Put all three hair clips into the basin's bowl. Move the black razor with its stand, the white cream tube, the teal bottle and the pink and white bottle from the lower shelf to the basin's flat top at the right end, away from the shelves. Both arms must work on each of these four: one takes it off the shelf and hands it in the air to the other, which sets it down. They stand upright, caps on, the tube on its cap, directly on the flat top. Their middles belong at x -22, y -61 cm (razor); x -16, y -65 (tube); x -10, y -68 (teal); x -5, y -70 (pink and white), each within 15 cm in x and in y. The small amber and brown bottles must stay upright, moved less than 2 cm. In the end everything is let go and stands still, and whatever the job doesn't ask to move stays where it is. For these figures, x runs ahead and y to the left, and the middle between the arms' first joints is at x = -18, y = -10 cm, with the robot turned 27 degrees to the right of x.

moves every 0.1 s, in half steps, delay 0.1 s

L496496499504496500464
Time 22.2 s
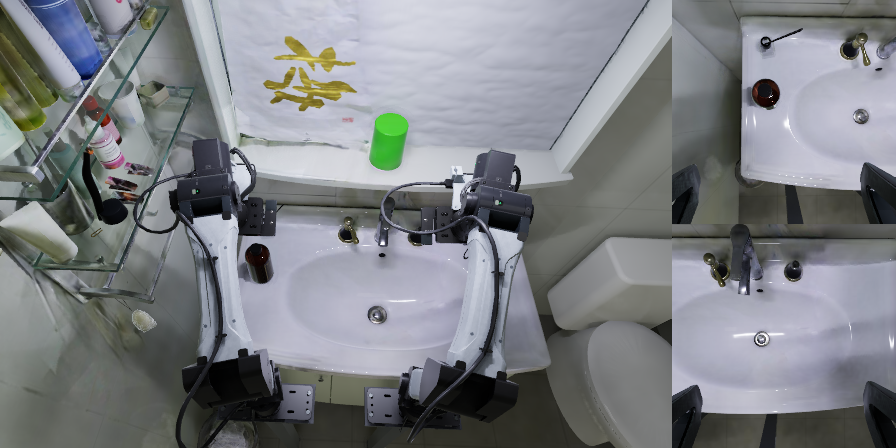C556 R561662357501589546600500498098 L460662361503589546600498497098

L491492496509492499464
L478478491522482500480
L466462487534472500500
L455446484548462504500
L448436486557456507500
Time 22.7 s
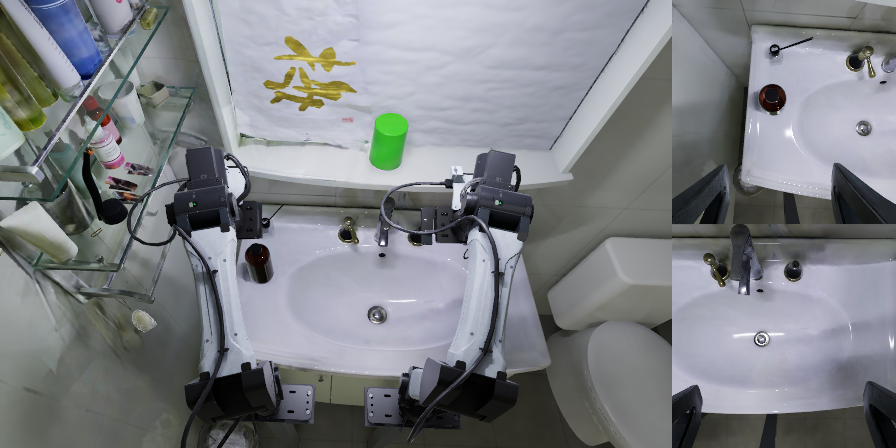C556 R561662357501589546600500498098 L457661360499584554600498505063

L440432489560452511500
L436430494563450514500
L432426497564448518500
L428424498563446520500
L427418495563446525500
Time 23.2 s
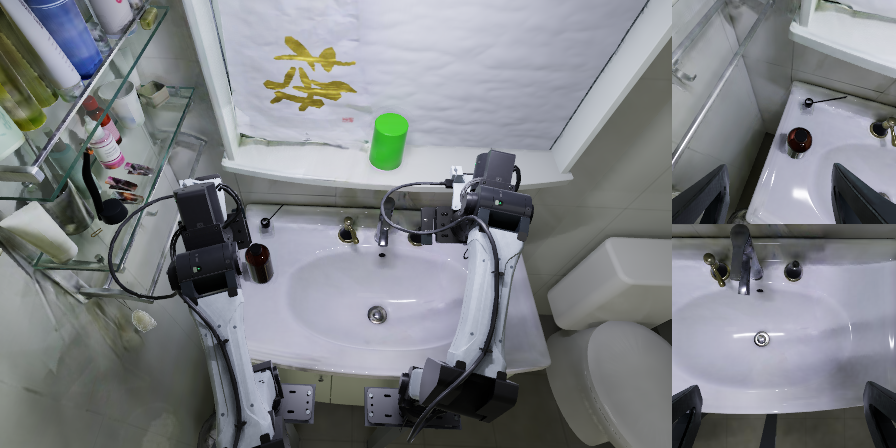C556 R561662357501589546600500498098 L447653355475561575595500531063

L426414493562446528500
L427412489560446532500
L429408485559446536500
L431414484553444536500
L434416481549444534500
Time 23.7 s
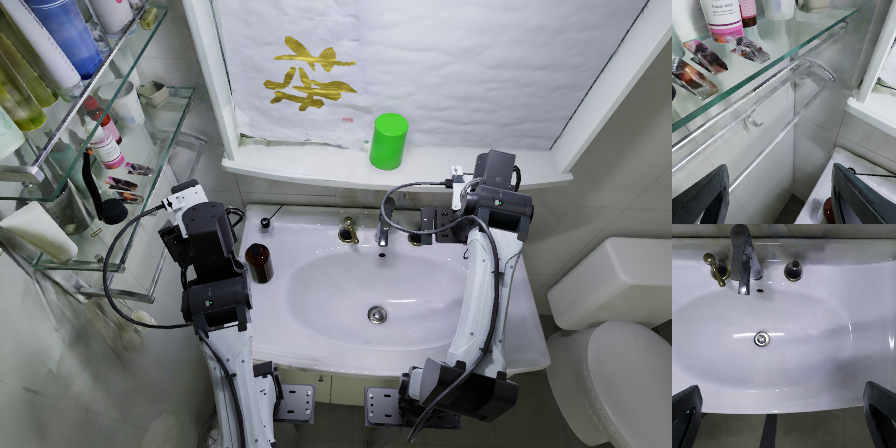C556 R561662357501589546600500498098 L436644353444529577581503558063

L441426481539444528500
L445440481529446524500
L453452482521448517500
L457466483515450512500
L463474485510452508500
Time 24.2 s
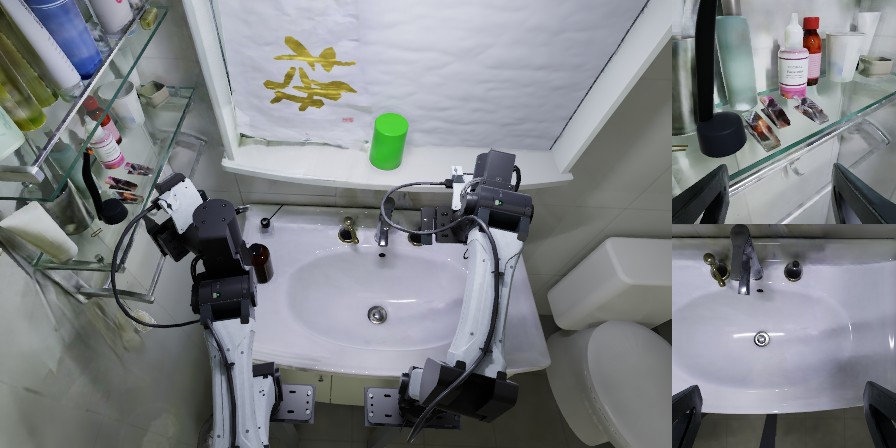C556 R561662357501589546600500498098 L427635352420507560560502580063

L465480486509452505500
L472480485509460505500
L479474481509468504500
L488472480509478504500
L495468479512486502500
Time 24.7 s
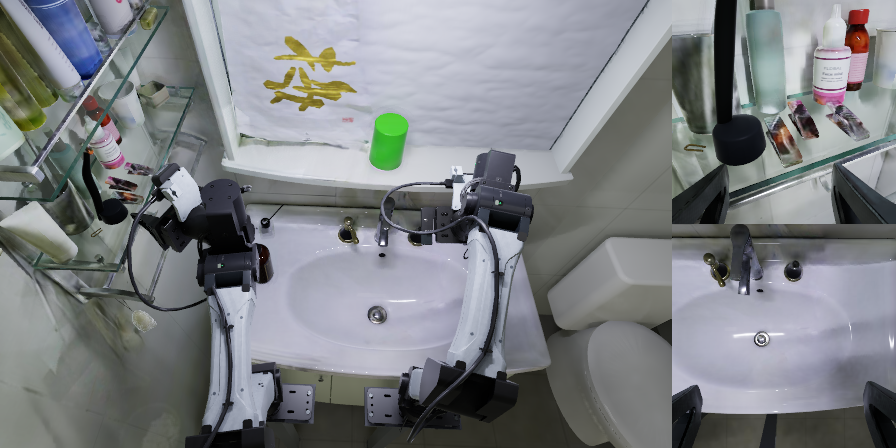C556 R561662357501589546600500498098 L421637354408506540540505592063

L497470486510492502500
L499474491508496501500
L501476492508498501500
L500478494506498500500
L500482494
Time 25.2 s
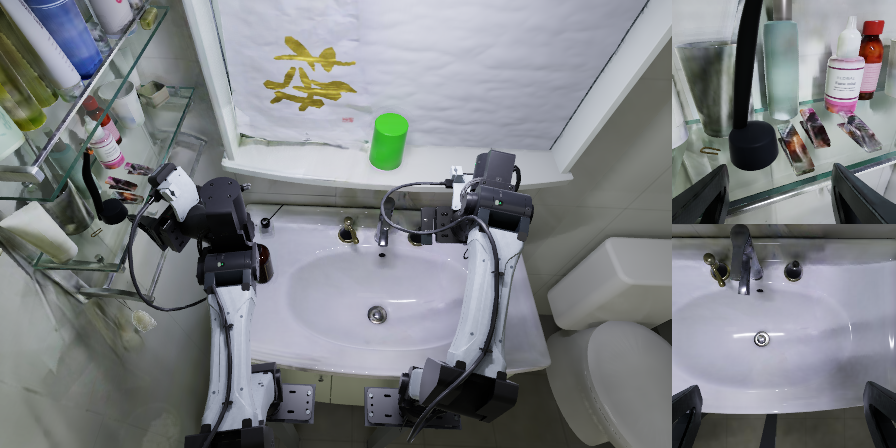C556 R561662357501589546600500498098 L420635352407504536536503593063

L501488496
hold
hold
hold
hold
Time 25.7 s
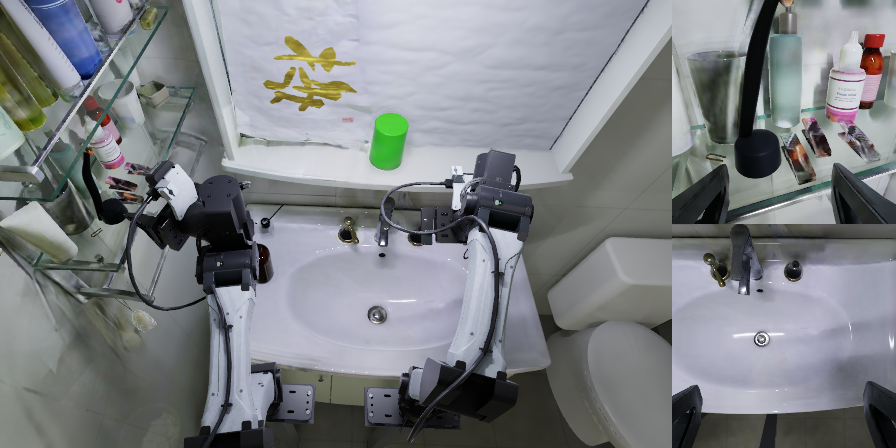C556 R561662357501589546600500498098 L421633351406503535535501594063

L498504499498504499500
L495504496497506497500
L490506492496512494500
L488506487495516490500
L487506484496520488500
L489508489494524487500
L491514495492526486500
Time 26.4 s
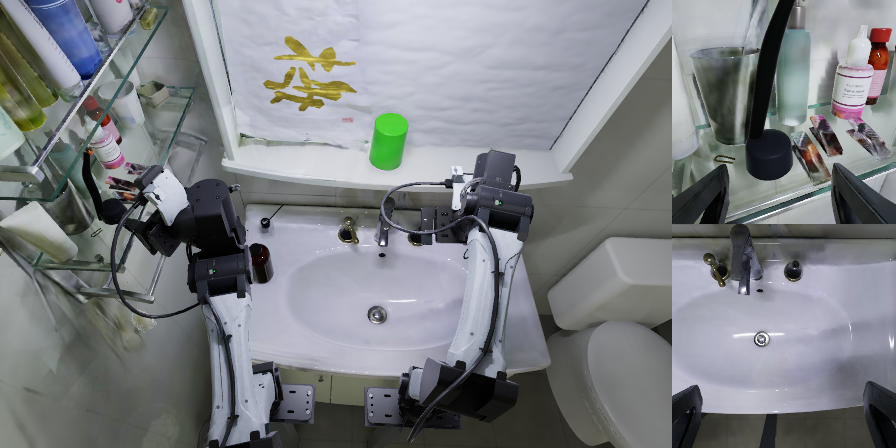C556 R561662357501589546600500498098 L418632348409508540541501591063

L494518500491526486500
L495518502492526488500
L494516504492526488500
L487514510495522490500
L479510520497520492500
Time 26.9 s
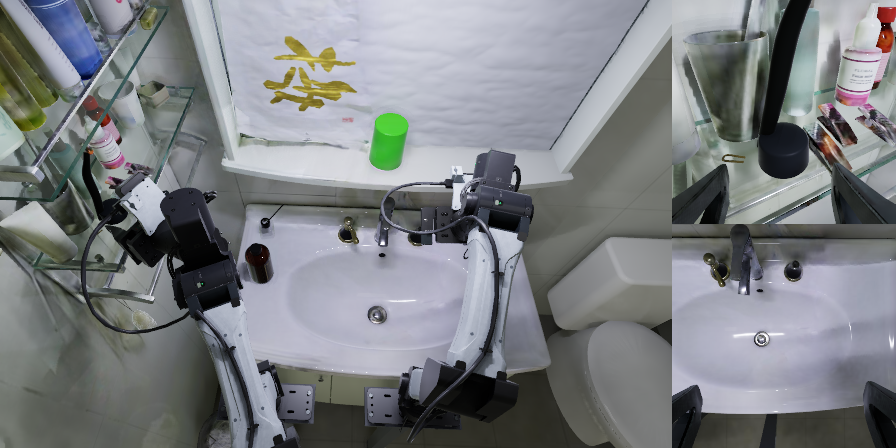C556 R561662357501589546600500498098 L414635346414516548548502587063

L469508535498516495500
L462506543497514497500
L463500546498512499500
L468494539501510503500
L482490525505508504500
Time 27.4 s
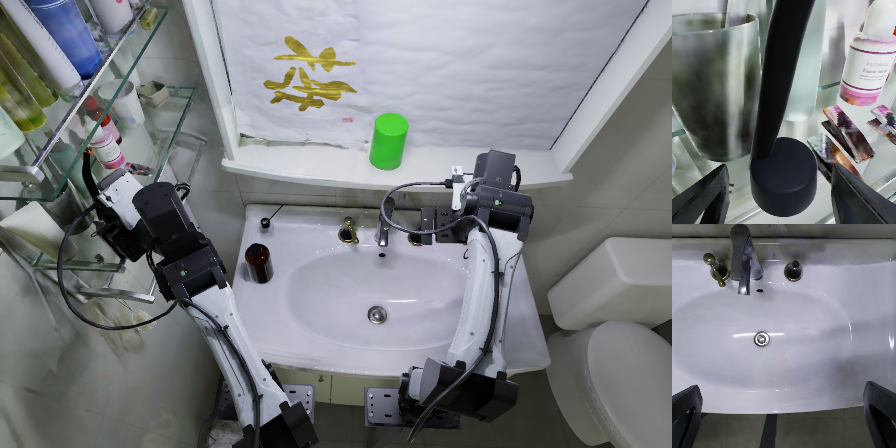C556 R561662357501589546600500498098 L407637350417522551553502585063

L492490514505506504500
L496492509503506503500
L497492507503504503500
L496492505503502503460
L496492505503502503460
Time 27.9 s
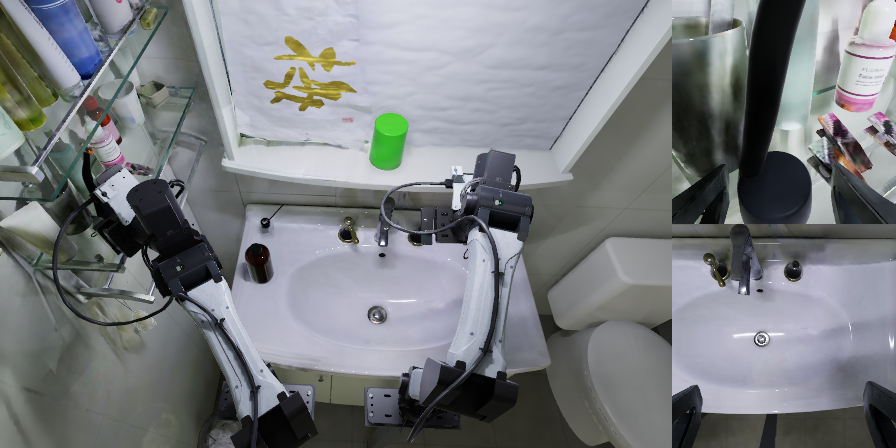C556 R561662357501589546600500498098 L406637352418521553554501584054

L496494505503502503460
L497494503503502503460
L497494501503500503460
L500496500501500503460
hold
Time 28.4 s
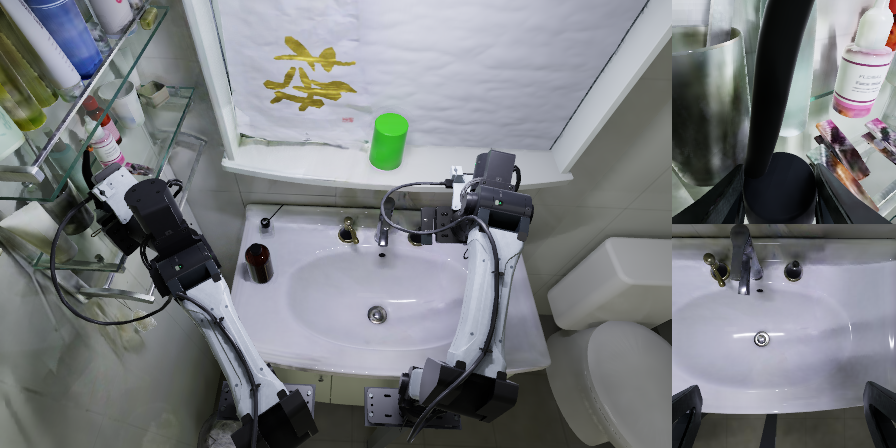C556 R561662357501589546600500498098 L405636353418520554555501583042

hold
L500504500
L501504498
hold
hold
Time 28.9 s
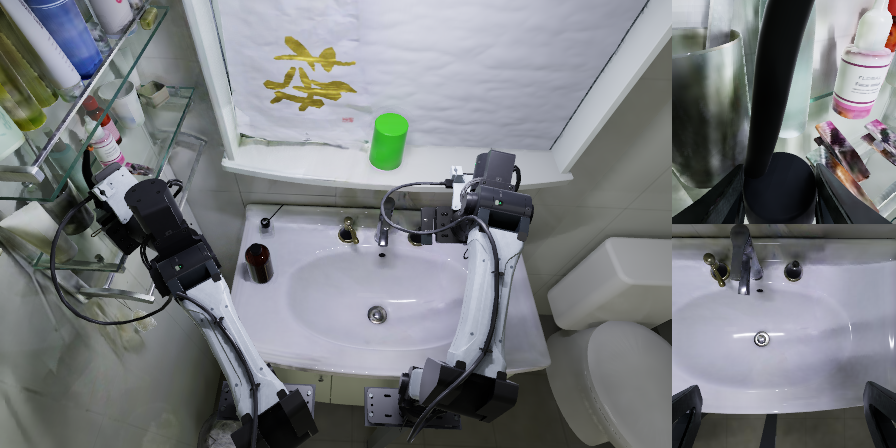C556 R561662357501589546600500498098 L405636353418519554555501583042

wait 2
L506488496
L512476492
L541476473
L568474451
L600480457502510501490
L614488467501516498490
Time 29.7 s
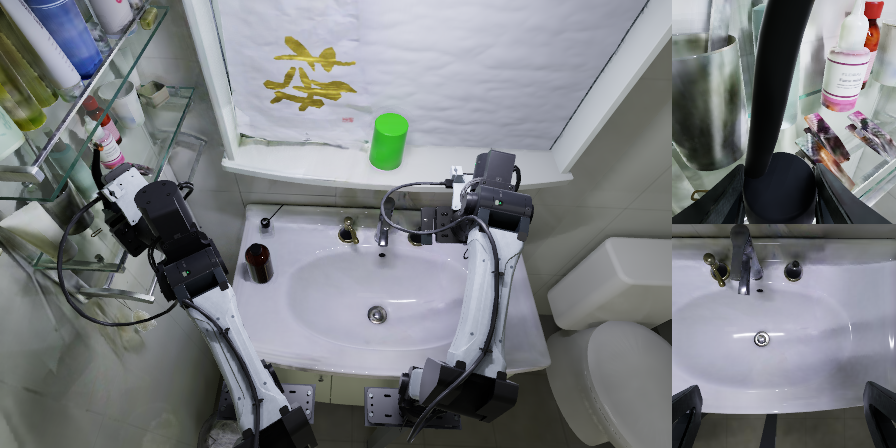C556 R561662357501589546600500498098 L413633351420518557558501581042

R496500500503494499460 L614518504495536496490
R490500503504490500460 L611546530491550495490
R478498507513476499460 L607566540489560496490
R465492508522462498479 L614576549489570496490
R448486512532448500488 L625568553493578497490
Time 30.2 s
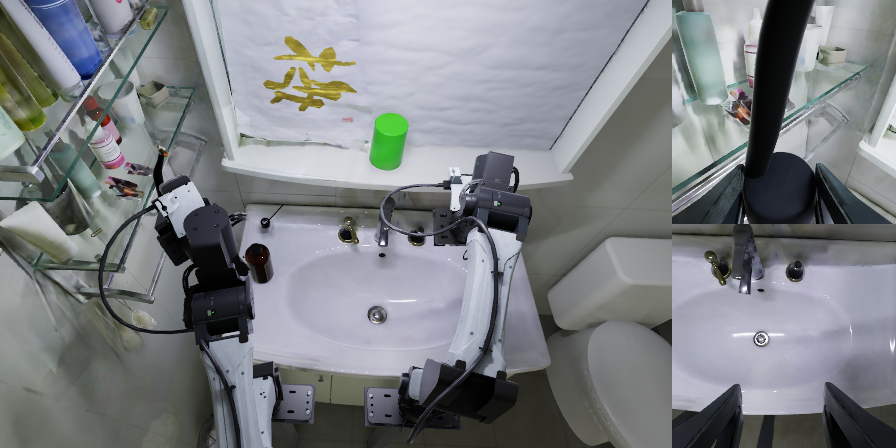C556 R560664357499588548600499504040 L438637352444517581582500557042

R440480517539436500500 L630556553498582499490
R433480523544430502500 L632550552503584499490
R430480524546426503500 L636546549504586500490
R428478526546426507500 L634546546505588498490
R428472526548426508500 L634542541507590498490
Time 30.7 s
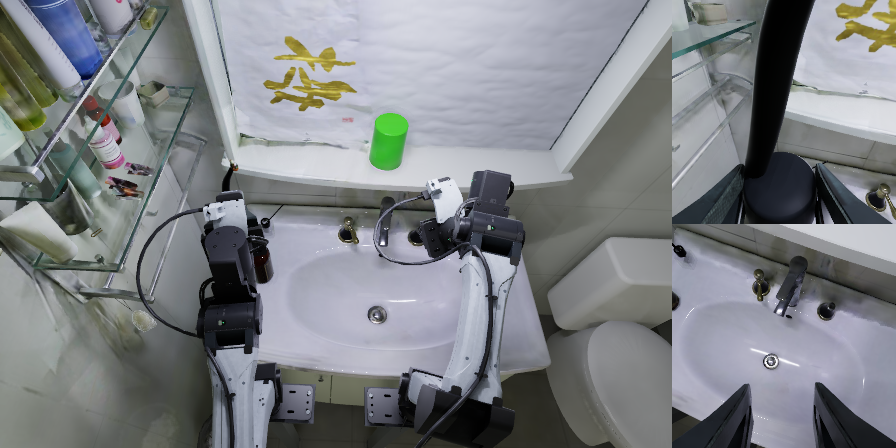C556 R550664359477577560591496541038 L460652361489522597599500512042

R427472523549426513500 L634544537509590499490
R424472520548424514500 L633546534509592499490
R421470516547424518500 L630552531509592499490
R419470516544424519500 L629550527510592497490
R413478520535428520500 L627548522512592496490
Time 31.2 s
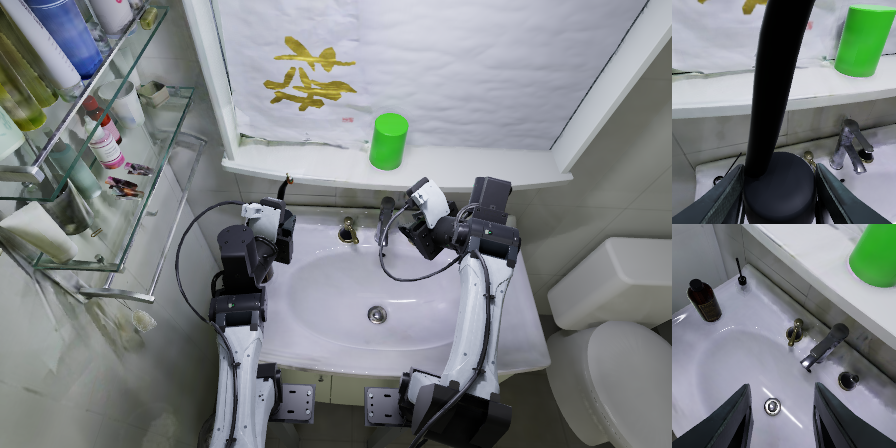C556 R539662362449561561571489570038 L480667369534524591594497465042

R408482520529430520500 L626546517514594497490
R400482519521434517500 L620542510517590496490
R402478520518438514500 L612534505519586496490
R421470516515452510500 L587516497519568495490
R439472508512462509500 L566504496517552496490
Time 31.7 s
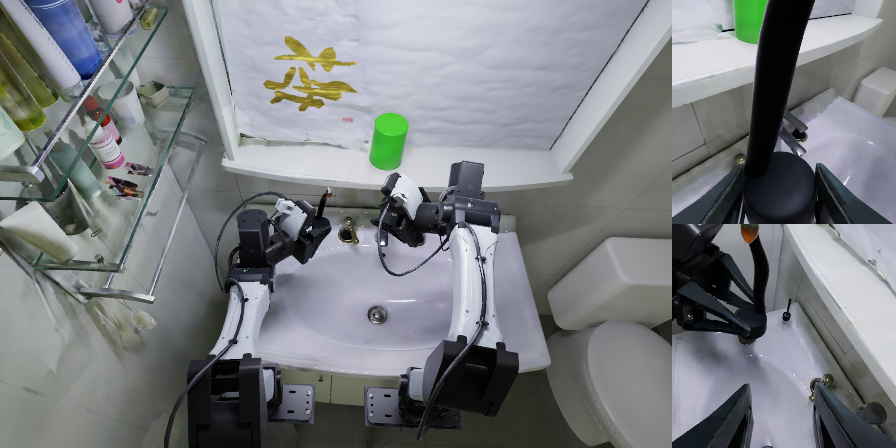C556 R524663368425550542540484590038 L500683375574524562565492425042

R464478499505476508500 L540482492519534496490
R478482491502486507500 L526474493516522498490
R485486488499490508500 L517472496511514498490
R485486488499492508500 L513478499507510498490
R485486488499492508500 L511480498505510498490
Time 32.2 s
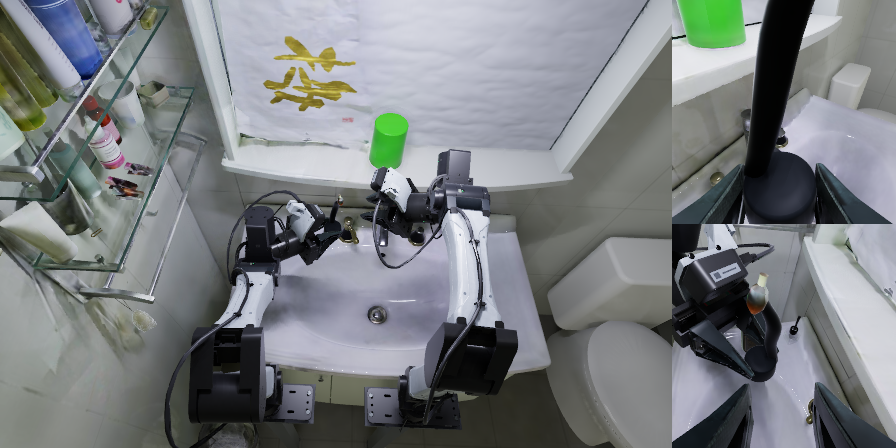C556 R519661370420548536531481593038 L505684374583520552554497416042

R487486489499494508500 L511482500503508497490
R488488491500494506500 L509486499501506498490
R491492495 L504494500
R494494498
R498500499 L500506500
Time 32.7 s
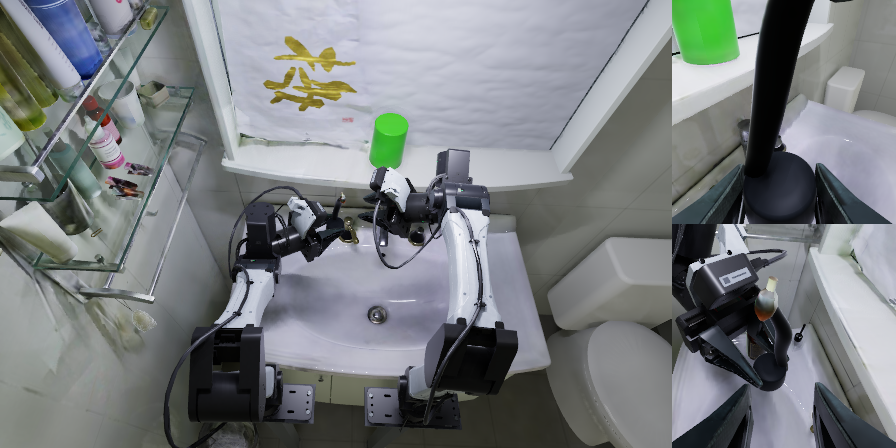C556 R518660369418546534528482594038 L507681374585518549550499414042

L498508499
L498508499
L498506499
hold
hold
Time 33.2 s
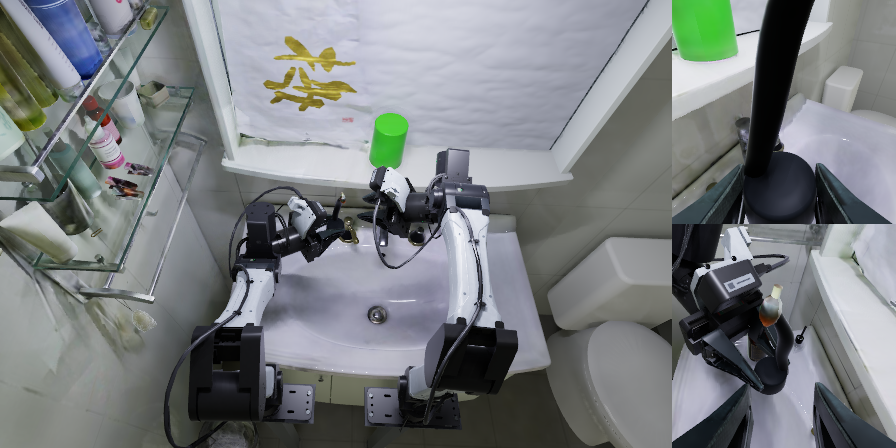C556 R517659369417545533528482594038 L507682374585519549550498413042

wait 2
R497504503
R492506505
R480510512
R473514515
R467520519
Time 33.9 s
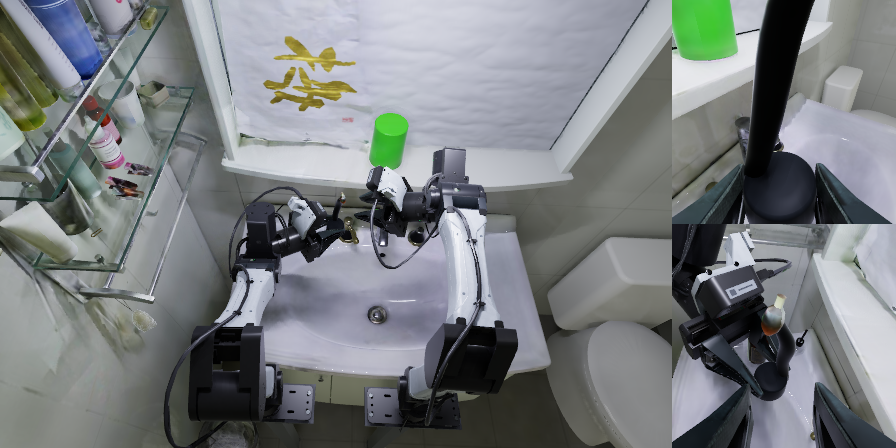C556 R514660369416544532526481595038 L507682374585519549550497414042

R469520524500506496500
R473518526500508496500
R474516528501510496500
R478516528500510496500
R481516527500510496500
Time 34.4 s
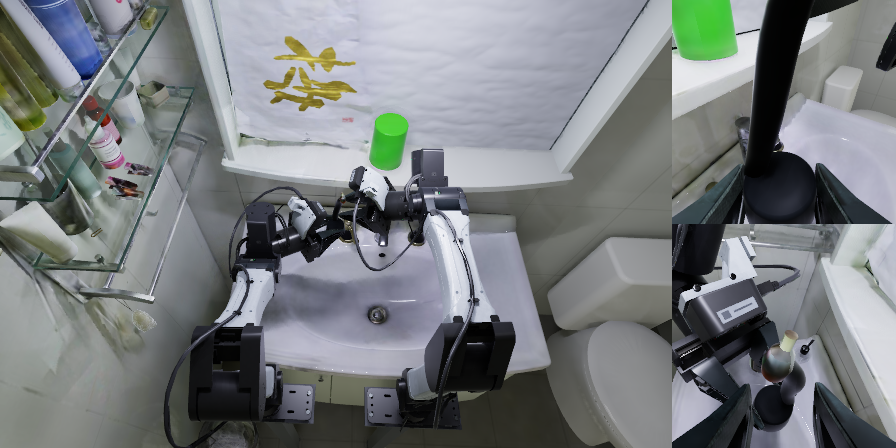C556 R507662371416545530524482595038 L507682374585519549550497414042

R484512526501510496500
R486516525501510496500
R495514519500510496500
R502512518499508497500
R507508516499508497500
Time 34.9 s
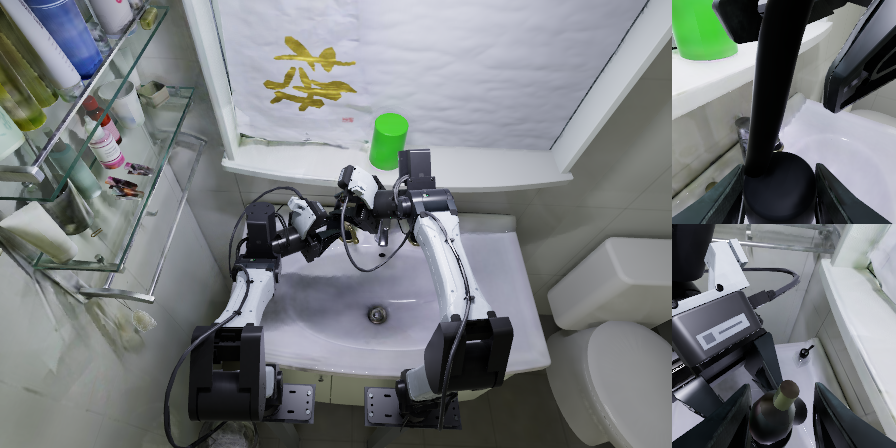C556 R503663373416545531525481595038 L507682374585519549550497414042

R506508513499508497500
R506508511501508496462
R506506511501506496462
R504506506499506497482
R500504496493502502484 L499498502507500503490
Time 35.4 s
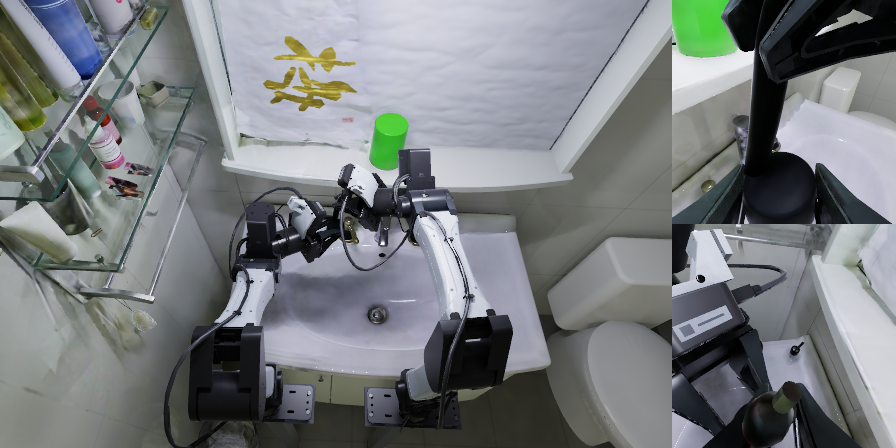C556 R504664375418546535527477594016 L507682374585519548550494414042

R500504496493502502484 L499498502507500503490
R500504496493502502484 L499498502507500503490
R500504496493502502490 L499498502507500503490
R500504496493502502490 L499498502506500502490
R500504496493502502490 L499498502506500502490
R500504496493502502490 L499498502506500502490
R500502496493502502490 L500498500506502502490
R500502496
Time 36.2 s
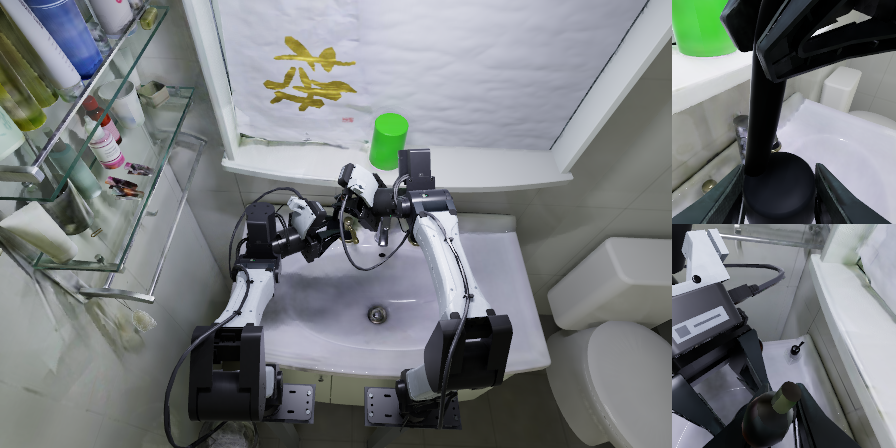C556 R504664376418546535528479594016 L507682374585519549550495414042

R500500496
R498500495
R498500493
R498500493
R498500493
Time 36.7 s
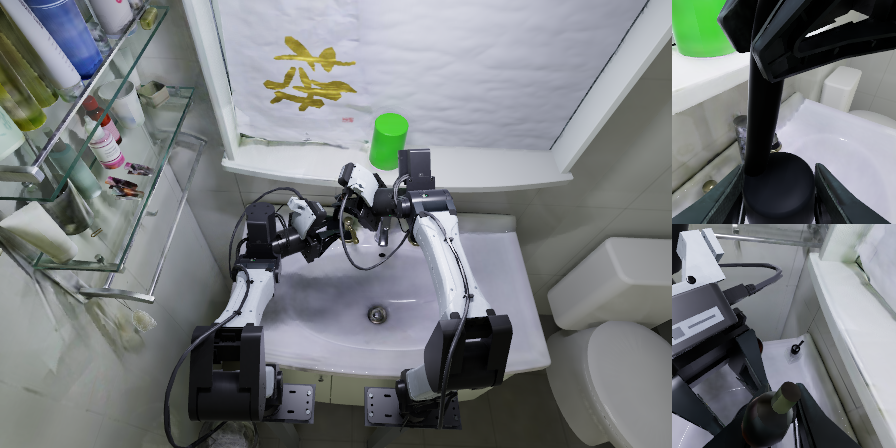C556 R504664376418546535529480594016 L507682374585519549550495414042

R498500493
R498500493
R498500495
R498500495
R498500495
R498500495
R498500495
R498500495
R498500495
R498500495
R498500495
R498500495
R498500495 L500498500502500501521
R498500495 L500498500502500501521
R498500495 L499498502501500498519
R503490510513498499490 L499506502483494493500
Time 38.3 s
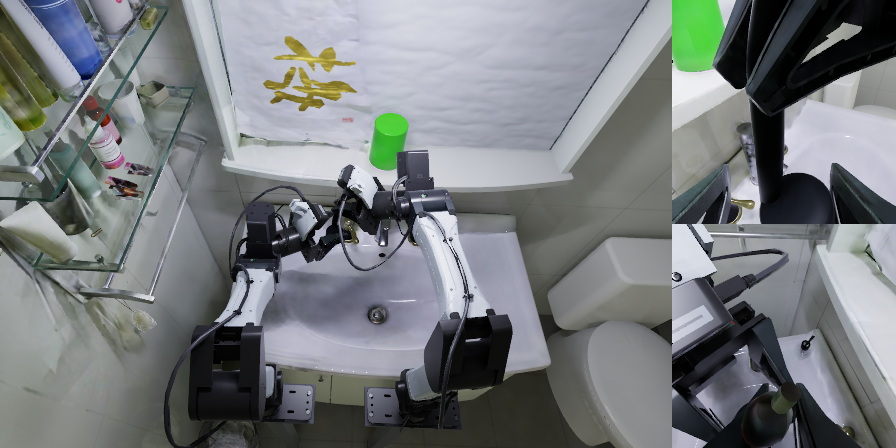C556 R504666374418548532529487595016 L507681373587517547547507412061

R503488514518498498490 L496510505478492491500
R503488514518498498490 L496512505475490492500
R503488514516498498490 L494512504475490492500
R504490512513498499490 L497510503479492494500
R504490512513500499490 L483510493481492495500
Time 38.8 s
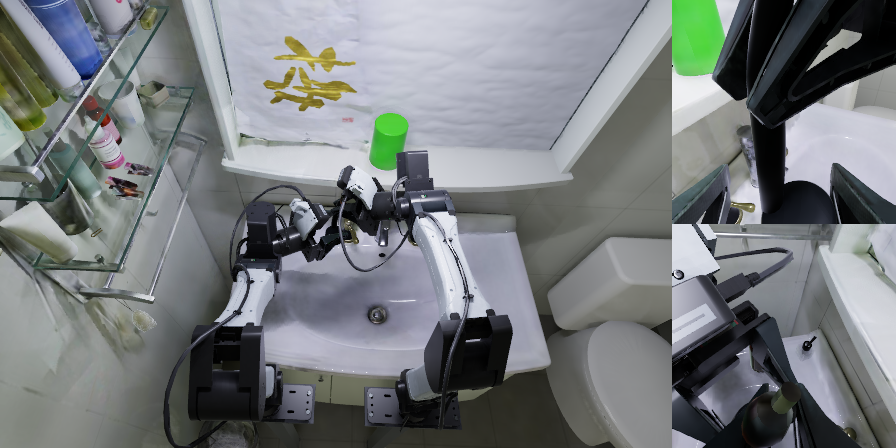C556 R503666373418547532528486595016 L508681374586517547547505412061

R504492512511500500490 L473510485485490494500
R504492512509500499490 L440500468489480496500
R505494510507502498490 L410494450493470497500
R517496505505502498490 L398468447493454497484
R531498497 L403450451493444497483
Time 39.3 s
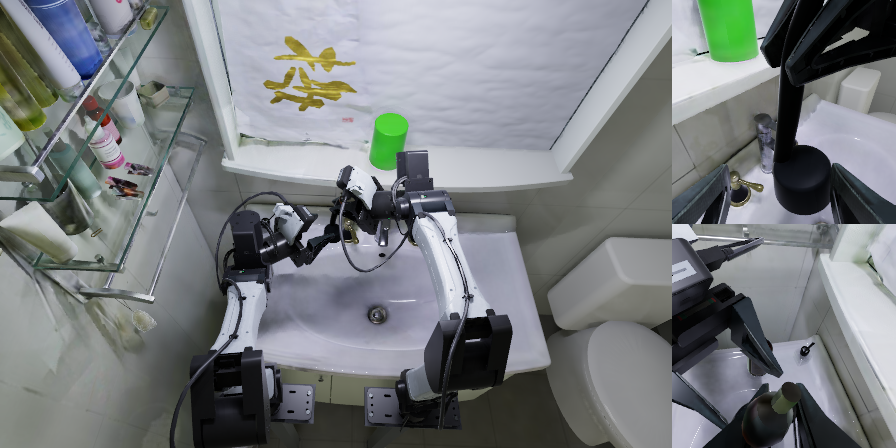C556 R503665374417546532527483595016 L496679371578517560561502421058

R565502482501508496490 L416438457490440494490
R588504466501510498490 L418440464484436492500
R614518456498524499490 L413436475483430489500
R623534454496536500490 L412430479483428489500
R621550459493550502490 L410438482483428489500
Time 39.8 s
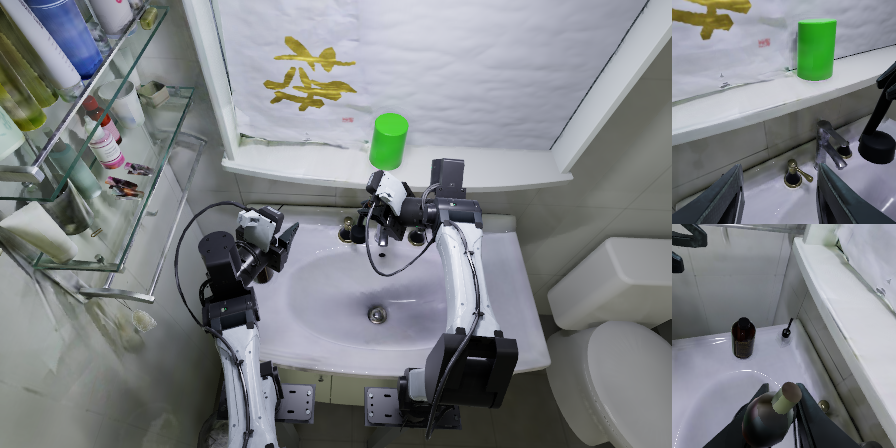C556 R520665371423546544539479590016 L479661364546514588588505453045

R617552468495558502490 L411448487482428491500
R618552479497566501490 L413460492482432491500
R627550489498572499490 L418470496484434492500
R635550495496576499490 L422474502484438492500
R639552496496578499490 L422474506483438493500
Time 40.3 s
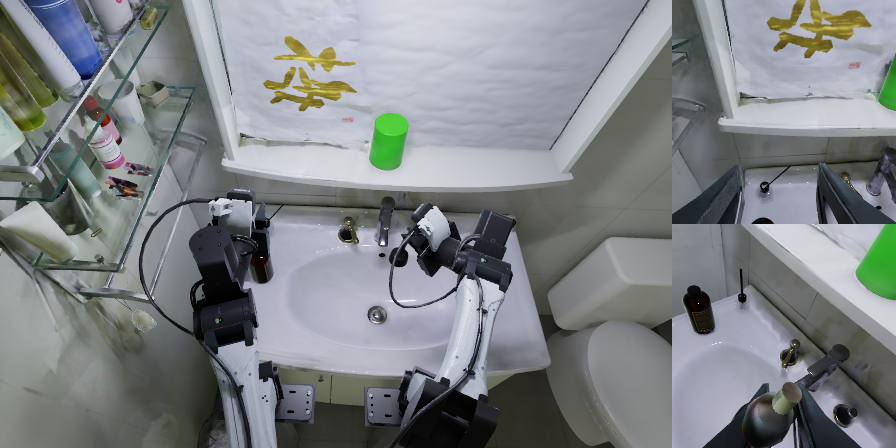C556 R544675362446546571571480568016 L463647362504517598600502495045

R640556494496580500490 L419472509485436494500
R639558490496582499490 L418470511485436494500
R641556486498582499490 L415472514486432492500
R644552483499584497490 L411470515486430492500
R645552479499586497490 L408470516487426490500
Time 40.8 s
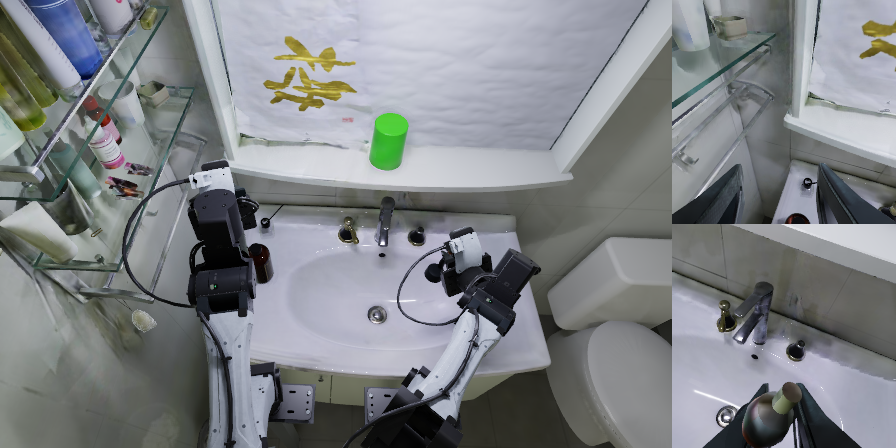C556 R568687358485548587595481527016 L448640367467527591594501534045

R646552477501586496490 L407470513487424489500
R646554471501588496490 L417478510489426489500
R646552467502590494490 L425482501493428491500
R648550461503590493490 L440492494497434492500
R650552457505592493490 L448498490496438494500
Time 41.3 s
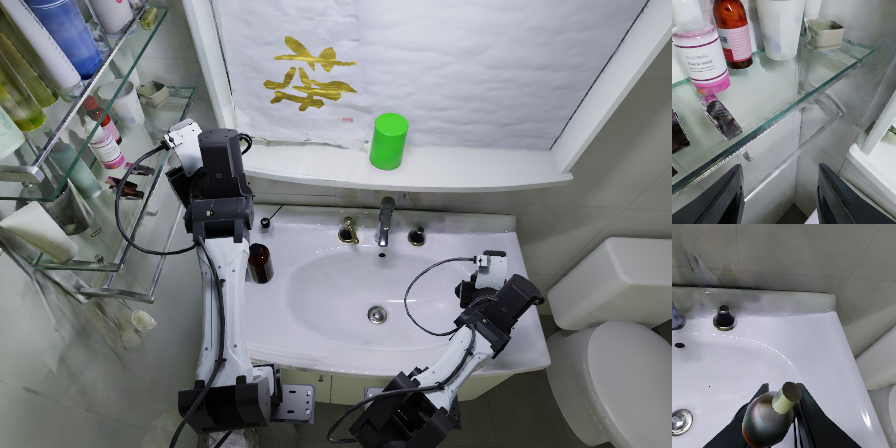C556 R591701352526551582596482480016 L432635375432535565569501572045

R650550451505594491490 L459504488497442497500
R647546448506594490490 L465504486497446497500
R646540445508594486490 L474506484499458497500
R647536441508596484490 L482508480499468497500
R638536442510592480490 L491508479496480499500
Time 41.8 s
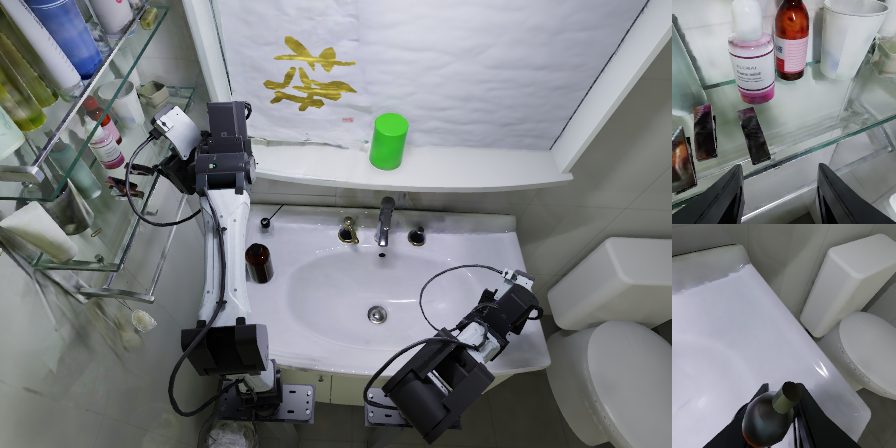C556 R615719343562556554573482434016 L424634376415536538541501591045

R630534441511586478490 L496504483496488499500
R605520455514568475490 L500504489496494499500
R587506469515554473490 L503506493
R564494484515538472490 L502508494
R551496490514528475490 L503506497
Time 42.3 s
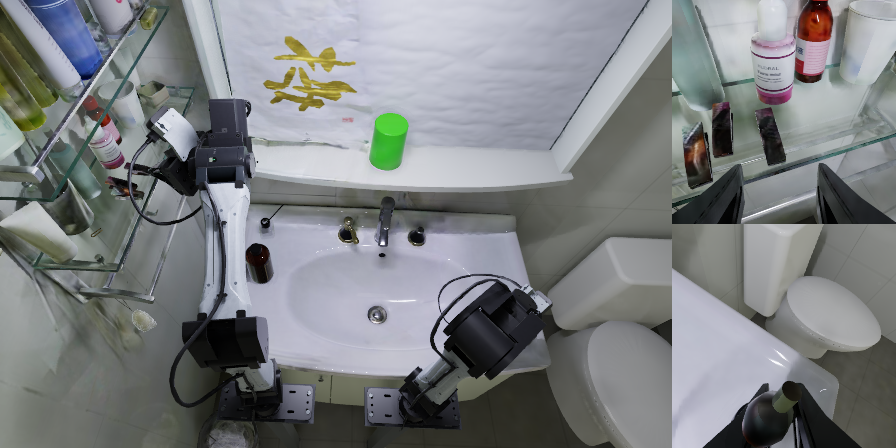C556 R627733336577556530548479415016 L423634374413536533536500593045

R540500492512520479490 L503506497
R531504493510518480490 L503504499
R526502493509516482490
R523502492508514486490
R520494488507514488490
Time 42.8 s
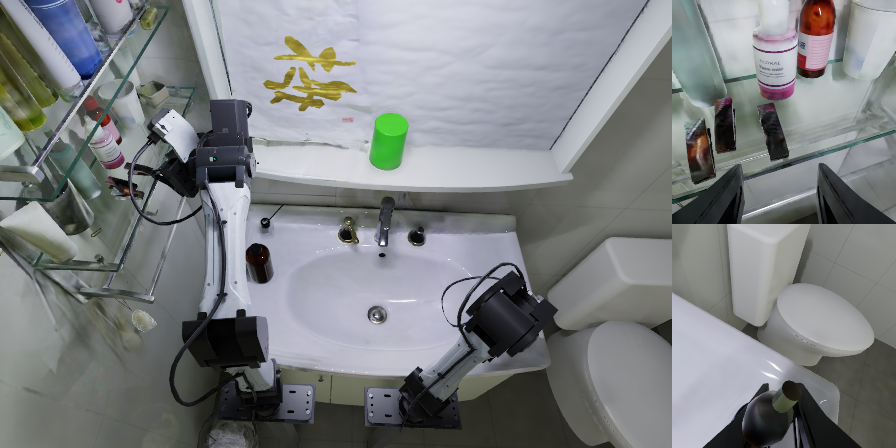C556 R631737336582551528543479412016 L423635374413537532535502593045

R517490489506512490490
R513490488504512491490
R511496487503512493490
R510498487502512494490
R510500487502512494490
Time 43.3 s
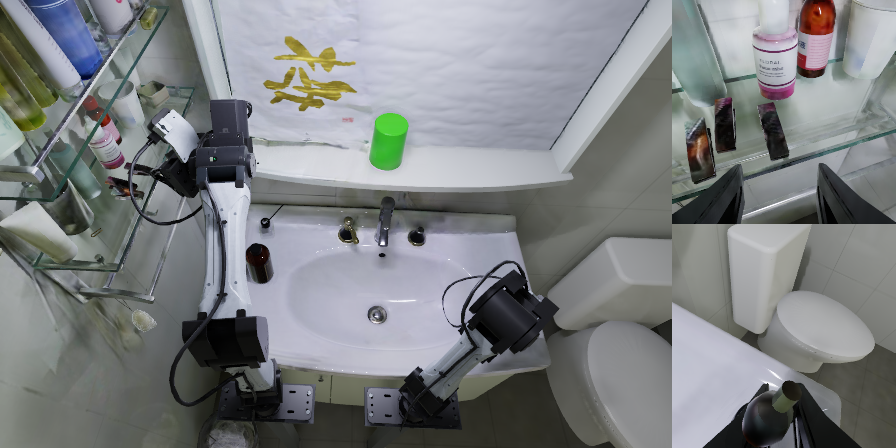C556 R632736337583547528542480411016 L423635374413537532535502593045

R507500488501510496490
R505498491501508496490
R504498495
hold
hold
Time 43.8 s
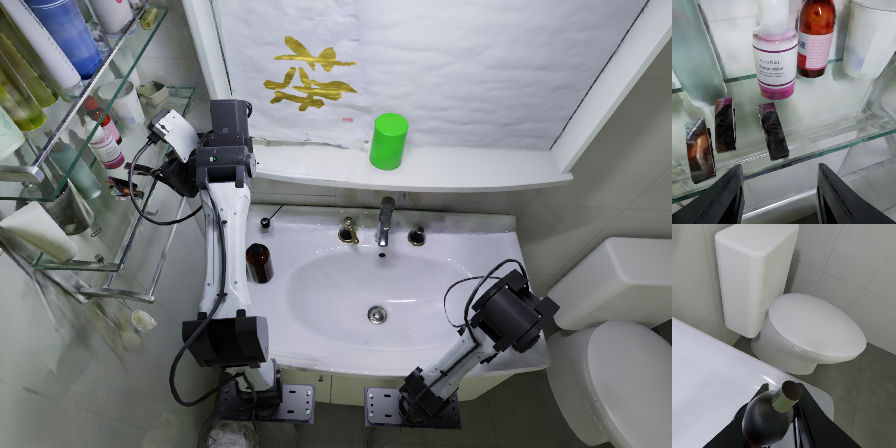C556 R633736335586545524536479409016 L423635374413537532535502593045

hold
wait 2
R497508501 L492500503500494500491
R497514501 L483502504500488500491
R497522501 L469504507500478500495
R499524502 L458510503498468499500
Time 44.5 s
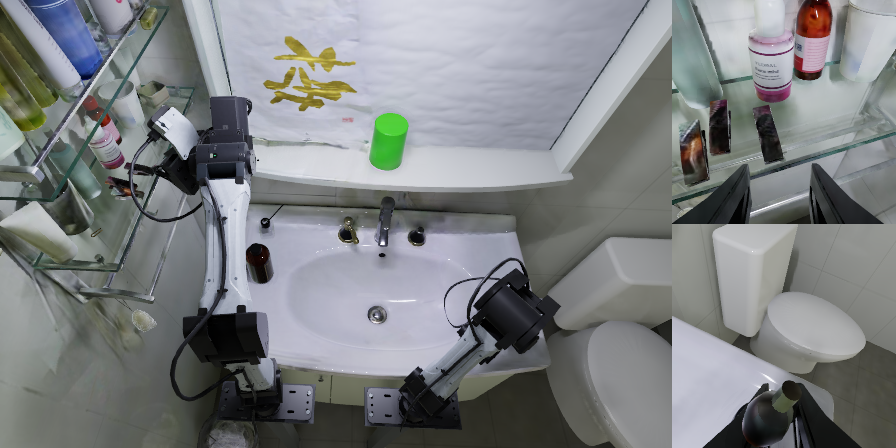C556 R633738335586546524536479409016 L423635376413537531534500594037

R501516503500498500490 L443514497496468499500
R502508505 L435520492496470500500
R504500506 L442520484495478502500
R503502508 L456516485497484503500
R504504506 L469514490499490504500
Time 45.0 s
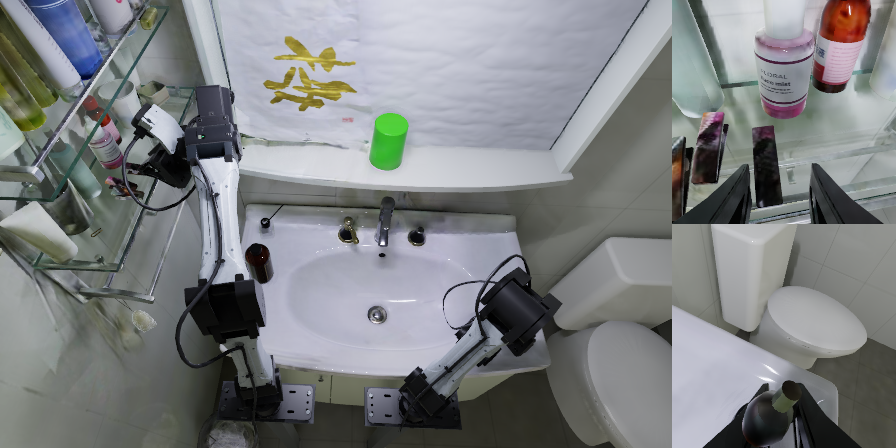C556 R633741334585547523536479409016 L414637378410539519520501598037

R504504506 L474518494497494503500
R502504505 L477514493499494504500
R502504505 L482506491
R500504504 L487500489
R500504504 L490500487
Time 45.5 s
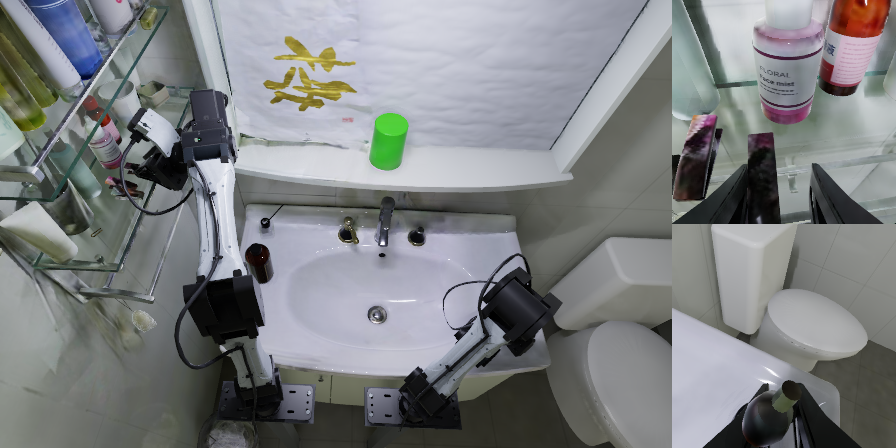C556 R633742335586545524536479409016 L411640379409538516518501598037

R500504504 L491500486
R500504504 L491500486
R499504502 L491500486496498499463
R497504501 L491500486496498499463
R497504501 L494500487498498499484
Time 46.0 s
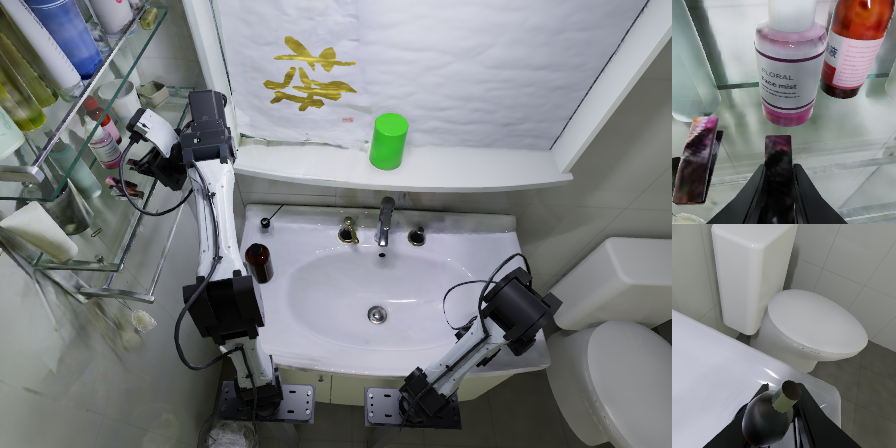C556 R633742335586545524536479409016 L410640378409537516517500599016

R497504501 L499500491498500499486
R497504501 L502500494498502499486
L501500496498502499486
R497504501
hold
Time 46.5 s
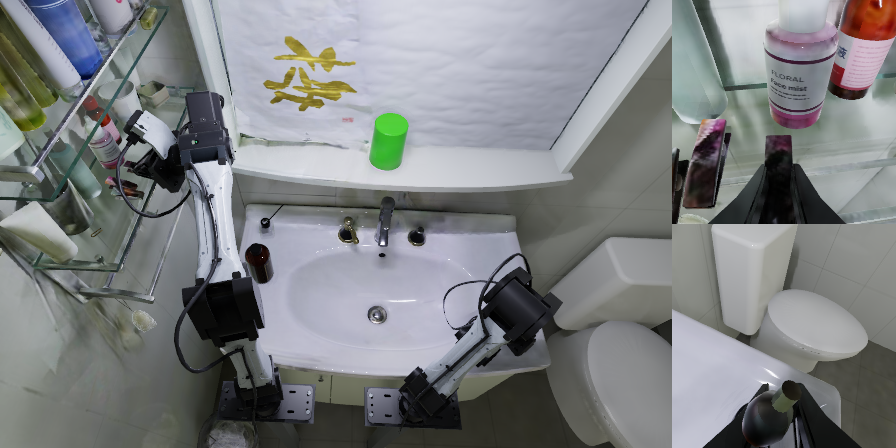C556 R633742335586545524536479409016 L410640377409538515517501599015

hold
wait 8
R498502499499500502523 L503492499
R498502499499500502523 L504482500
R498502499500500500519 L523474496500514500490
R504492500 L541470499502528501490
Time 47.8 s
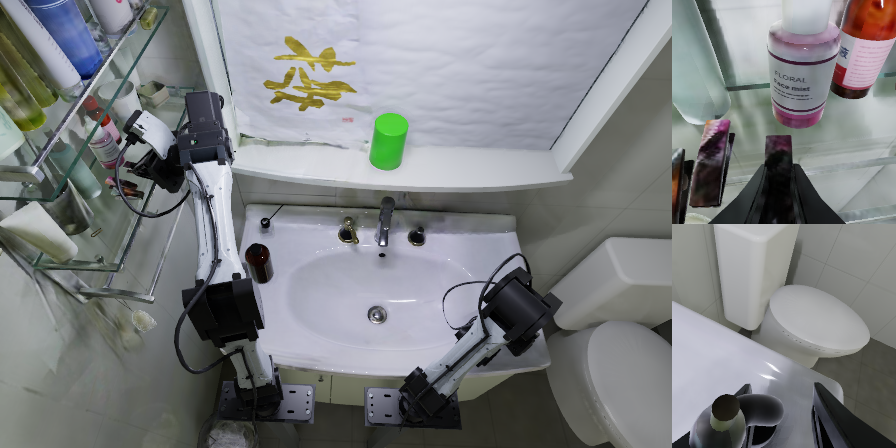C556 R633743335585547524538479410037 L410639376409538515518502598015

R504490500 L560480500500546500490
R506488500504502495500 L574480503504556501490
R491486496503502497500 L582482510506564500490
R477484493502502501500 L583486519506566500490
R460478487500502504500 L593508521503570497490
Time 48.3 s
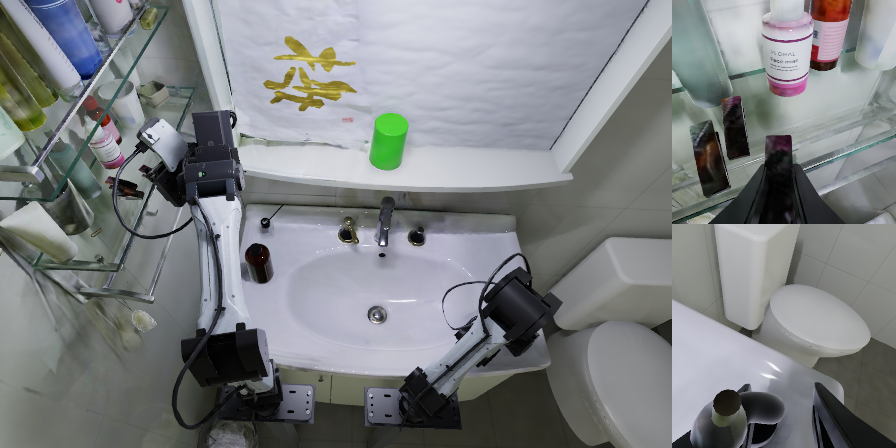C556 R632743335584548524538479410037 L421637371417540538543503590015

R454466486500502504500 L604526519500574494490
R458462486500504506500 L620554510494578489490
R460470482498506510500 L632570502492580486490
R460480480495506513500 L641586497489582485490
R460488476494506515500 L644596494485582483490
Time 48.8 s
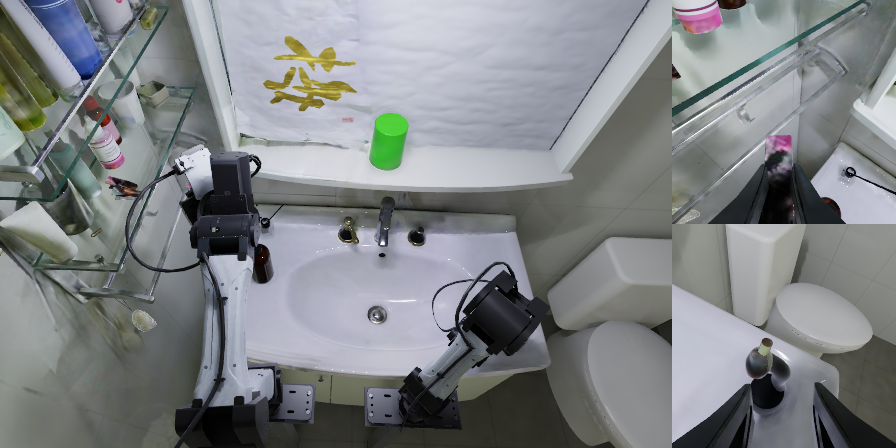C556 R624736334583549527540481410037 L443650366447549569581504559015

R459496473492506516500 L643602498484578485490
R459498473492508516500 L643608498484574487490
R464502475492506514500 L637618502483566489490
R470504478493506512500 L632618504485560490490
R479510477492508510500 L624618507488552491490
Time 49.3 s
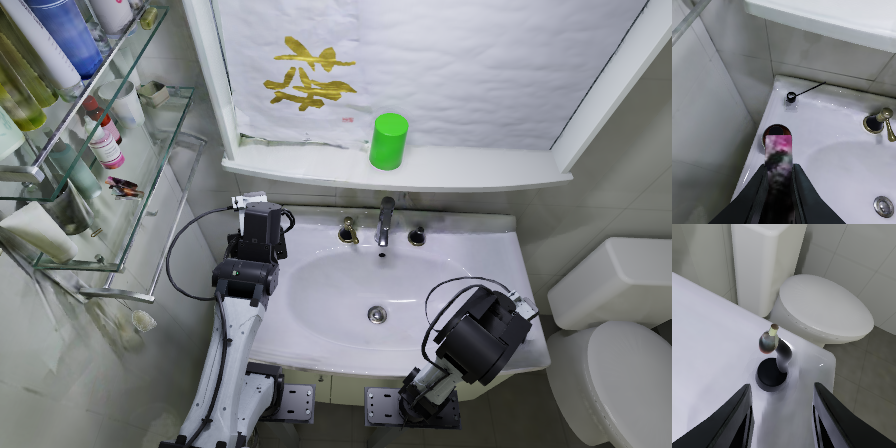C556 R618732333580555526541482411037 L468677361485565574599503517015

R486510482493506506500 L618616512490548492490
R491506484497506503500 L614616516492542493490
R496502488497506501500 L612616520494538493490
R496500488497506501500 L611620524494534493490
R498498489 L609620528495530492490
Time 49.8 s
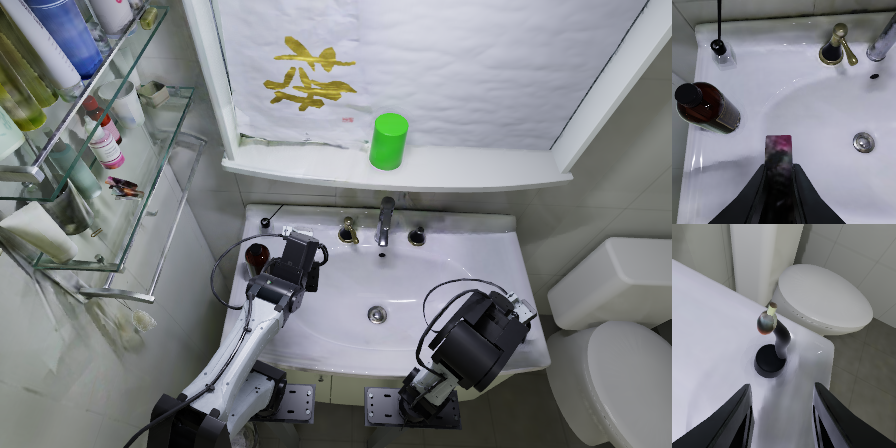C556 R616734331578558524541481411037 L486704358503576565599504490015

R498496493 L606614531497526490490
R500496496 L607612533500524489490
L609610534501524487490
L609610534501522487490
L611610535501522486490
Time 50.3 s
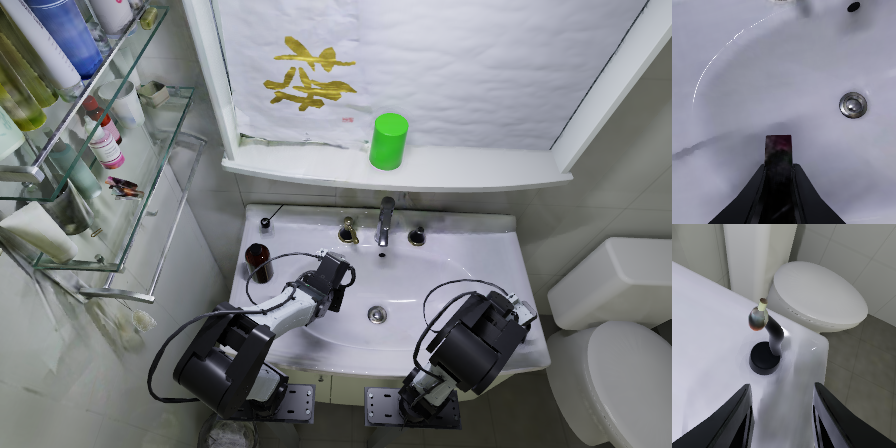C556 R616734330579558522539481410037 L501734358511585552595505471015

L614612534501522487490
L616616532501524487490
L623614537501526487490
L622612539503524486490
L612616533502524488490
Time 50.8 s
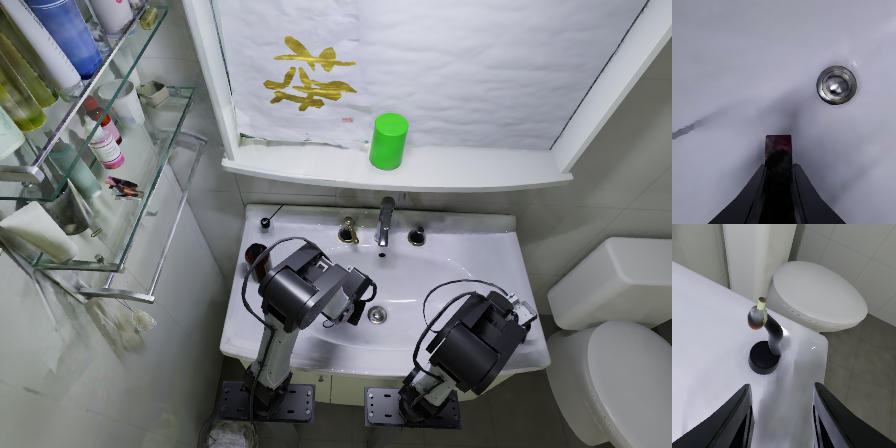C556 R616734330579558522539481410037 L517763359516590540590504457015

L587612523502518490490
L564608516501514492490
L545594511503510493490
L536584507503508493490
L528568505505506493490
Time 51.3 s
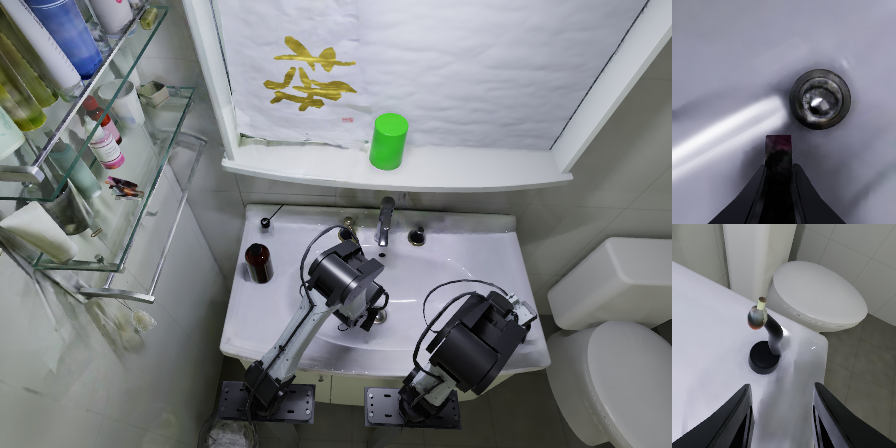C556 R616734330579558522539480410037 L527785362520591537586502449015

L525558503505504493490
L522538500505504493490
L520524499502504494490
L518514498502504494490
L516512498501504496490
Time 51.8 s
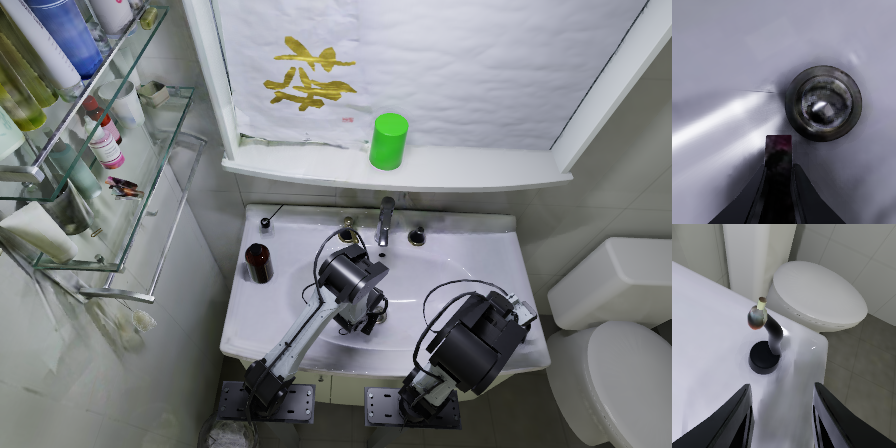C556 R616734330579558522539480410037 L529792363521590539586502449015

L513514494501504496516
L511514494499504497516
L509514493499504497514
L506508496
L503504497
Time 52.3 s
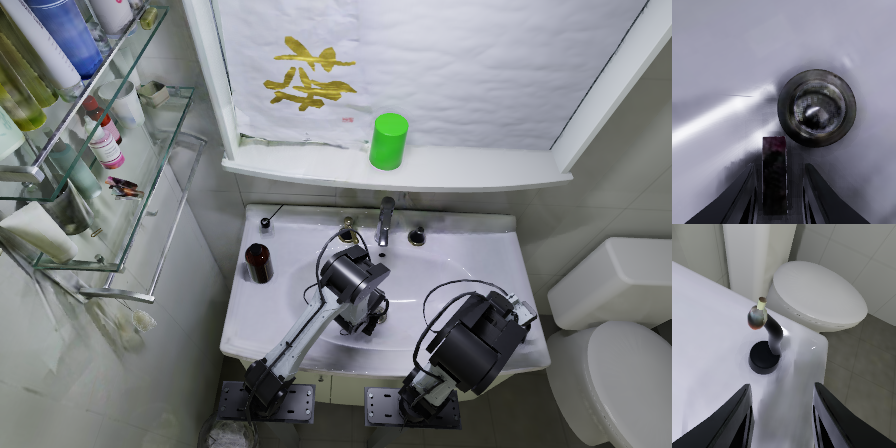C556 R616734330579558522539480410037 L530794363523589538585500447030

hold
hold
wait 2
L498486499
L498470499
L496434500
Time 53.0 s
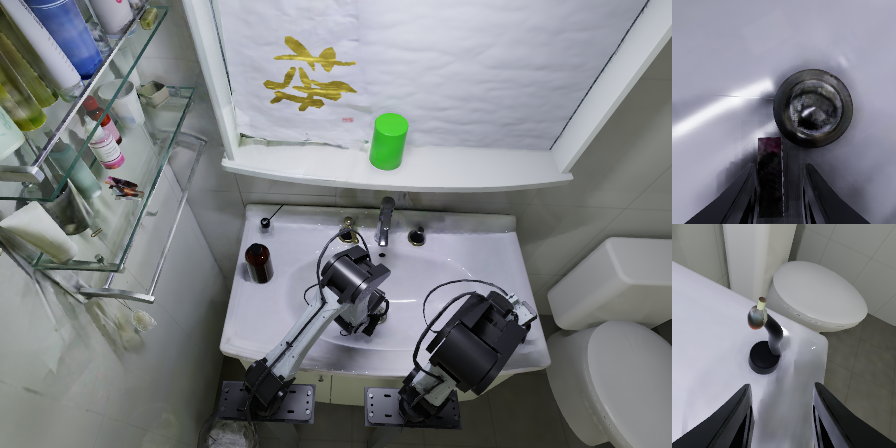C556 R616734330579558522539480410037 L531794362524589538585500447030

L493398502500498500500
L486362508505494498500
L476352508508490497500
L443352497508482497523
L419356492508476497523
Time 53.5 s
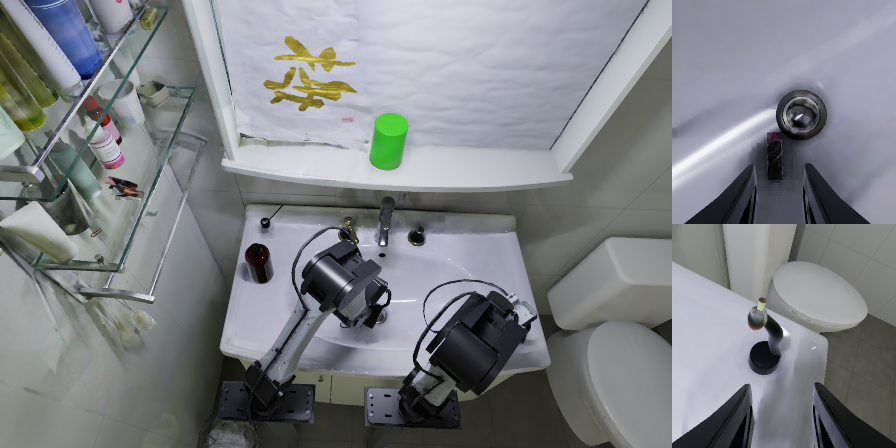C556 R616733330579558522539481410037 L530772362527587541585499447035

L401358496509470499513
L397358499511466498500
L398360497511466500500
L394366491510466502500
L392374486507466503500
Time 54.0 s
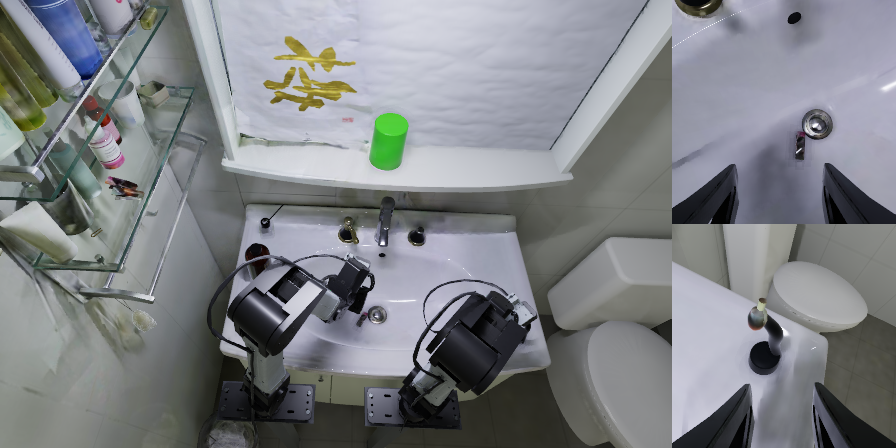C556 R616733330579558522539481410037 L516737364526579556592498461052

L388382480505466504500
L385388475502466505500
L387384475502468507500
L390372481506466507500
L391362483509466505500
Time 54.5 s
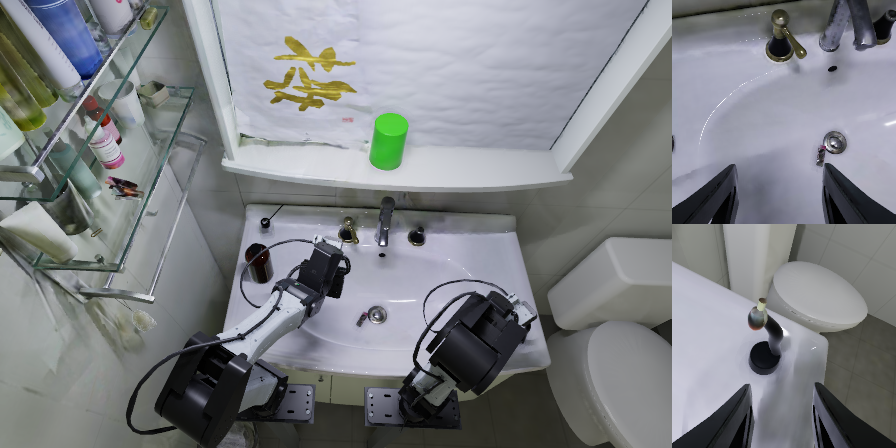C556 R616733330579558522539481410037 L498710363517572568598497479052

L386364479509464505500
L384368478509462505500
L382370478510460506500
L382370478512458507500
L378370478514454508500
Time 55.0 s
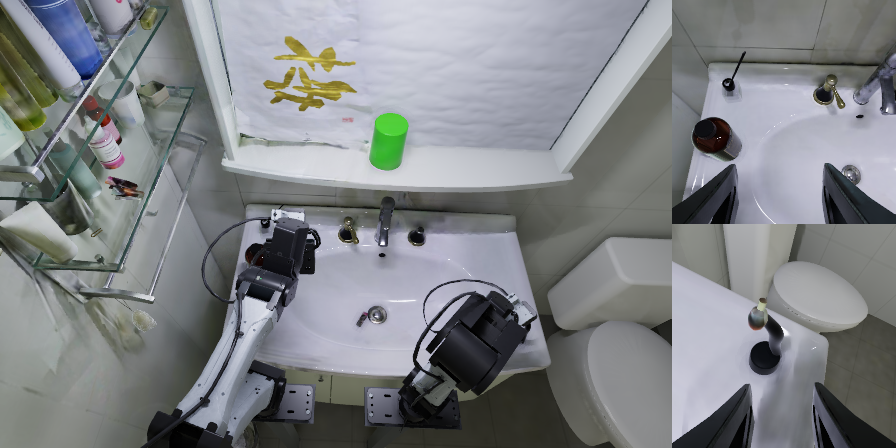C556 R616733330579558522539481410037 L481684364502564577600497500052

L376370477516450508500
L371372478517444511500
L367376478517440511500
L360382480518432514500
L354384478520428514500
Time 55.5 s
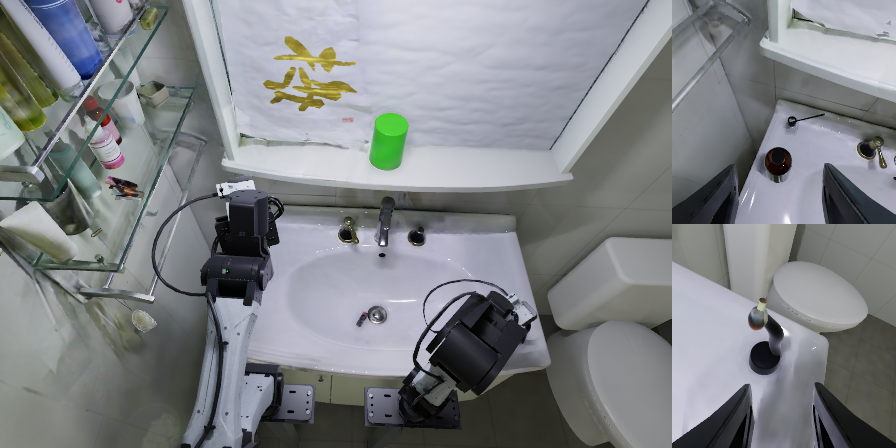C556 R616733330579558522539481410037 L455654363470552580593499536052

L361394478520424514500
L365396477520424514500
L385414477518426514500
L399430473515426512500
L421456471510430508500
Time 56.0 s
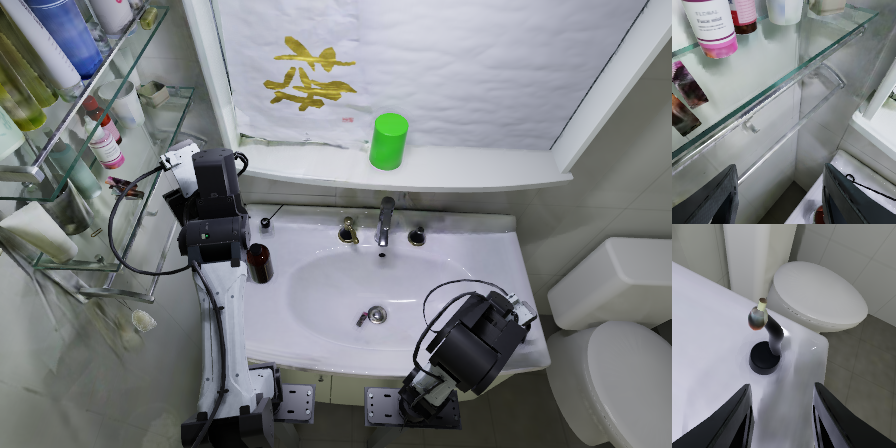C556 R616733330579558522539481410037 L434639365438542566574502568052

L432468469508432507500
L442478467507434505500
L451482466507436505500
L460482465507446505500
L470484462507456505500
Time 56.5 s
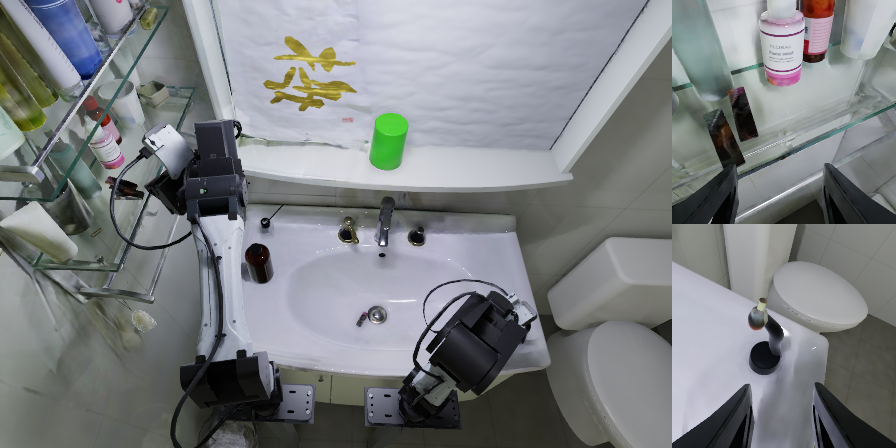C556 R616733330579558522539481410037 L422636367417540538543503590052

L481484460505468504500
L487482463507478505500
L492482467504484506500
L493484469502488505500
L494486472502490505500
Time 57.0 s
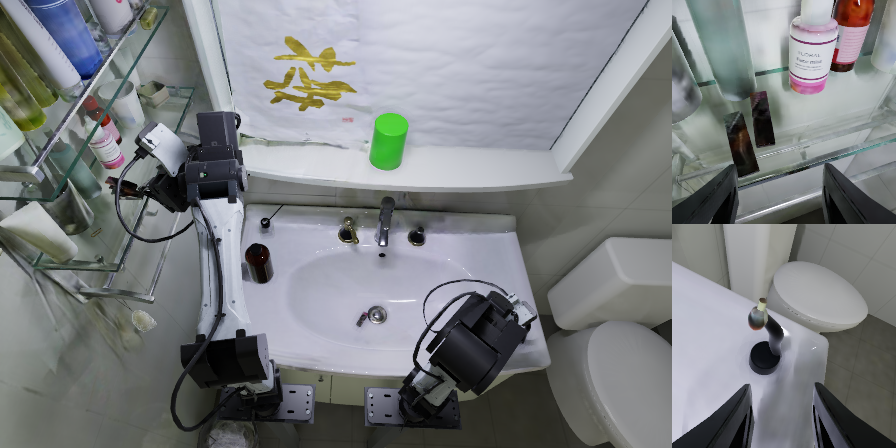C556 R616733330579558522539481410037 L420636366413539530533502594052

L495484474502492505500
L496486477503494503500
L498486482503496503500
L499488485
L500490489
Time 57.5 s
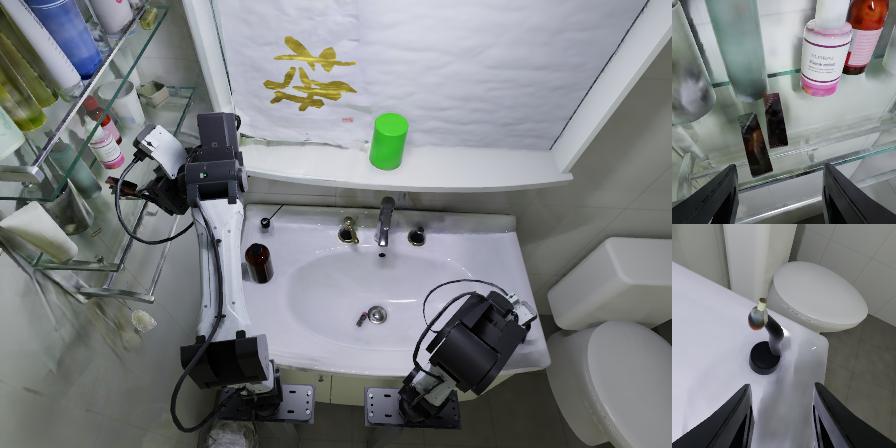C556 R616733330579558522539481410037 L420635363411538527530503595052

L500494496
hold
L500502504
L500504504
L500502504
L500504504
L500502504
L500502504
L500502504
L500502504
L500502504
L500504504
L500504504
L500504504
L500502504
hold
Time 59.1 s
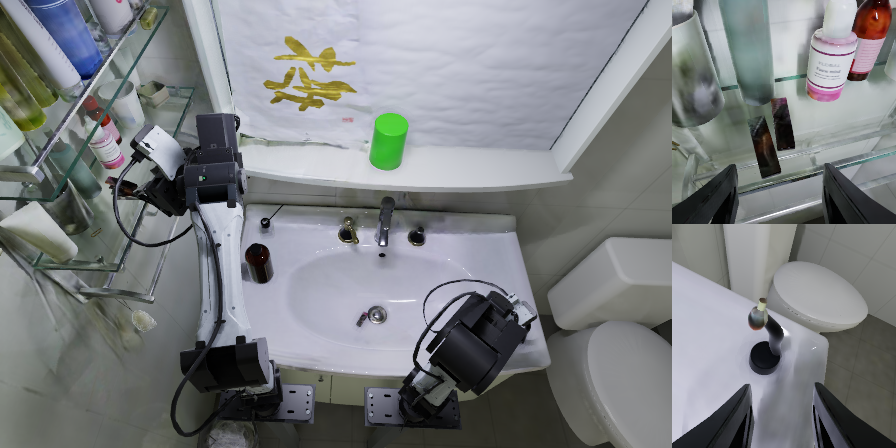C556 R616733330579558522539481410037 L420634362411537527530502595052

hold
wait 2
L493500502501496498500
L487502501501490498500
L471508502500480496500
L458516499498472495500
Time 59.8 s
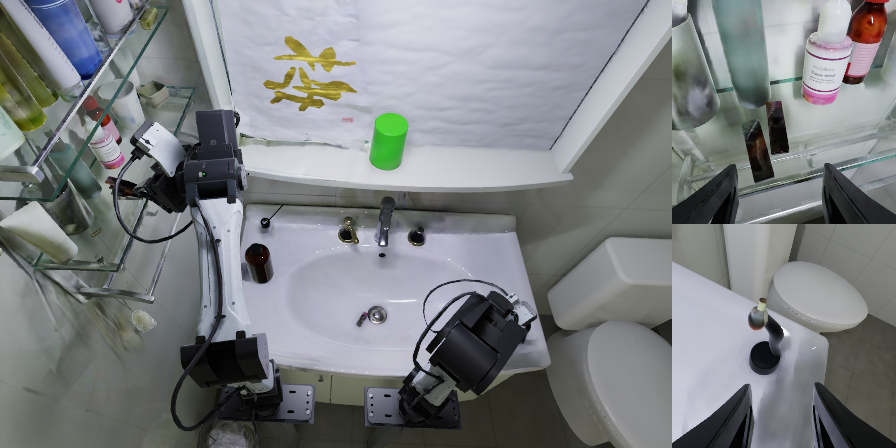C556 R616733330579558522539481410037 L419633364411537527529501596052

L445522493497468492500
L440524488495470492500
L449524482495478492500
L459526484495486490500
L473528487495494490500
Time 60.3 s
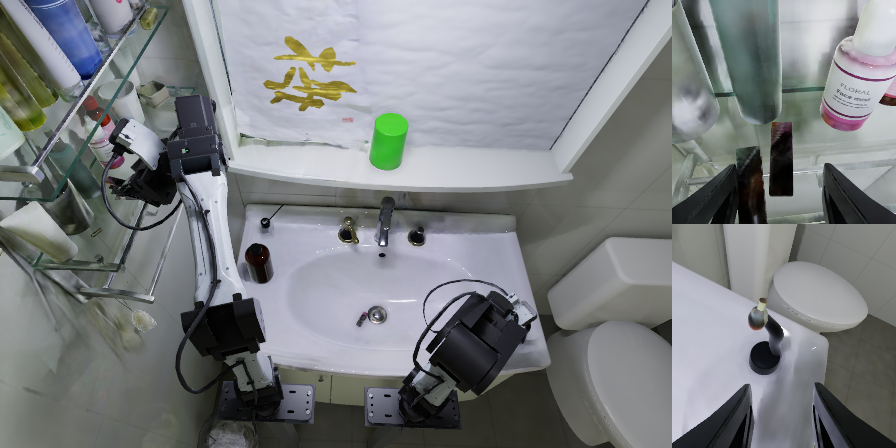C556 R616733330579558522539481410037 L409636366410541512514500599052

L481526493497496492500
L489522496496498494500
L493518497
L494518498
L493516495
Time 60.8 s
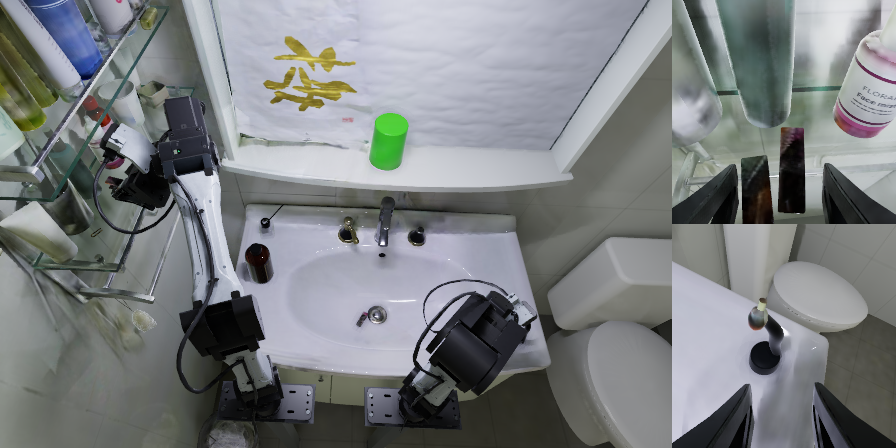C556 R616733330579558522539481410037 L407638365411544511512500599052

L493516495496498499492
L493516495496498499492
L495512496496498499487
L497502497500500500491
L499498497500500500495
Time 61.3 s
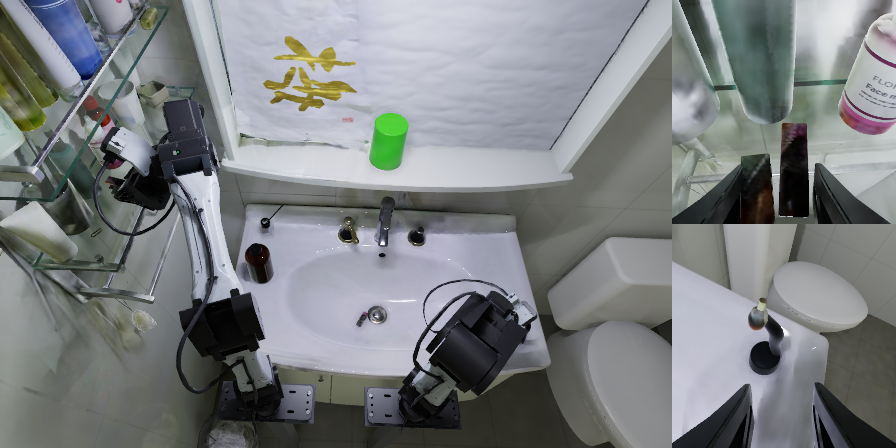C556 R616733330579558522539481410037 L406640365411545510511501599039

hold
hold
hold
L501498496500500500463
L501498496500500500463
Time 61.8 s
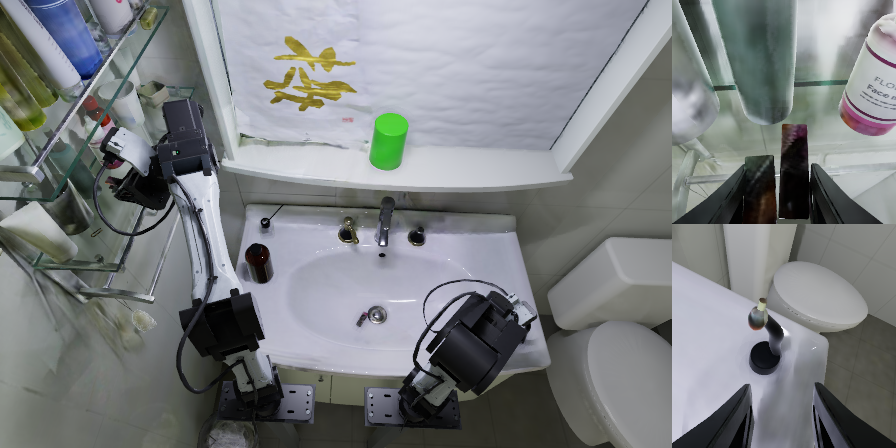C556 R616733330579558522539481410037 L406640365411545510511501599033

L501498496500500500471
L501498496500500500471
L501498496500500500471
hold
hold
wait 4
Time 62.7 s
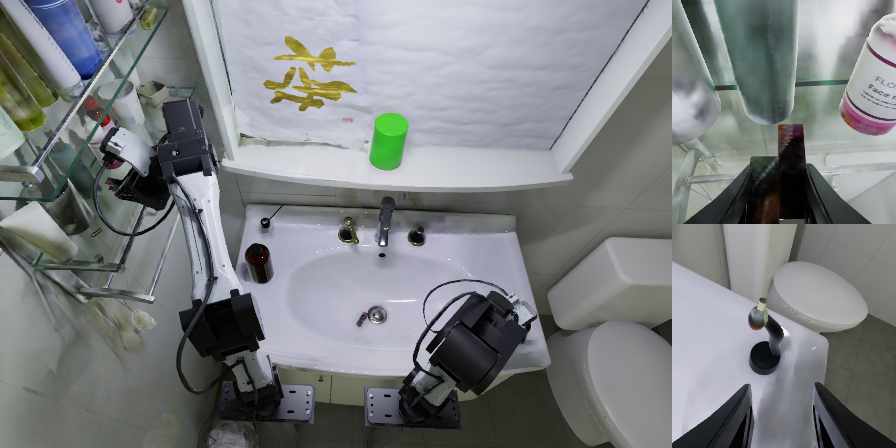C556 R616733330579558522539481410037 L406640364411545510511501599030

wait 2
L504486501500502504490
L508472501502504507490
L529470498502520507490
L546470497503536508490
L565474499504550506490
L570476508505558504490
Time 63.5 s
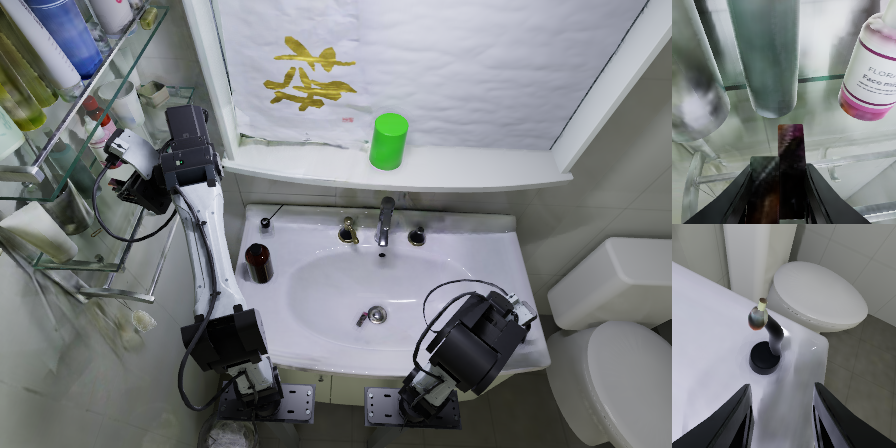C556 R616733330579558522539481410037 L412638360412544520524503597030

L570484523506562502490
L572496530502566501490
L583514535501570498490
L596524533500574496490
L616548532497578492490
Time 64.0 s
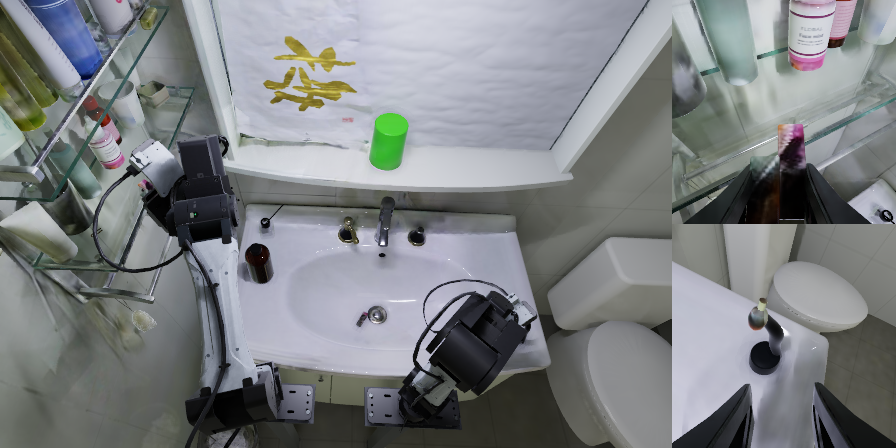C556 R616733330579558522539481410037 L424638359424545548555502584030

L630566531494580489490
L640588531490582487490
L644596528488582487490
L644604528487578489490
L642604527489574489490
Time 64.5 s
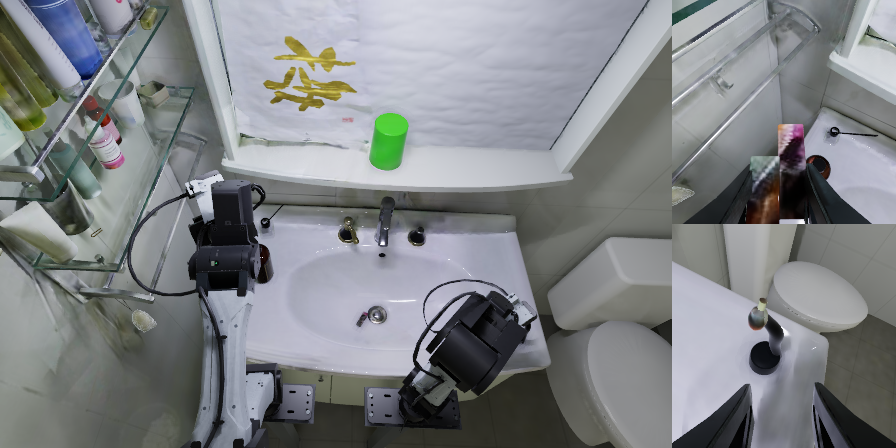C556 R616733330579558522539481410037 L448656359459556572588503548030

L635610529489566489490
L627612528490560492490
L619616531490554492490
L616616532492548493490
L611616535495544492490
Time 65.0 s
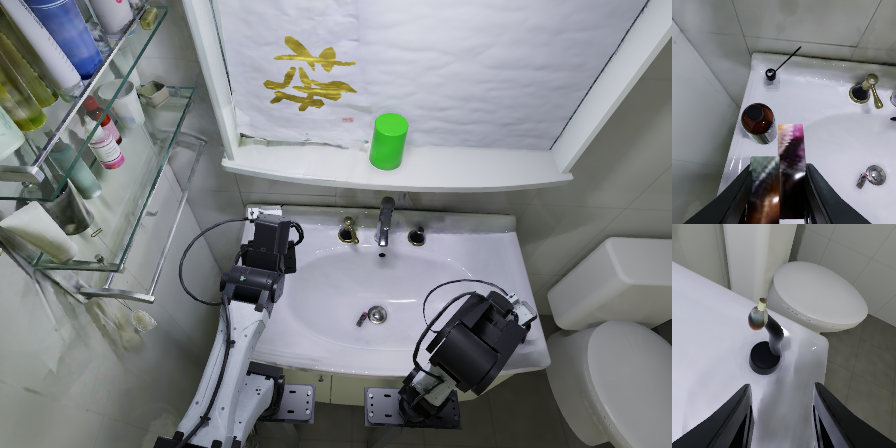C556 R616733330579558522539481410037 L472684359491570571600503509030

L610620537495540492490
L605622539496536494490
L604622541497534492490
L601618544498532493490
L598616545501530492490
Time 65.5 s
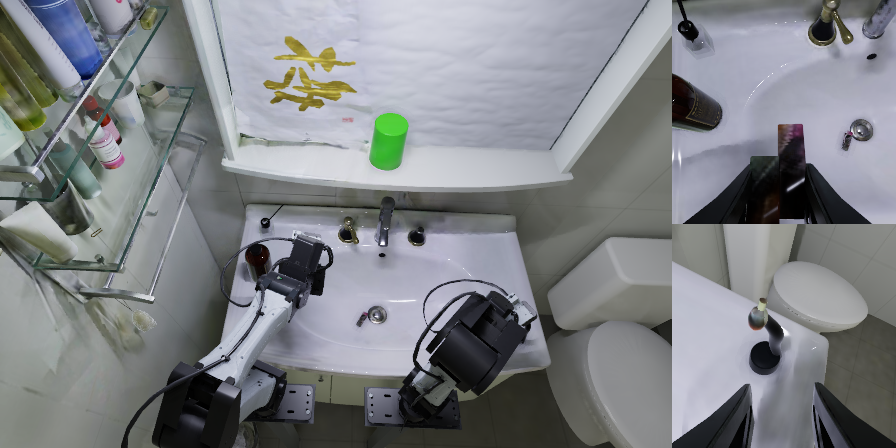C556 R616733330579558522539481410037 L489714360507580559599503484030

L600614546503530493490
L601616544504530491490
L601616544502530490490
L602616542502528490490
L604618543501530492490
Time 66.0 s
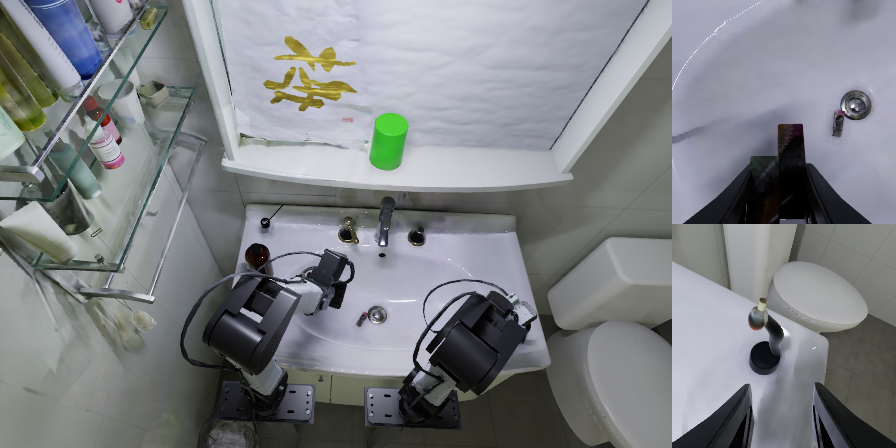C556 R616733330579558522539481410037 L504747362513588545594503466030

L612616548504530491490
L609614551504528491490
L599616543504526491490
L576610530503520493490
L558604521503516493490
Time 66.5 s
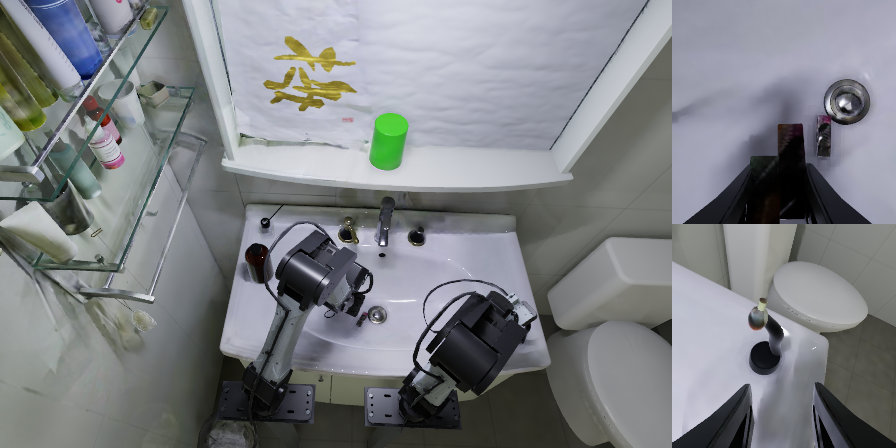C556 R616733330579558522539481410037 L518772367518591538588502453030

L541592512505512493490
L531584510505508493490
L524568505505506493490
L522556504505506493490
L520534504505506493490
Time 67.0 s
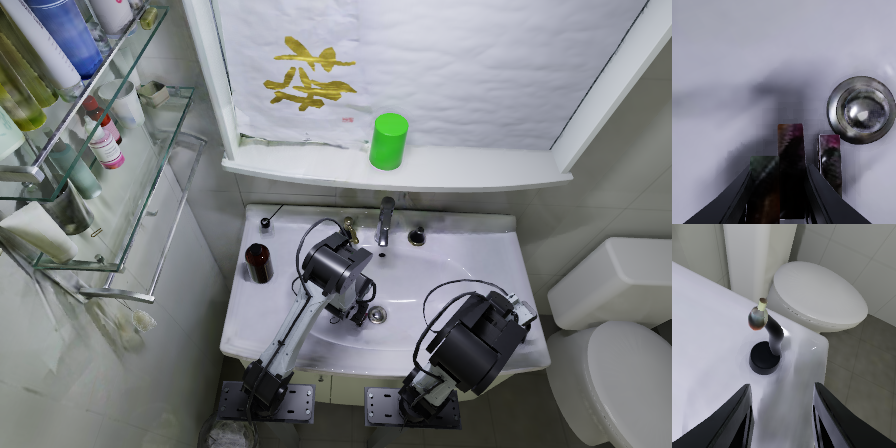C556 R616733330579558522539481410037 L521789369520591537586502449030

L519520501503506493490
L518512498502504494490
L514512497502504494490
L513514494500504496516
L511516494500504496516
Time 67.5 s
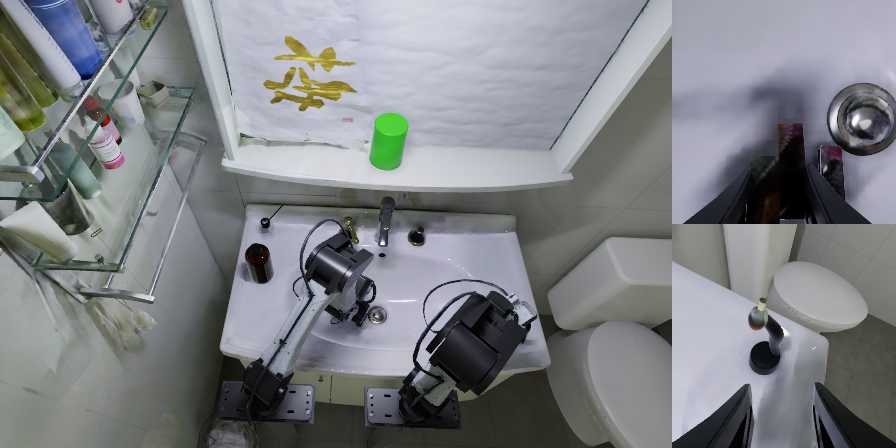C556 R616733330579558522539481410037 L523790370522590539586501449030

L509514493499504497515
L507508494
L503502497
hold
hold
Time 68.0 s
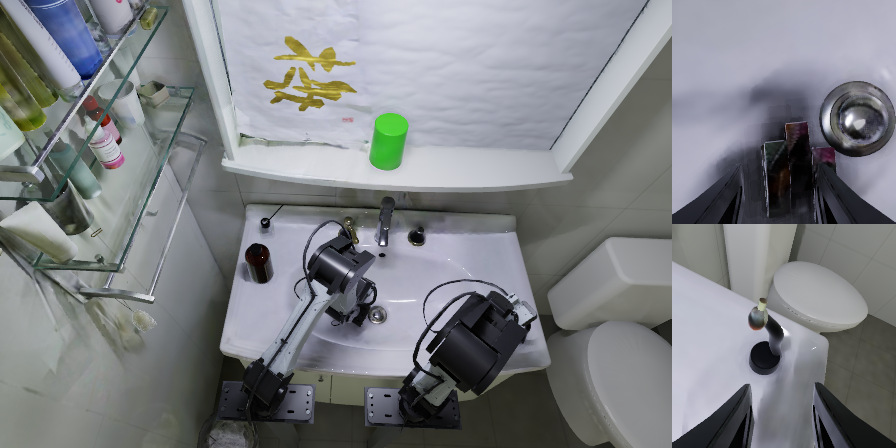C556 R616733330579558522539481410037 L524792369524589538585500447045

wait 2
L498486499
L498470499
L496434499
L494396500500498500500
L486360503505492498500
L473348502508488497500
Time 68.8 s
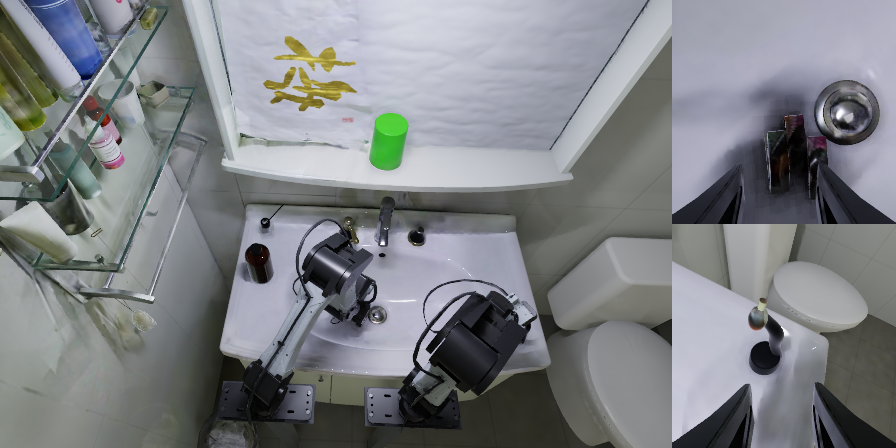C556 R616733330579558522539481410037 L524783369524589538585500447045

L445350487508482497517
L422354480508474497517
L407354481508468497509
L403354484510466497500
L404356482511466500500
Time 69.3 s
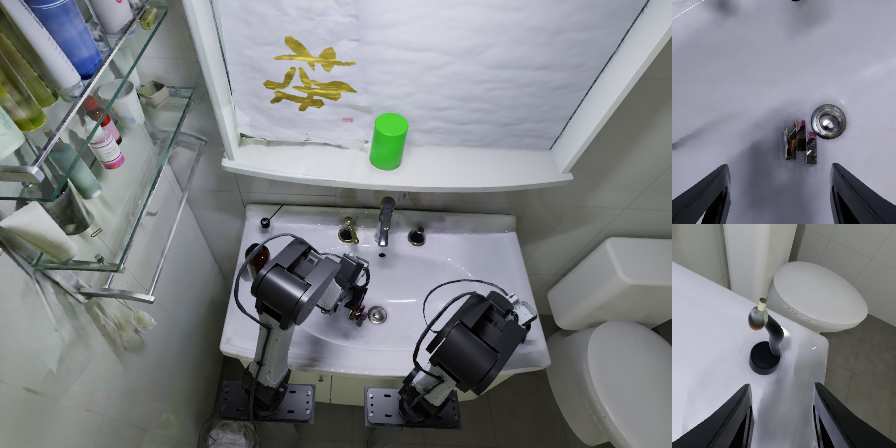C556 R616733330579558522539481410037 L516751368527583549589498454061

L401364474508464501500
L396372468506464502500
L394380463503464503500
L392382462502464505500
L395374466502464505500
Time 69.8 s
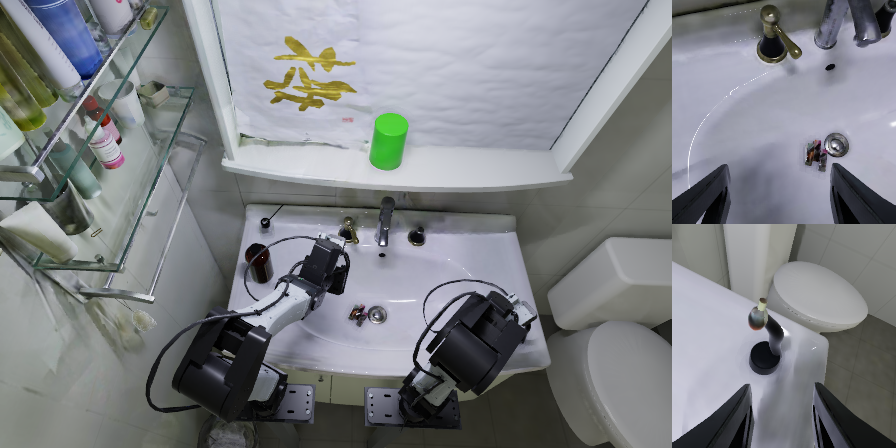C556 R616733330579558522539481410037 L502719367521574564596498471061

L394362474507462503500
L392358473509460504500
L389364472511458504500
L387366471511456504500
L382368473516452504500
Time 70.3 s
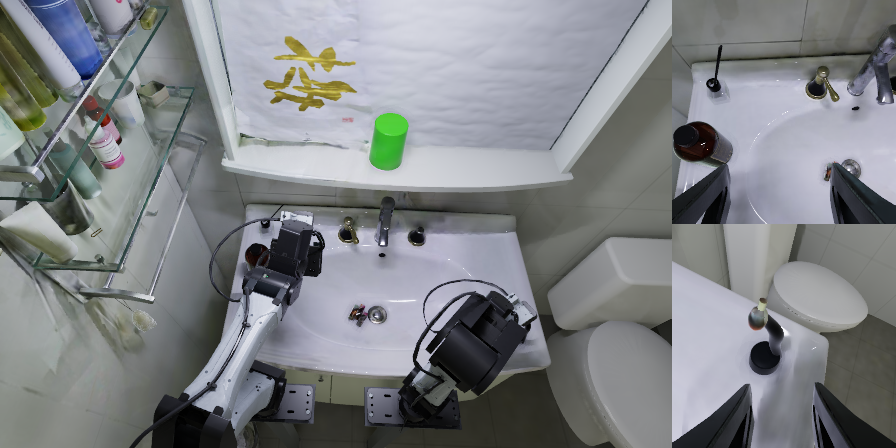C556 R616733330579558522539481410037 L484689366507565575600499492061

L378366476519448505500
L374368481525444508500
L371366484529440509500
L365372488532434510500
L361376493535428514500
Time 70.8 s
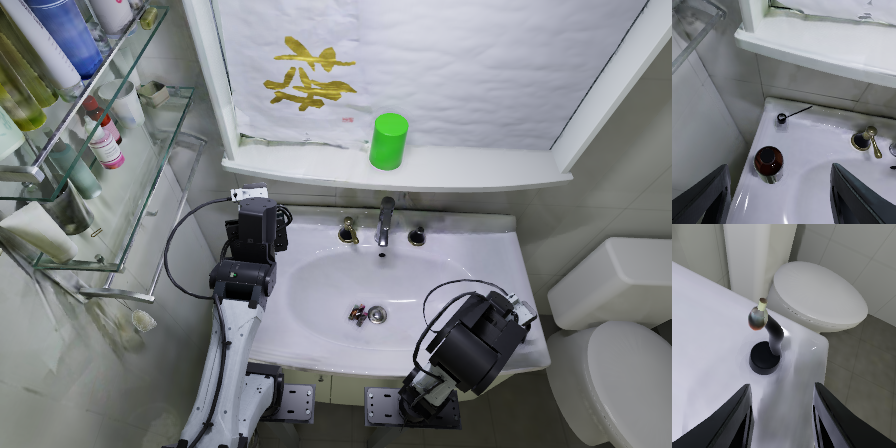C556 R616733330579558522539481410037 L462662365480552583597501523061

L357382498536426518500
L356376500540424520500
L356380506539424522500
L359386509538426523500
L363406515531428521500
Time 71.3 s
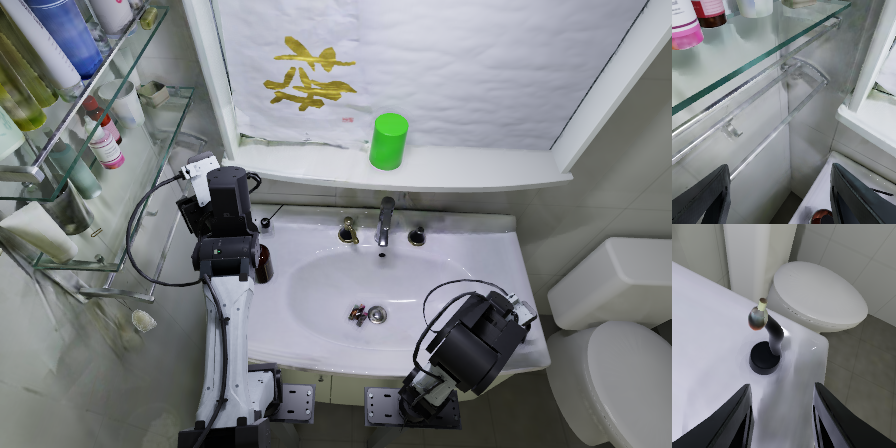C556 R616733330579558522539481410037 L437645369441535573579505562061

L369424518526432516500
L397440511521446512500
L422450502518456509500
L456456487517472507500
L474456479517480505500
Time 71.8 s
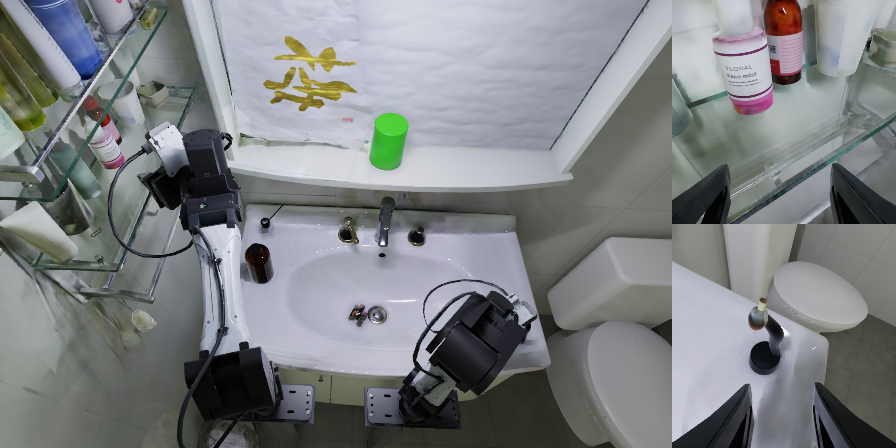C556 R616733330579558522539481410037 L417639377419526552555507583061

L484464475516486504500
L488466476514488503500
L488468476514490503500
L489470479512490502500
L491472479512492502500
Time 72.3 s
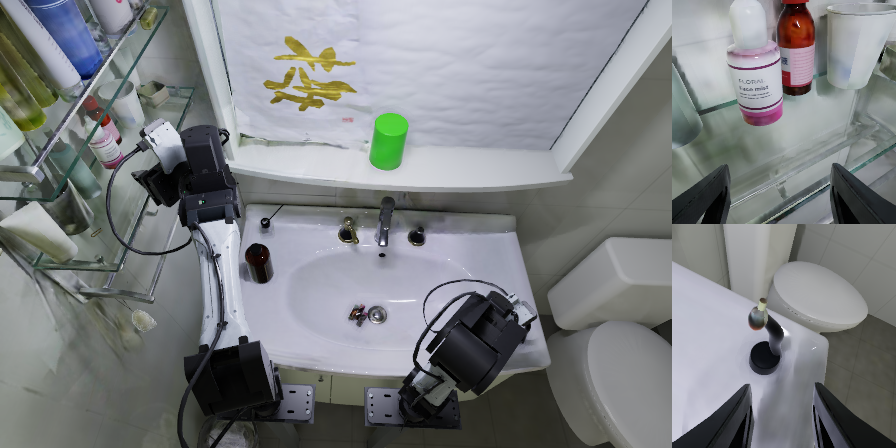C556 R616733330579558522539481410038 L415637376416524549551505586061

L496476483510494502500
L498484489506498500500
L500492494
hold
L502504501
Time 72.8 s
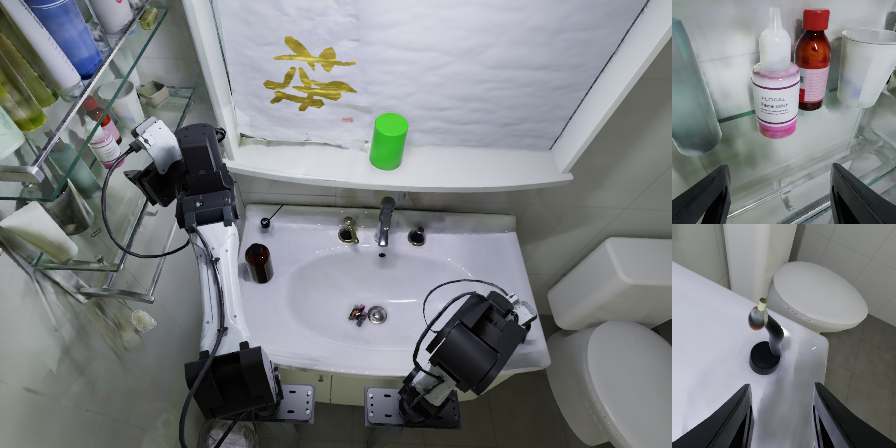C556 R616733330579558522539481410038 L414634374414520547548501588061

L501504503
L501504503
L501504503
L501504503
L501504503
L501504503
L501504503
L501504503
L501504503
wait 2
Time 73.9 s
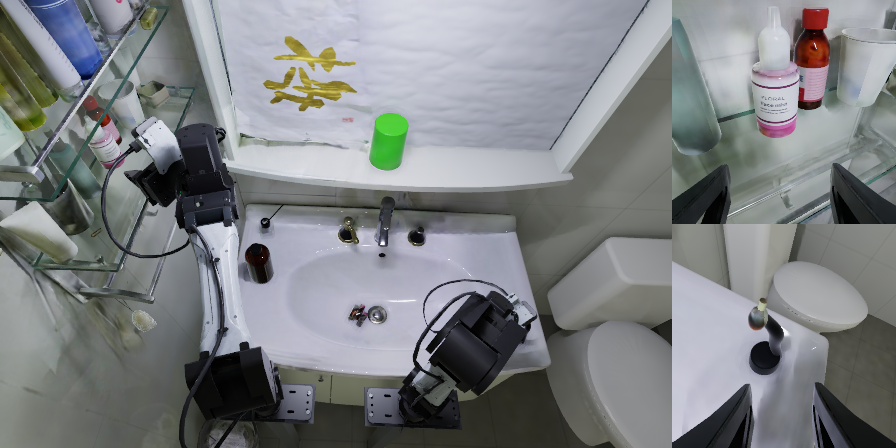C556 R616733330579558522539481410038 L414634374414521547549501587061

hold
L494504504498498499500
L489508506497496497500
L476514512494494489500
L465524519491490484500
L456534524488490480500
L454542525485490477500
L451542526488494480500
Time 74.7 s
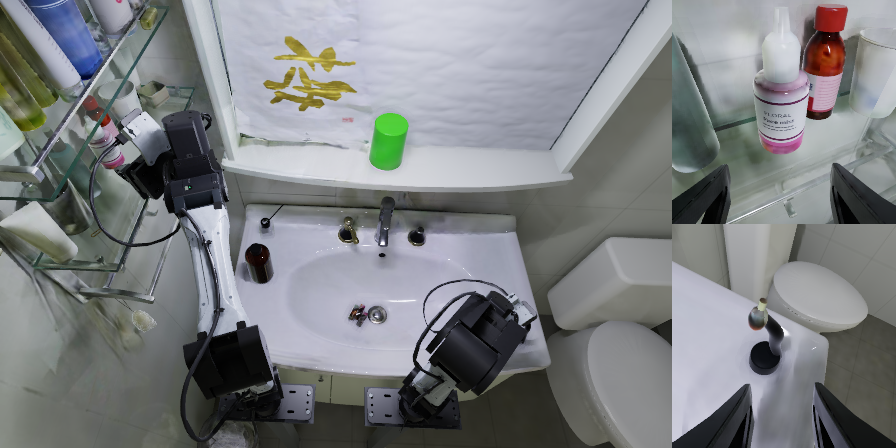C556 R616733330579558522539481410038 L408634377413527542544501590061

L449534527491496486500
L451530526493498491500
L453520527496500494500
L465516525
L470512521
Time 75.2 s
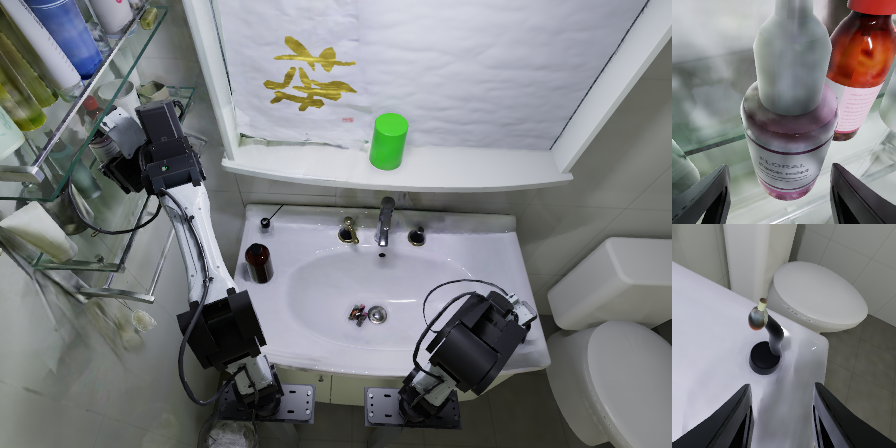C556 R616733330579558522539481410038 L397638381414535537540501592061

L483508517
L490504513
L496504511
L496504509
L496506509497502501460
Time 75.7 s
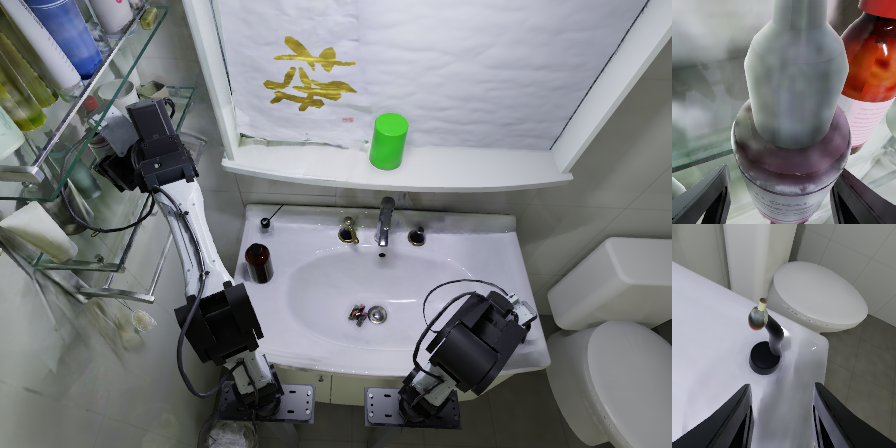C556 R616733330579558522539481410038 L395639382415536538541500591061

L496506509497502501460
L495506507497500501460
L496506505499500502460
L498506506500500500460
L499506502500500500460
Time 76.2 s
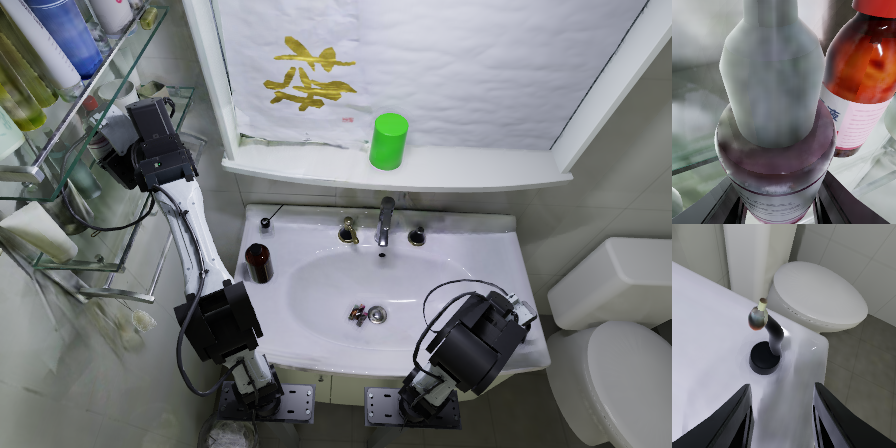C556 R616733330579558522539481410038 L394639383415536538542501591041

L499504502
L500506500
L500506500
L500506500
L500506500
L501506498
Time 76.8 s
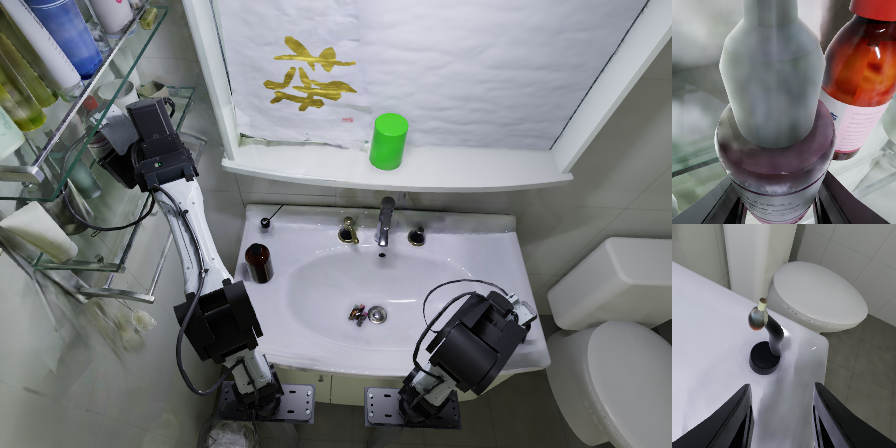C556 R616733330579558522539481410038 L394639384415535539542501591041

L501506498
L501506498
L501506496
L501506496
L501504496
L501506496
L501506496
L501506496
L501506496
L501504496
L501504496
L501504496
L501504498
L501504496
L501504498
L501504498
hold
R493492506502494501518 L505490498
R487486510503490499518 L508480495
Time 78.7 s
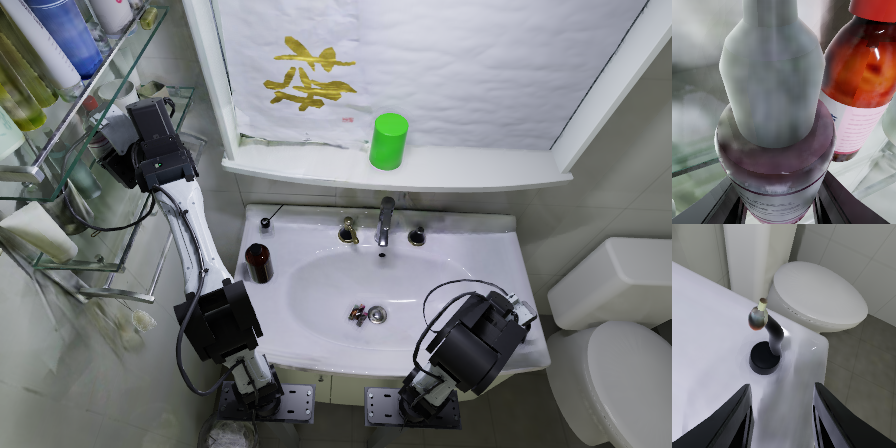C556 R616733330579558522539481410042 L394639384415535539542500591041

R472466523506474500510 L540478481
R455456534506460502500 L568478473
R438446543504448506500 L598480457503506503490
R427446549501438509500 L621480448506516502490
R415452553497430514500 L633482440507534503490
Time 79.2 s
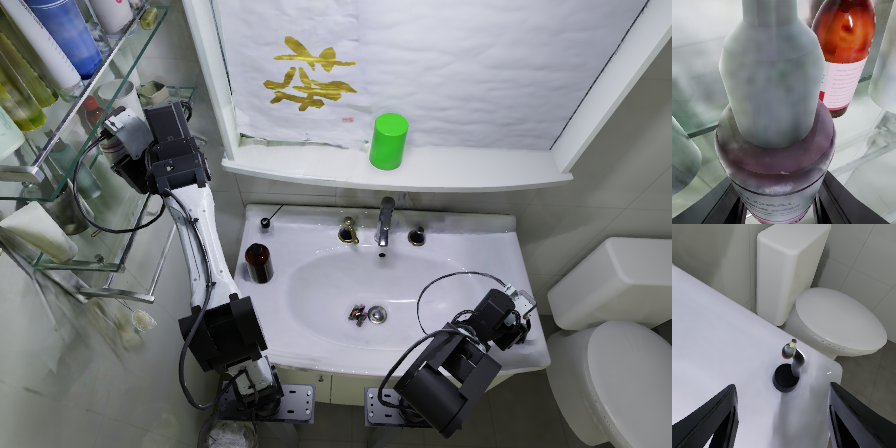C556 R611719337575550543556486418055 L408638377417538541546504589041

R408448561496424516500 L640482443510550502490
R404438566497418518500 L639492458510564502490
R397434567497416518500 L638502476508574501490
R388432562496412520500 L634512498508580501490
R381430557497412518500 L629506511513582501490
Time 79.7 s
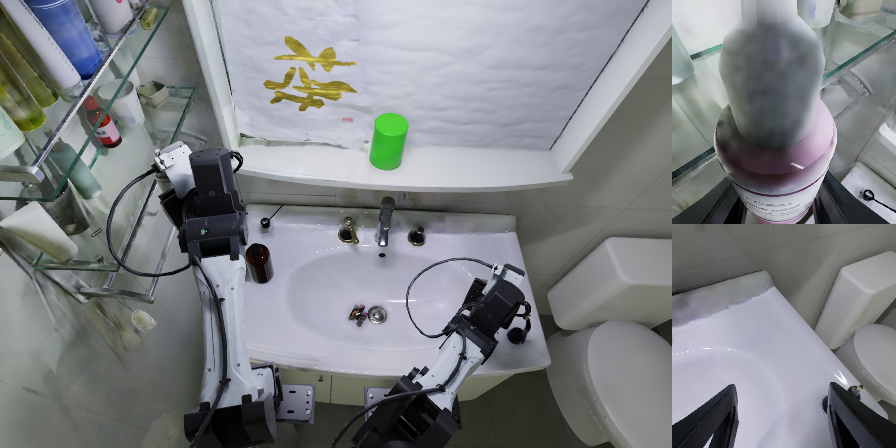C556 R598704348550550570584490447055 L432643365436542564572505569041

R373428549497410518500 L629498516519584501490
R367424545500410517500 L630490518523586501490
R361424538498410516500 L632484524528588500490
R357424530498410516500 L633478528530590499490
R352424522499410514500 L635476533531590497490
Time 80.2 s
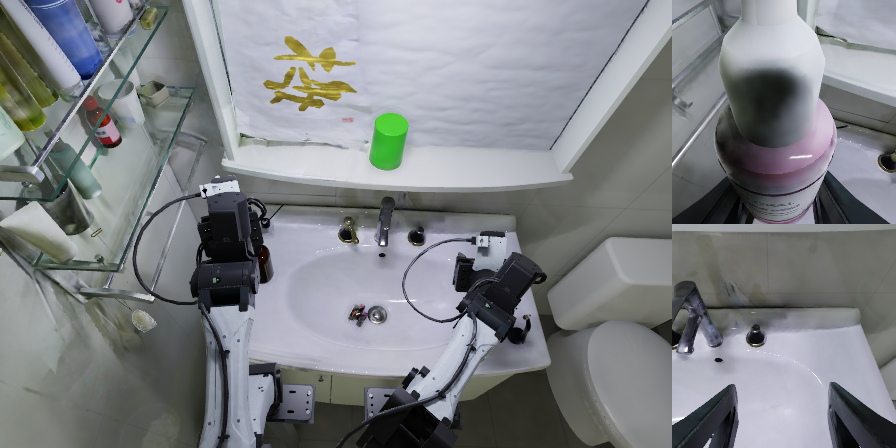C556 R579686358506551586600494496055 L454657362475550583596503527041

R349424512499412514500 L636474536534592496490
R344424504498412512500 L637476540536594497490
R345422495498414512500 L634474541536594495490
R348424492498416512500 L633474545538594496490
R352426489497418514500 L630474546541594494490
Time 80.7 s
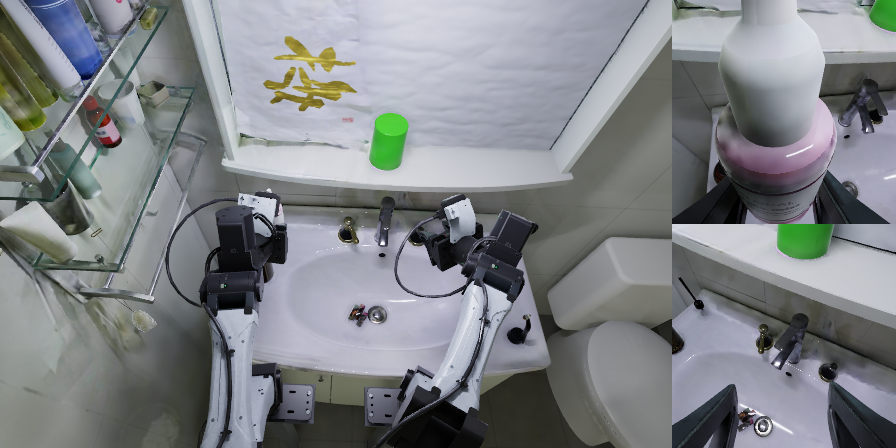C556 R550667364456549575585495553055 L477669365528551581596493472041

R359442492495422513500 L630478546541594494490
R368454496493426512500 L629482544542594493490
R382472499494434510500 L622474539544590491490
R391484505492440510500 L615472536544586491490
R416492502493454508500 L590462529542568491490
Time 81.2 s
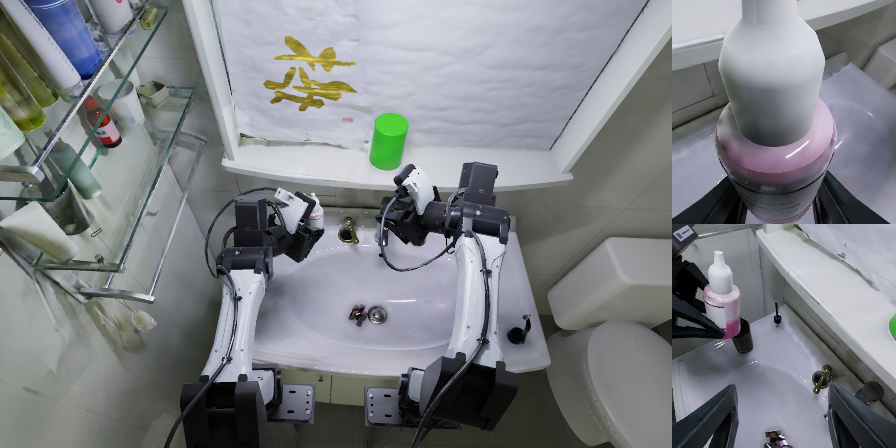C556 R527658367428549550555496583055 L496680371564549559573486433041

R438494499495464509500 L570450525542554493490
R466494493495478509500 L545426522546536492490
R481492488495486509500 L533418521545524494490
R488492487495492509500 L524426520541518494490
R488492487495494509500 L522430519536514495490
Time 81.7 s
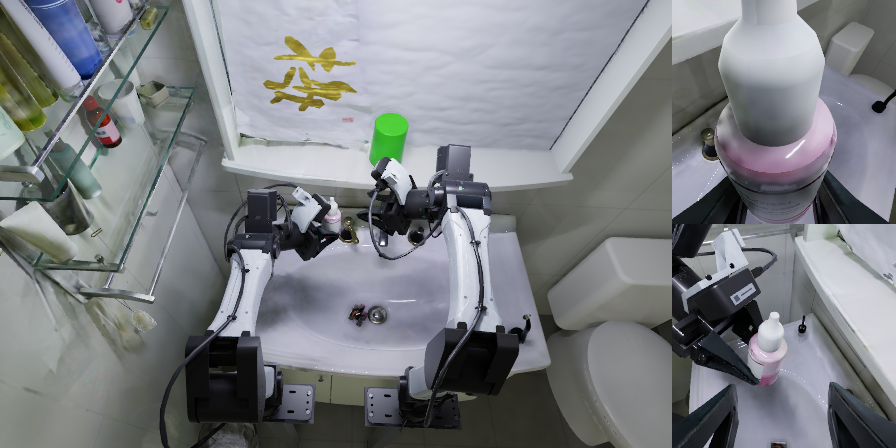C556 R518658369421549537541497591055 L504684372577545544555486418041

R489492489495494509500 L520432521534512494490
R489492489495494509500 L520432521534512494490
R491494490495494507500 L515440521530510495490
R494496493496496505500 L511458517525506497490
R497500497 L506476513516502498490
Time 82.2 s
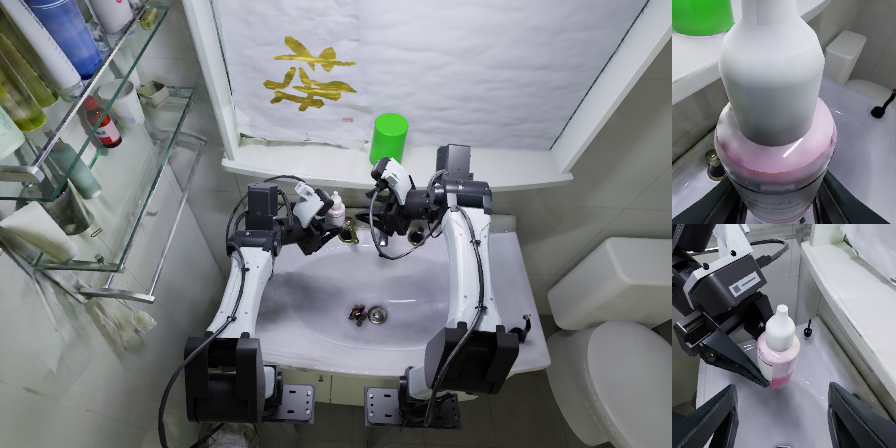C556 R517657368419548534539499592055 L506678373580539545551493414041

L501490509509500499490
L500496506
hold
L497504501
L498506499
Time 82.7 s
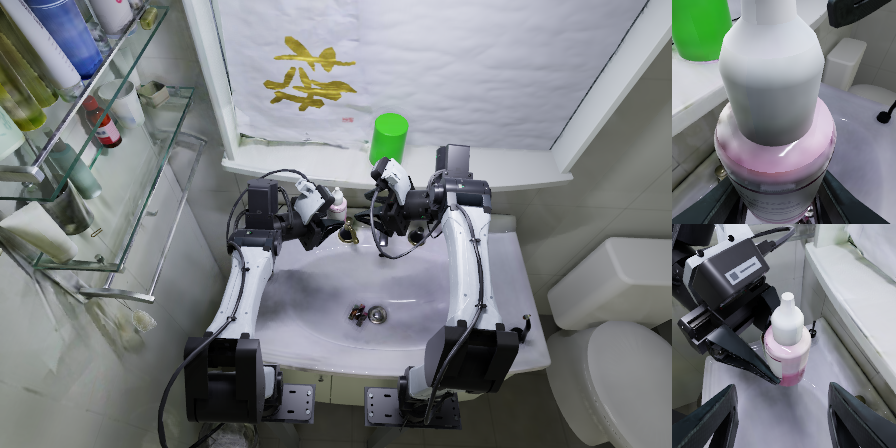C556 R517657368418547533538501593055 L507675374581536546550499413041

L498506499
L498506499
L498506499
L498506499
L498506499
L498506499
L498506499
L498506499
L498504499
L498506499
L498504499
R494502504 L498504499
R489506506 L498504499
R480512512
R475518516
R471528519496504499500
R470530523496506499500
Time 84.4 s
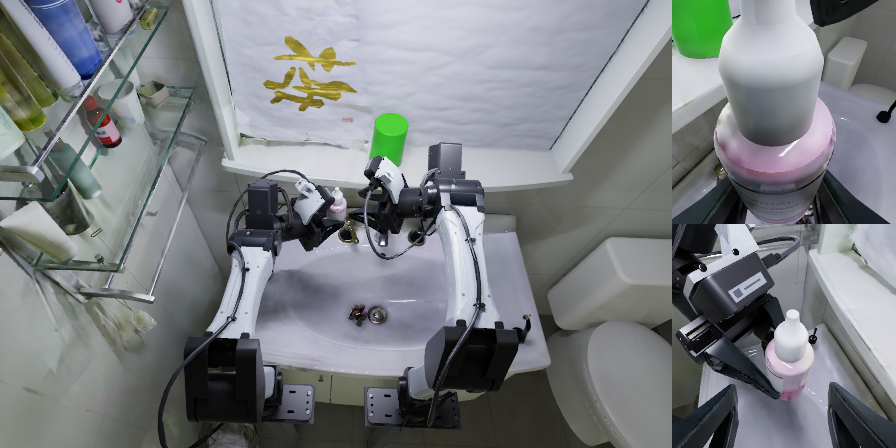C556 R512657369417546531535499594055 L506675374581536546550498414041

R472528523496508499500
R473524524498508499500
R476520523499508497500
R477518521499508497500
R479518520499508497500
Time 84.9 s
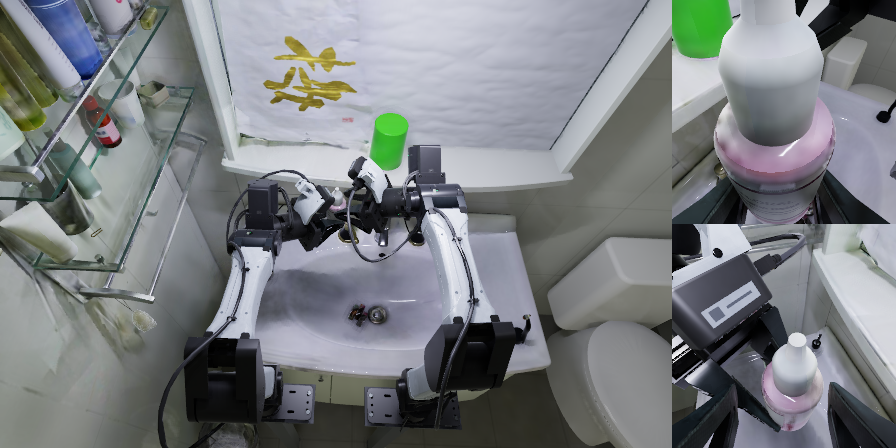C556 R506660372417546531535499594055 L506675374581536546550498414041

R484520519496508499500
R492520516496508499500
R499518513496508499500
R503518510494508498500
R504516506494506498500
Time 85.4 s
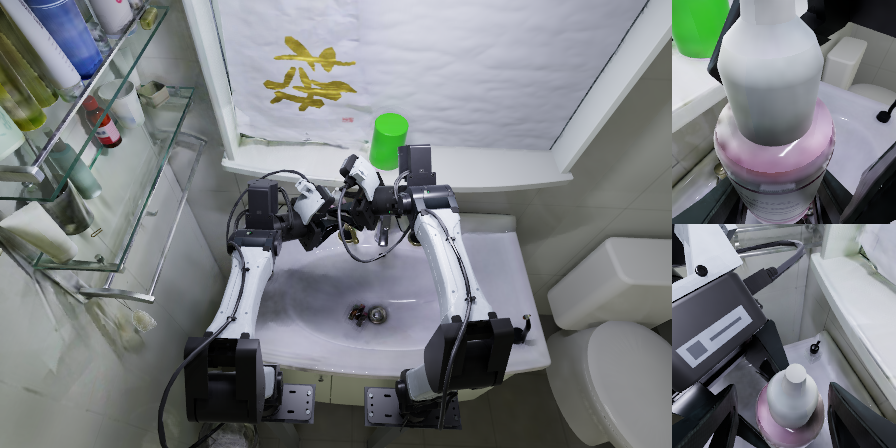C556 R503661373417546532536499593055 L506675374581536546550498414041

R504516506495506496460
R502516505497504497460
R500514500496502500462
R500512500496502499462
R500510500496502499463 L501496503
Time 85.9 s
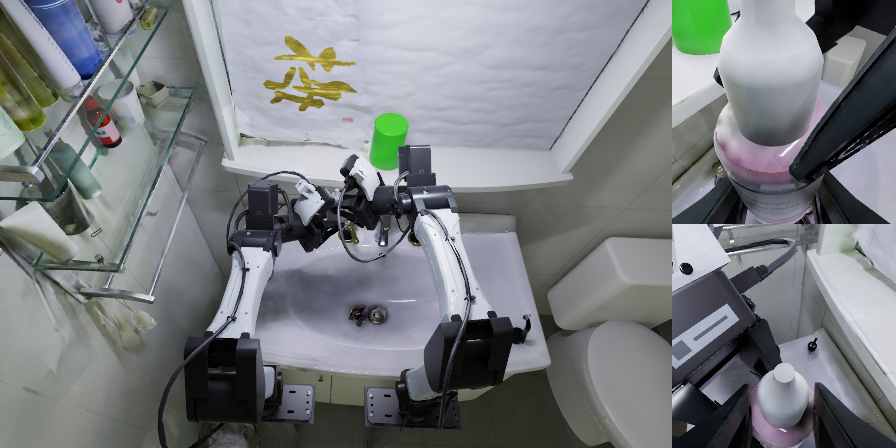C556 R503662374418546533537499593038 L506676374581537546550497413041

R500506500 L501492503
R500506500 L501492503
R500506500 L500492504
R500506500 L500492504
R500506500 L501492503
R501504498 L501492503
R501504498 L501492503
R501504498 L501492503
R501504498 L501492503
R501504498 L501492503
R501504498 L501492503503500499520
R501504498 L501492503503500499520
R501504498 L501492503503500499519
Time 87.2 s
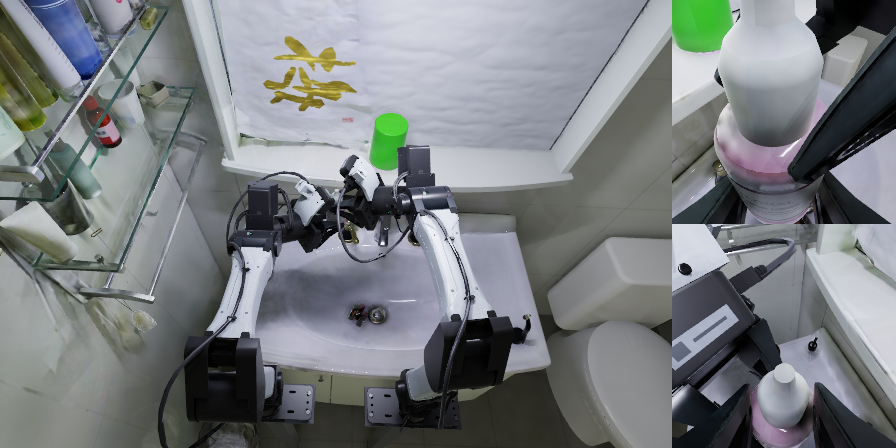C556 R503663374419548533538500592038 L506676374581537546551497414050

R502490501 L500502496
R501482503507498505490 L499510491
R501480503507498505490 L499512491
R499482502507496505490 L499512491
R497482501507496505490 L499510491
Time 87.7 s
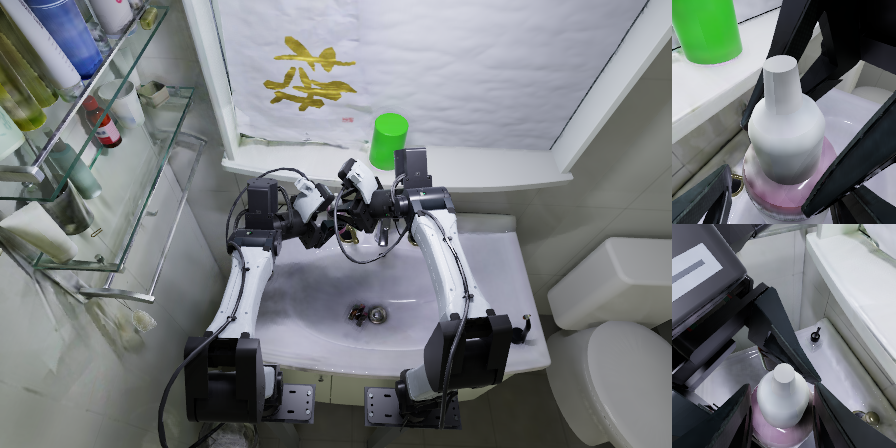C556 R503665374420550533539503592038 L506674375581535548551499414060

R497482501507496505490 L500508494
R499482502507498503490 L487504489499498502500
R499486502507498503490 L472502483500494500500
R499490502506498502490 L438494465500482500500
R500492500 L407494451498468499500
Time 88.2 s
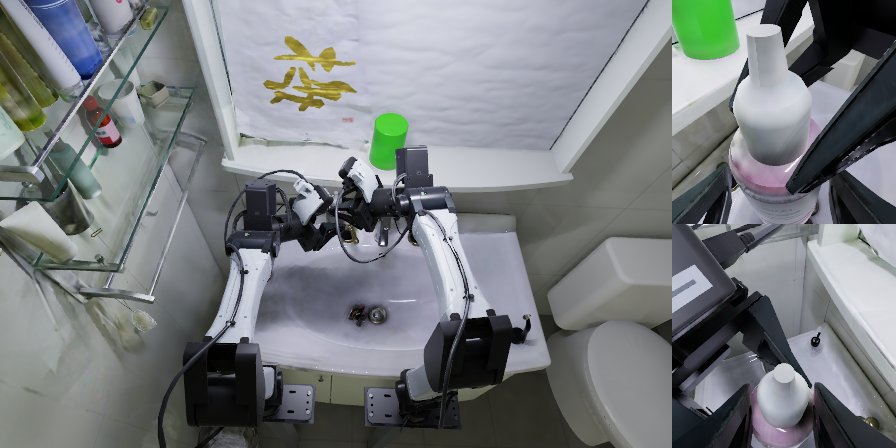C556 R503664374418548533538502592038 L504674373580536549552499415060

R514496492 L396482449496452500492
R528498487 L402468455494440500492
R567504472501506498490 L407458468490430498495
R592508456499510497490 L403460479485420494500
R618522445496526499490 L395456489486414492500
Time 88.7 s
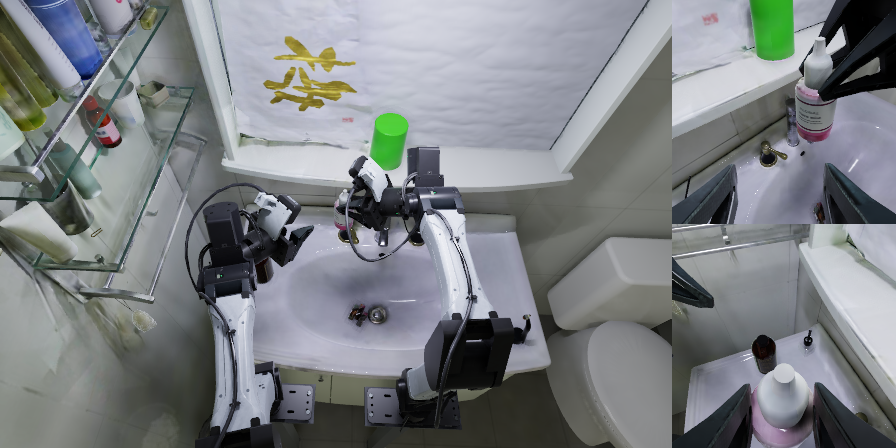C556 R510662375419546537541499591038 L486663364560533573576504436053

R625542439494540500490 L387446492488410493500
R622562445490554503490 L382446495492408493500
R619564458492562503490 L377448497497406492500
R620564474495570502490 L374456498501406492500
R627562483495576502490 L375458501507408492500
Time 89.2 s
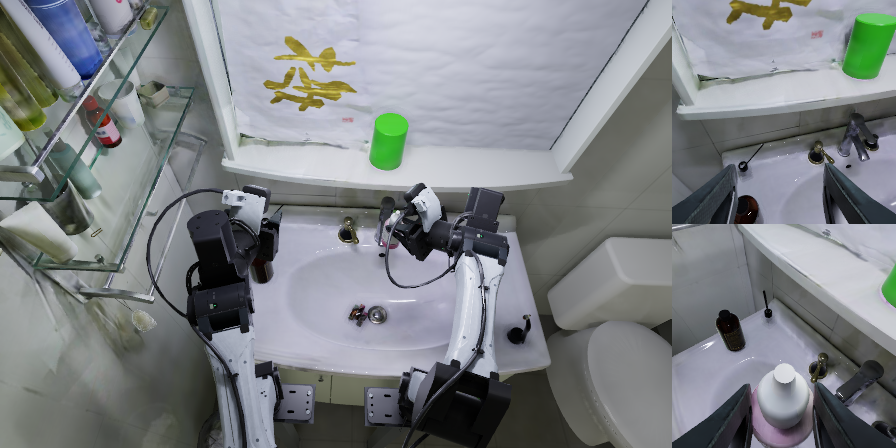C556 R537669365435545561568499573038 L470649360519532593598502479053

R633566490494580500490 L379454502513412494500
R639568496494582500490 L381456507518414498500
R640574503494582500490 L380444509525416503500
R643576508496584500490 L380438511529416507500
R642578515496586500490 L376432510532414510500
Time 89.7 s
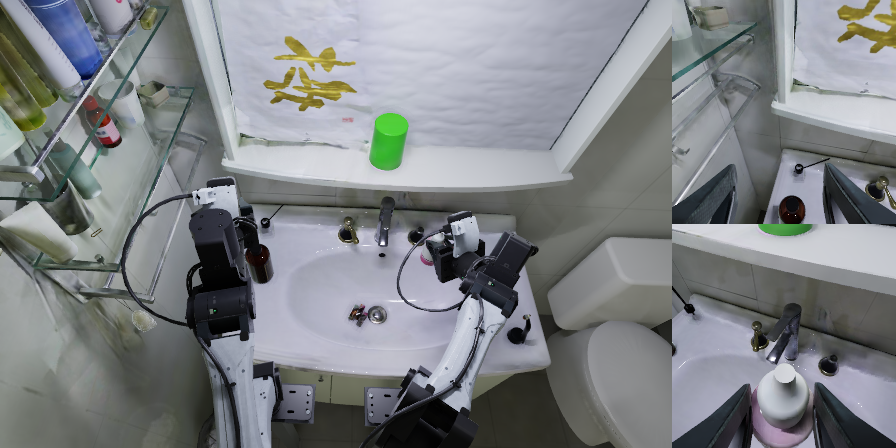C556 R561681362471546584594501533038 L452643360476526593597502525053

R645574520498588499490 L377428506535412514500
R644572528499586497490 L381430503535412516500
R646574533500588496490 L384432500533414515500
R644576537501588496490 L392444497527418513500
R640572537503588493490 L402450494524422511500
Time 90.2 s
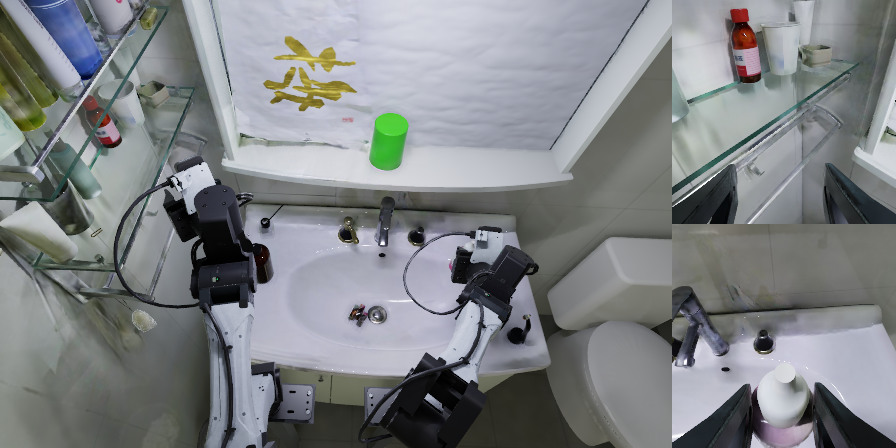C556 R584698367510551585599503487038 L433636364435512575576506565053

R636570547505588491490 L411460491521428508500
R636568549508590490490 L418464485519430507500
R639570552508592490490 L421468482517432507500
R645558557511594487490 L425476484513434505500
R649546564515596482490 L437482484511444504500
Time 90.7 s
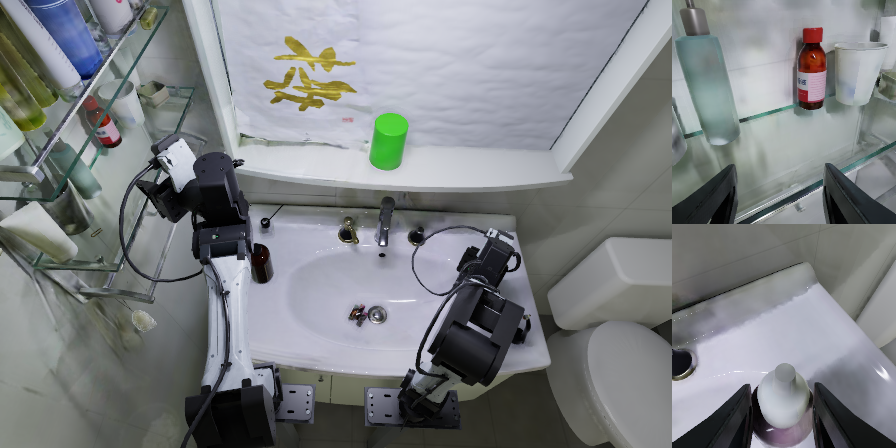C556 R605721377544559568584501445038 L419633368412506547547506588053

R646550561515596482490 L451486483510452502500
R623554552513582484490 L467488481510466502500
R599558543512568485490 L479490481510476502500
R571552532510548487490 L485494483508482501500
R550550530507534488490 L488496487506486500500
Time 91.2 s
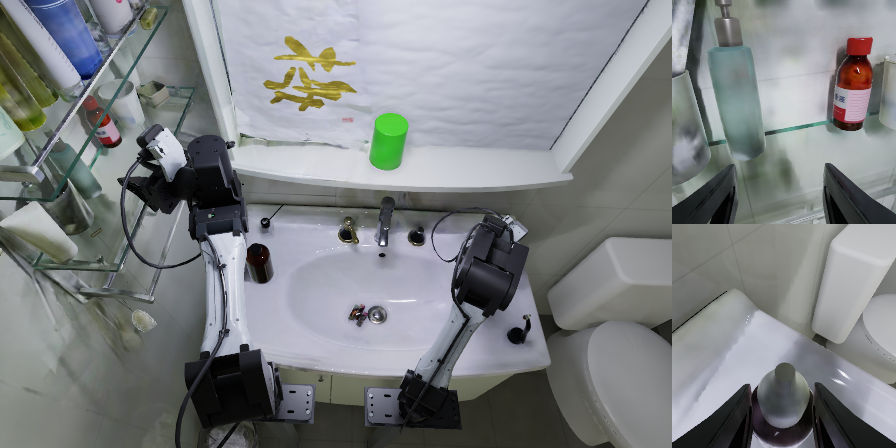C556 R627735393570554546555500416038 L413631367405504529530505595053

R536540523505524487490 L489498489506488500500
R527532519504518489490 L490500492506488500500
R517516507502516490490 L491500495504490500500
R510506495501514492490 L494502498504494501500
R504500489501514492490 L497500497
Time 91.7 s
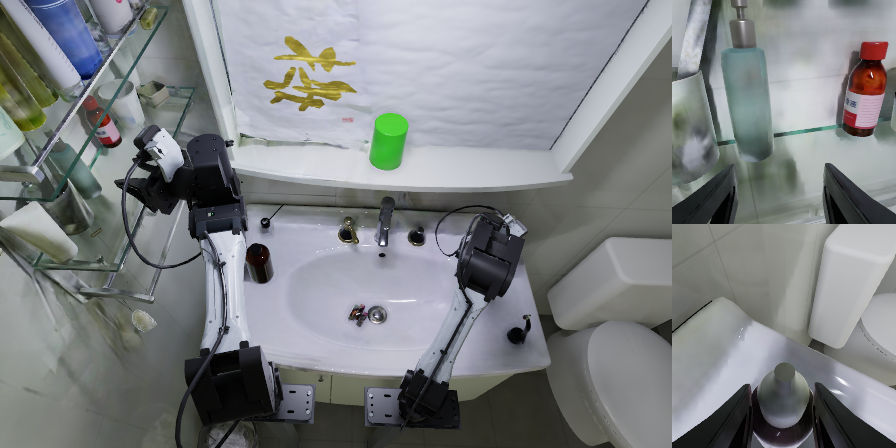C556 R633743400575551543549501413038 L411631366403503525525504597053

R503502486501514492490
R503502486500514494490
R503504486500514494490 L500506500
R501506486500512496490 L500508500
R503508486498510495490 L500508500
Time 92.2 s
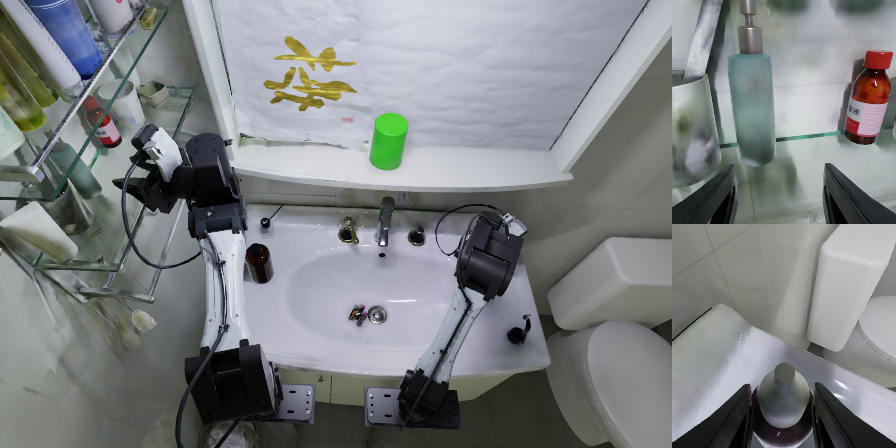C556 R633742400577549541547501412038 L411630366403502523523501597053

R502506488499506497490 L502506501
R502506490
R500504494
R498506495
R498506495
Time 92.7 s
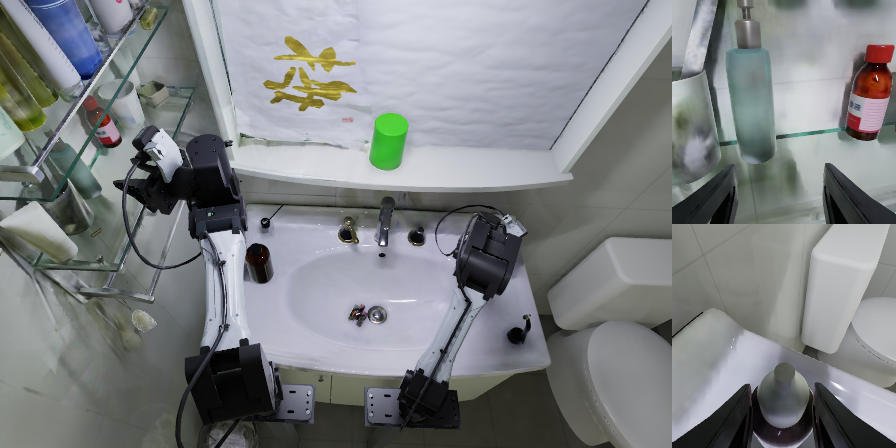C556 R634742399579547539543500410038 L411631366403502523523502597053

R499504497
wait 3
R500508500 L490504498499496497500
R500516500 L480506496498490495500
R499526502 L460508493498478493500
R499532502497498501490 L443508493500470489500
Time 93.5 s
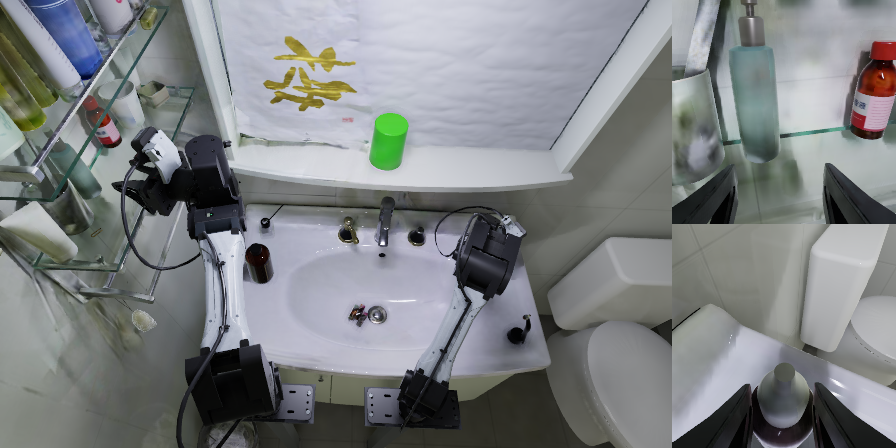C556 R634744398579548538543500410038 L410631365402503521521503598053

R499528502 L431510495502472490500
R502516505 L427512495501478492500
R502514505 L431510497502486494500
R500516504 L436504505503494497500
R499516504 L448498512
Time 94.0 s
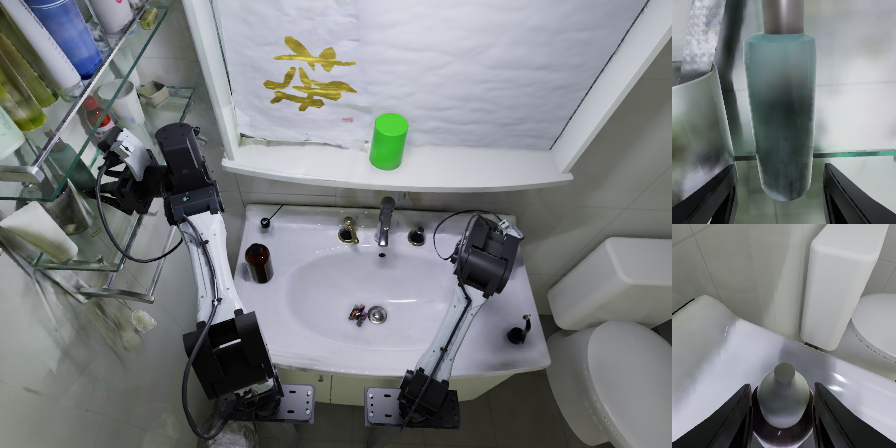C556 R634747398580547538543500410038 L396633363400508505505504600053

R499516502 L459496516
R499516502 L474492518506504500500
R499516502495498502490 L485488516506504502500
R497516501495498502490 L490488513
R496516499494498504490 L491488512
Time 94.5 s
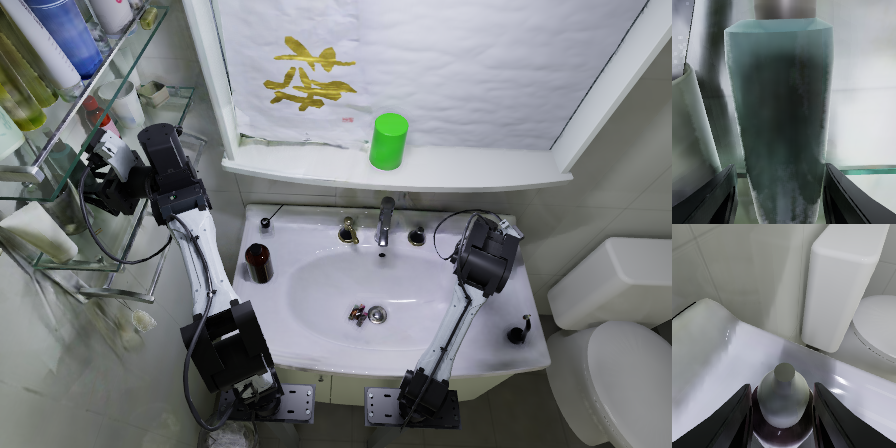C556 R634747399580546539543501410038 L391635363401509505505504600053

R495516496494498504490 L492490510504500501460
R495514496494498504490 L492490510504500501460
R493514495494498504490 L493492508504500501461
R493514495494498504490 L497492503504500501461
R496514494 L498492499504500501461
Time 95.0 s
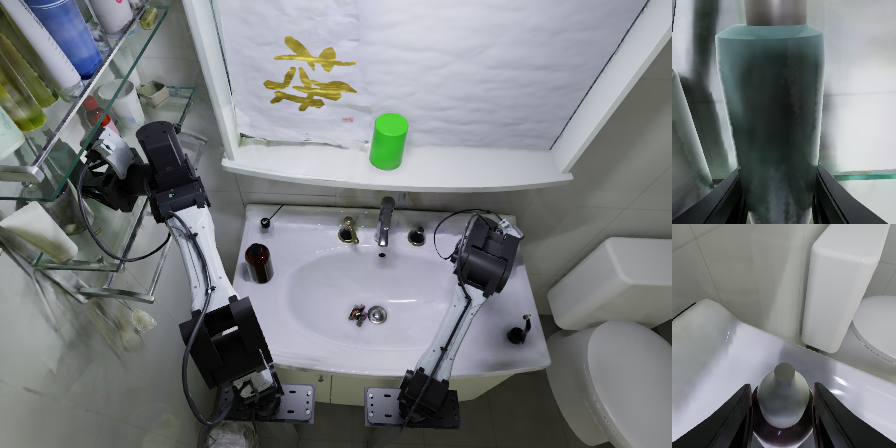C556 R634747399580546539543501410037 L390634364401509506506504600040

R496514494 L500492500
R496512494 L500492500
R493512495 L500492500
R493512495 L501492498
R493512495 L501494498
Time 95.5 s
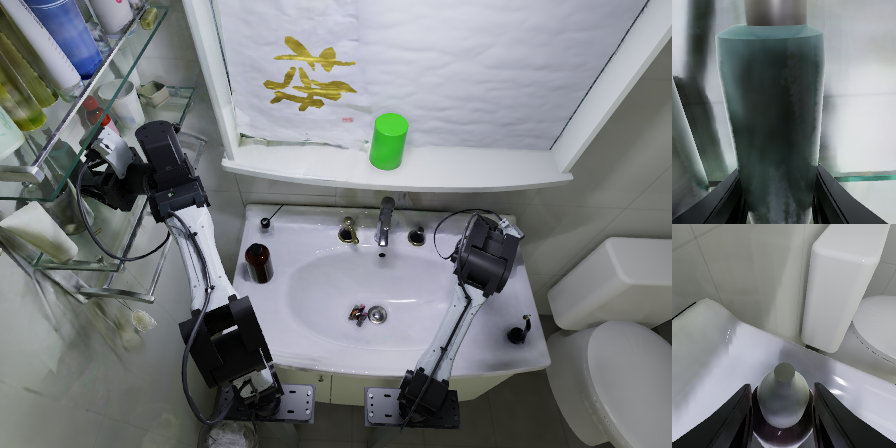C556 R634747399580546539543500410037 L390634365401509506507503600040

R496512494 L501494498
R496510494 L501496498
R495510496
R495510496
R495510496
R495510496
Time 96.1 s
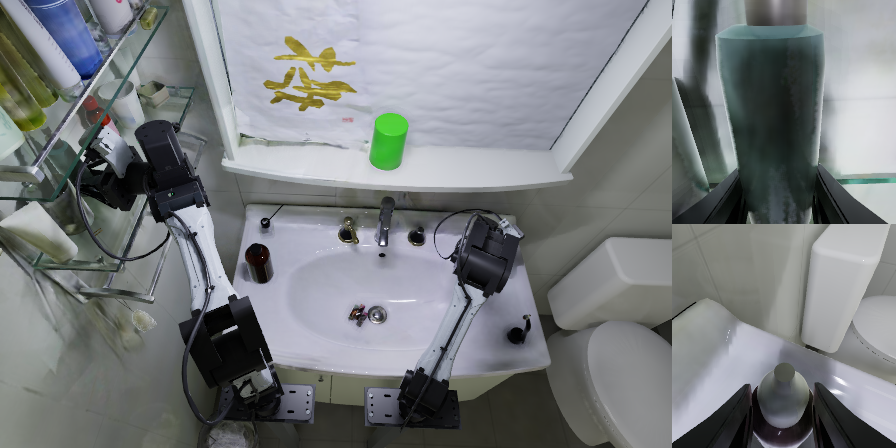C556 R634747399580546539543500410037 L390634365401508506507503600040

R495510496497500501519 L505488498
R495510496497500501519 L511476498
R495510496497500503518 L545476496
R504490501 L578488494
R511464511512502492500 L608506493493512497490
R511458515514502491500 L622506483494522498490
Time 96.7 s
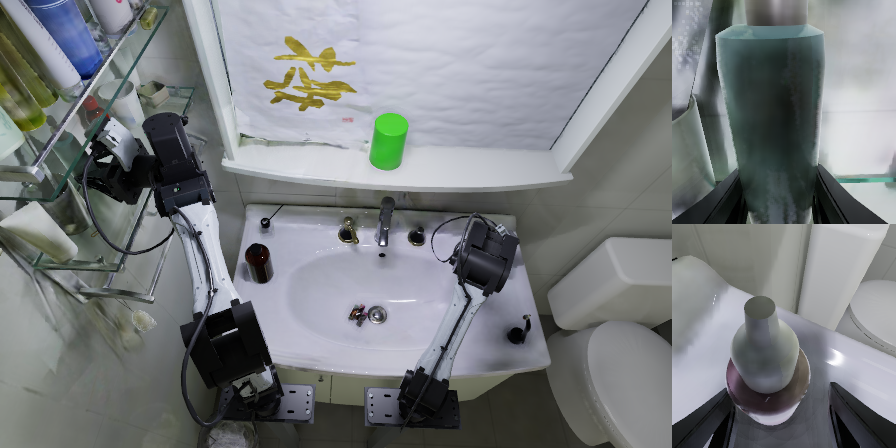C556 R632754397576554536545496411055 L396629366401507509509500600040

R499456508514502492500 L610510472494538498490
R485456501510502497500 L596512473494552498490
R462448487506502502500 L587520487492564499490
R446432485504502506500 L587524504487574499490
R431414479503500510500 L597532516487582499490
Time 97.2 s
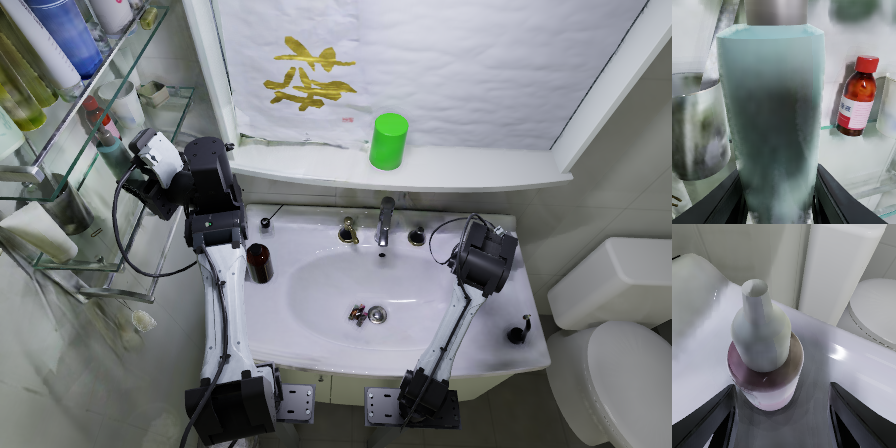C556 R629752394576554537545497411055 L416627361407506536536497593040

R427410472499498513500 L606540524487586501490
R422400452498480510500 L616562528487588501490
R419394438497462507500 L625576532484590502490
R413388432499444504500 L631586532486590503490
R413380442503430499500 L637586530489590502490
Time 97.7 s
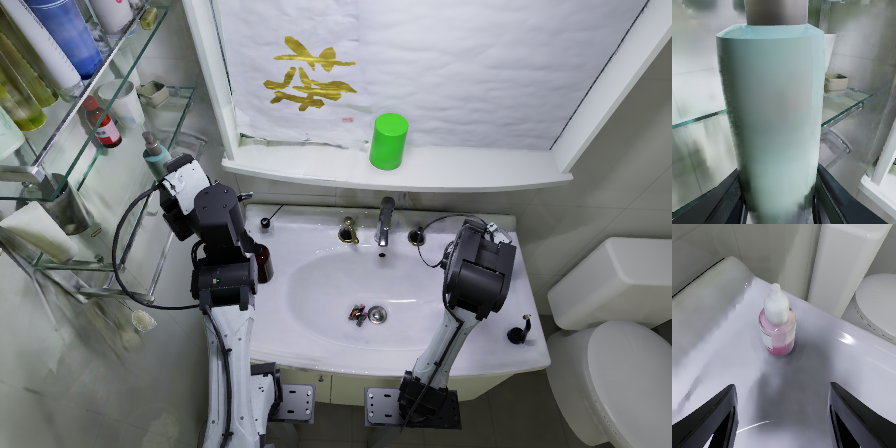C556 R613735385567559544555499417055 L435631361435505576576498565040

R415378448503424497500 L637584528490590503490
R413386447503420497500 L639578524493590502490
R407396453501418496500 L634572524495588502490
R399410452496418499500 L635566523497588501490
R391426455494418500500 L631558521502586501490
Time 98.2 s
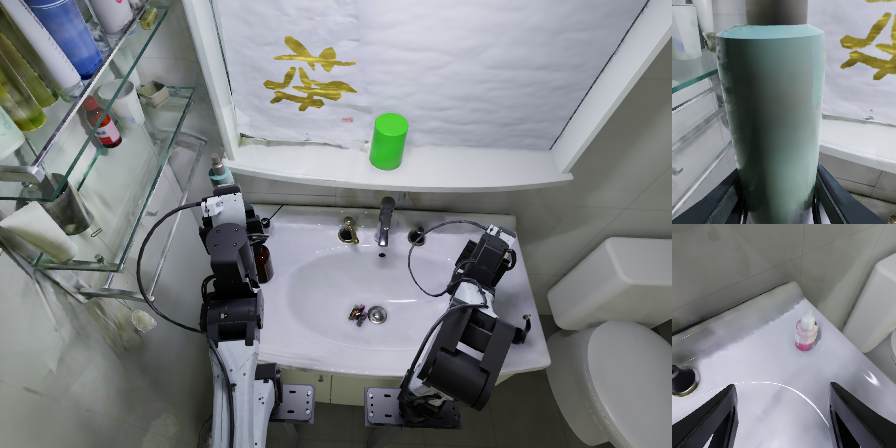C556 R599708372546552572584501446055 L456646364480511597598500520040

R387434454492420503500 L630552518504586500490
R384436461492420503500 L628550520506586500490
R382424467496420505500 L624546518508586501490
R375412473499418504500 L623548520511588500490
R370410471500416504500 L623552520511588500490
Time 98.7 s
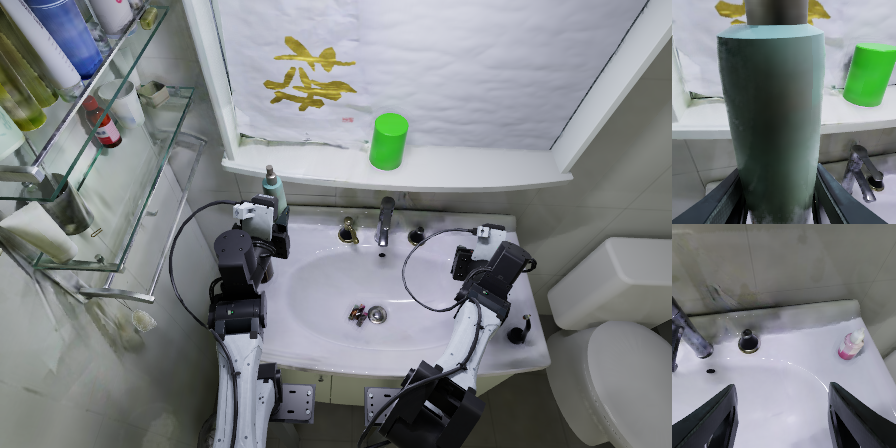C556 R581690365508553585600498491055 L480660369533513593594497467040

R359408475502414505500 L623548516511590500490
R350408476502412507500 L623542509515590499490
R341406483502410507500 L616534500518586498490
R335406489501408509500 L612530492518584498490
R338414491500410511500 L588518485518566498490
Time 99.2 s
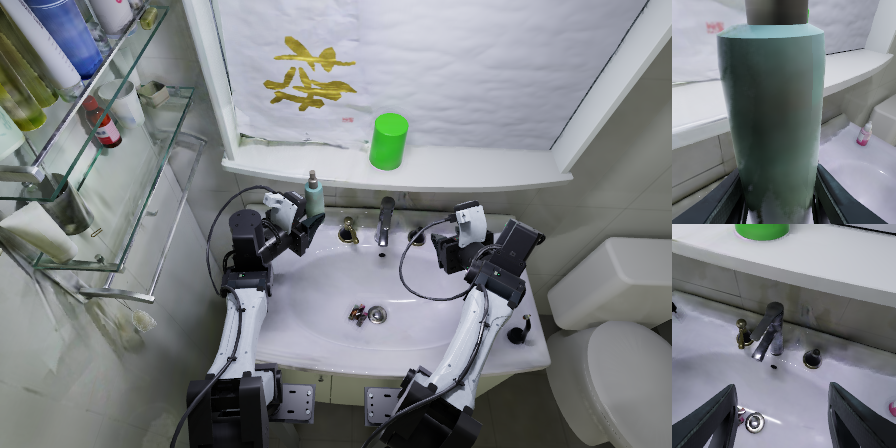C556 R560672364470551581593497536055 L496672376570514570572492431040

R344416487499414513500 L565506482517552500490
R354430488498420512500 L541484482518534498490
R362440491498424510500 L526478482517522500490
R375460496496432509500 L519484484511516500490
R386472501496438509500 L517492485506512500490
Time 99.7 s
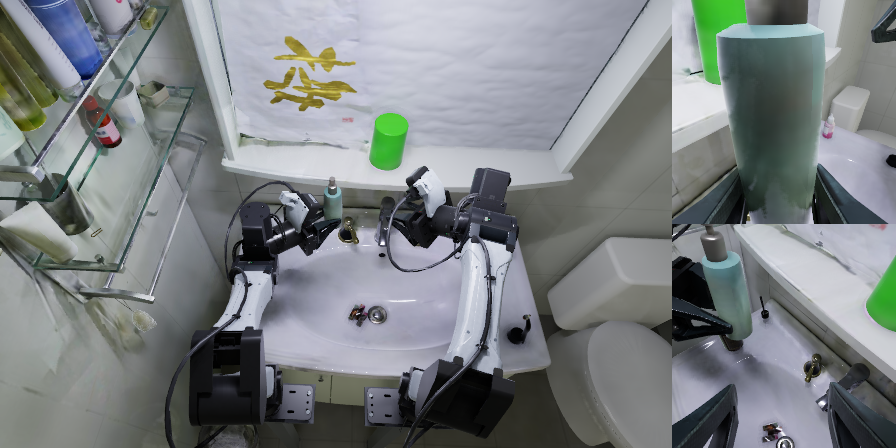C556 R533658368433550555562498578055 L505675376584510554555495416040

R413482498496452509500 L516492487504510500490
R433486495499462508500 L513494488504510500490
R459486488499476508500 L510496491504508500490
R474482484500486506500 L505498493
R485482483499492508500 L503500497
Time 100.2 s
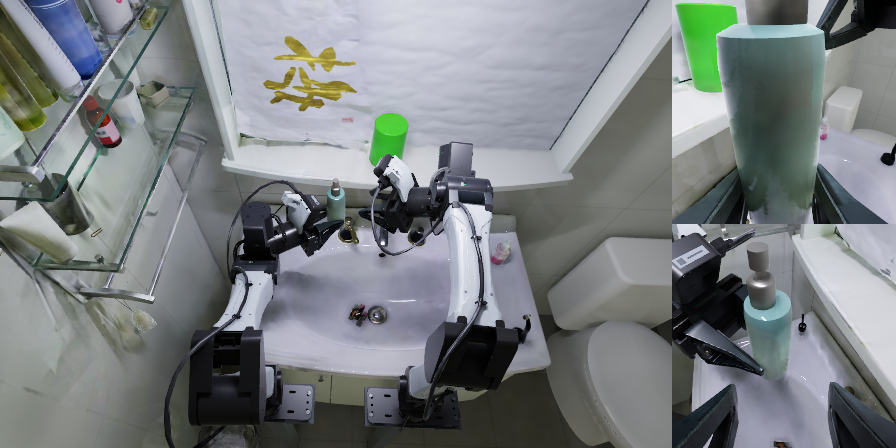C556 R519658370421550536541500591055 L506674375586508550550498414040

R487480484499492508500
R487480484499492508500
R486480486500494506500 L499504502
R489486489500494506500 L499504502
R492494493499496504500 L499504502
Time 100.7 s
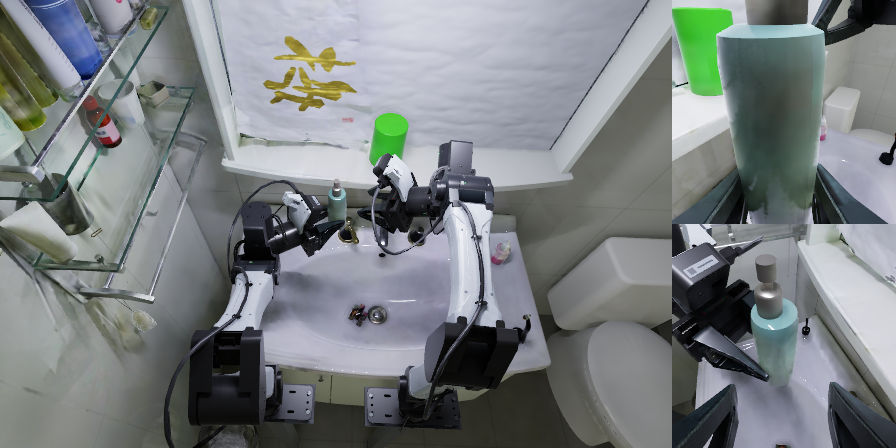C556 R518656369420548534539500592055 L507674374587508550550498413040

R496496494 L499504502
L499504502
hold
hold
hold
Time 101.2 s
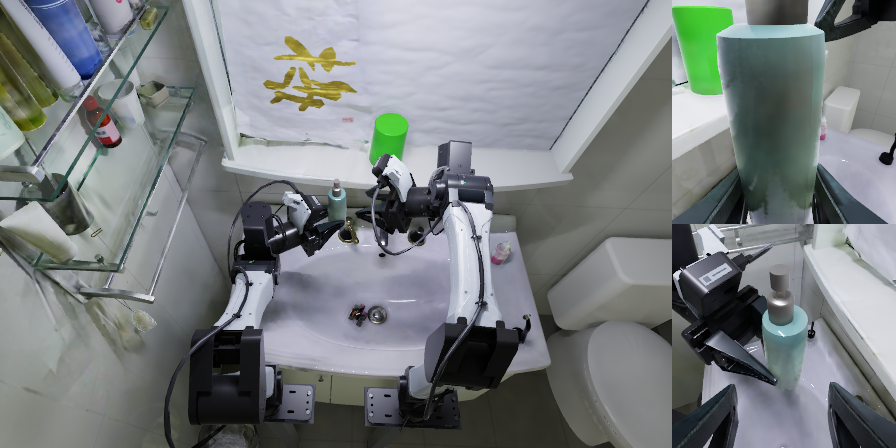C556 R517655368418547533538501593055 L507674374587508549550498413040

hold
R496502505
R491504507
R480506514
R473512520
R470518523
R470524527496508499500
R474524528497510497500
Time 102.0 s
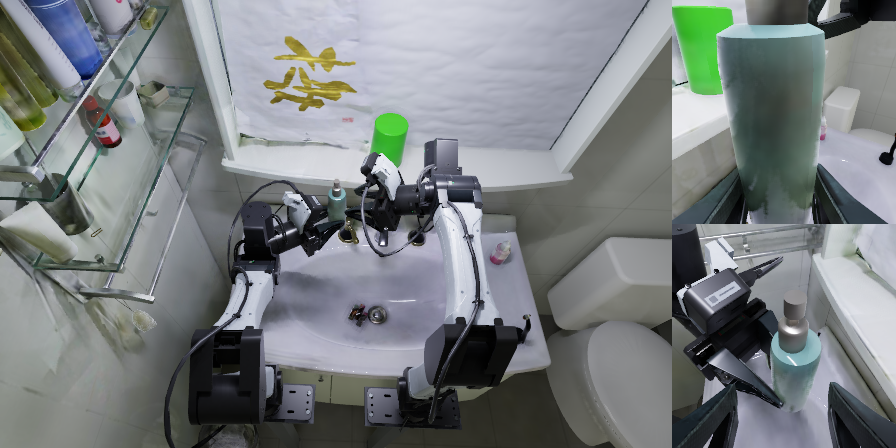C556 R511655369416546530534501594055 L507674374587508549550498413040

R476522529499512497500
R480520529500512496500
R483518528500512496500
R486514525500510496500
R485518522499508497500
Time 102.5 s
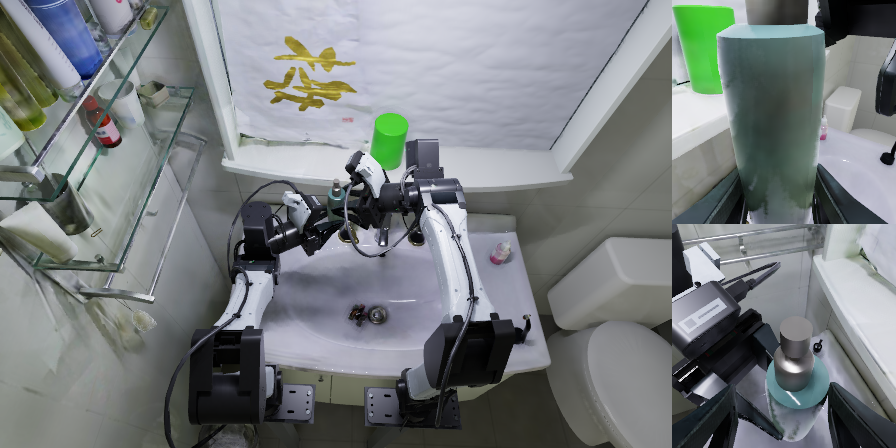C556 R505657372417546531535501594056 L507674375586508550550498414040

R493520519499508497500
R499520514497508497500
R503520514497508497500
R506518513497508497500
R506518511497508497460
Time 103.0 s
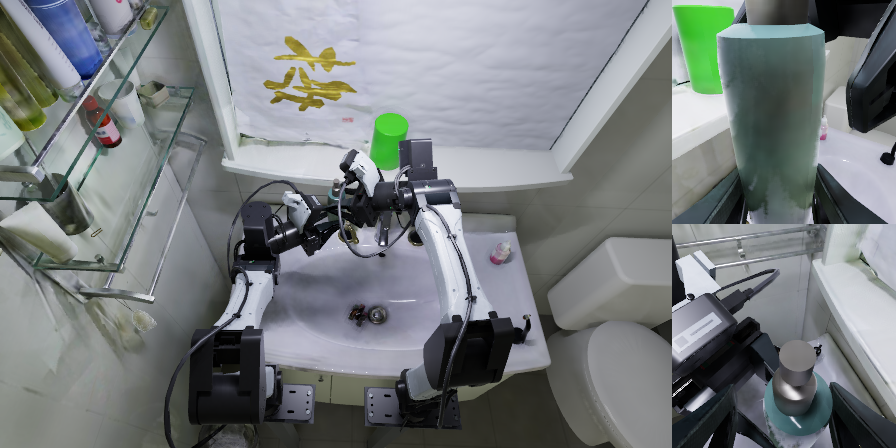C556 R503657373416545531535500594056 L507674375586508550550498414040

R506518511498508495460
R502516501494504498462
R501516498492502499463
R501514498493502497463
R501512498494502498490 L498496499
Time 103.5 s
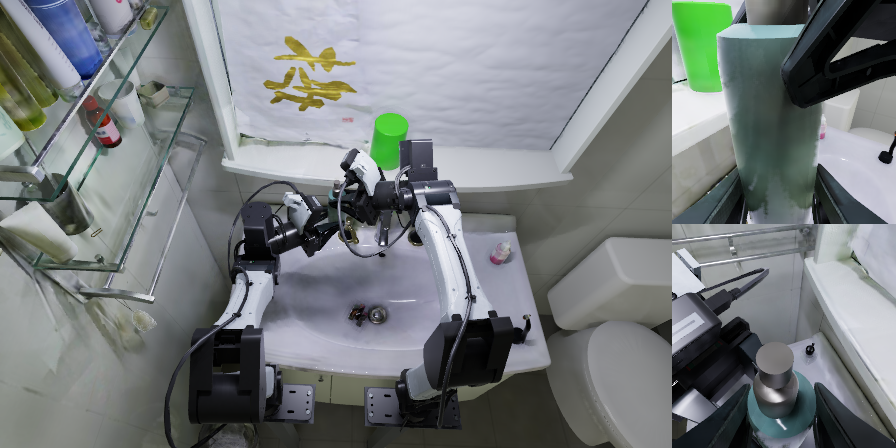C556 R503658375418546534537498593038 L507675374587509549550498413040

R501512498494502498490 L498496499
R501512498494502498490 L500496500
R501510498494502498490 L499494502
R501508498 L499492502
R501508498 L500492500
R501508498 L500492500
R501508498 L500492500
R501506498 L500492500
R501506498 L500492500
R501508498 L500492500503500499520
R501506498 L500492500503500499520
R501506498 L500494500503500499519
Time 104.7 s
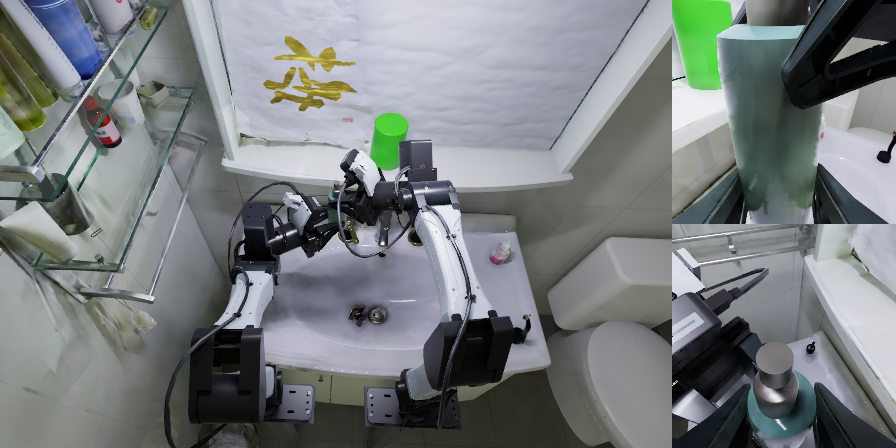C556 R503660374418547533538501592038 L507674374586508550550498413049

R502488505506500502490 L500508500
R502472507514498503490 L499520502489500502500
R502470507516498504490 L499522502489500502500
R500472506516498504490 L499522502489500502500
R500472506514496503490 L500520500491500501500
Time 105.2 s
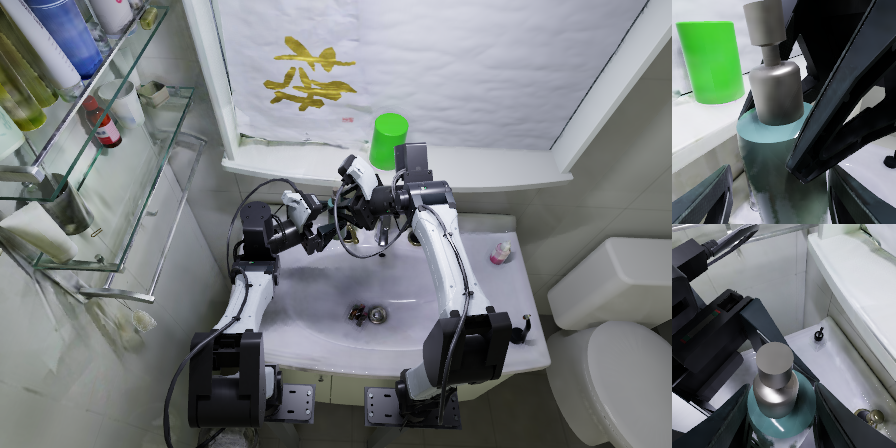C556 R503663374420551531539506592038 L507672374586506550550500414059

R499474502511496504490 L500516500493500502500
R498478499509496504490 L488512493496498500500
R499484497507498505490 L475508486499494502500
R497488497 L443500469500484500500
R500492496 L414492451502472501500
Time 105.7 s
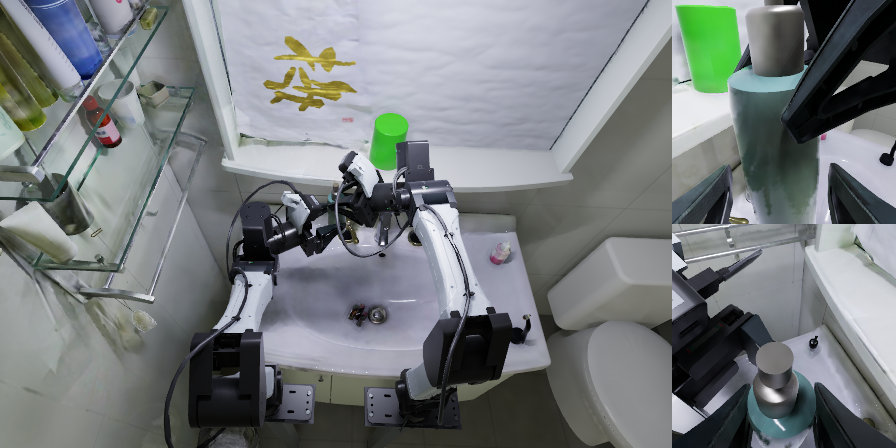C556 R503661375419548533538502592038 L505673374585509552552497415059

R514498491 L401474446500456500489
R528504487 L406460448498448499489
R564512473496506499490 L412456461494438498493
R591520458494508498490 L410462473487430495500
R616538451492526499490 L403462484484424492500
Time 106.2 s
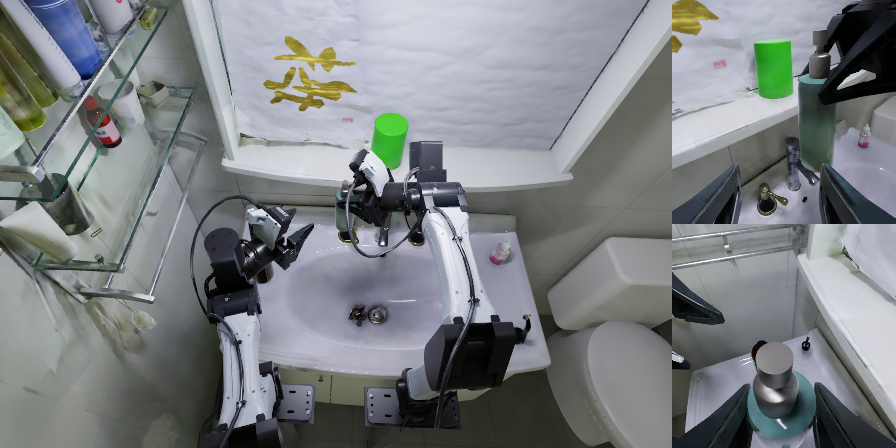C556 R512658374420545539542497591038 L486662364562505578578504438049

R624556447489538500490 L398452486486420492500
R621574453489552502490 L394452486488418491500
R619574465490560503490 L393456484490418492500
R620574478492568503490 L391462483492418493500
R627574487493574502490 L391466483492420493500
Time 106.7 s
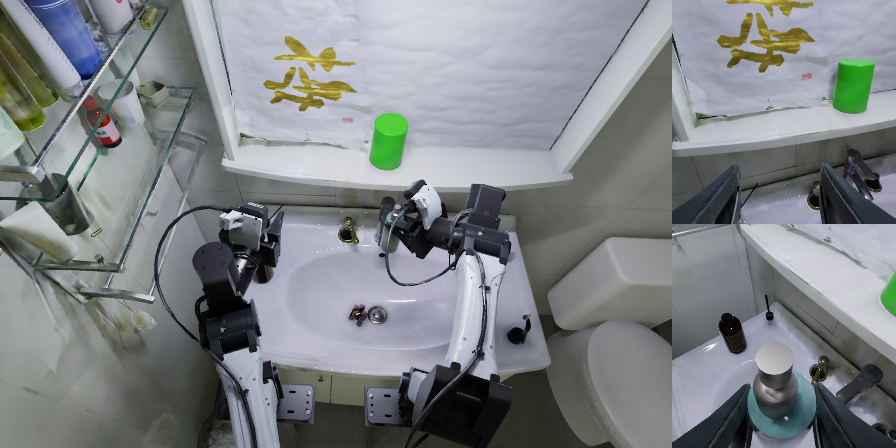C556 R538667364437545564571499571038 L469648360520506598598502480049

R634574497494578500490 L394466480496422494500
R639576501491580501490 L397460477500426496500
R642576506491582501490 L396460475503426497500
R645576509493584502490 L394460474503426497500
R645574514494586500490 L392460473505424498500
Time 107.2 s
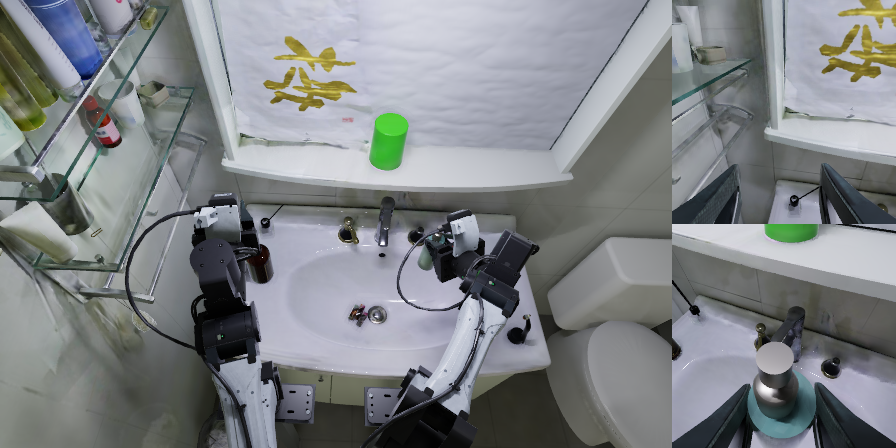C556 R560679362469546584594501534038 L454641357481507598598502519049

R648570517496588499490 L391456472505424498500
R652566523497592497490 L389454465507420498500
R655564526499594497490 L391452460508420501500
R656564529499596497490 L399460446510422502500
R654562528501596496490 L406464433510424502500
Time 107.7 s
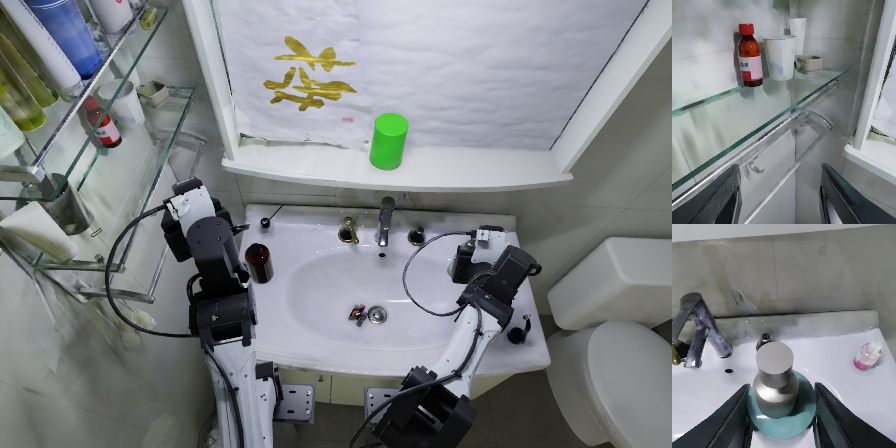C556 R583693365510550586599502487038 L435634354440507580580504560049

R647554531502594494490 L416468422512430502500
R642550532505594493490 L425468417514434503500
R642546532505594491490 L431476413512438502500
R643534534507596488490 L439478414512442502500
R650520539510598485490 L443480415512444502500
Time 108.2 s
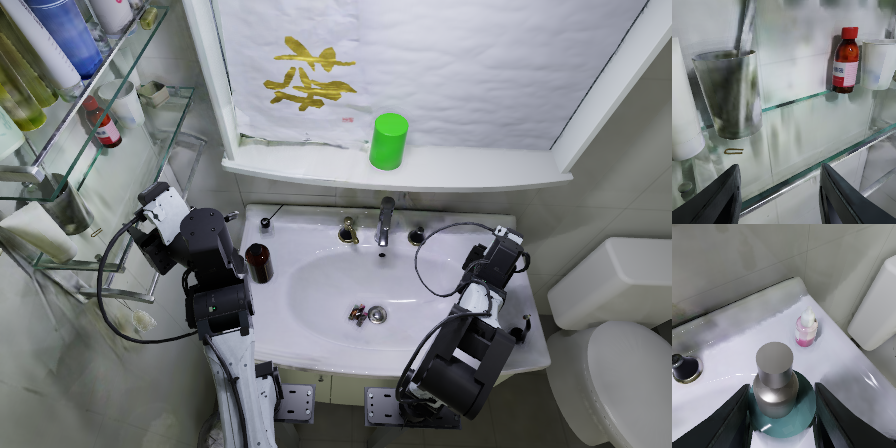C556 R607711373549557566580501439038 L420632340412505548548505588049

R648518538511602483490 L447484417512446502500
R639534528511598483490 L456486431512456502500
R626554517508596484490 L467486446512464502500
R589572496506576485490 L481486467510478502500
R560580483504558484490 L489488479510488502500
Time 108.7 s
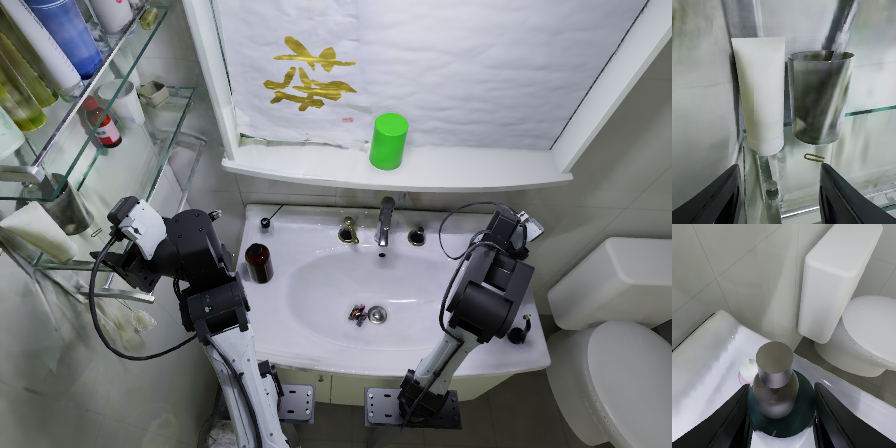C556 R628720383574554540547501412038 L413631330403504525525505597049

R530572473502538484490 L495488485510492502500
R519560478503528482490 L496488488510494502500
R513544484505522483490 L497488490510496502500
R509540482504520484490 L499488491510496502500
R504530478501518487490 L498490493510496502500
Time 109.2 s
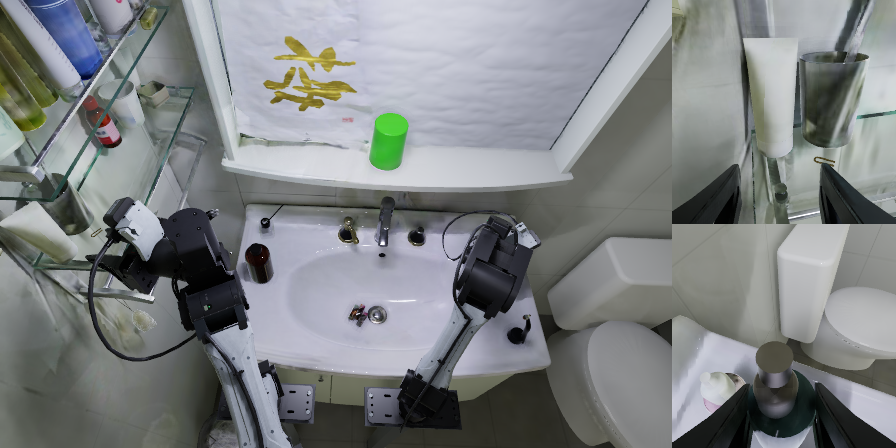C556 R633732384581551530534501406038 L412631329403504522522505597049

R504524474497516490490 L498490493507498503500
R502518473497516492490 L500494496
R502516473495516492490 L501496496
R501520470494516493490
R501520470494516493490 L500504504
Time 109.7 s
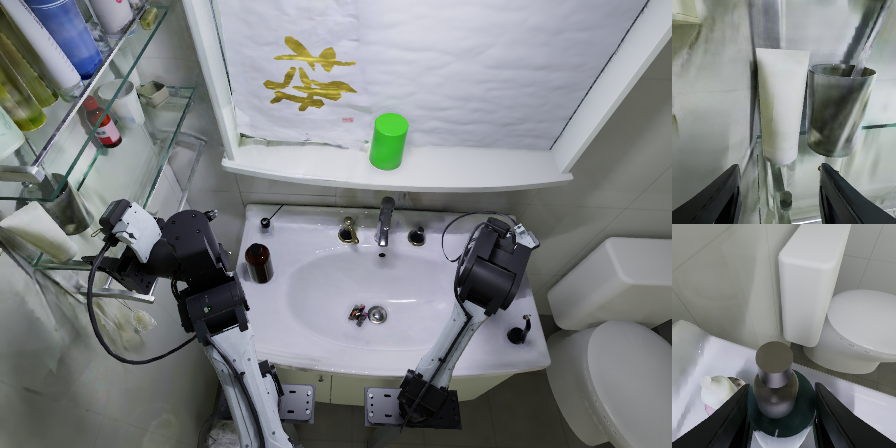C556 R634733384582548531534503406038 L412629327402502520520500598048

R500520472494514493490 L500506504
R501514477493512495490 L500506504
R504502484496510494490 L500506504
R505494491500508496490 L500506504
R504494495 L499506504
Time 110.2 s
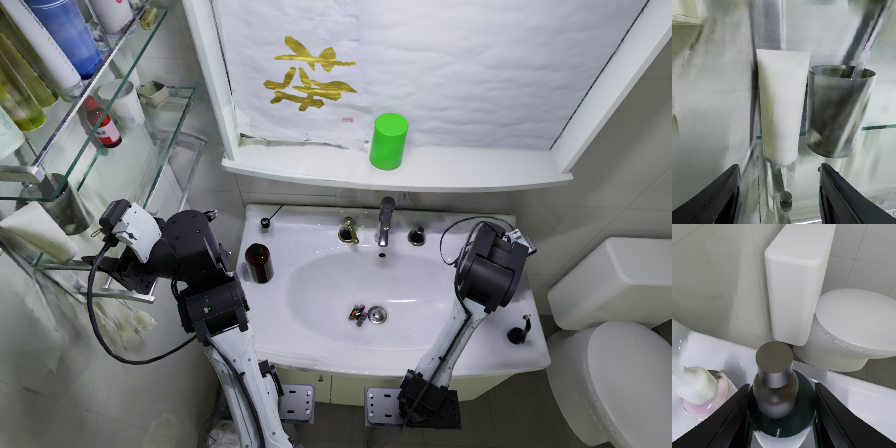C556 R634736381585547524528499404038 L412629327402502520520500598048

L499506502
L499506502
L499506502
L499504502
hold
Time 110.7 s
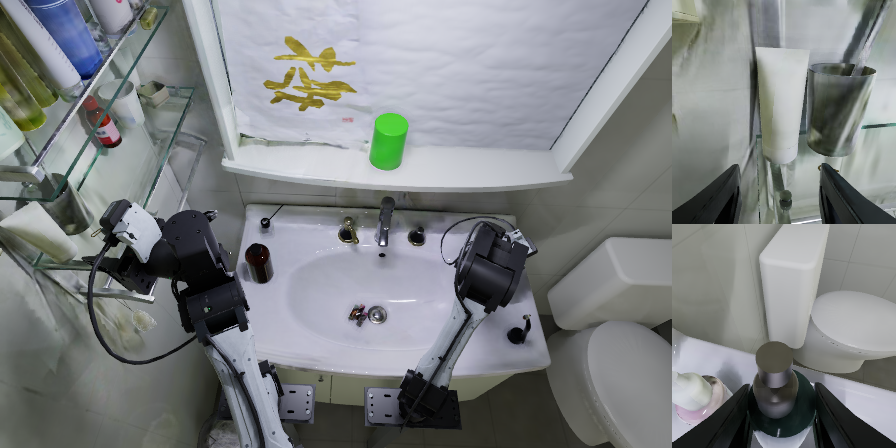C556 R634736380585546523526499404038 L412629327402502520520501598048

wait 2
R499508504 L490504503499496497500
R499516504 L478506507500490496500
R499524504499496502490 L461512511498482493500
R500528504 L448510512501476492500
R502524505 L446500507507478494500
R502518505 L449490497511482498500
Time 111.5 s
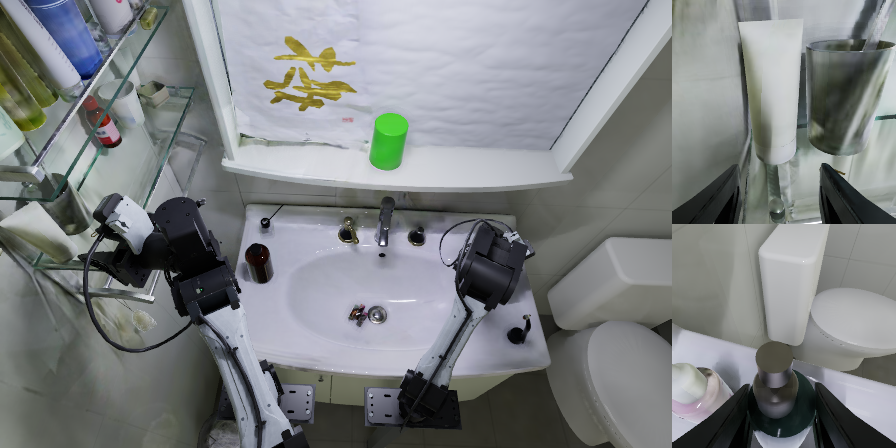C556 R634739380585547523527498404038 L405634331401508513513507599048

R502512507 L457484494513488501500
R502508507 L464484494511494500500
R502506507 L465488501508498501500
R502504505 L466492504
R500504504 L467492507
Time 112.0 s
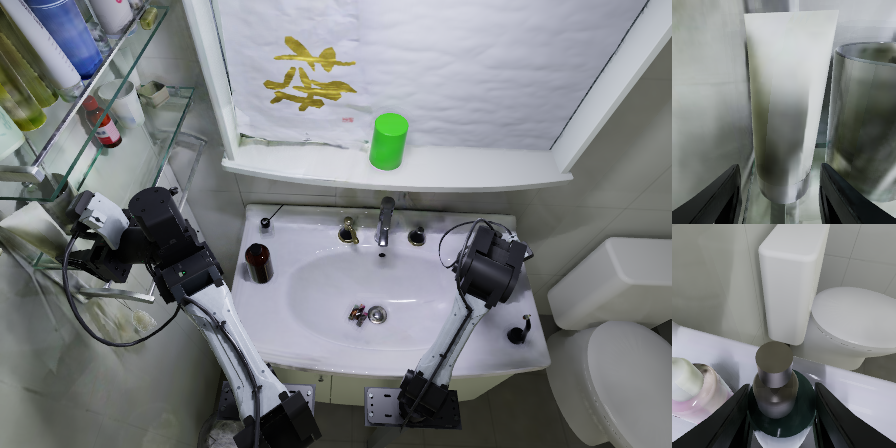C556 R634741380585547523527499404038 L397634330400509504505503600048

R500504504 L469492507
R500504504 L471492508
R501504503 L471492508
R502504501 L480492507
R500504500 L489492506
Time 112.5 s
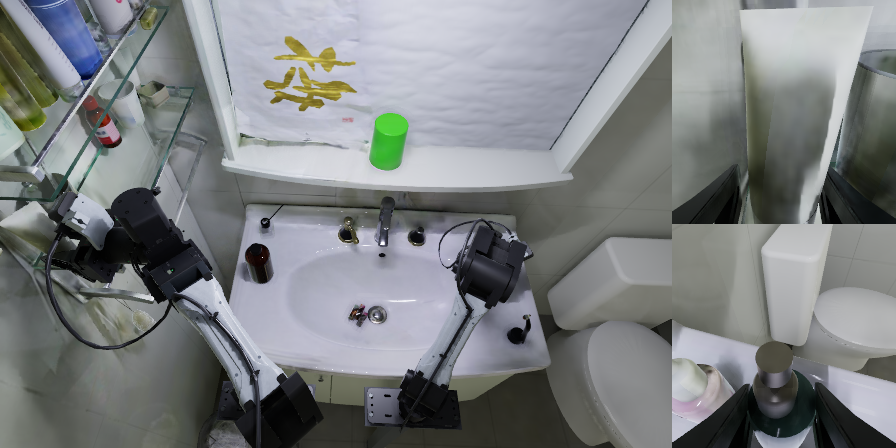C556 R634741381585547525528500404038 L391635330400508504504501600048

R500504500 L496492505
R500504500 L497492503
R501504498 L497492503500502500460
R498504499 L497492503500502500460
R498504499 L497494503501502498461
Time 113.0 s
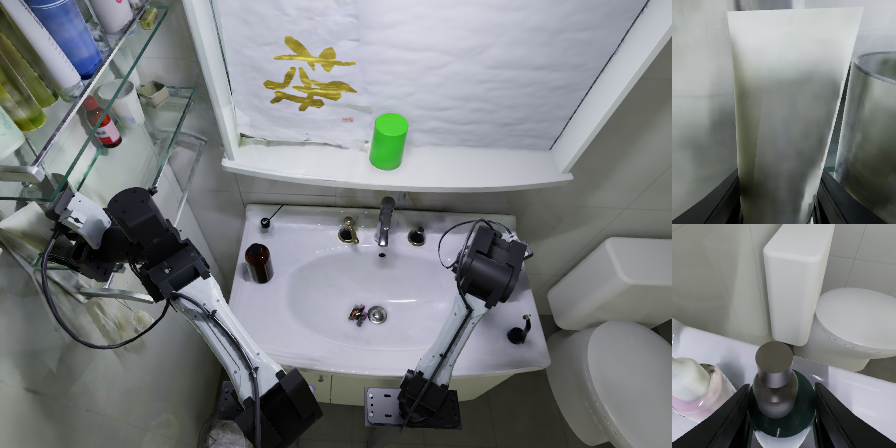C556 R634741381585547525528500404038 L390634331400508505505502600039

R498504499 L500494500501500498461
R501504498 L501494498500500500461
R499504497 L501494496
R499504497 L501494498
R499504497 L501494498
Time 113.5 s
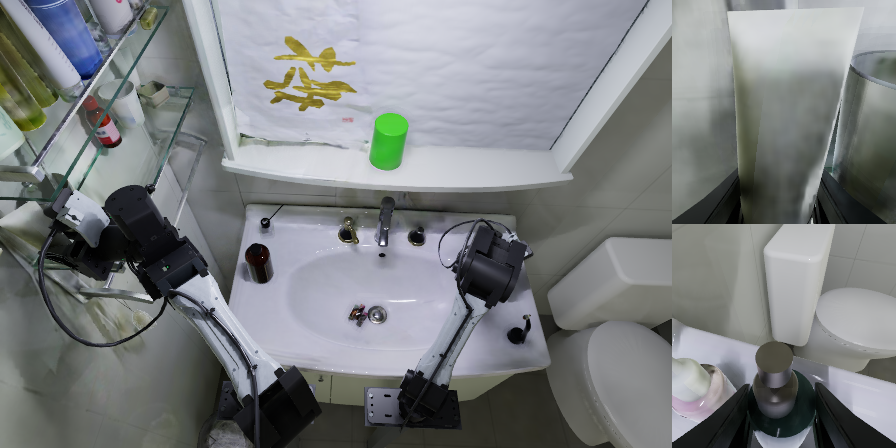C556 R634741381585546525528500404038 L390634331401509506506502600039

R499504497 L501494498
R499504497 L501494498
R498504499 L501494496
R499504497 L501494498
R498504499 L501496498
R499504497 L501496498
R499504497 L501496498
R499504497
R498504499
R498504499
R499504497
R499504497
R499504497
R499504497
R499504497
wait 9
R499502497498500499520 L506490500
R499502497498500499520 L513478499
R499502497500500500518 L542480497
R501492503 L567494494
R504482506506500496500 L594510502495508496490
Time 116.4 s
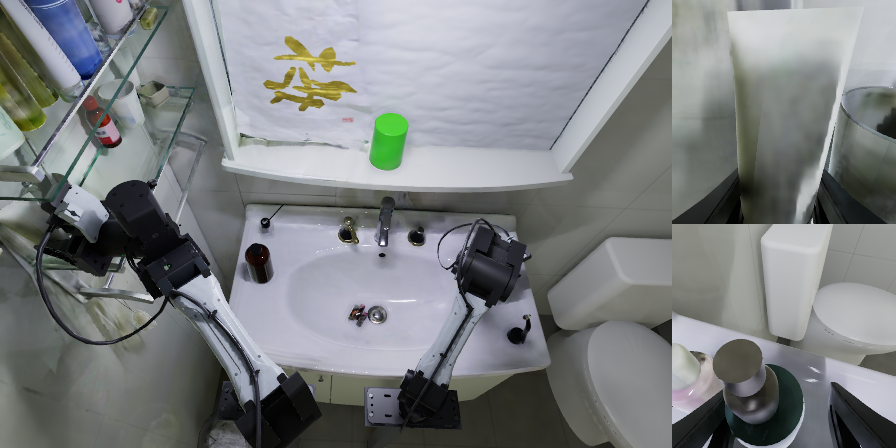C556 R633744380584549524529498404056 L393629332400506507507500600039

R503480508506500496500 L604518504494512493490
R490478503505502498500 L596528524492530493490
R477474498504502501500 L583538545486544492490
R459464490502502505500 L573544565483556493490
R446450490503502508500 L573548582481566495490
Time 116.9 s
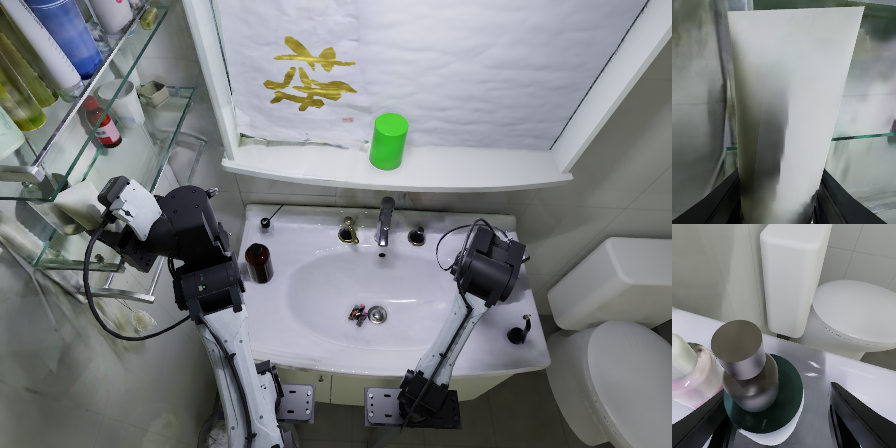C556 R631745379583551523529497404056 L414624335404503529528495596039

R442438490503502510500 L584554593480576496490
R443438486502504511500 L591558596479582498490
R431428473500490511518 L604572590480584501490
R418420462498474512518 L614580583482586502490
R413410460497452507510 L625588576485588501490
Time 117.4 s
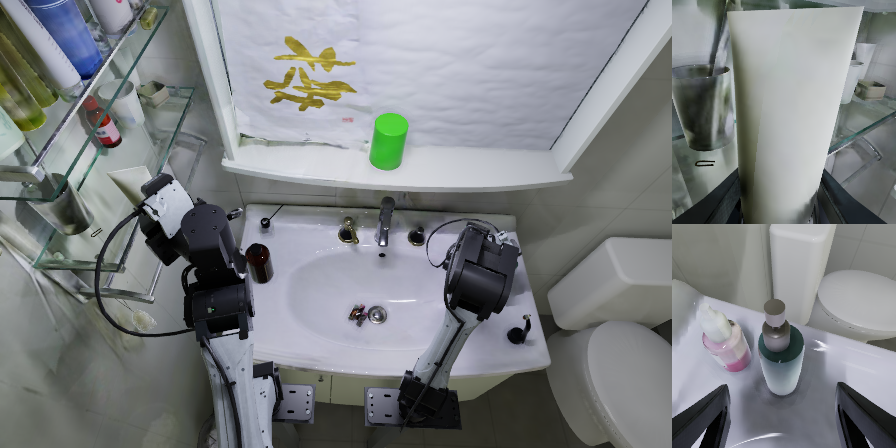C556 R619735376578556527533499406069 L430628348426504568567497574039

R418402473501434503500 L630584570489586500490
R420404480500422500500 L633582567491588501490
R419410481501416498500 L635582566493588502490
R421414482499416497500 L634576559495586502490
R417422483499416497500 L633570554497588501490
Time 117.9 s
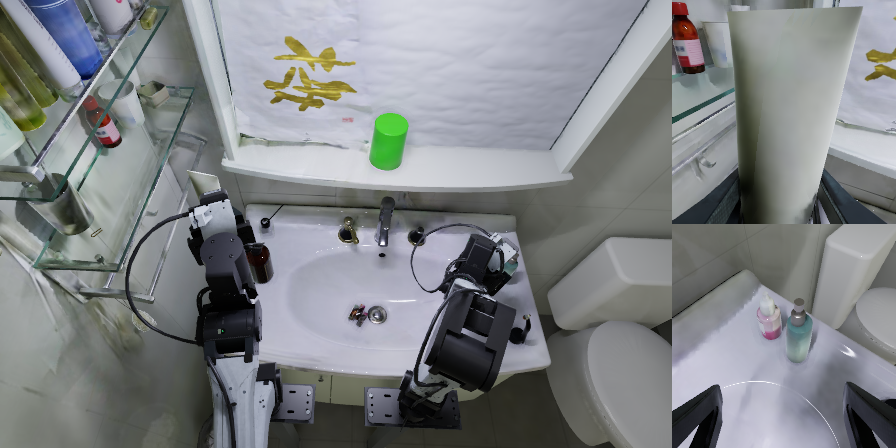C556 R604715368562555556566502425074 L451642357469508595595499531039

R409430486496416499500 L632564547499586502490
R403438484496414500500 L630562542502586501490
R395442483495414502500 L629562537502586501490
R392432486497412503500 L625564536502588501490
R384416494501408503500 L625564532502588501490
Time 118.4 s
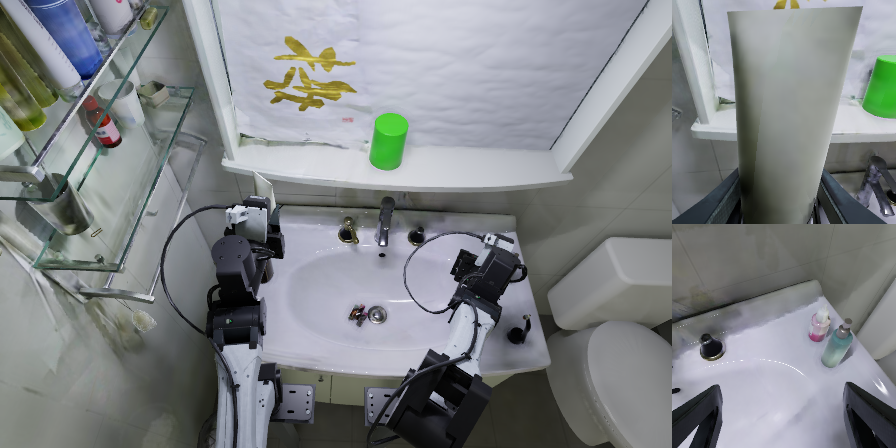C556 R590700363528554579594500466074 L475656367523510597597498477039

R380406494503406503500 L624562525504590501490
R369408494504406506500 L622558517506590500490
R364410492503406508500 L622556511509590499490
R358412494503406510500 L616554506509586499490
R356416495502406511500 L610544498511582500490
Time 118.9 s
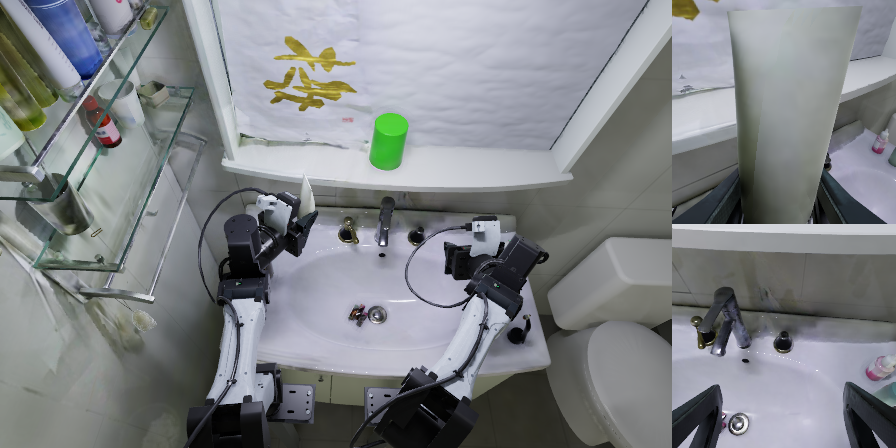C556 R574683364489553584599500513074 L493668375563512577578494437039

R348416499501406513500 L585530490513566501490
R349416497501408513500 L563514488513550499490
R351414496501410515500 L538494485513532499490
R357414492500414517500 L524490488511520500490
R362428489498418516500 L515496489506514500490
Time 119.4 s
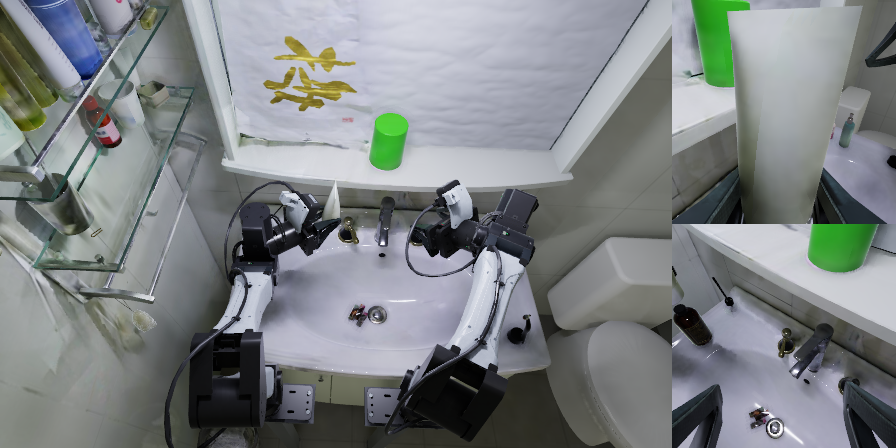C556 R549667369445551565577501564074 L505674376584509554555496416039

R366440486496424516500 L512504492502510501490
R373458485495430513500 L512508492498508499490
R382468484495436513500 L511510494498506499490
R408476483496450511500 L508510495498506499490
R430480481496464511500 L505510498
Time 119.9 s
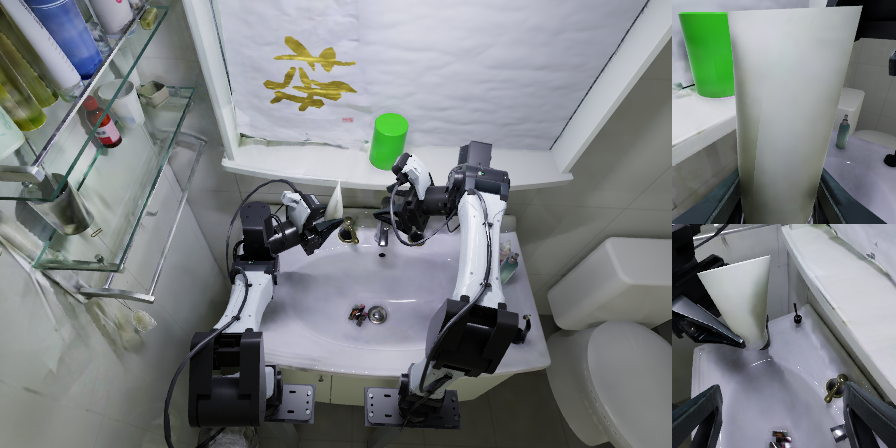C556 R526660373420550533540503592074 L506673375586508551551499414039

R457480479496478511500 L501510498
R474478479496488509500 L501508498
R484478481496494509500 L501506498
R487480484496496509500 L500506500
R487480484496496509500 L498506499
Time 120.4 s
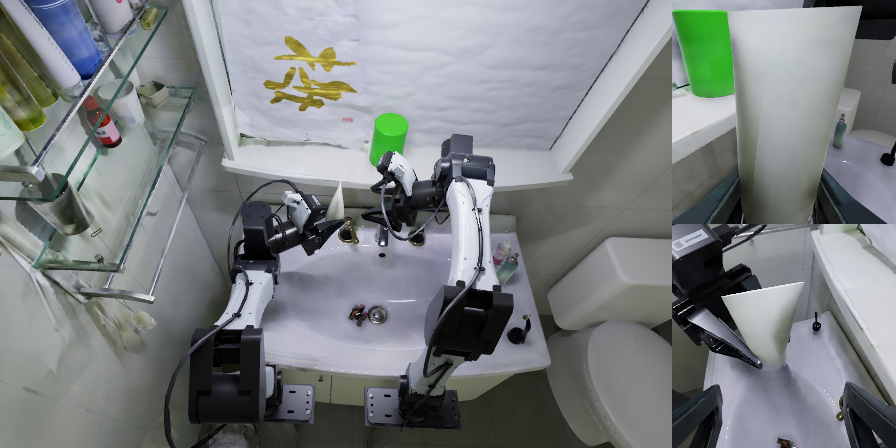C556 R521660372417550524530504595074 L507673375587507550550499413039

R487480484496496509500 L498506499
R488482487496496509500 L498506499
R490488492497496507500 L500506500
R495494496 L500506500
L500504500
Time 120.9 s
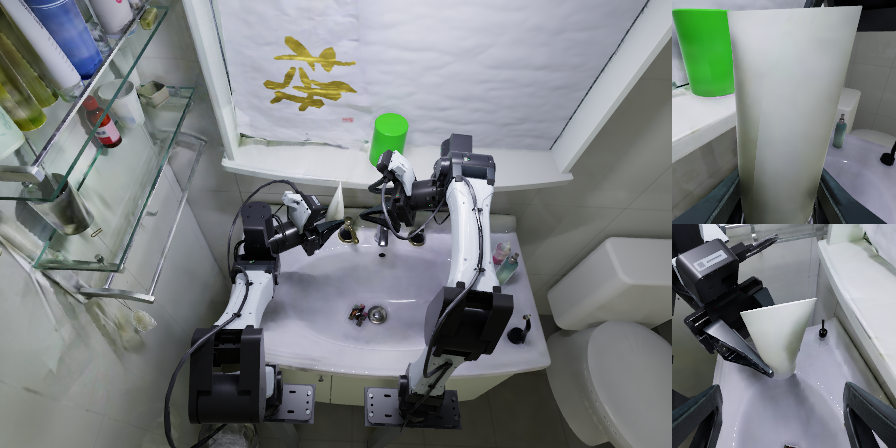C556 R519657370414547522528506596074 L507674375587508550550499413039

hold
hold
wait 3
R495502502
R488504504
R476508506
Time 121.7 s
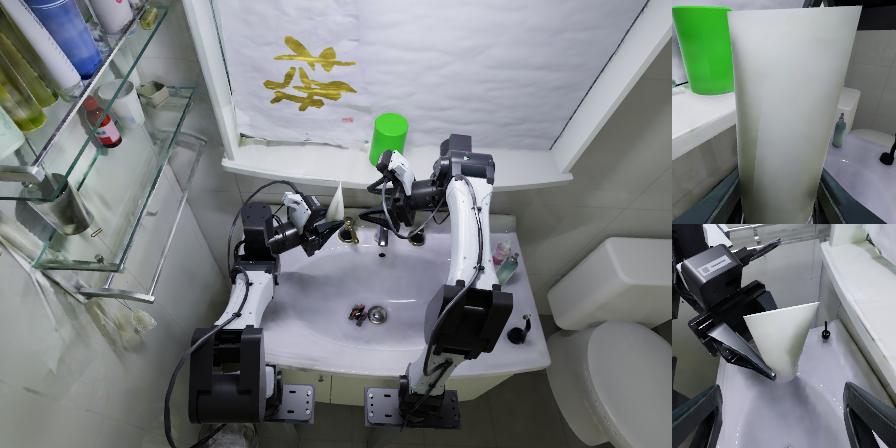C556 R519657370414546521527507596074 L507674375587508550550498413039

R469512507499504497500
R467514508499506497500
R467508508501508496500
R468506511504508495500
R469508514504510495500
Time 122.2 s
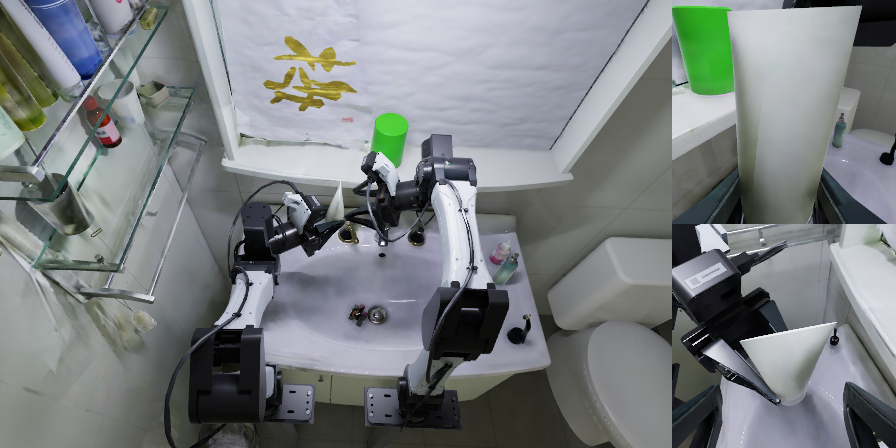C556 R510660371413545517524510596074 L507674375587508550550498413039

R473510515502510494500
R475510516502510494500
R478506517505510493500
R479506515507510494500
R484504513507510494500
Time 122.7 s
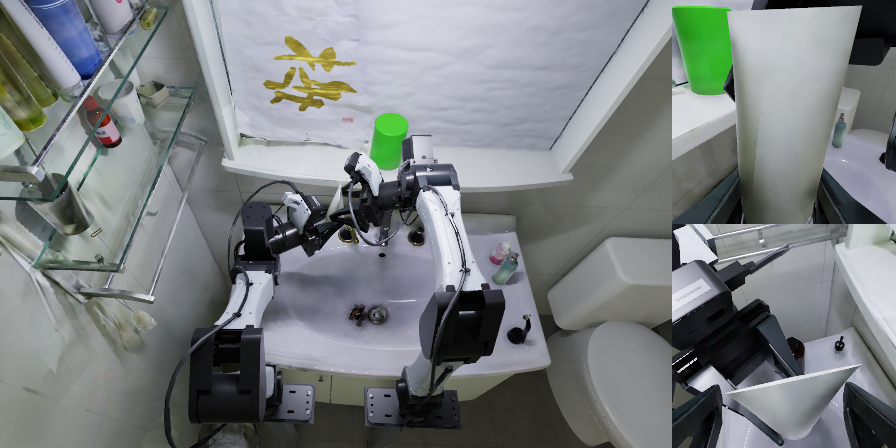C556 R504662373413546517525511596074 L507674375587508550550498413039

R489502513507510494500
R496498511507508494500
R502496507507508494500
R507498505506508496500
R507498505506508496500
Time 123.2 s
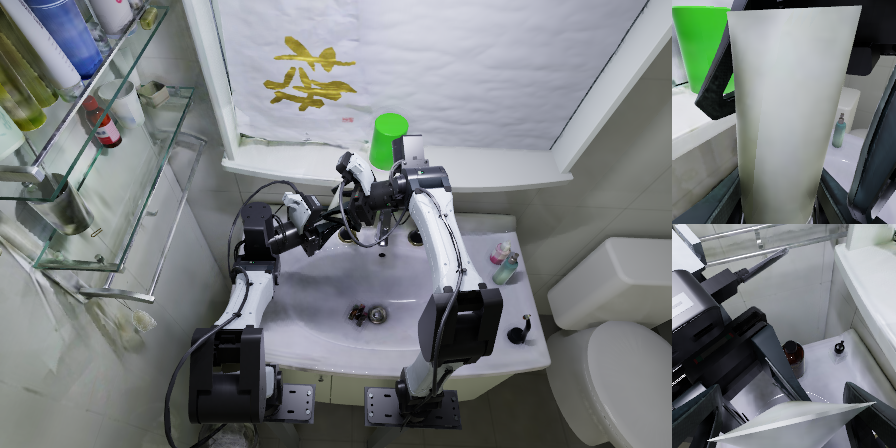C556 R501663374413546518526511596074 L507674375587508550550498413039

R507498503506506496460
R507496503507506494460
R506496500506506496460
R503494497503504497460
R503496499503502497460
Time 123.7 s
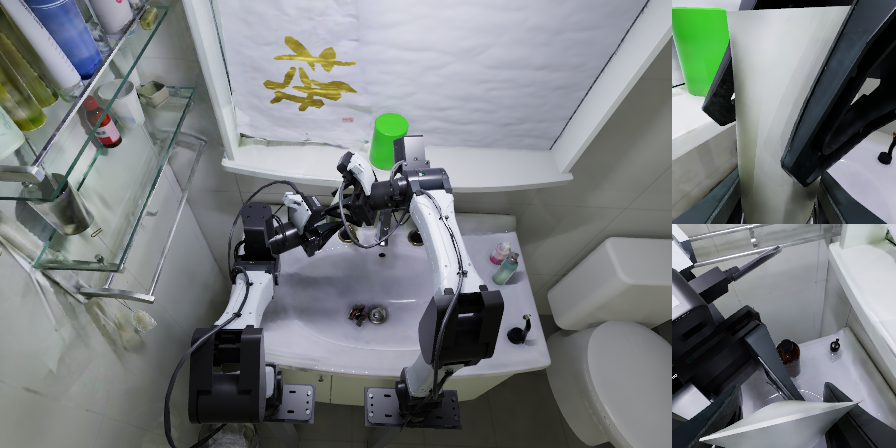C556 R501663374414547520528510595049 L507674374587507548548499413039

R501498503503500497460 L496502505
R499498502 L496504505
L496504505
L496504505
L496504505
L497502503
L497502503
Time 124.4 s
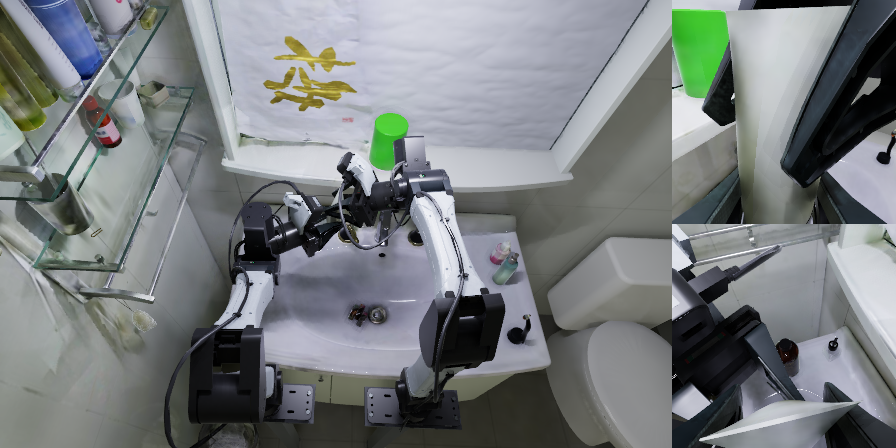C556 R501663374415547521529509595049 L507674374588507548548499412039

L499502504
L499502504
L499502504
L497502503
L497502503
L497502503
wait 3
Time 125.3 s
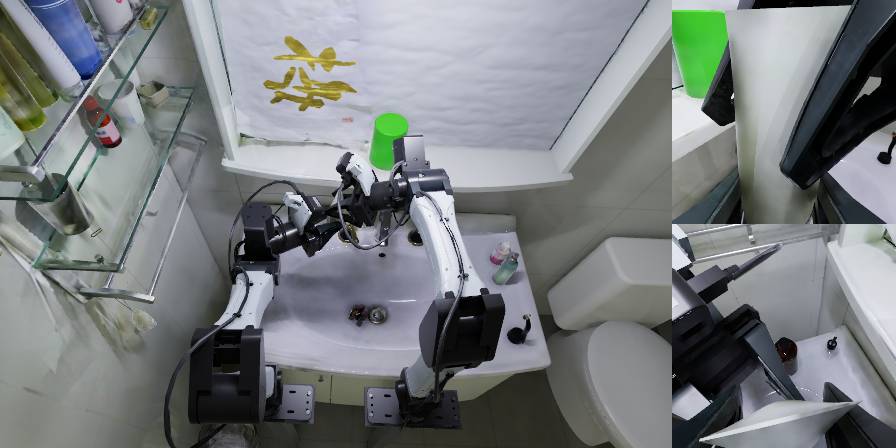C556 R501663374415548521529508595049 L507673374587507548548499412039

L499502502496498500520
L500504500496498500520
L499502502496498500519
L506490490505508498500
R501504498 L510482485510512497500
R501504498 L512480485510514497500
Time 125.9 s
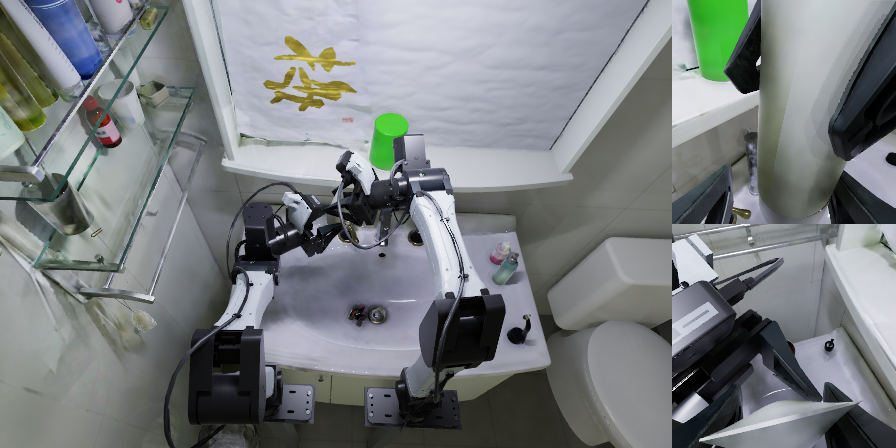C556 R501662375415548522529507596049 L506676376584511554555495416058

R501504498 L512482485510514497500
R499504497 L510486487509512499500
R499504497 L505488491506508500500
R499504497 L493494491504502500500
R499504497 L483496489502496501500
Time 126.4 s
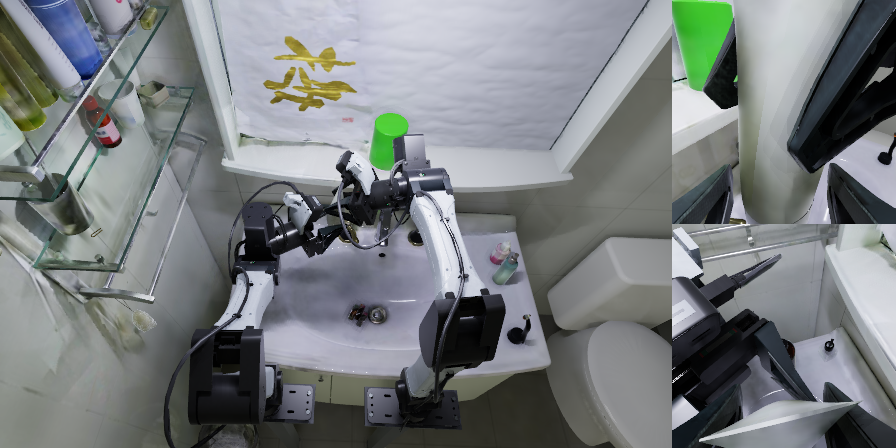C556 R501662375415548522529507596049 L507674374587509549549497413058

R499504497 L455496478502488501500
R499504497 L434500466500482500500
R511504494 L419508454496476500500
R523504492 L416514450491476501500
R559508482497504501490 L420514452489476500500
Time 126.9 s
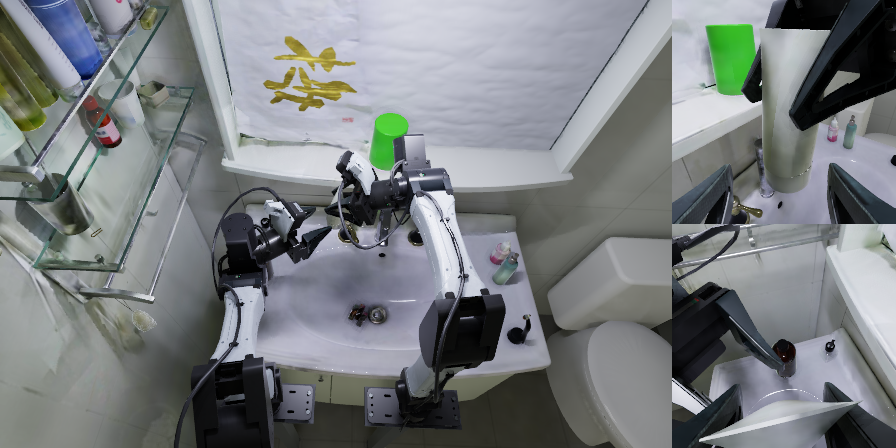C556 R502662374415548522528507596049 L496670369581505558558502419058

R589510475497508501490 L426516454487478499500
R616520466497524501490 L448522463486484497500
R624522456500536500490 L466526472484490496500
R620528452503552499490 L485532483484496496500
R614526461505560498490 L492530493486498497500
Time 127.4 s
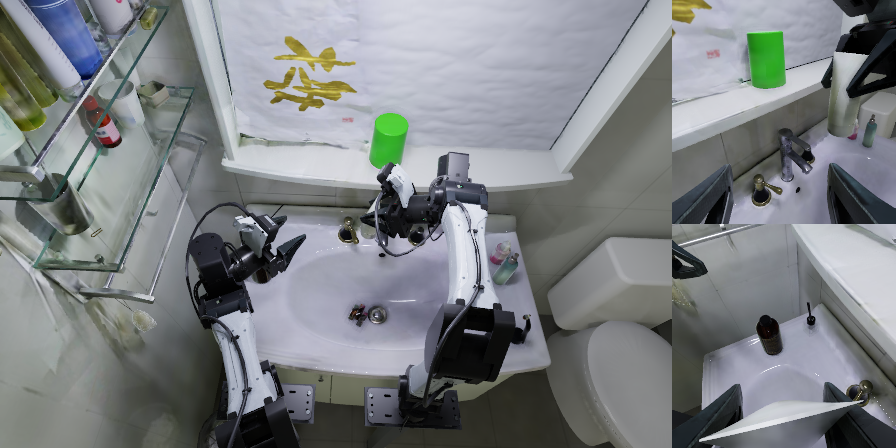C556 R523668371420548535545510589049 L484668362573505568568503427058

R613532475505568498490 L497526497488498498500
R620536489504574495490 L496522499492498499500
R628542496502578494490 L496520499493496497500
R632542498500582494490 L496518499493496497500
R636542499500584494490 L496518499494496498500
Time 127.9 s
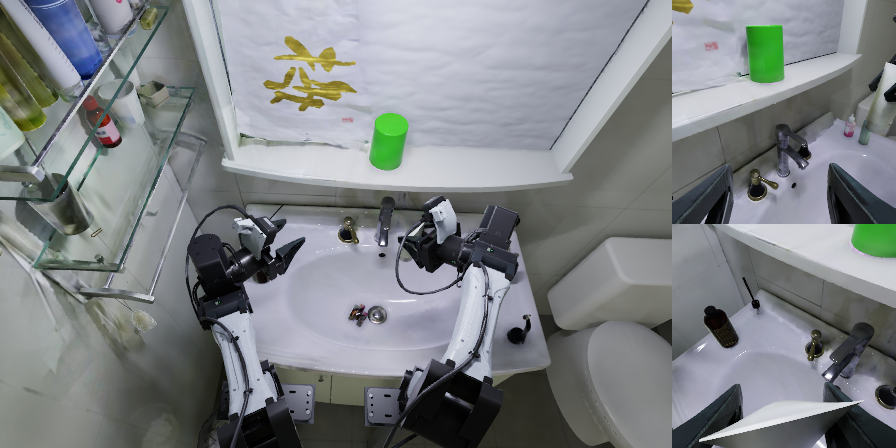C556 R545676363442547567579510561049 L483669361573507568568500427058

R636542499500584494490 L496510500
R637542502501586492490 L495506502
R637540502501586492490 L497502503
R639538501503588493490
R642534499504590491490
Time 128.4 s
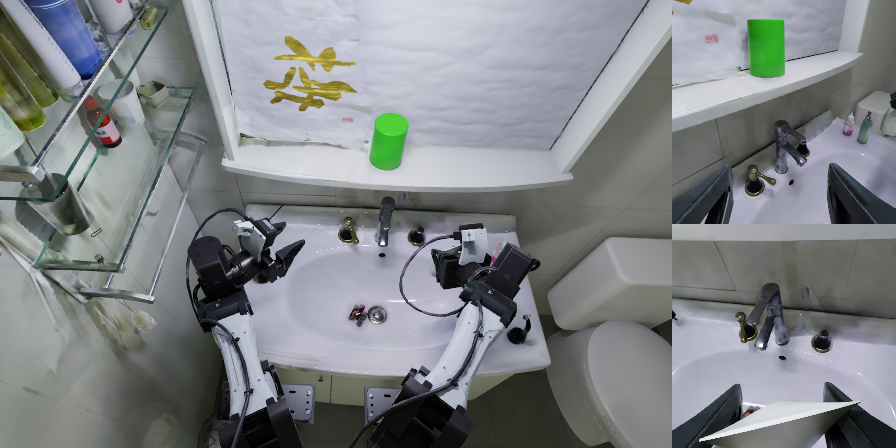C556 R567688360480550584598511516049 L483671361572507568569498427058

R644534500504592489490
R642530499504594489490
R642528499507596488490
R640528499507596488490
R633526500507594488490
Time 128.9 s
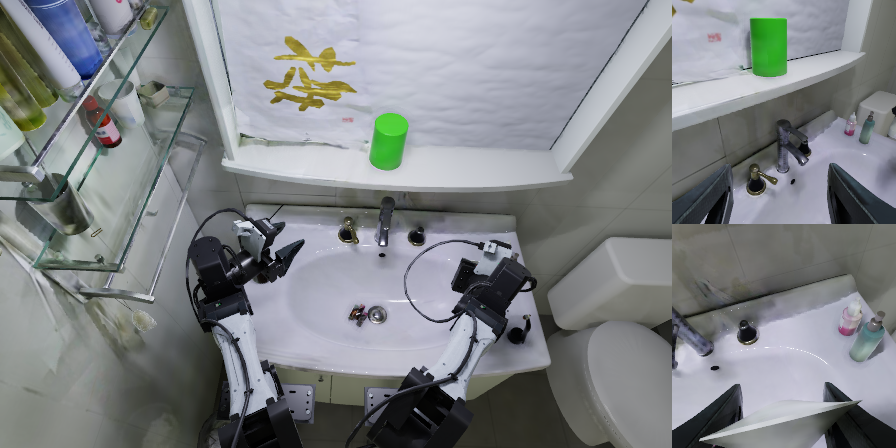C556 R587701359523555581594510467049 L483671361572508569569498428058

R631520500508594486490
R630516497510596485490
R630518493511598483490
R628516490512600481490
R630510491514602480490
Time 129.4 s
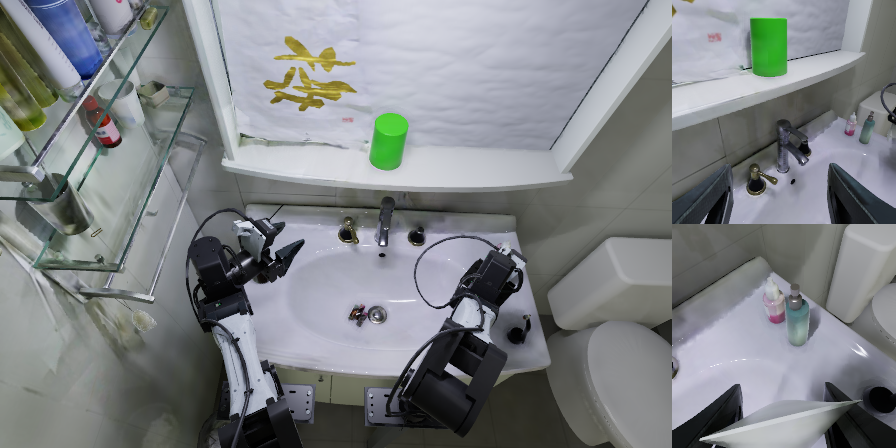C556 R605716359556561557568506427049 L483671361572508569569498428058

R633496496518602477490
R633492496518602475490
R617510492516594476490
R600534485511586476490
R569546477509564478490
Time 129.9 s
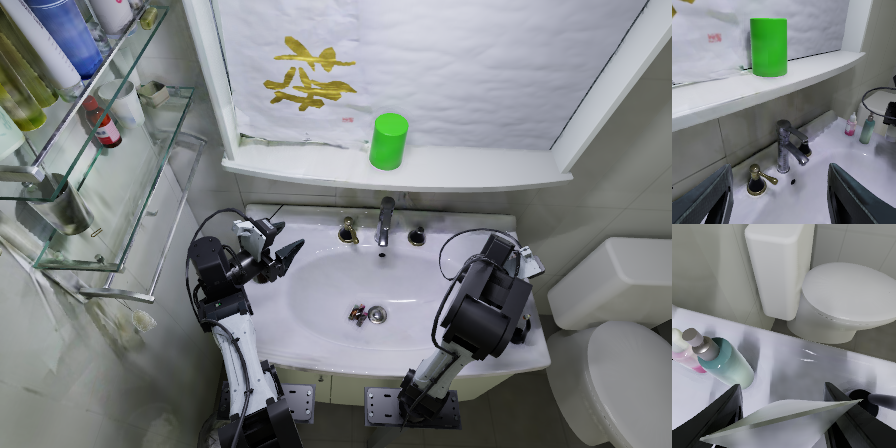C556 R626728361579559518519504402049 L483671361572508569569498428058

R546546475509546478490
R530532477509532476490
R527522487509524476490
R522518487507520477490
R518514486506518479490
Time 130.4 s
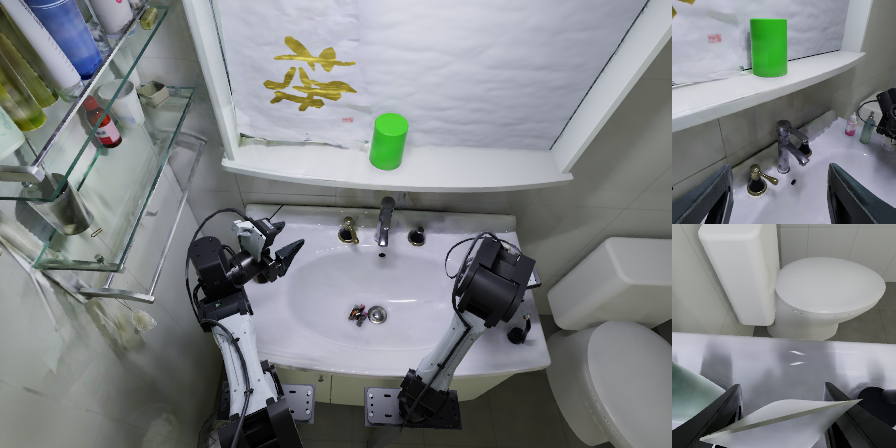C556 R630740360582556508506504400049 L483671361572508569569499428058

R515502484503516482490
R514490486502514484490
R512482485502514484490
R512484485501514486490
R511486483499514487490
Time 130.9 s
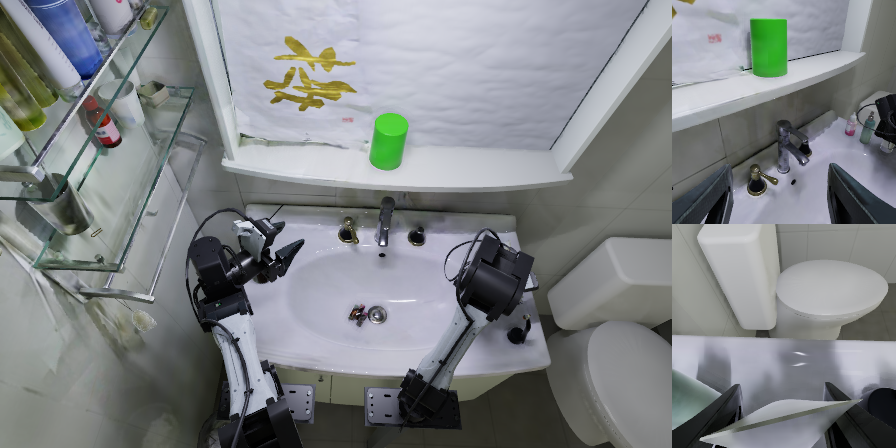C556 R631743360584554508505507400049 L483671361572508569569499428058

R509488482499514487490
R507490483498512489490
R506494485497510490490
R502496488498508495490
R500498494
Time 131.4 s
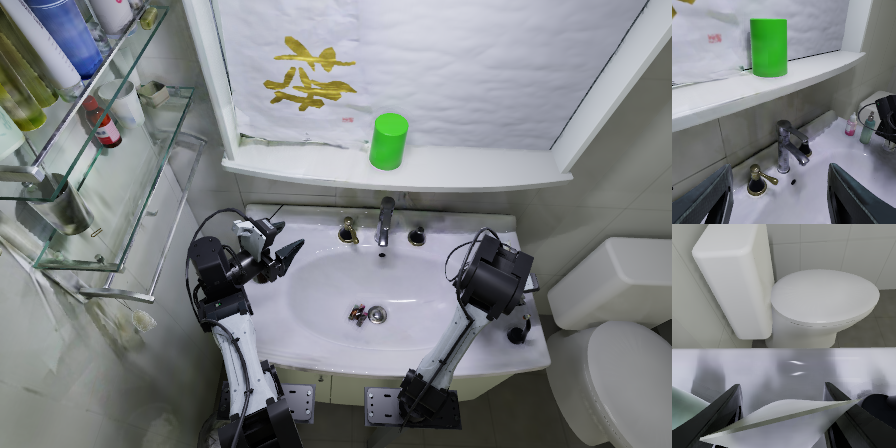C556 R632742358587549503500506400049 L483671361572508569569499428058

hold
hold
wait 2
R499512502
R499522502
R497528501
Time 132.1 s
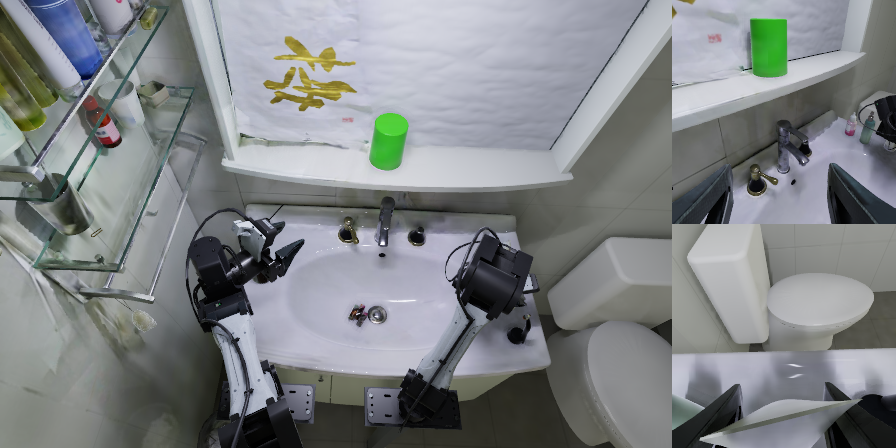C556 R632742357587549502499506400049 L483671361572508569569498428058

R500526504
R503516508
R505510510505498498490
R505504510505498498490
R503506510
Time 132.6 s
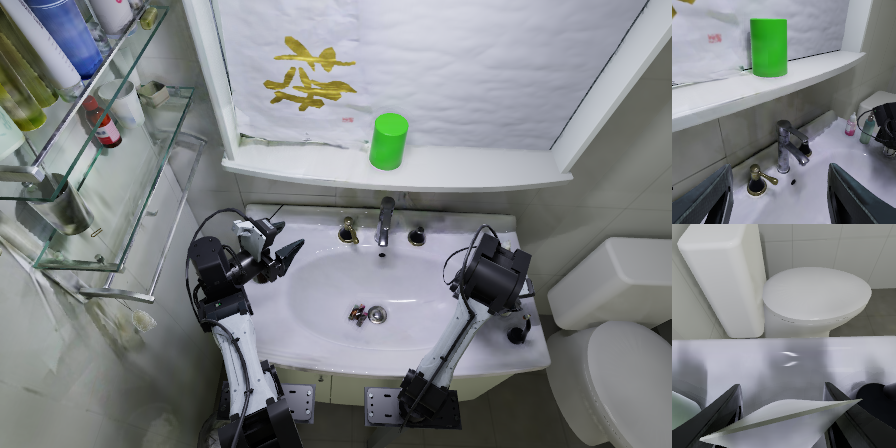C556 R631747357587549501499504400049 L483671361572508569569498428058

R503506510
R502504507
R502504507501496503525
R500504506501496503526
R500504506501496503523
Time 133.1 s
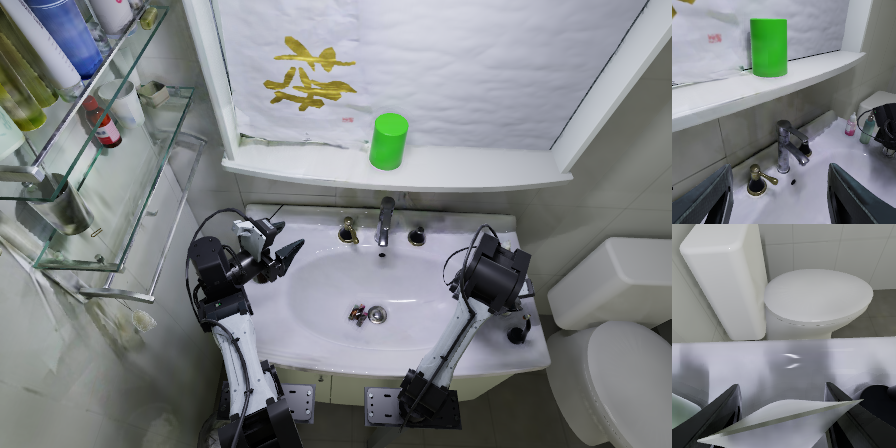C556 R632747357587548501498505400061 L483671361572508569569498428058

R500504506
R491502507
R483496504500498504500
R469490503500498506500
R457482500499498508500
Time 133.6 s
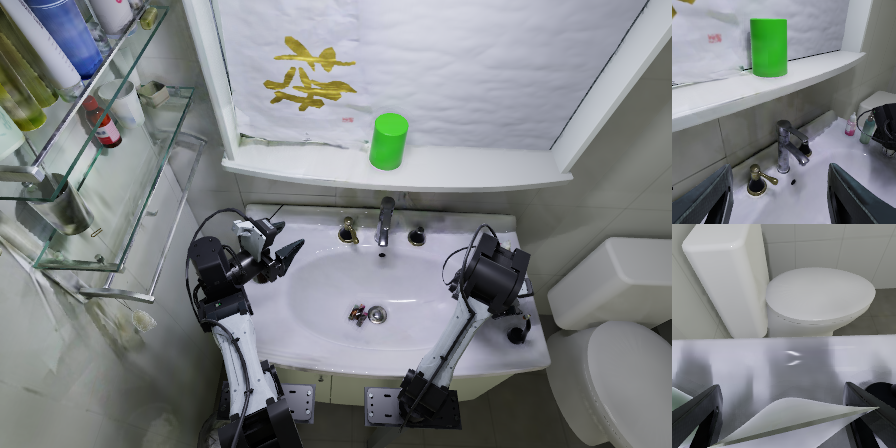C556 R631748358587549502500505400073 L483671361572508569569498428058

R450468496501500509500
R448454495503502508500
R450450491503504510500
R449452487500504511500
R448458480496506509500
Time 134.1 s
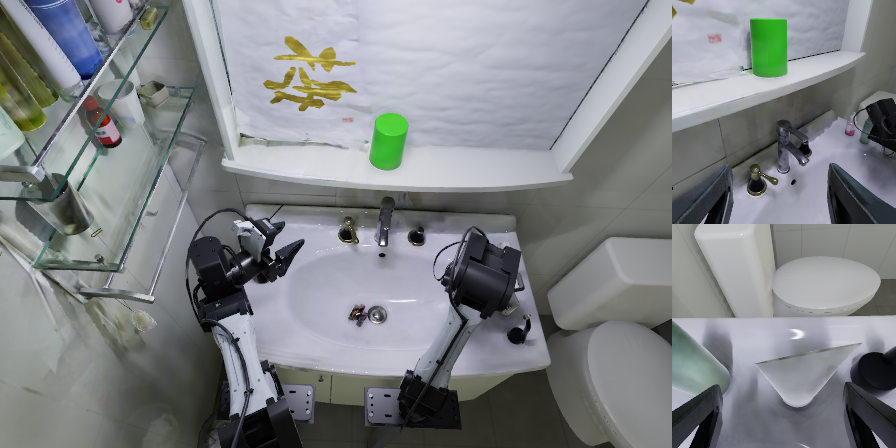C556 R621742360584554506502507400073 L483671361572508569569498428058

R447460477496506511500
R447464475494506510500
R451462472494506510500
R461466474495506507500
R471470476496506505500
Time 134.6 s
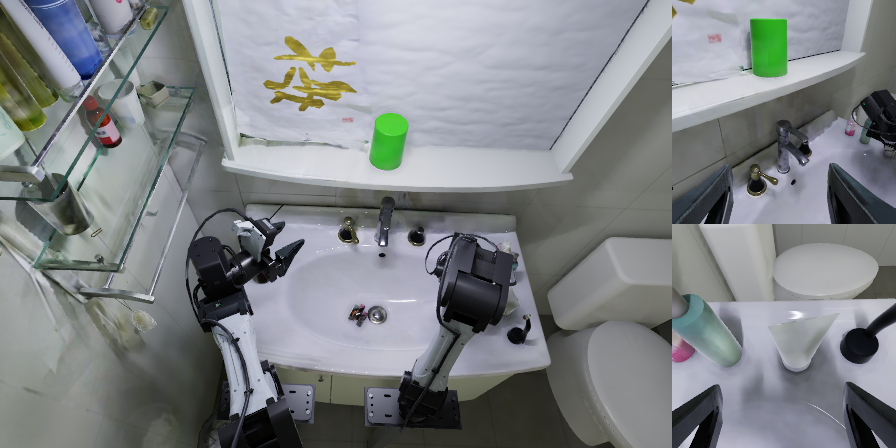C556 R612737360580560505502507400073 L483671361572508569569498428058

R484478481497506503500
R493482484497506501500
R498480489
R500478494
R501476498
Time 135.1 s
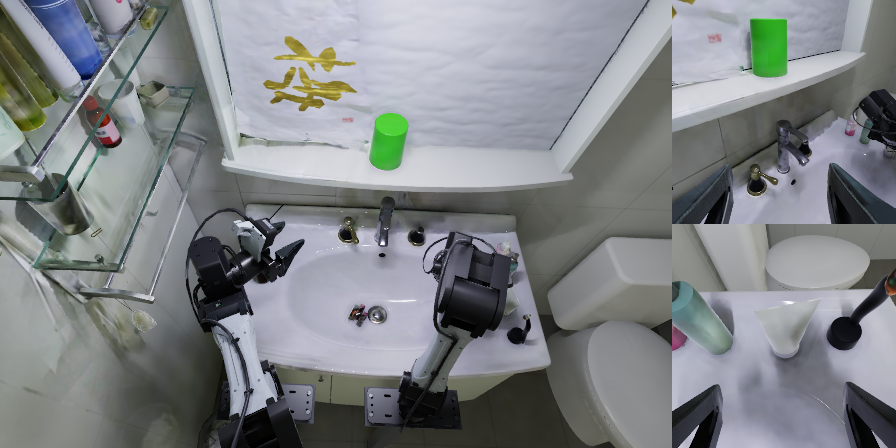C556 R609736357578562502500504400073 L483671361572508569569498428058

R503476499
R502478501
R503484499
R501492496
R501498496
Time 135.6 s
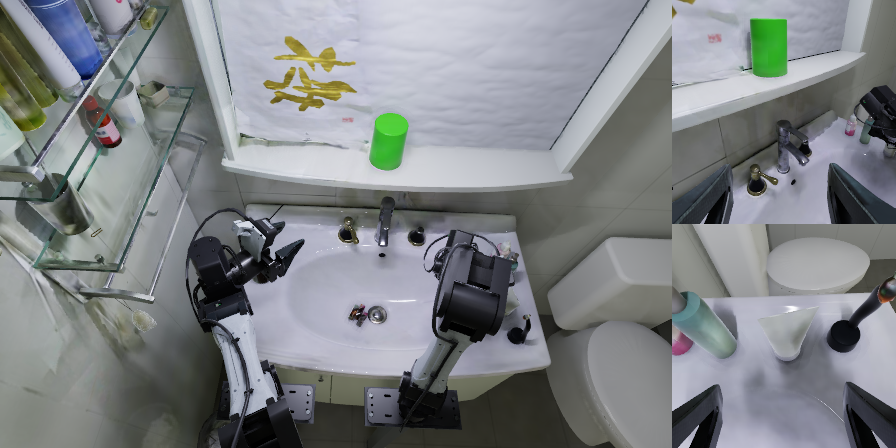C556 R609733357579562503499506400073 L483671361572508569569498428058

hold
hold
hold
hold
hold
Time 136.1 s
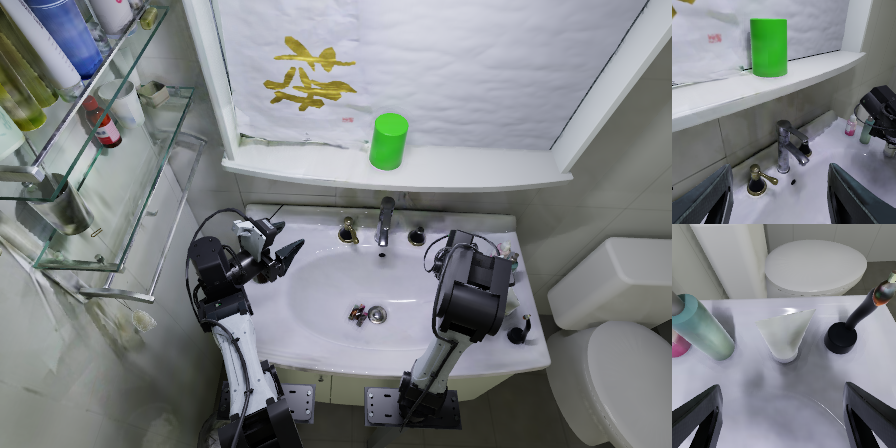C556 R609733357579561502499505400073 L483671361572508569569498428058

hold
hold
hold
hold
hold
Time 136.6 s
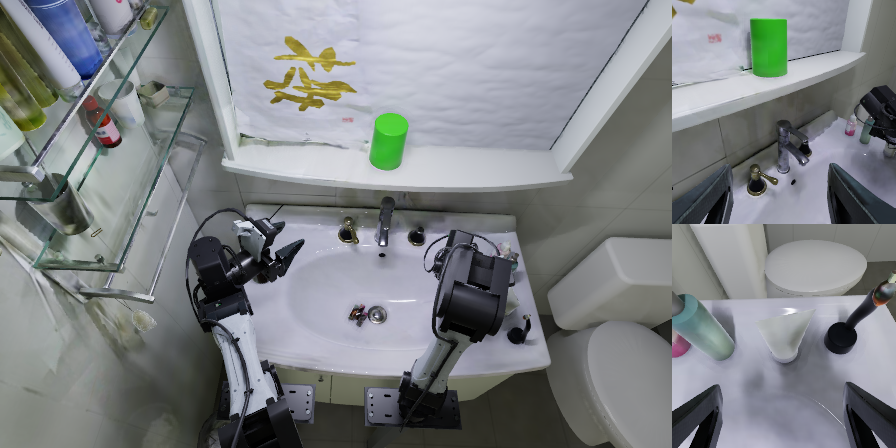C556 R609733357579561502499505400073 L483671361572508569569498428058

hold
hold
hold
hold
hold
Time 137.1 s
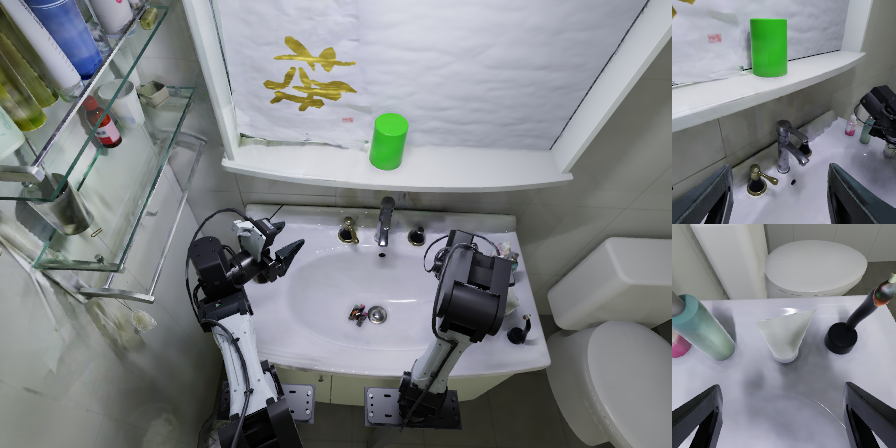C556 R609733357579561502499505400073 L483671361572508569569498428058

done
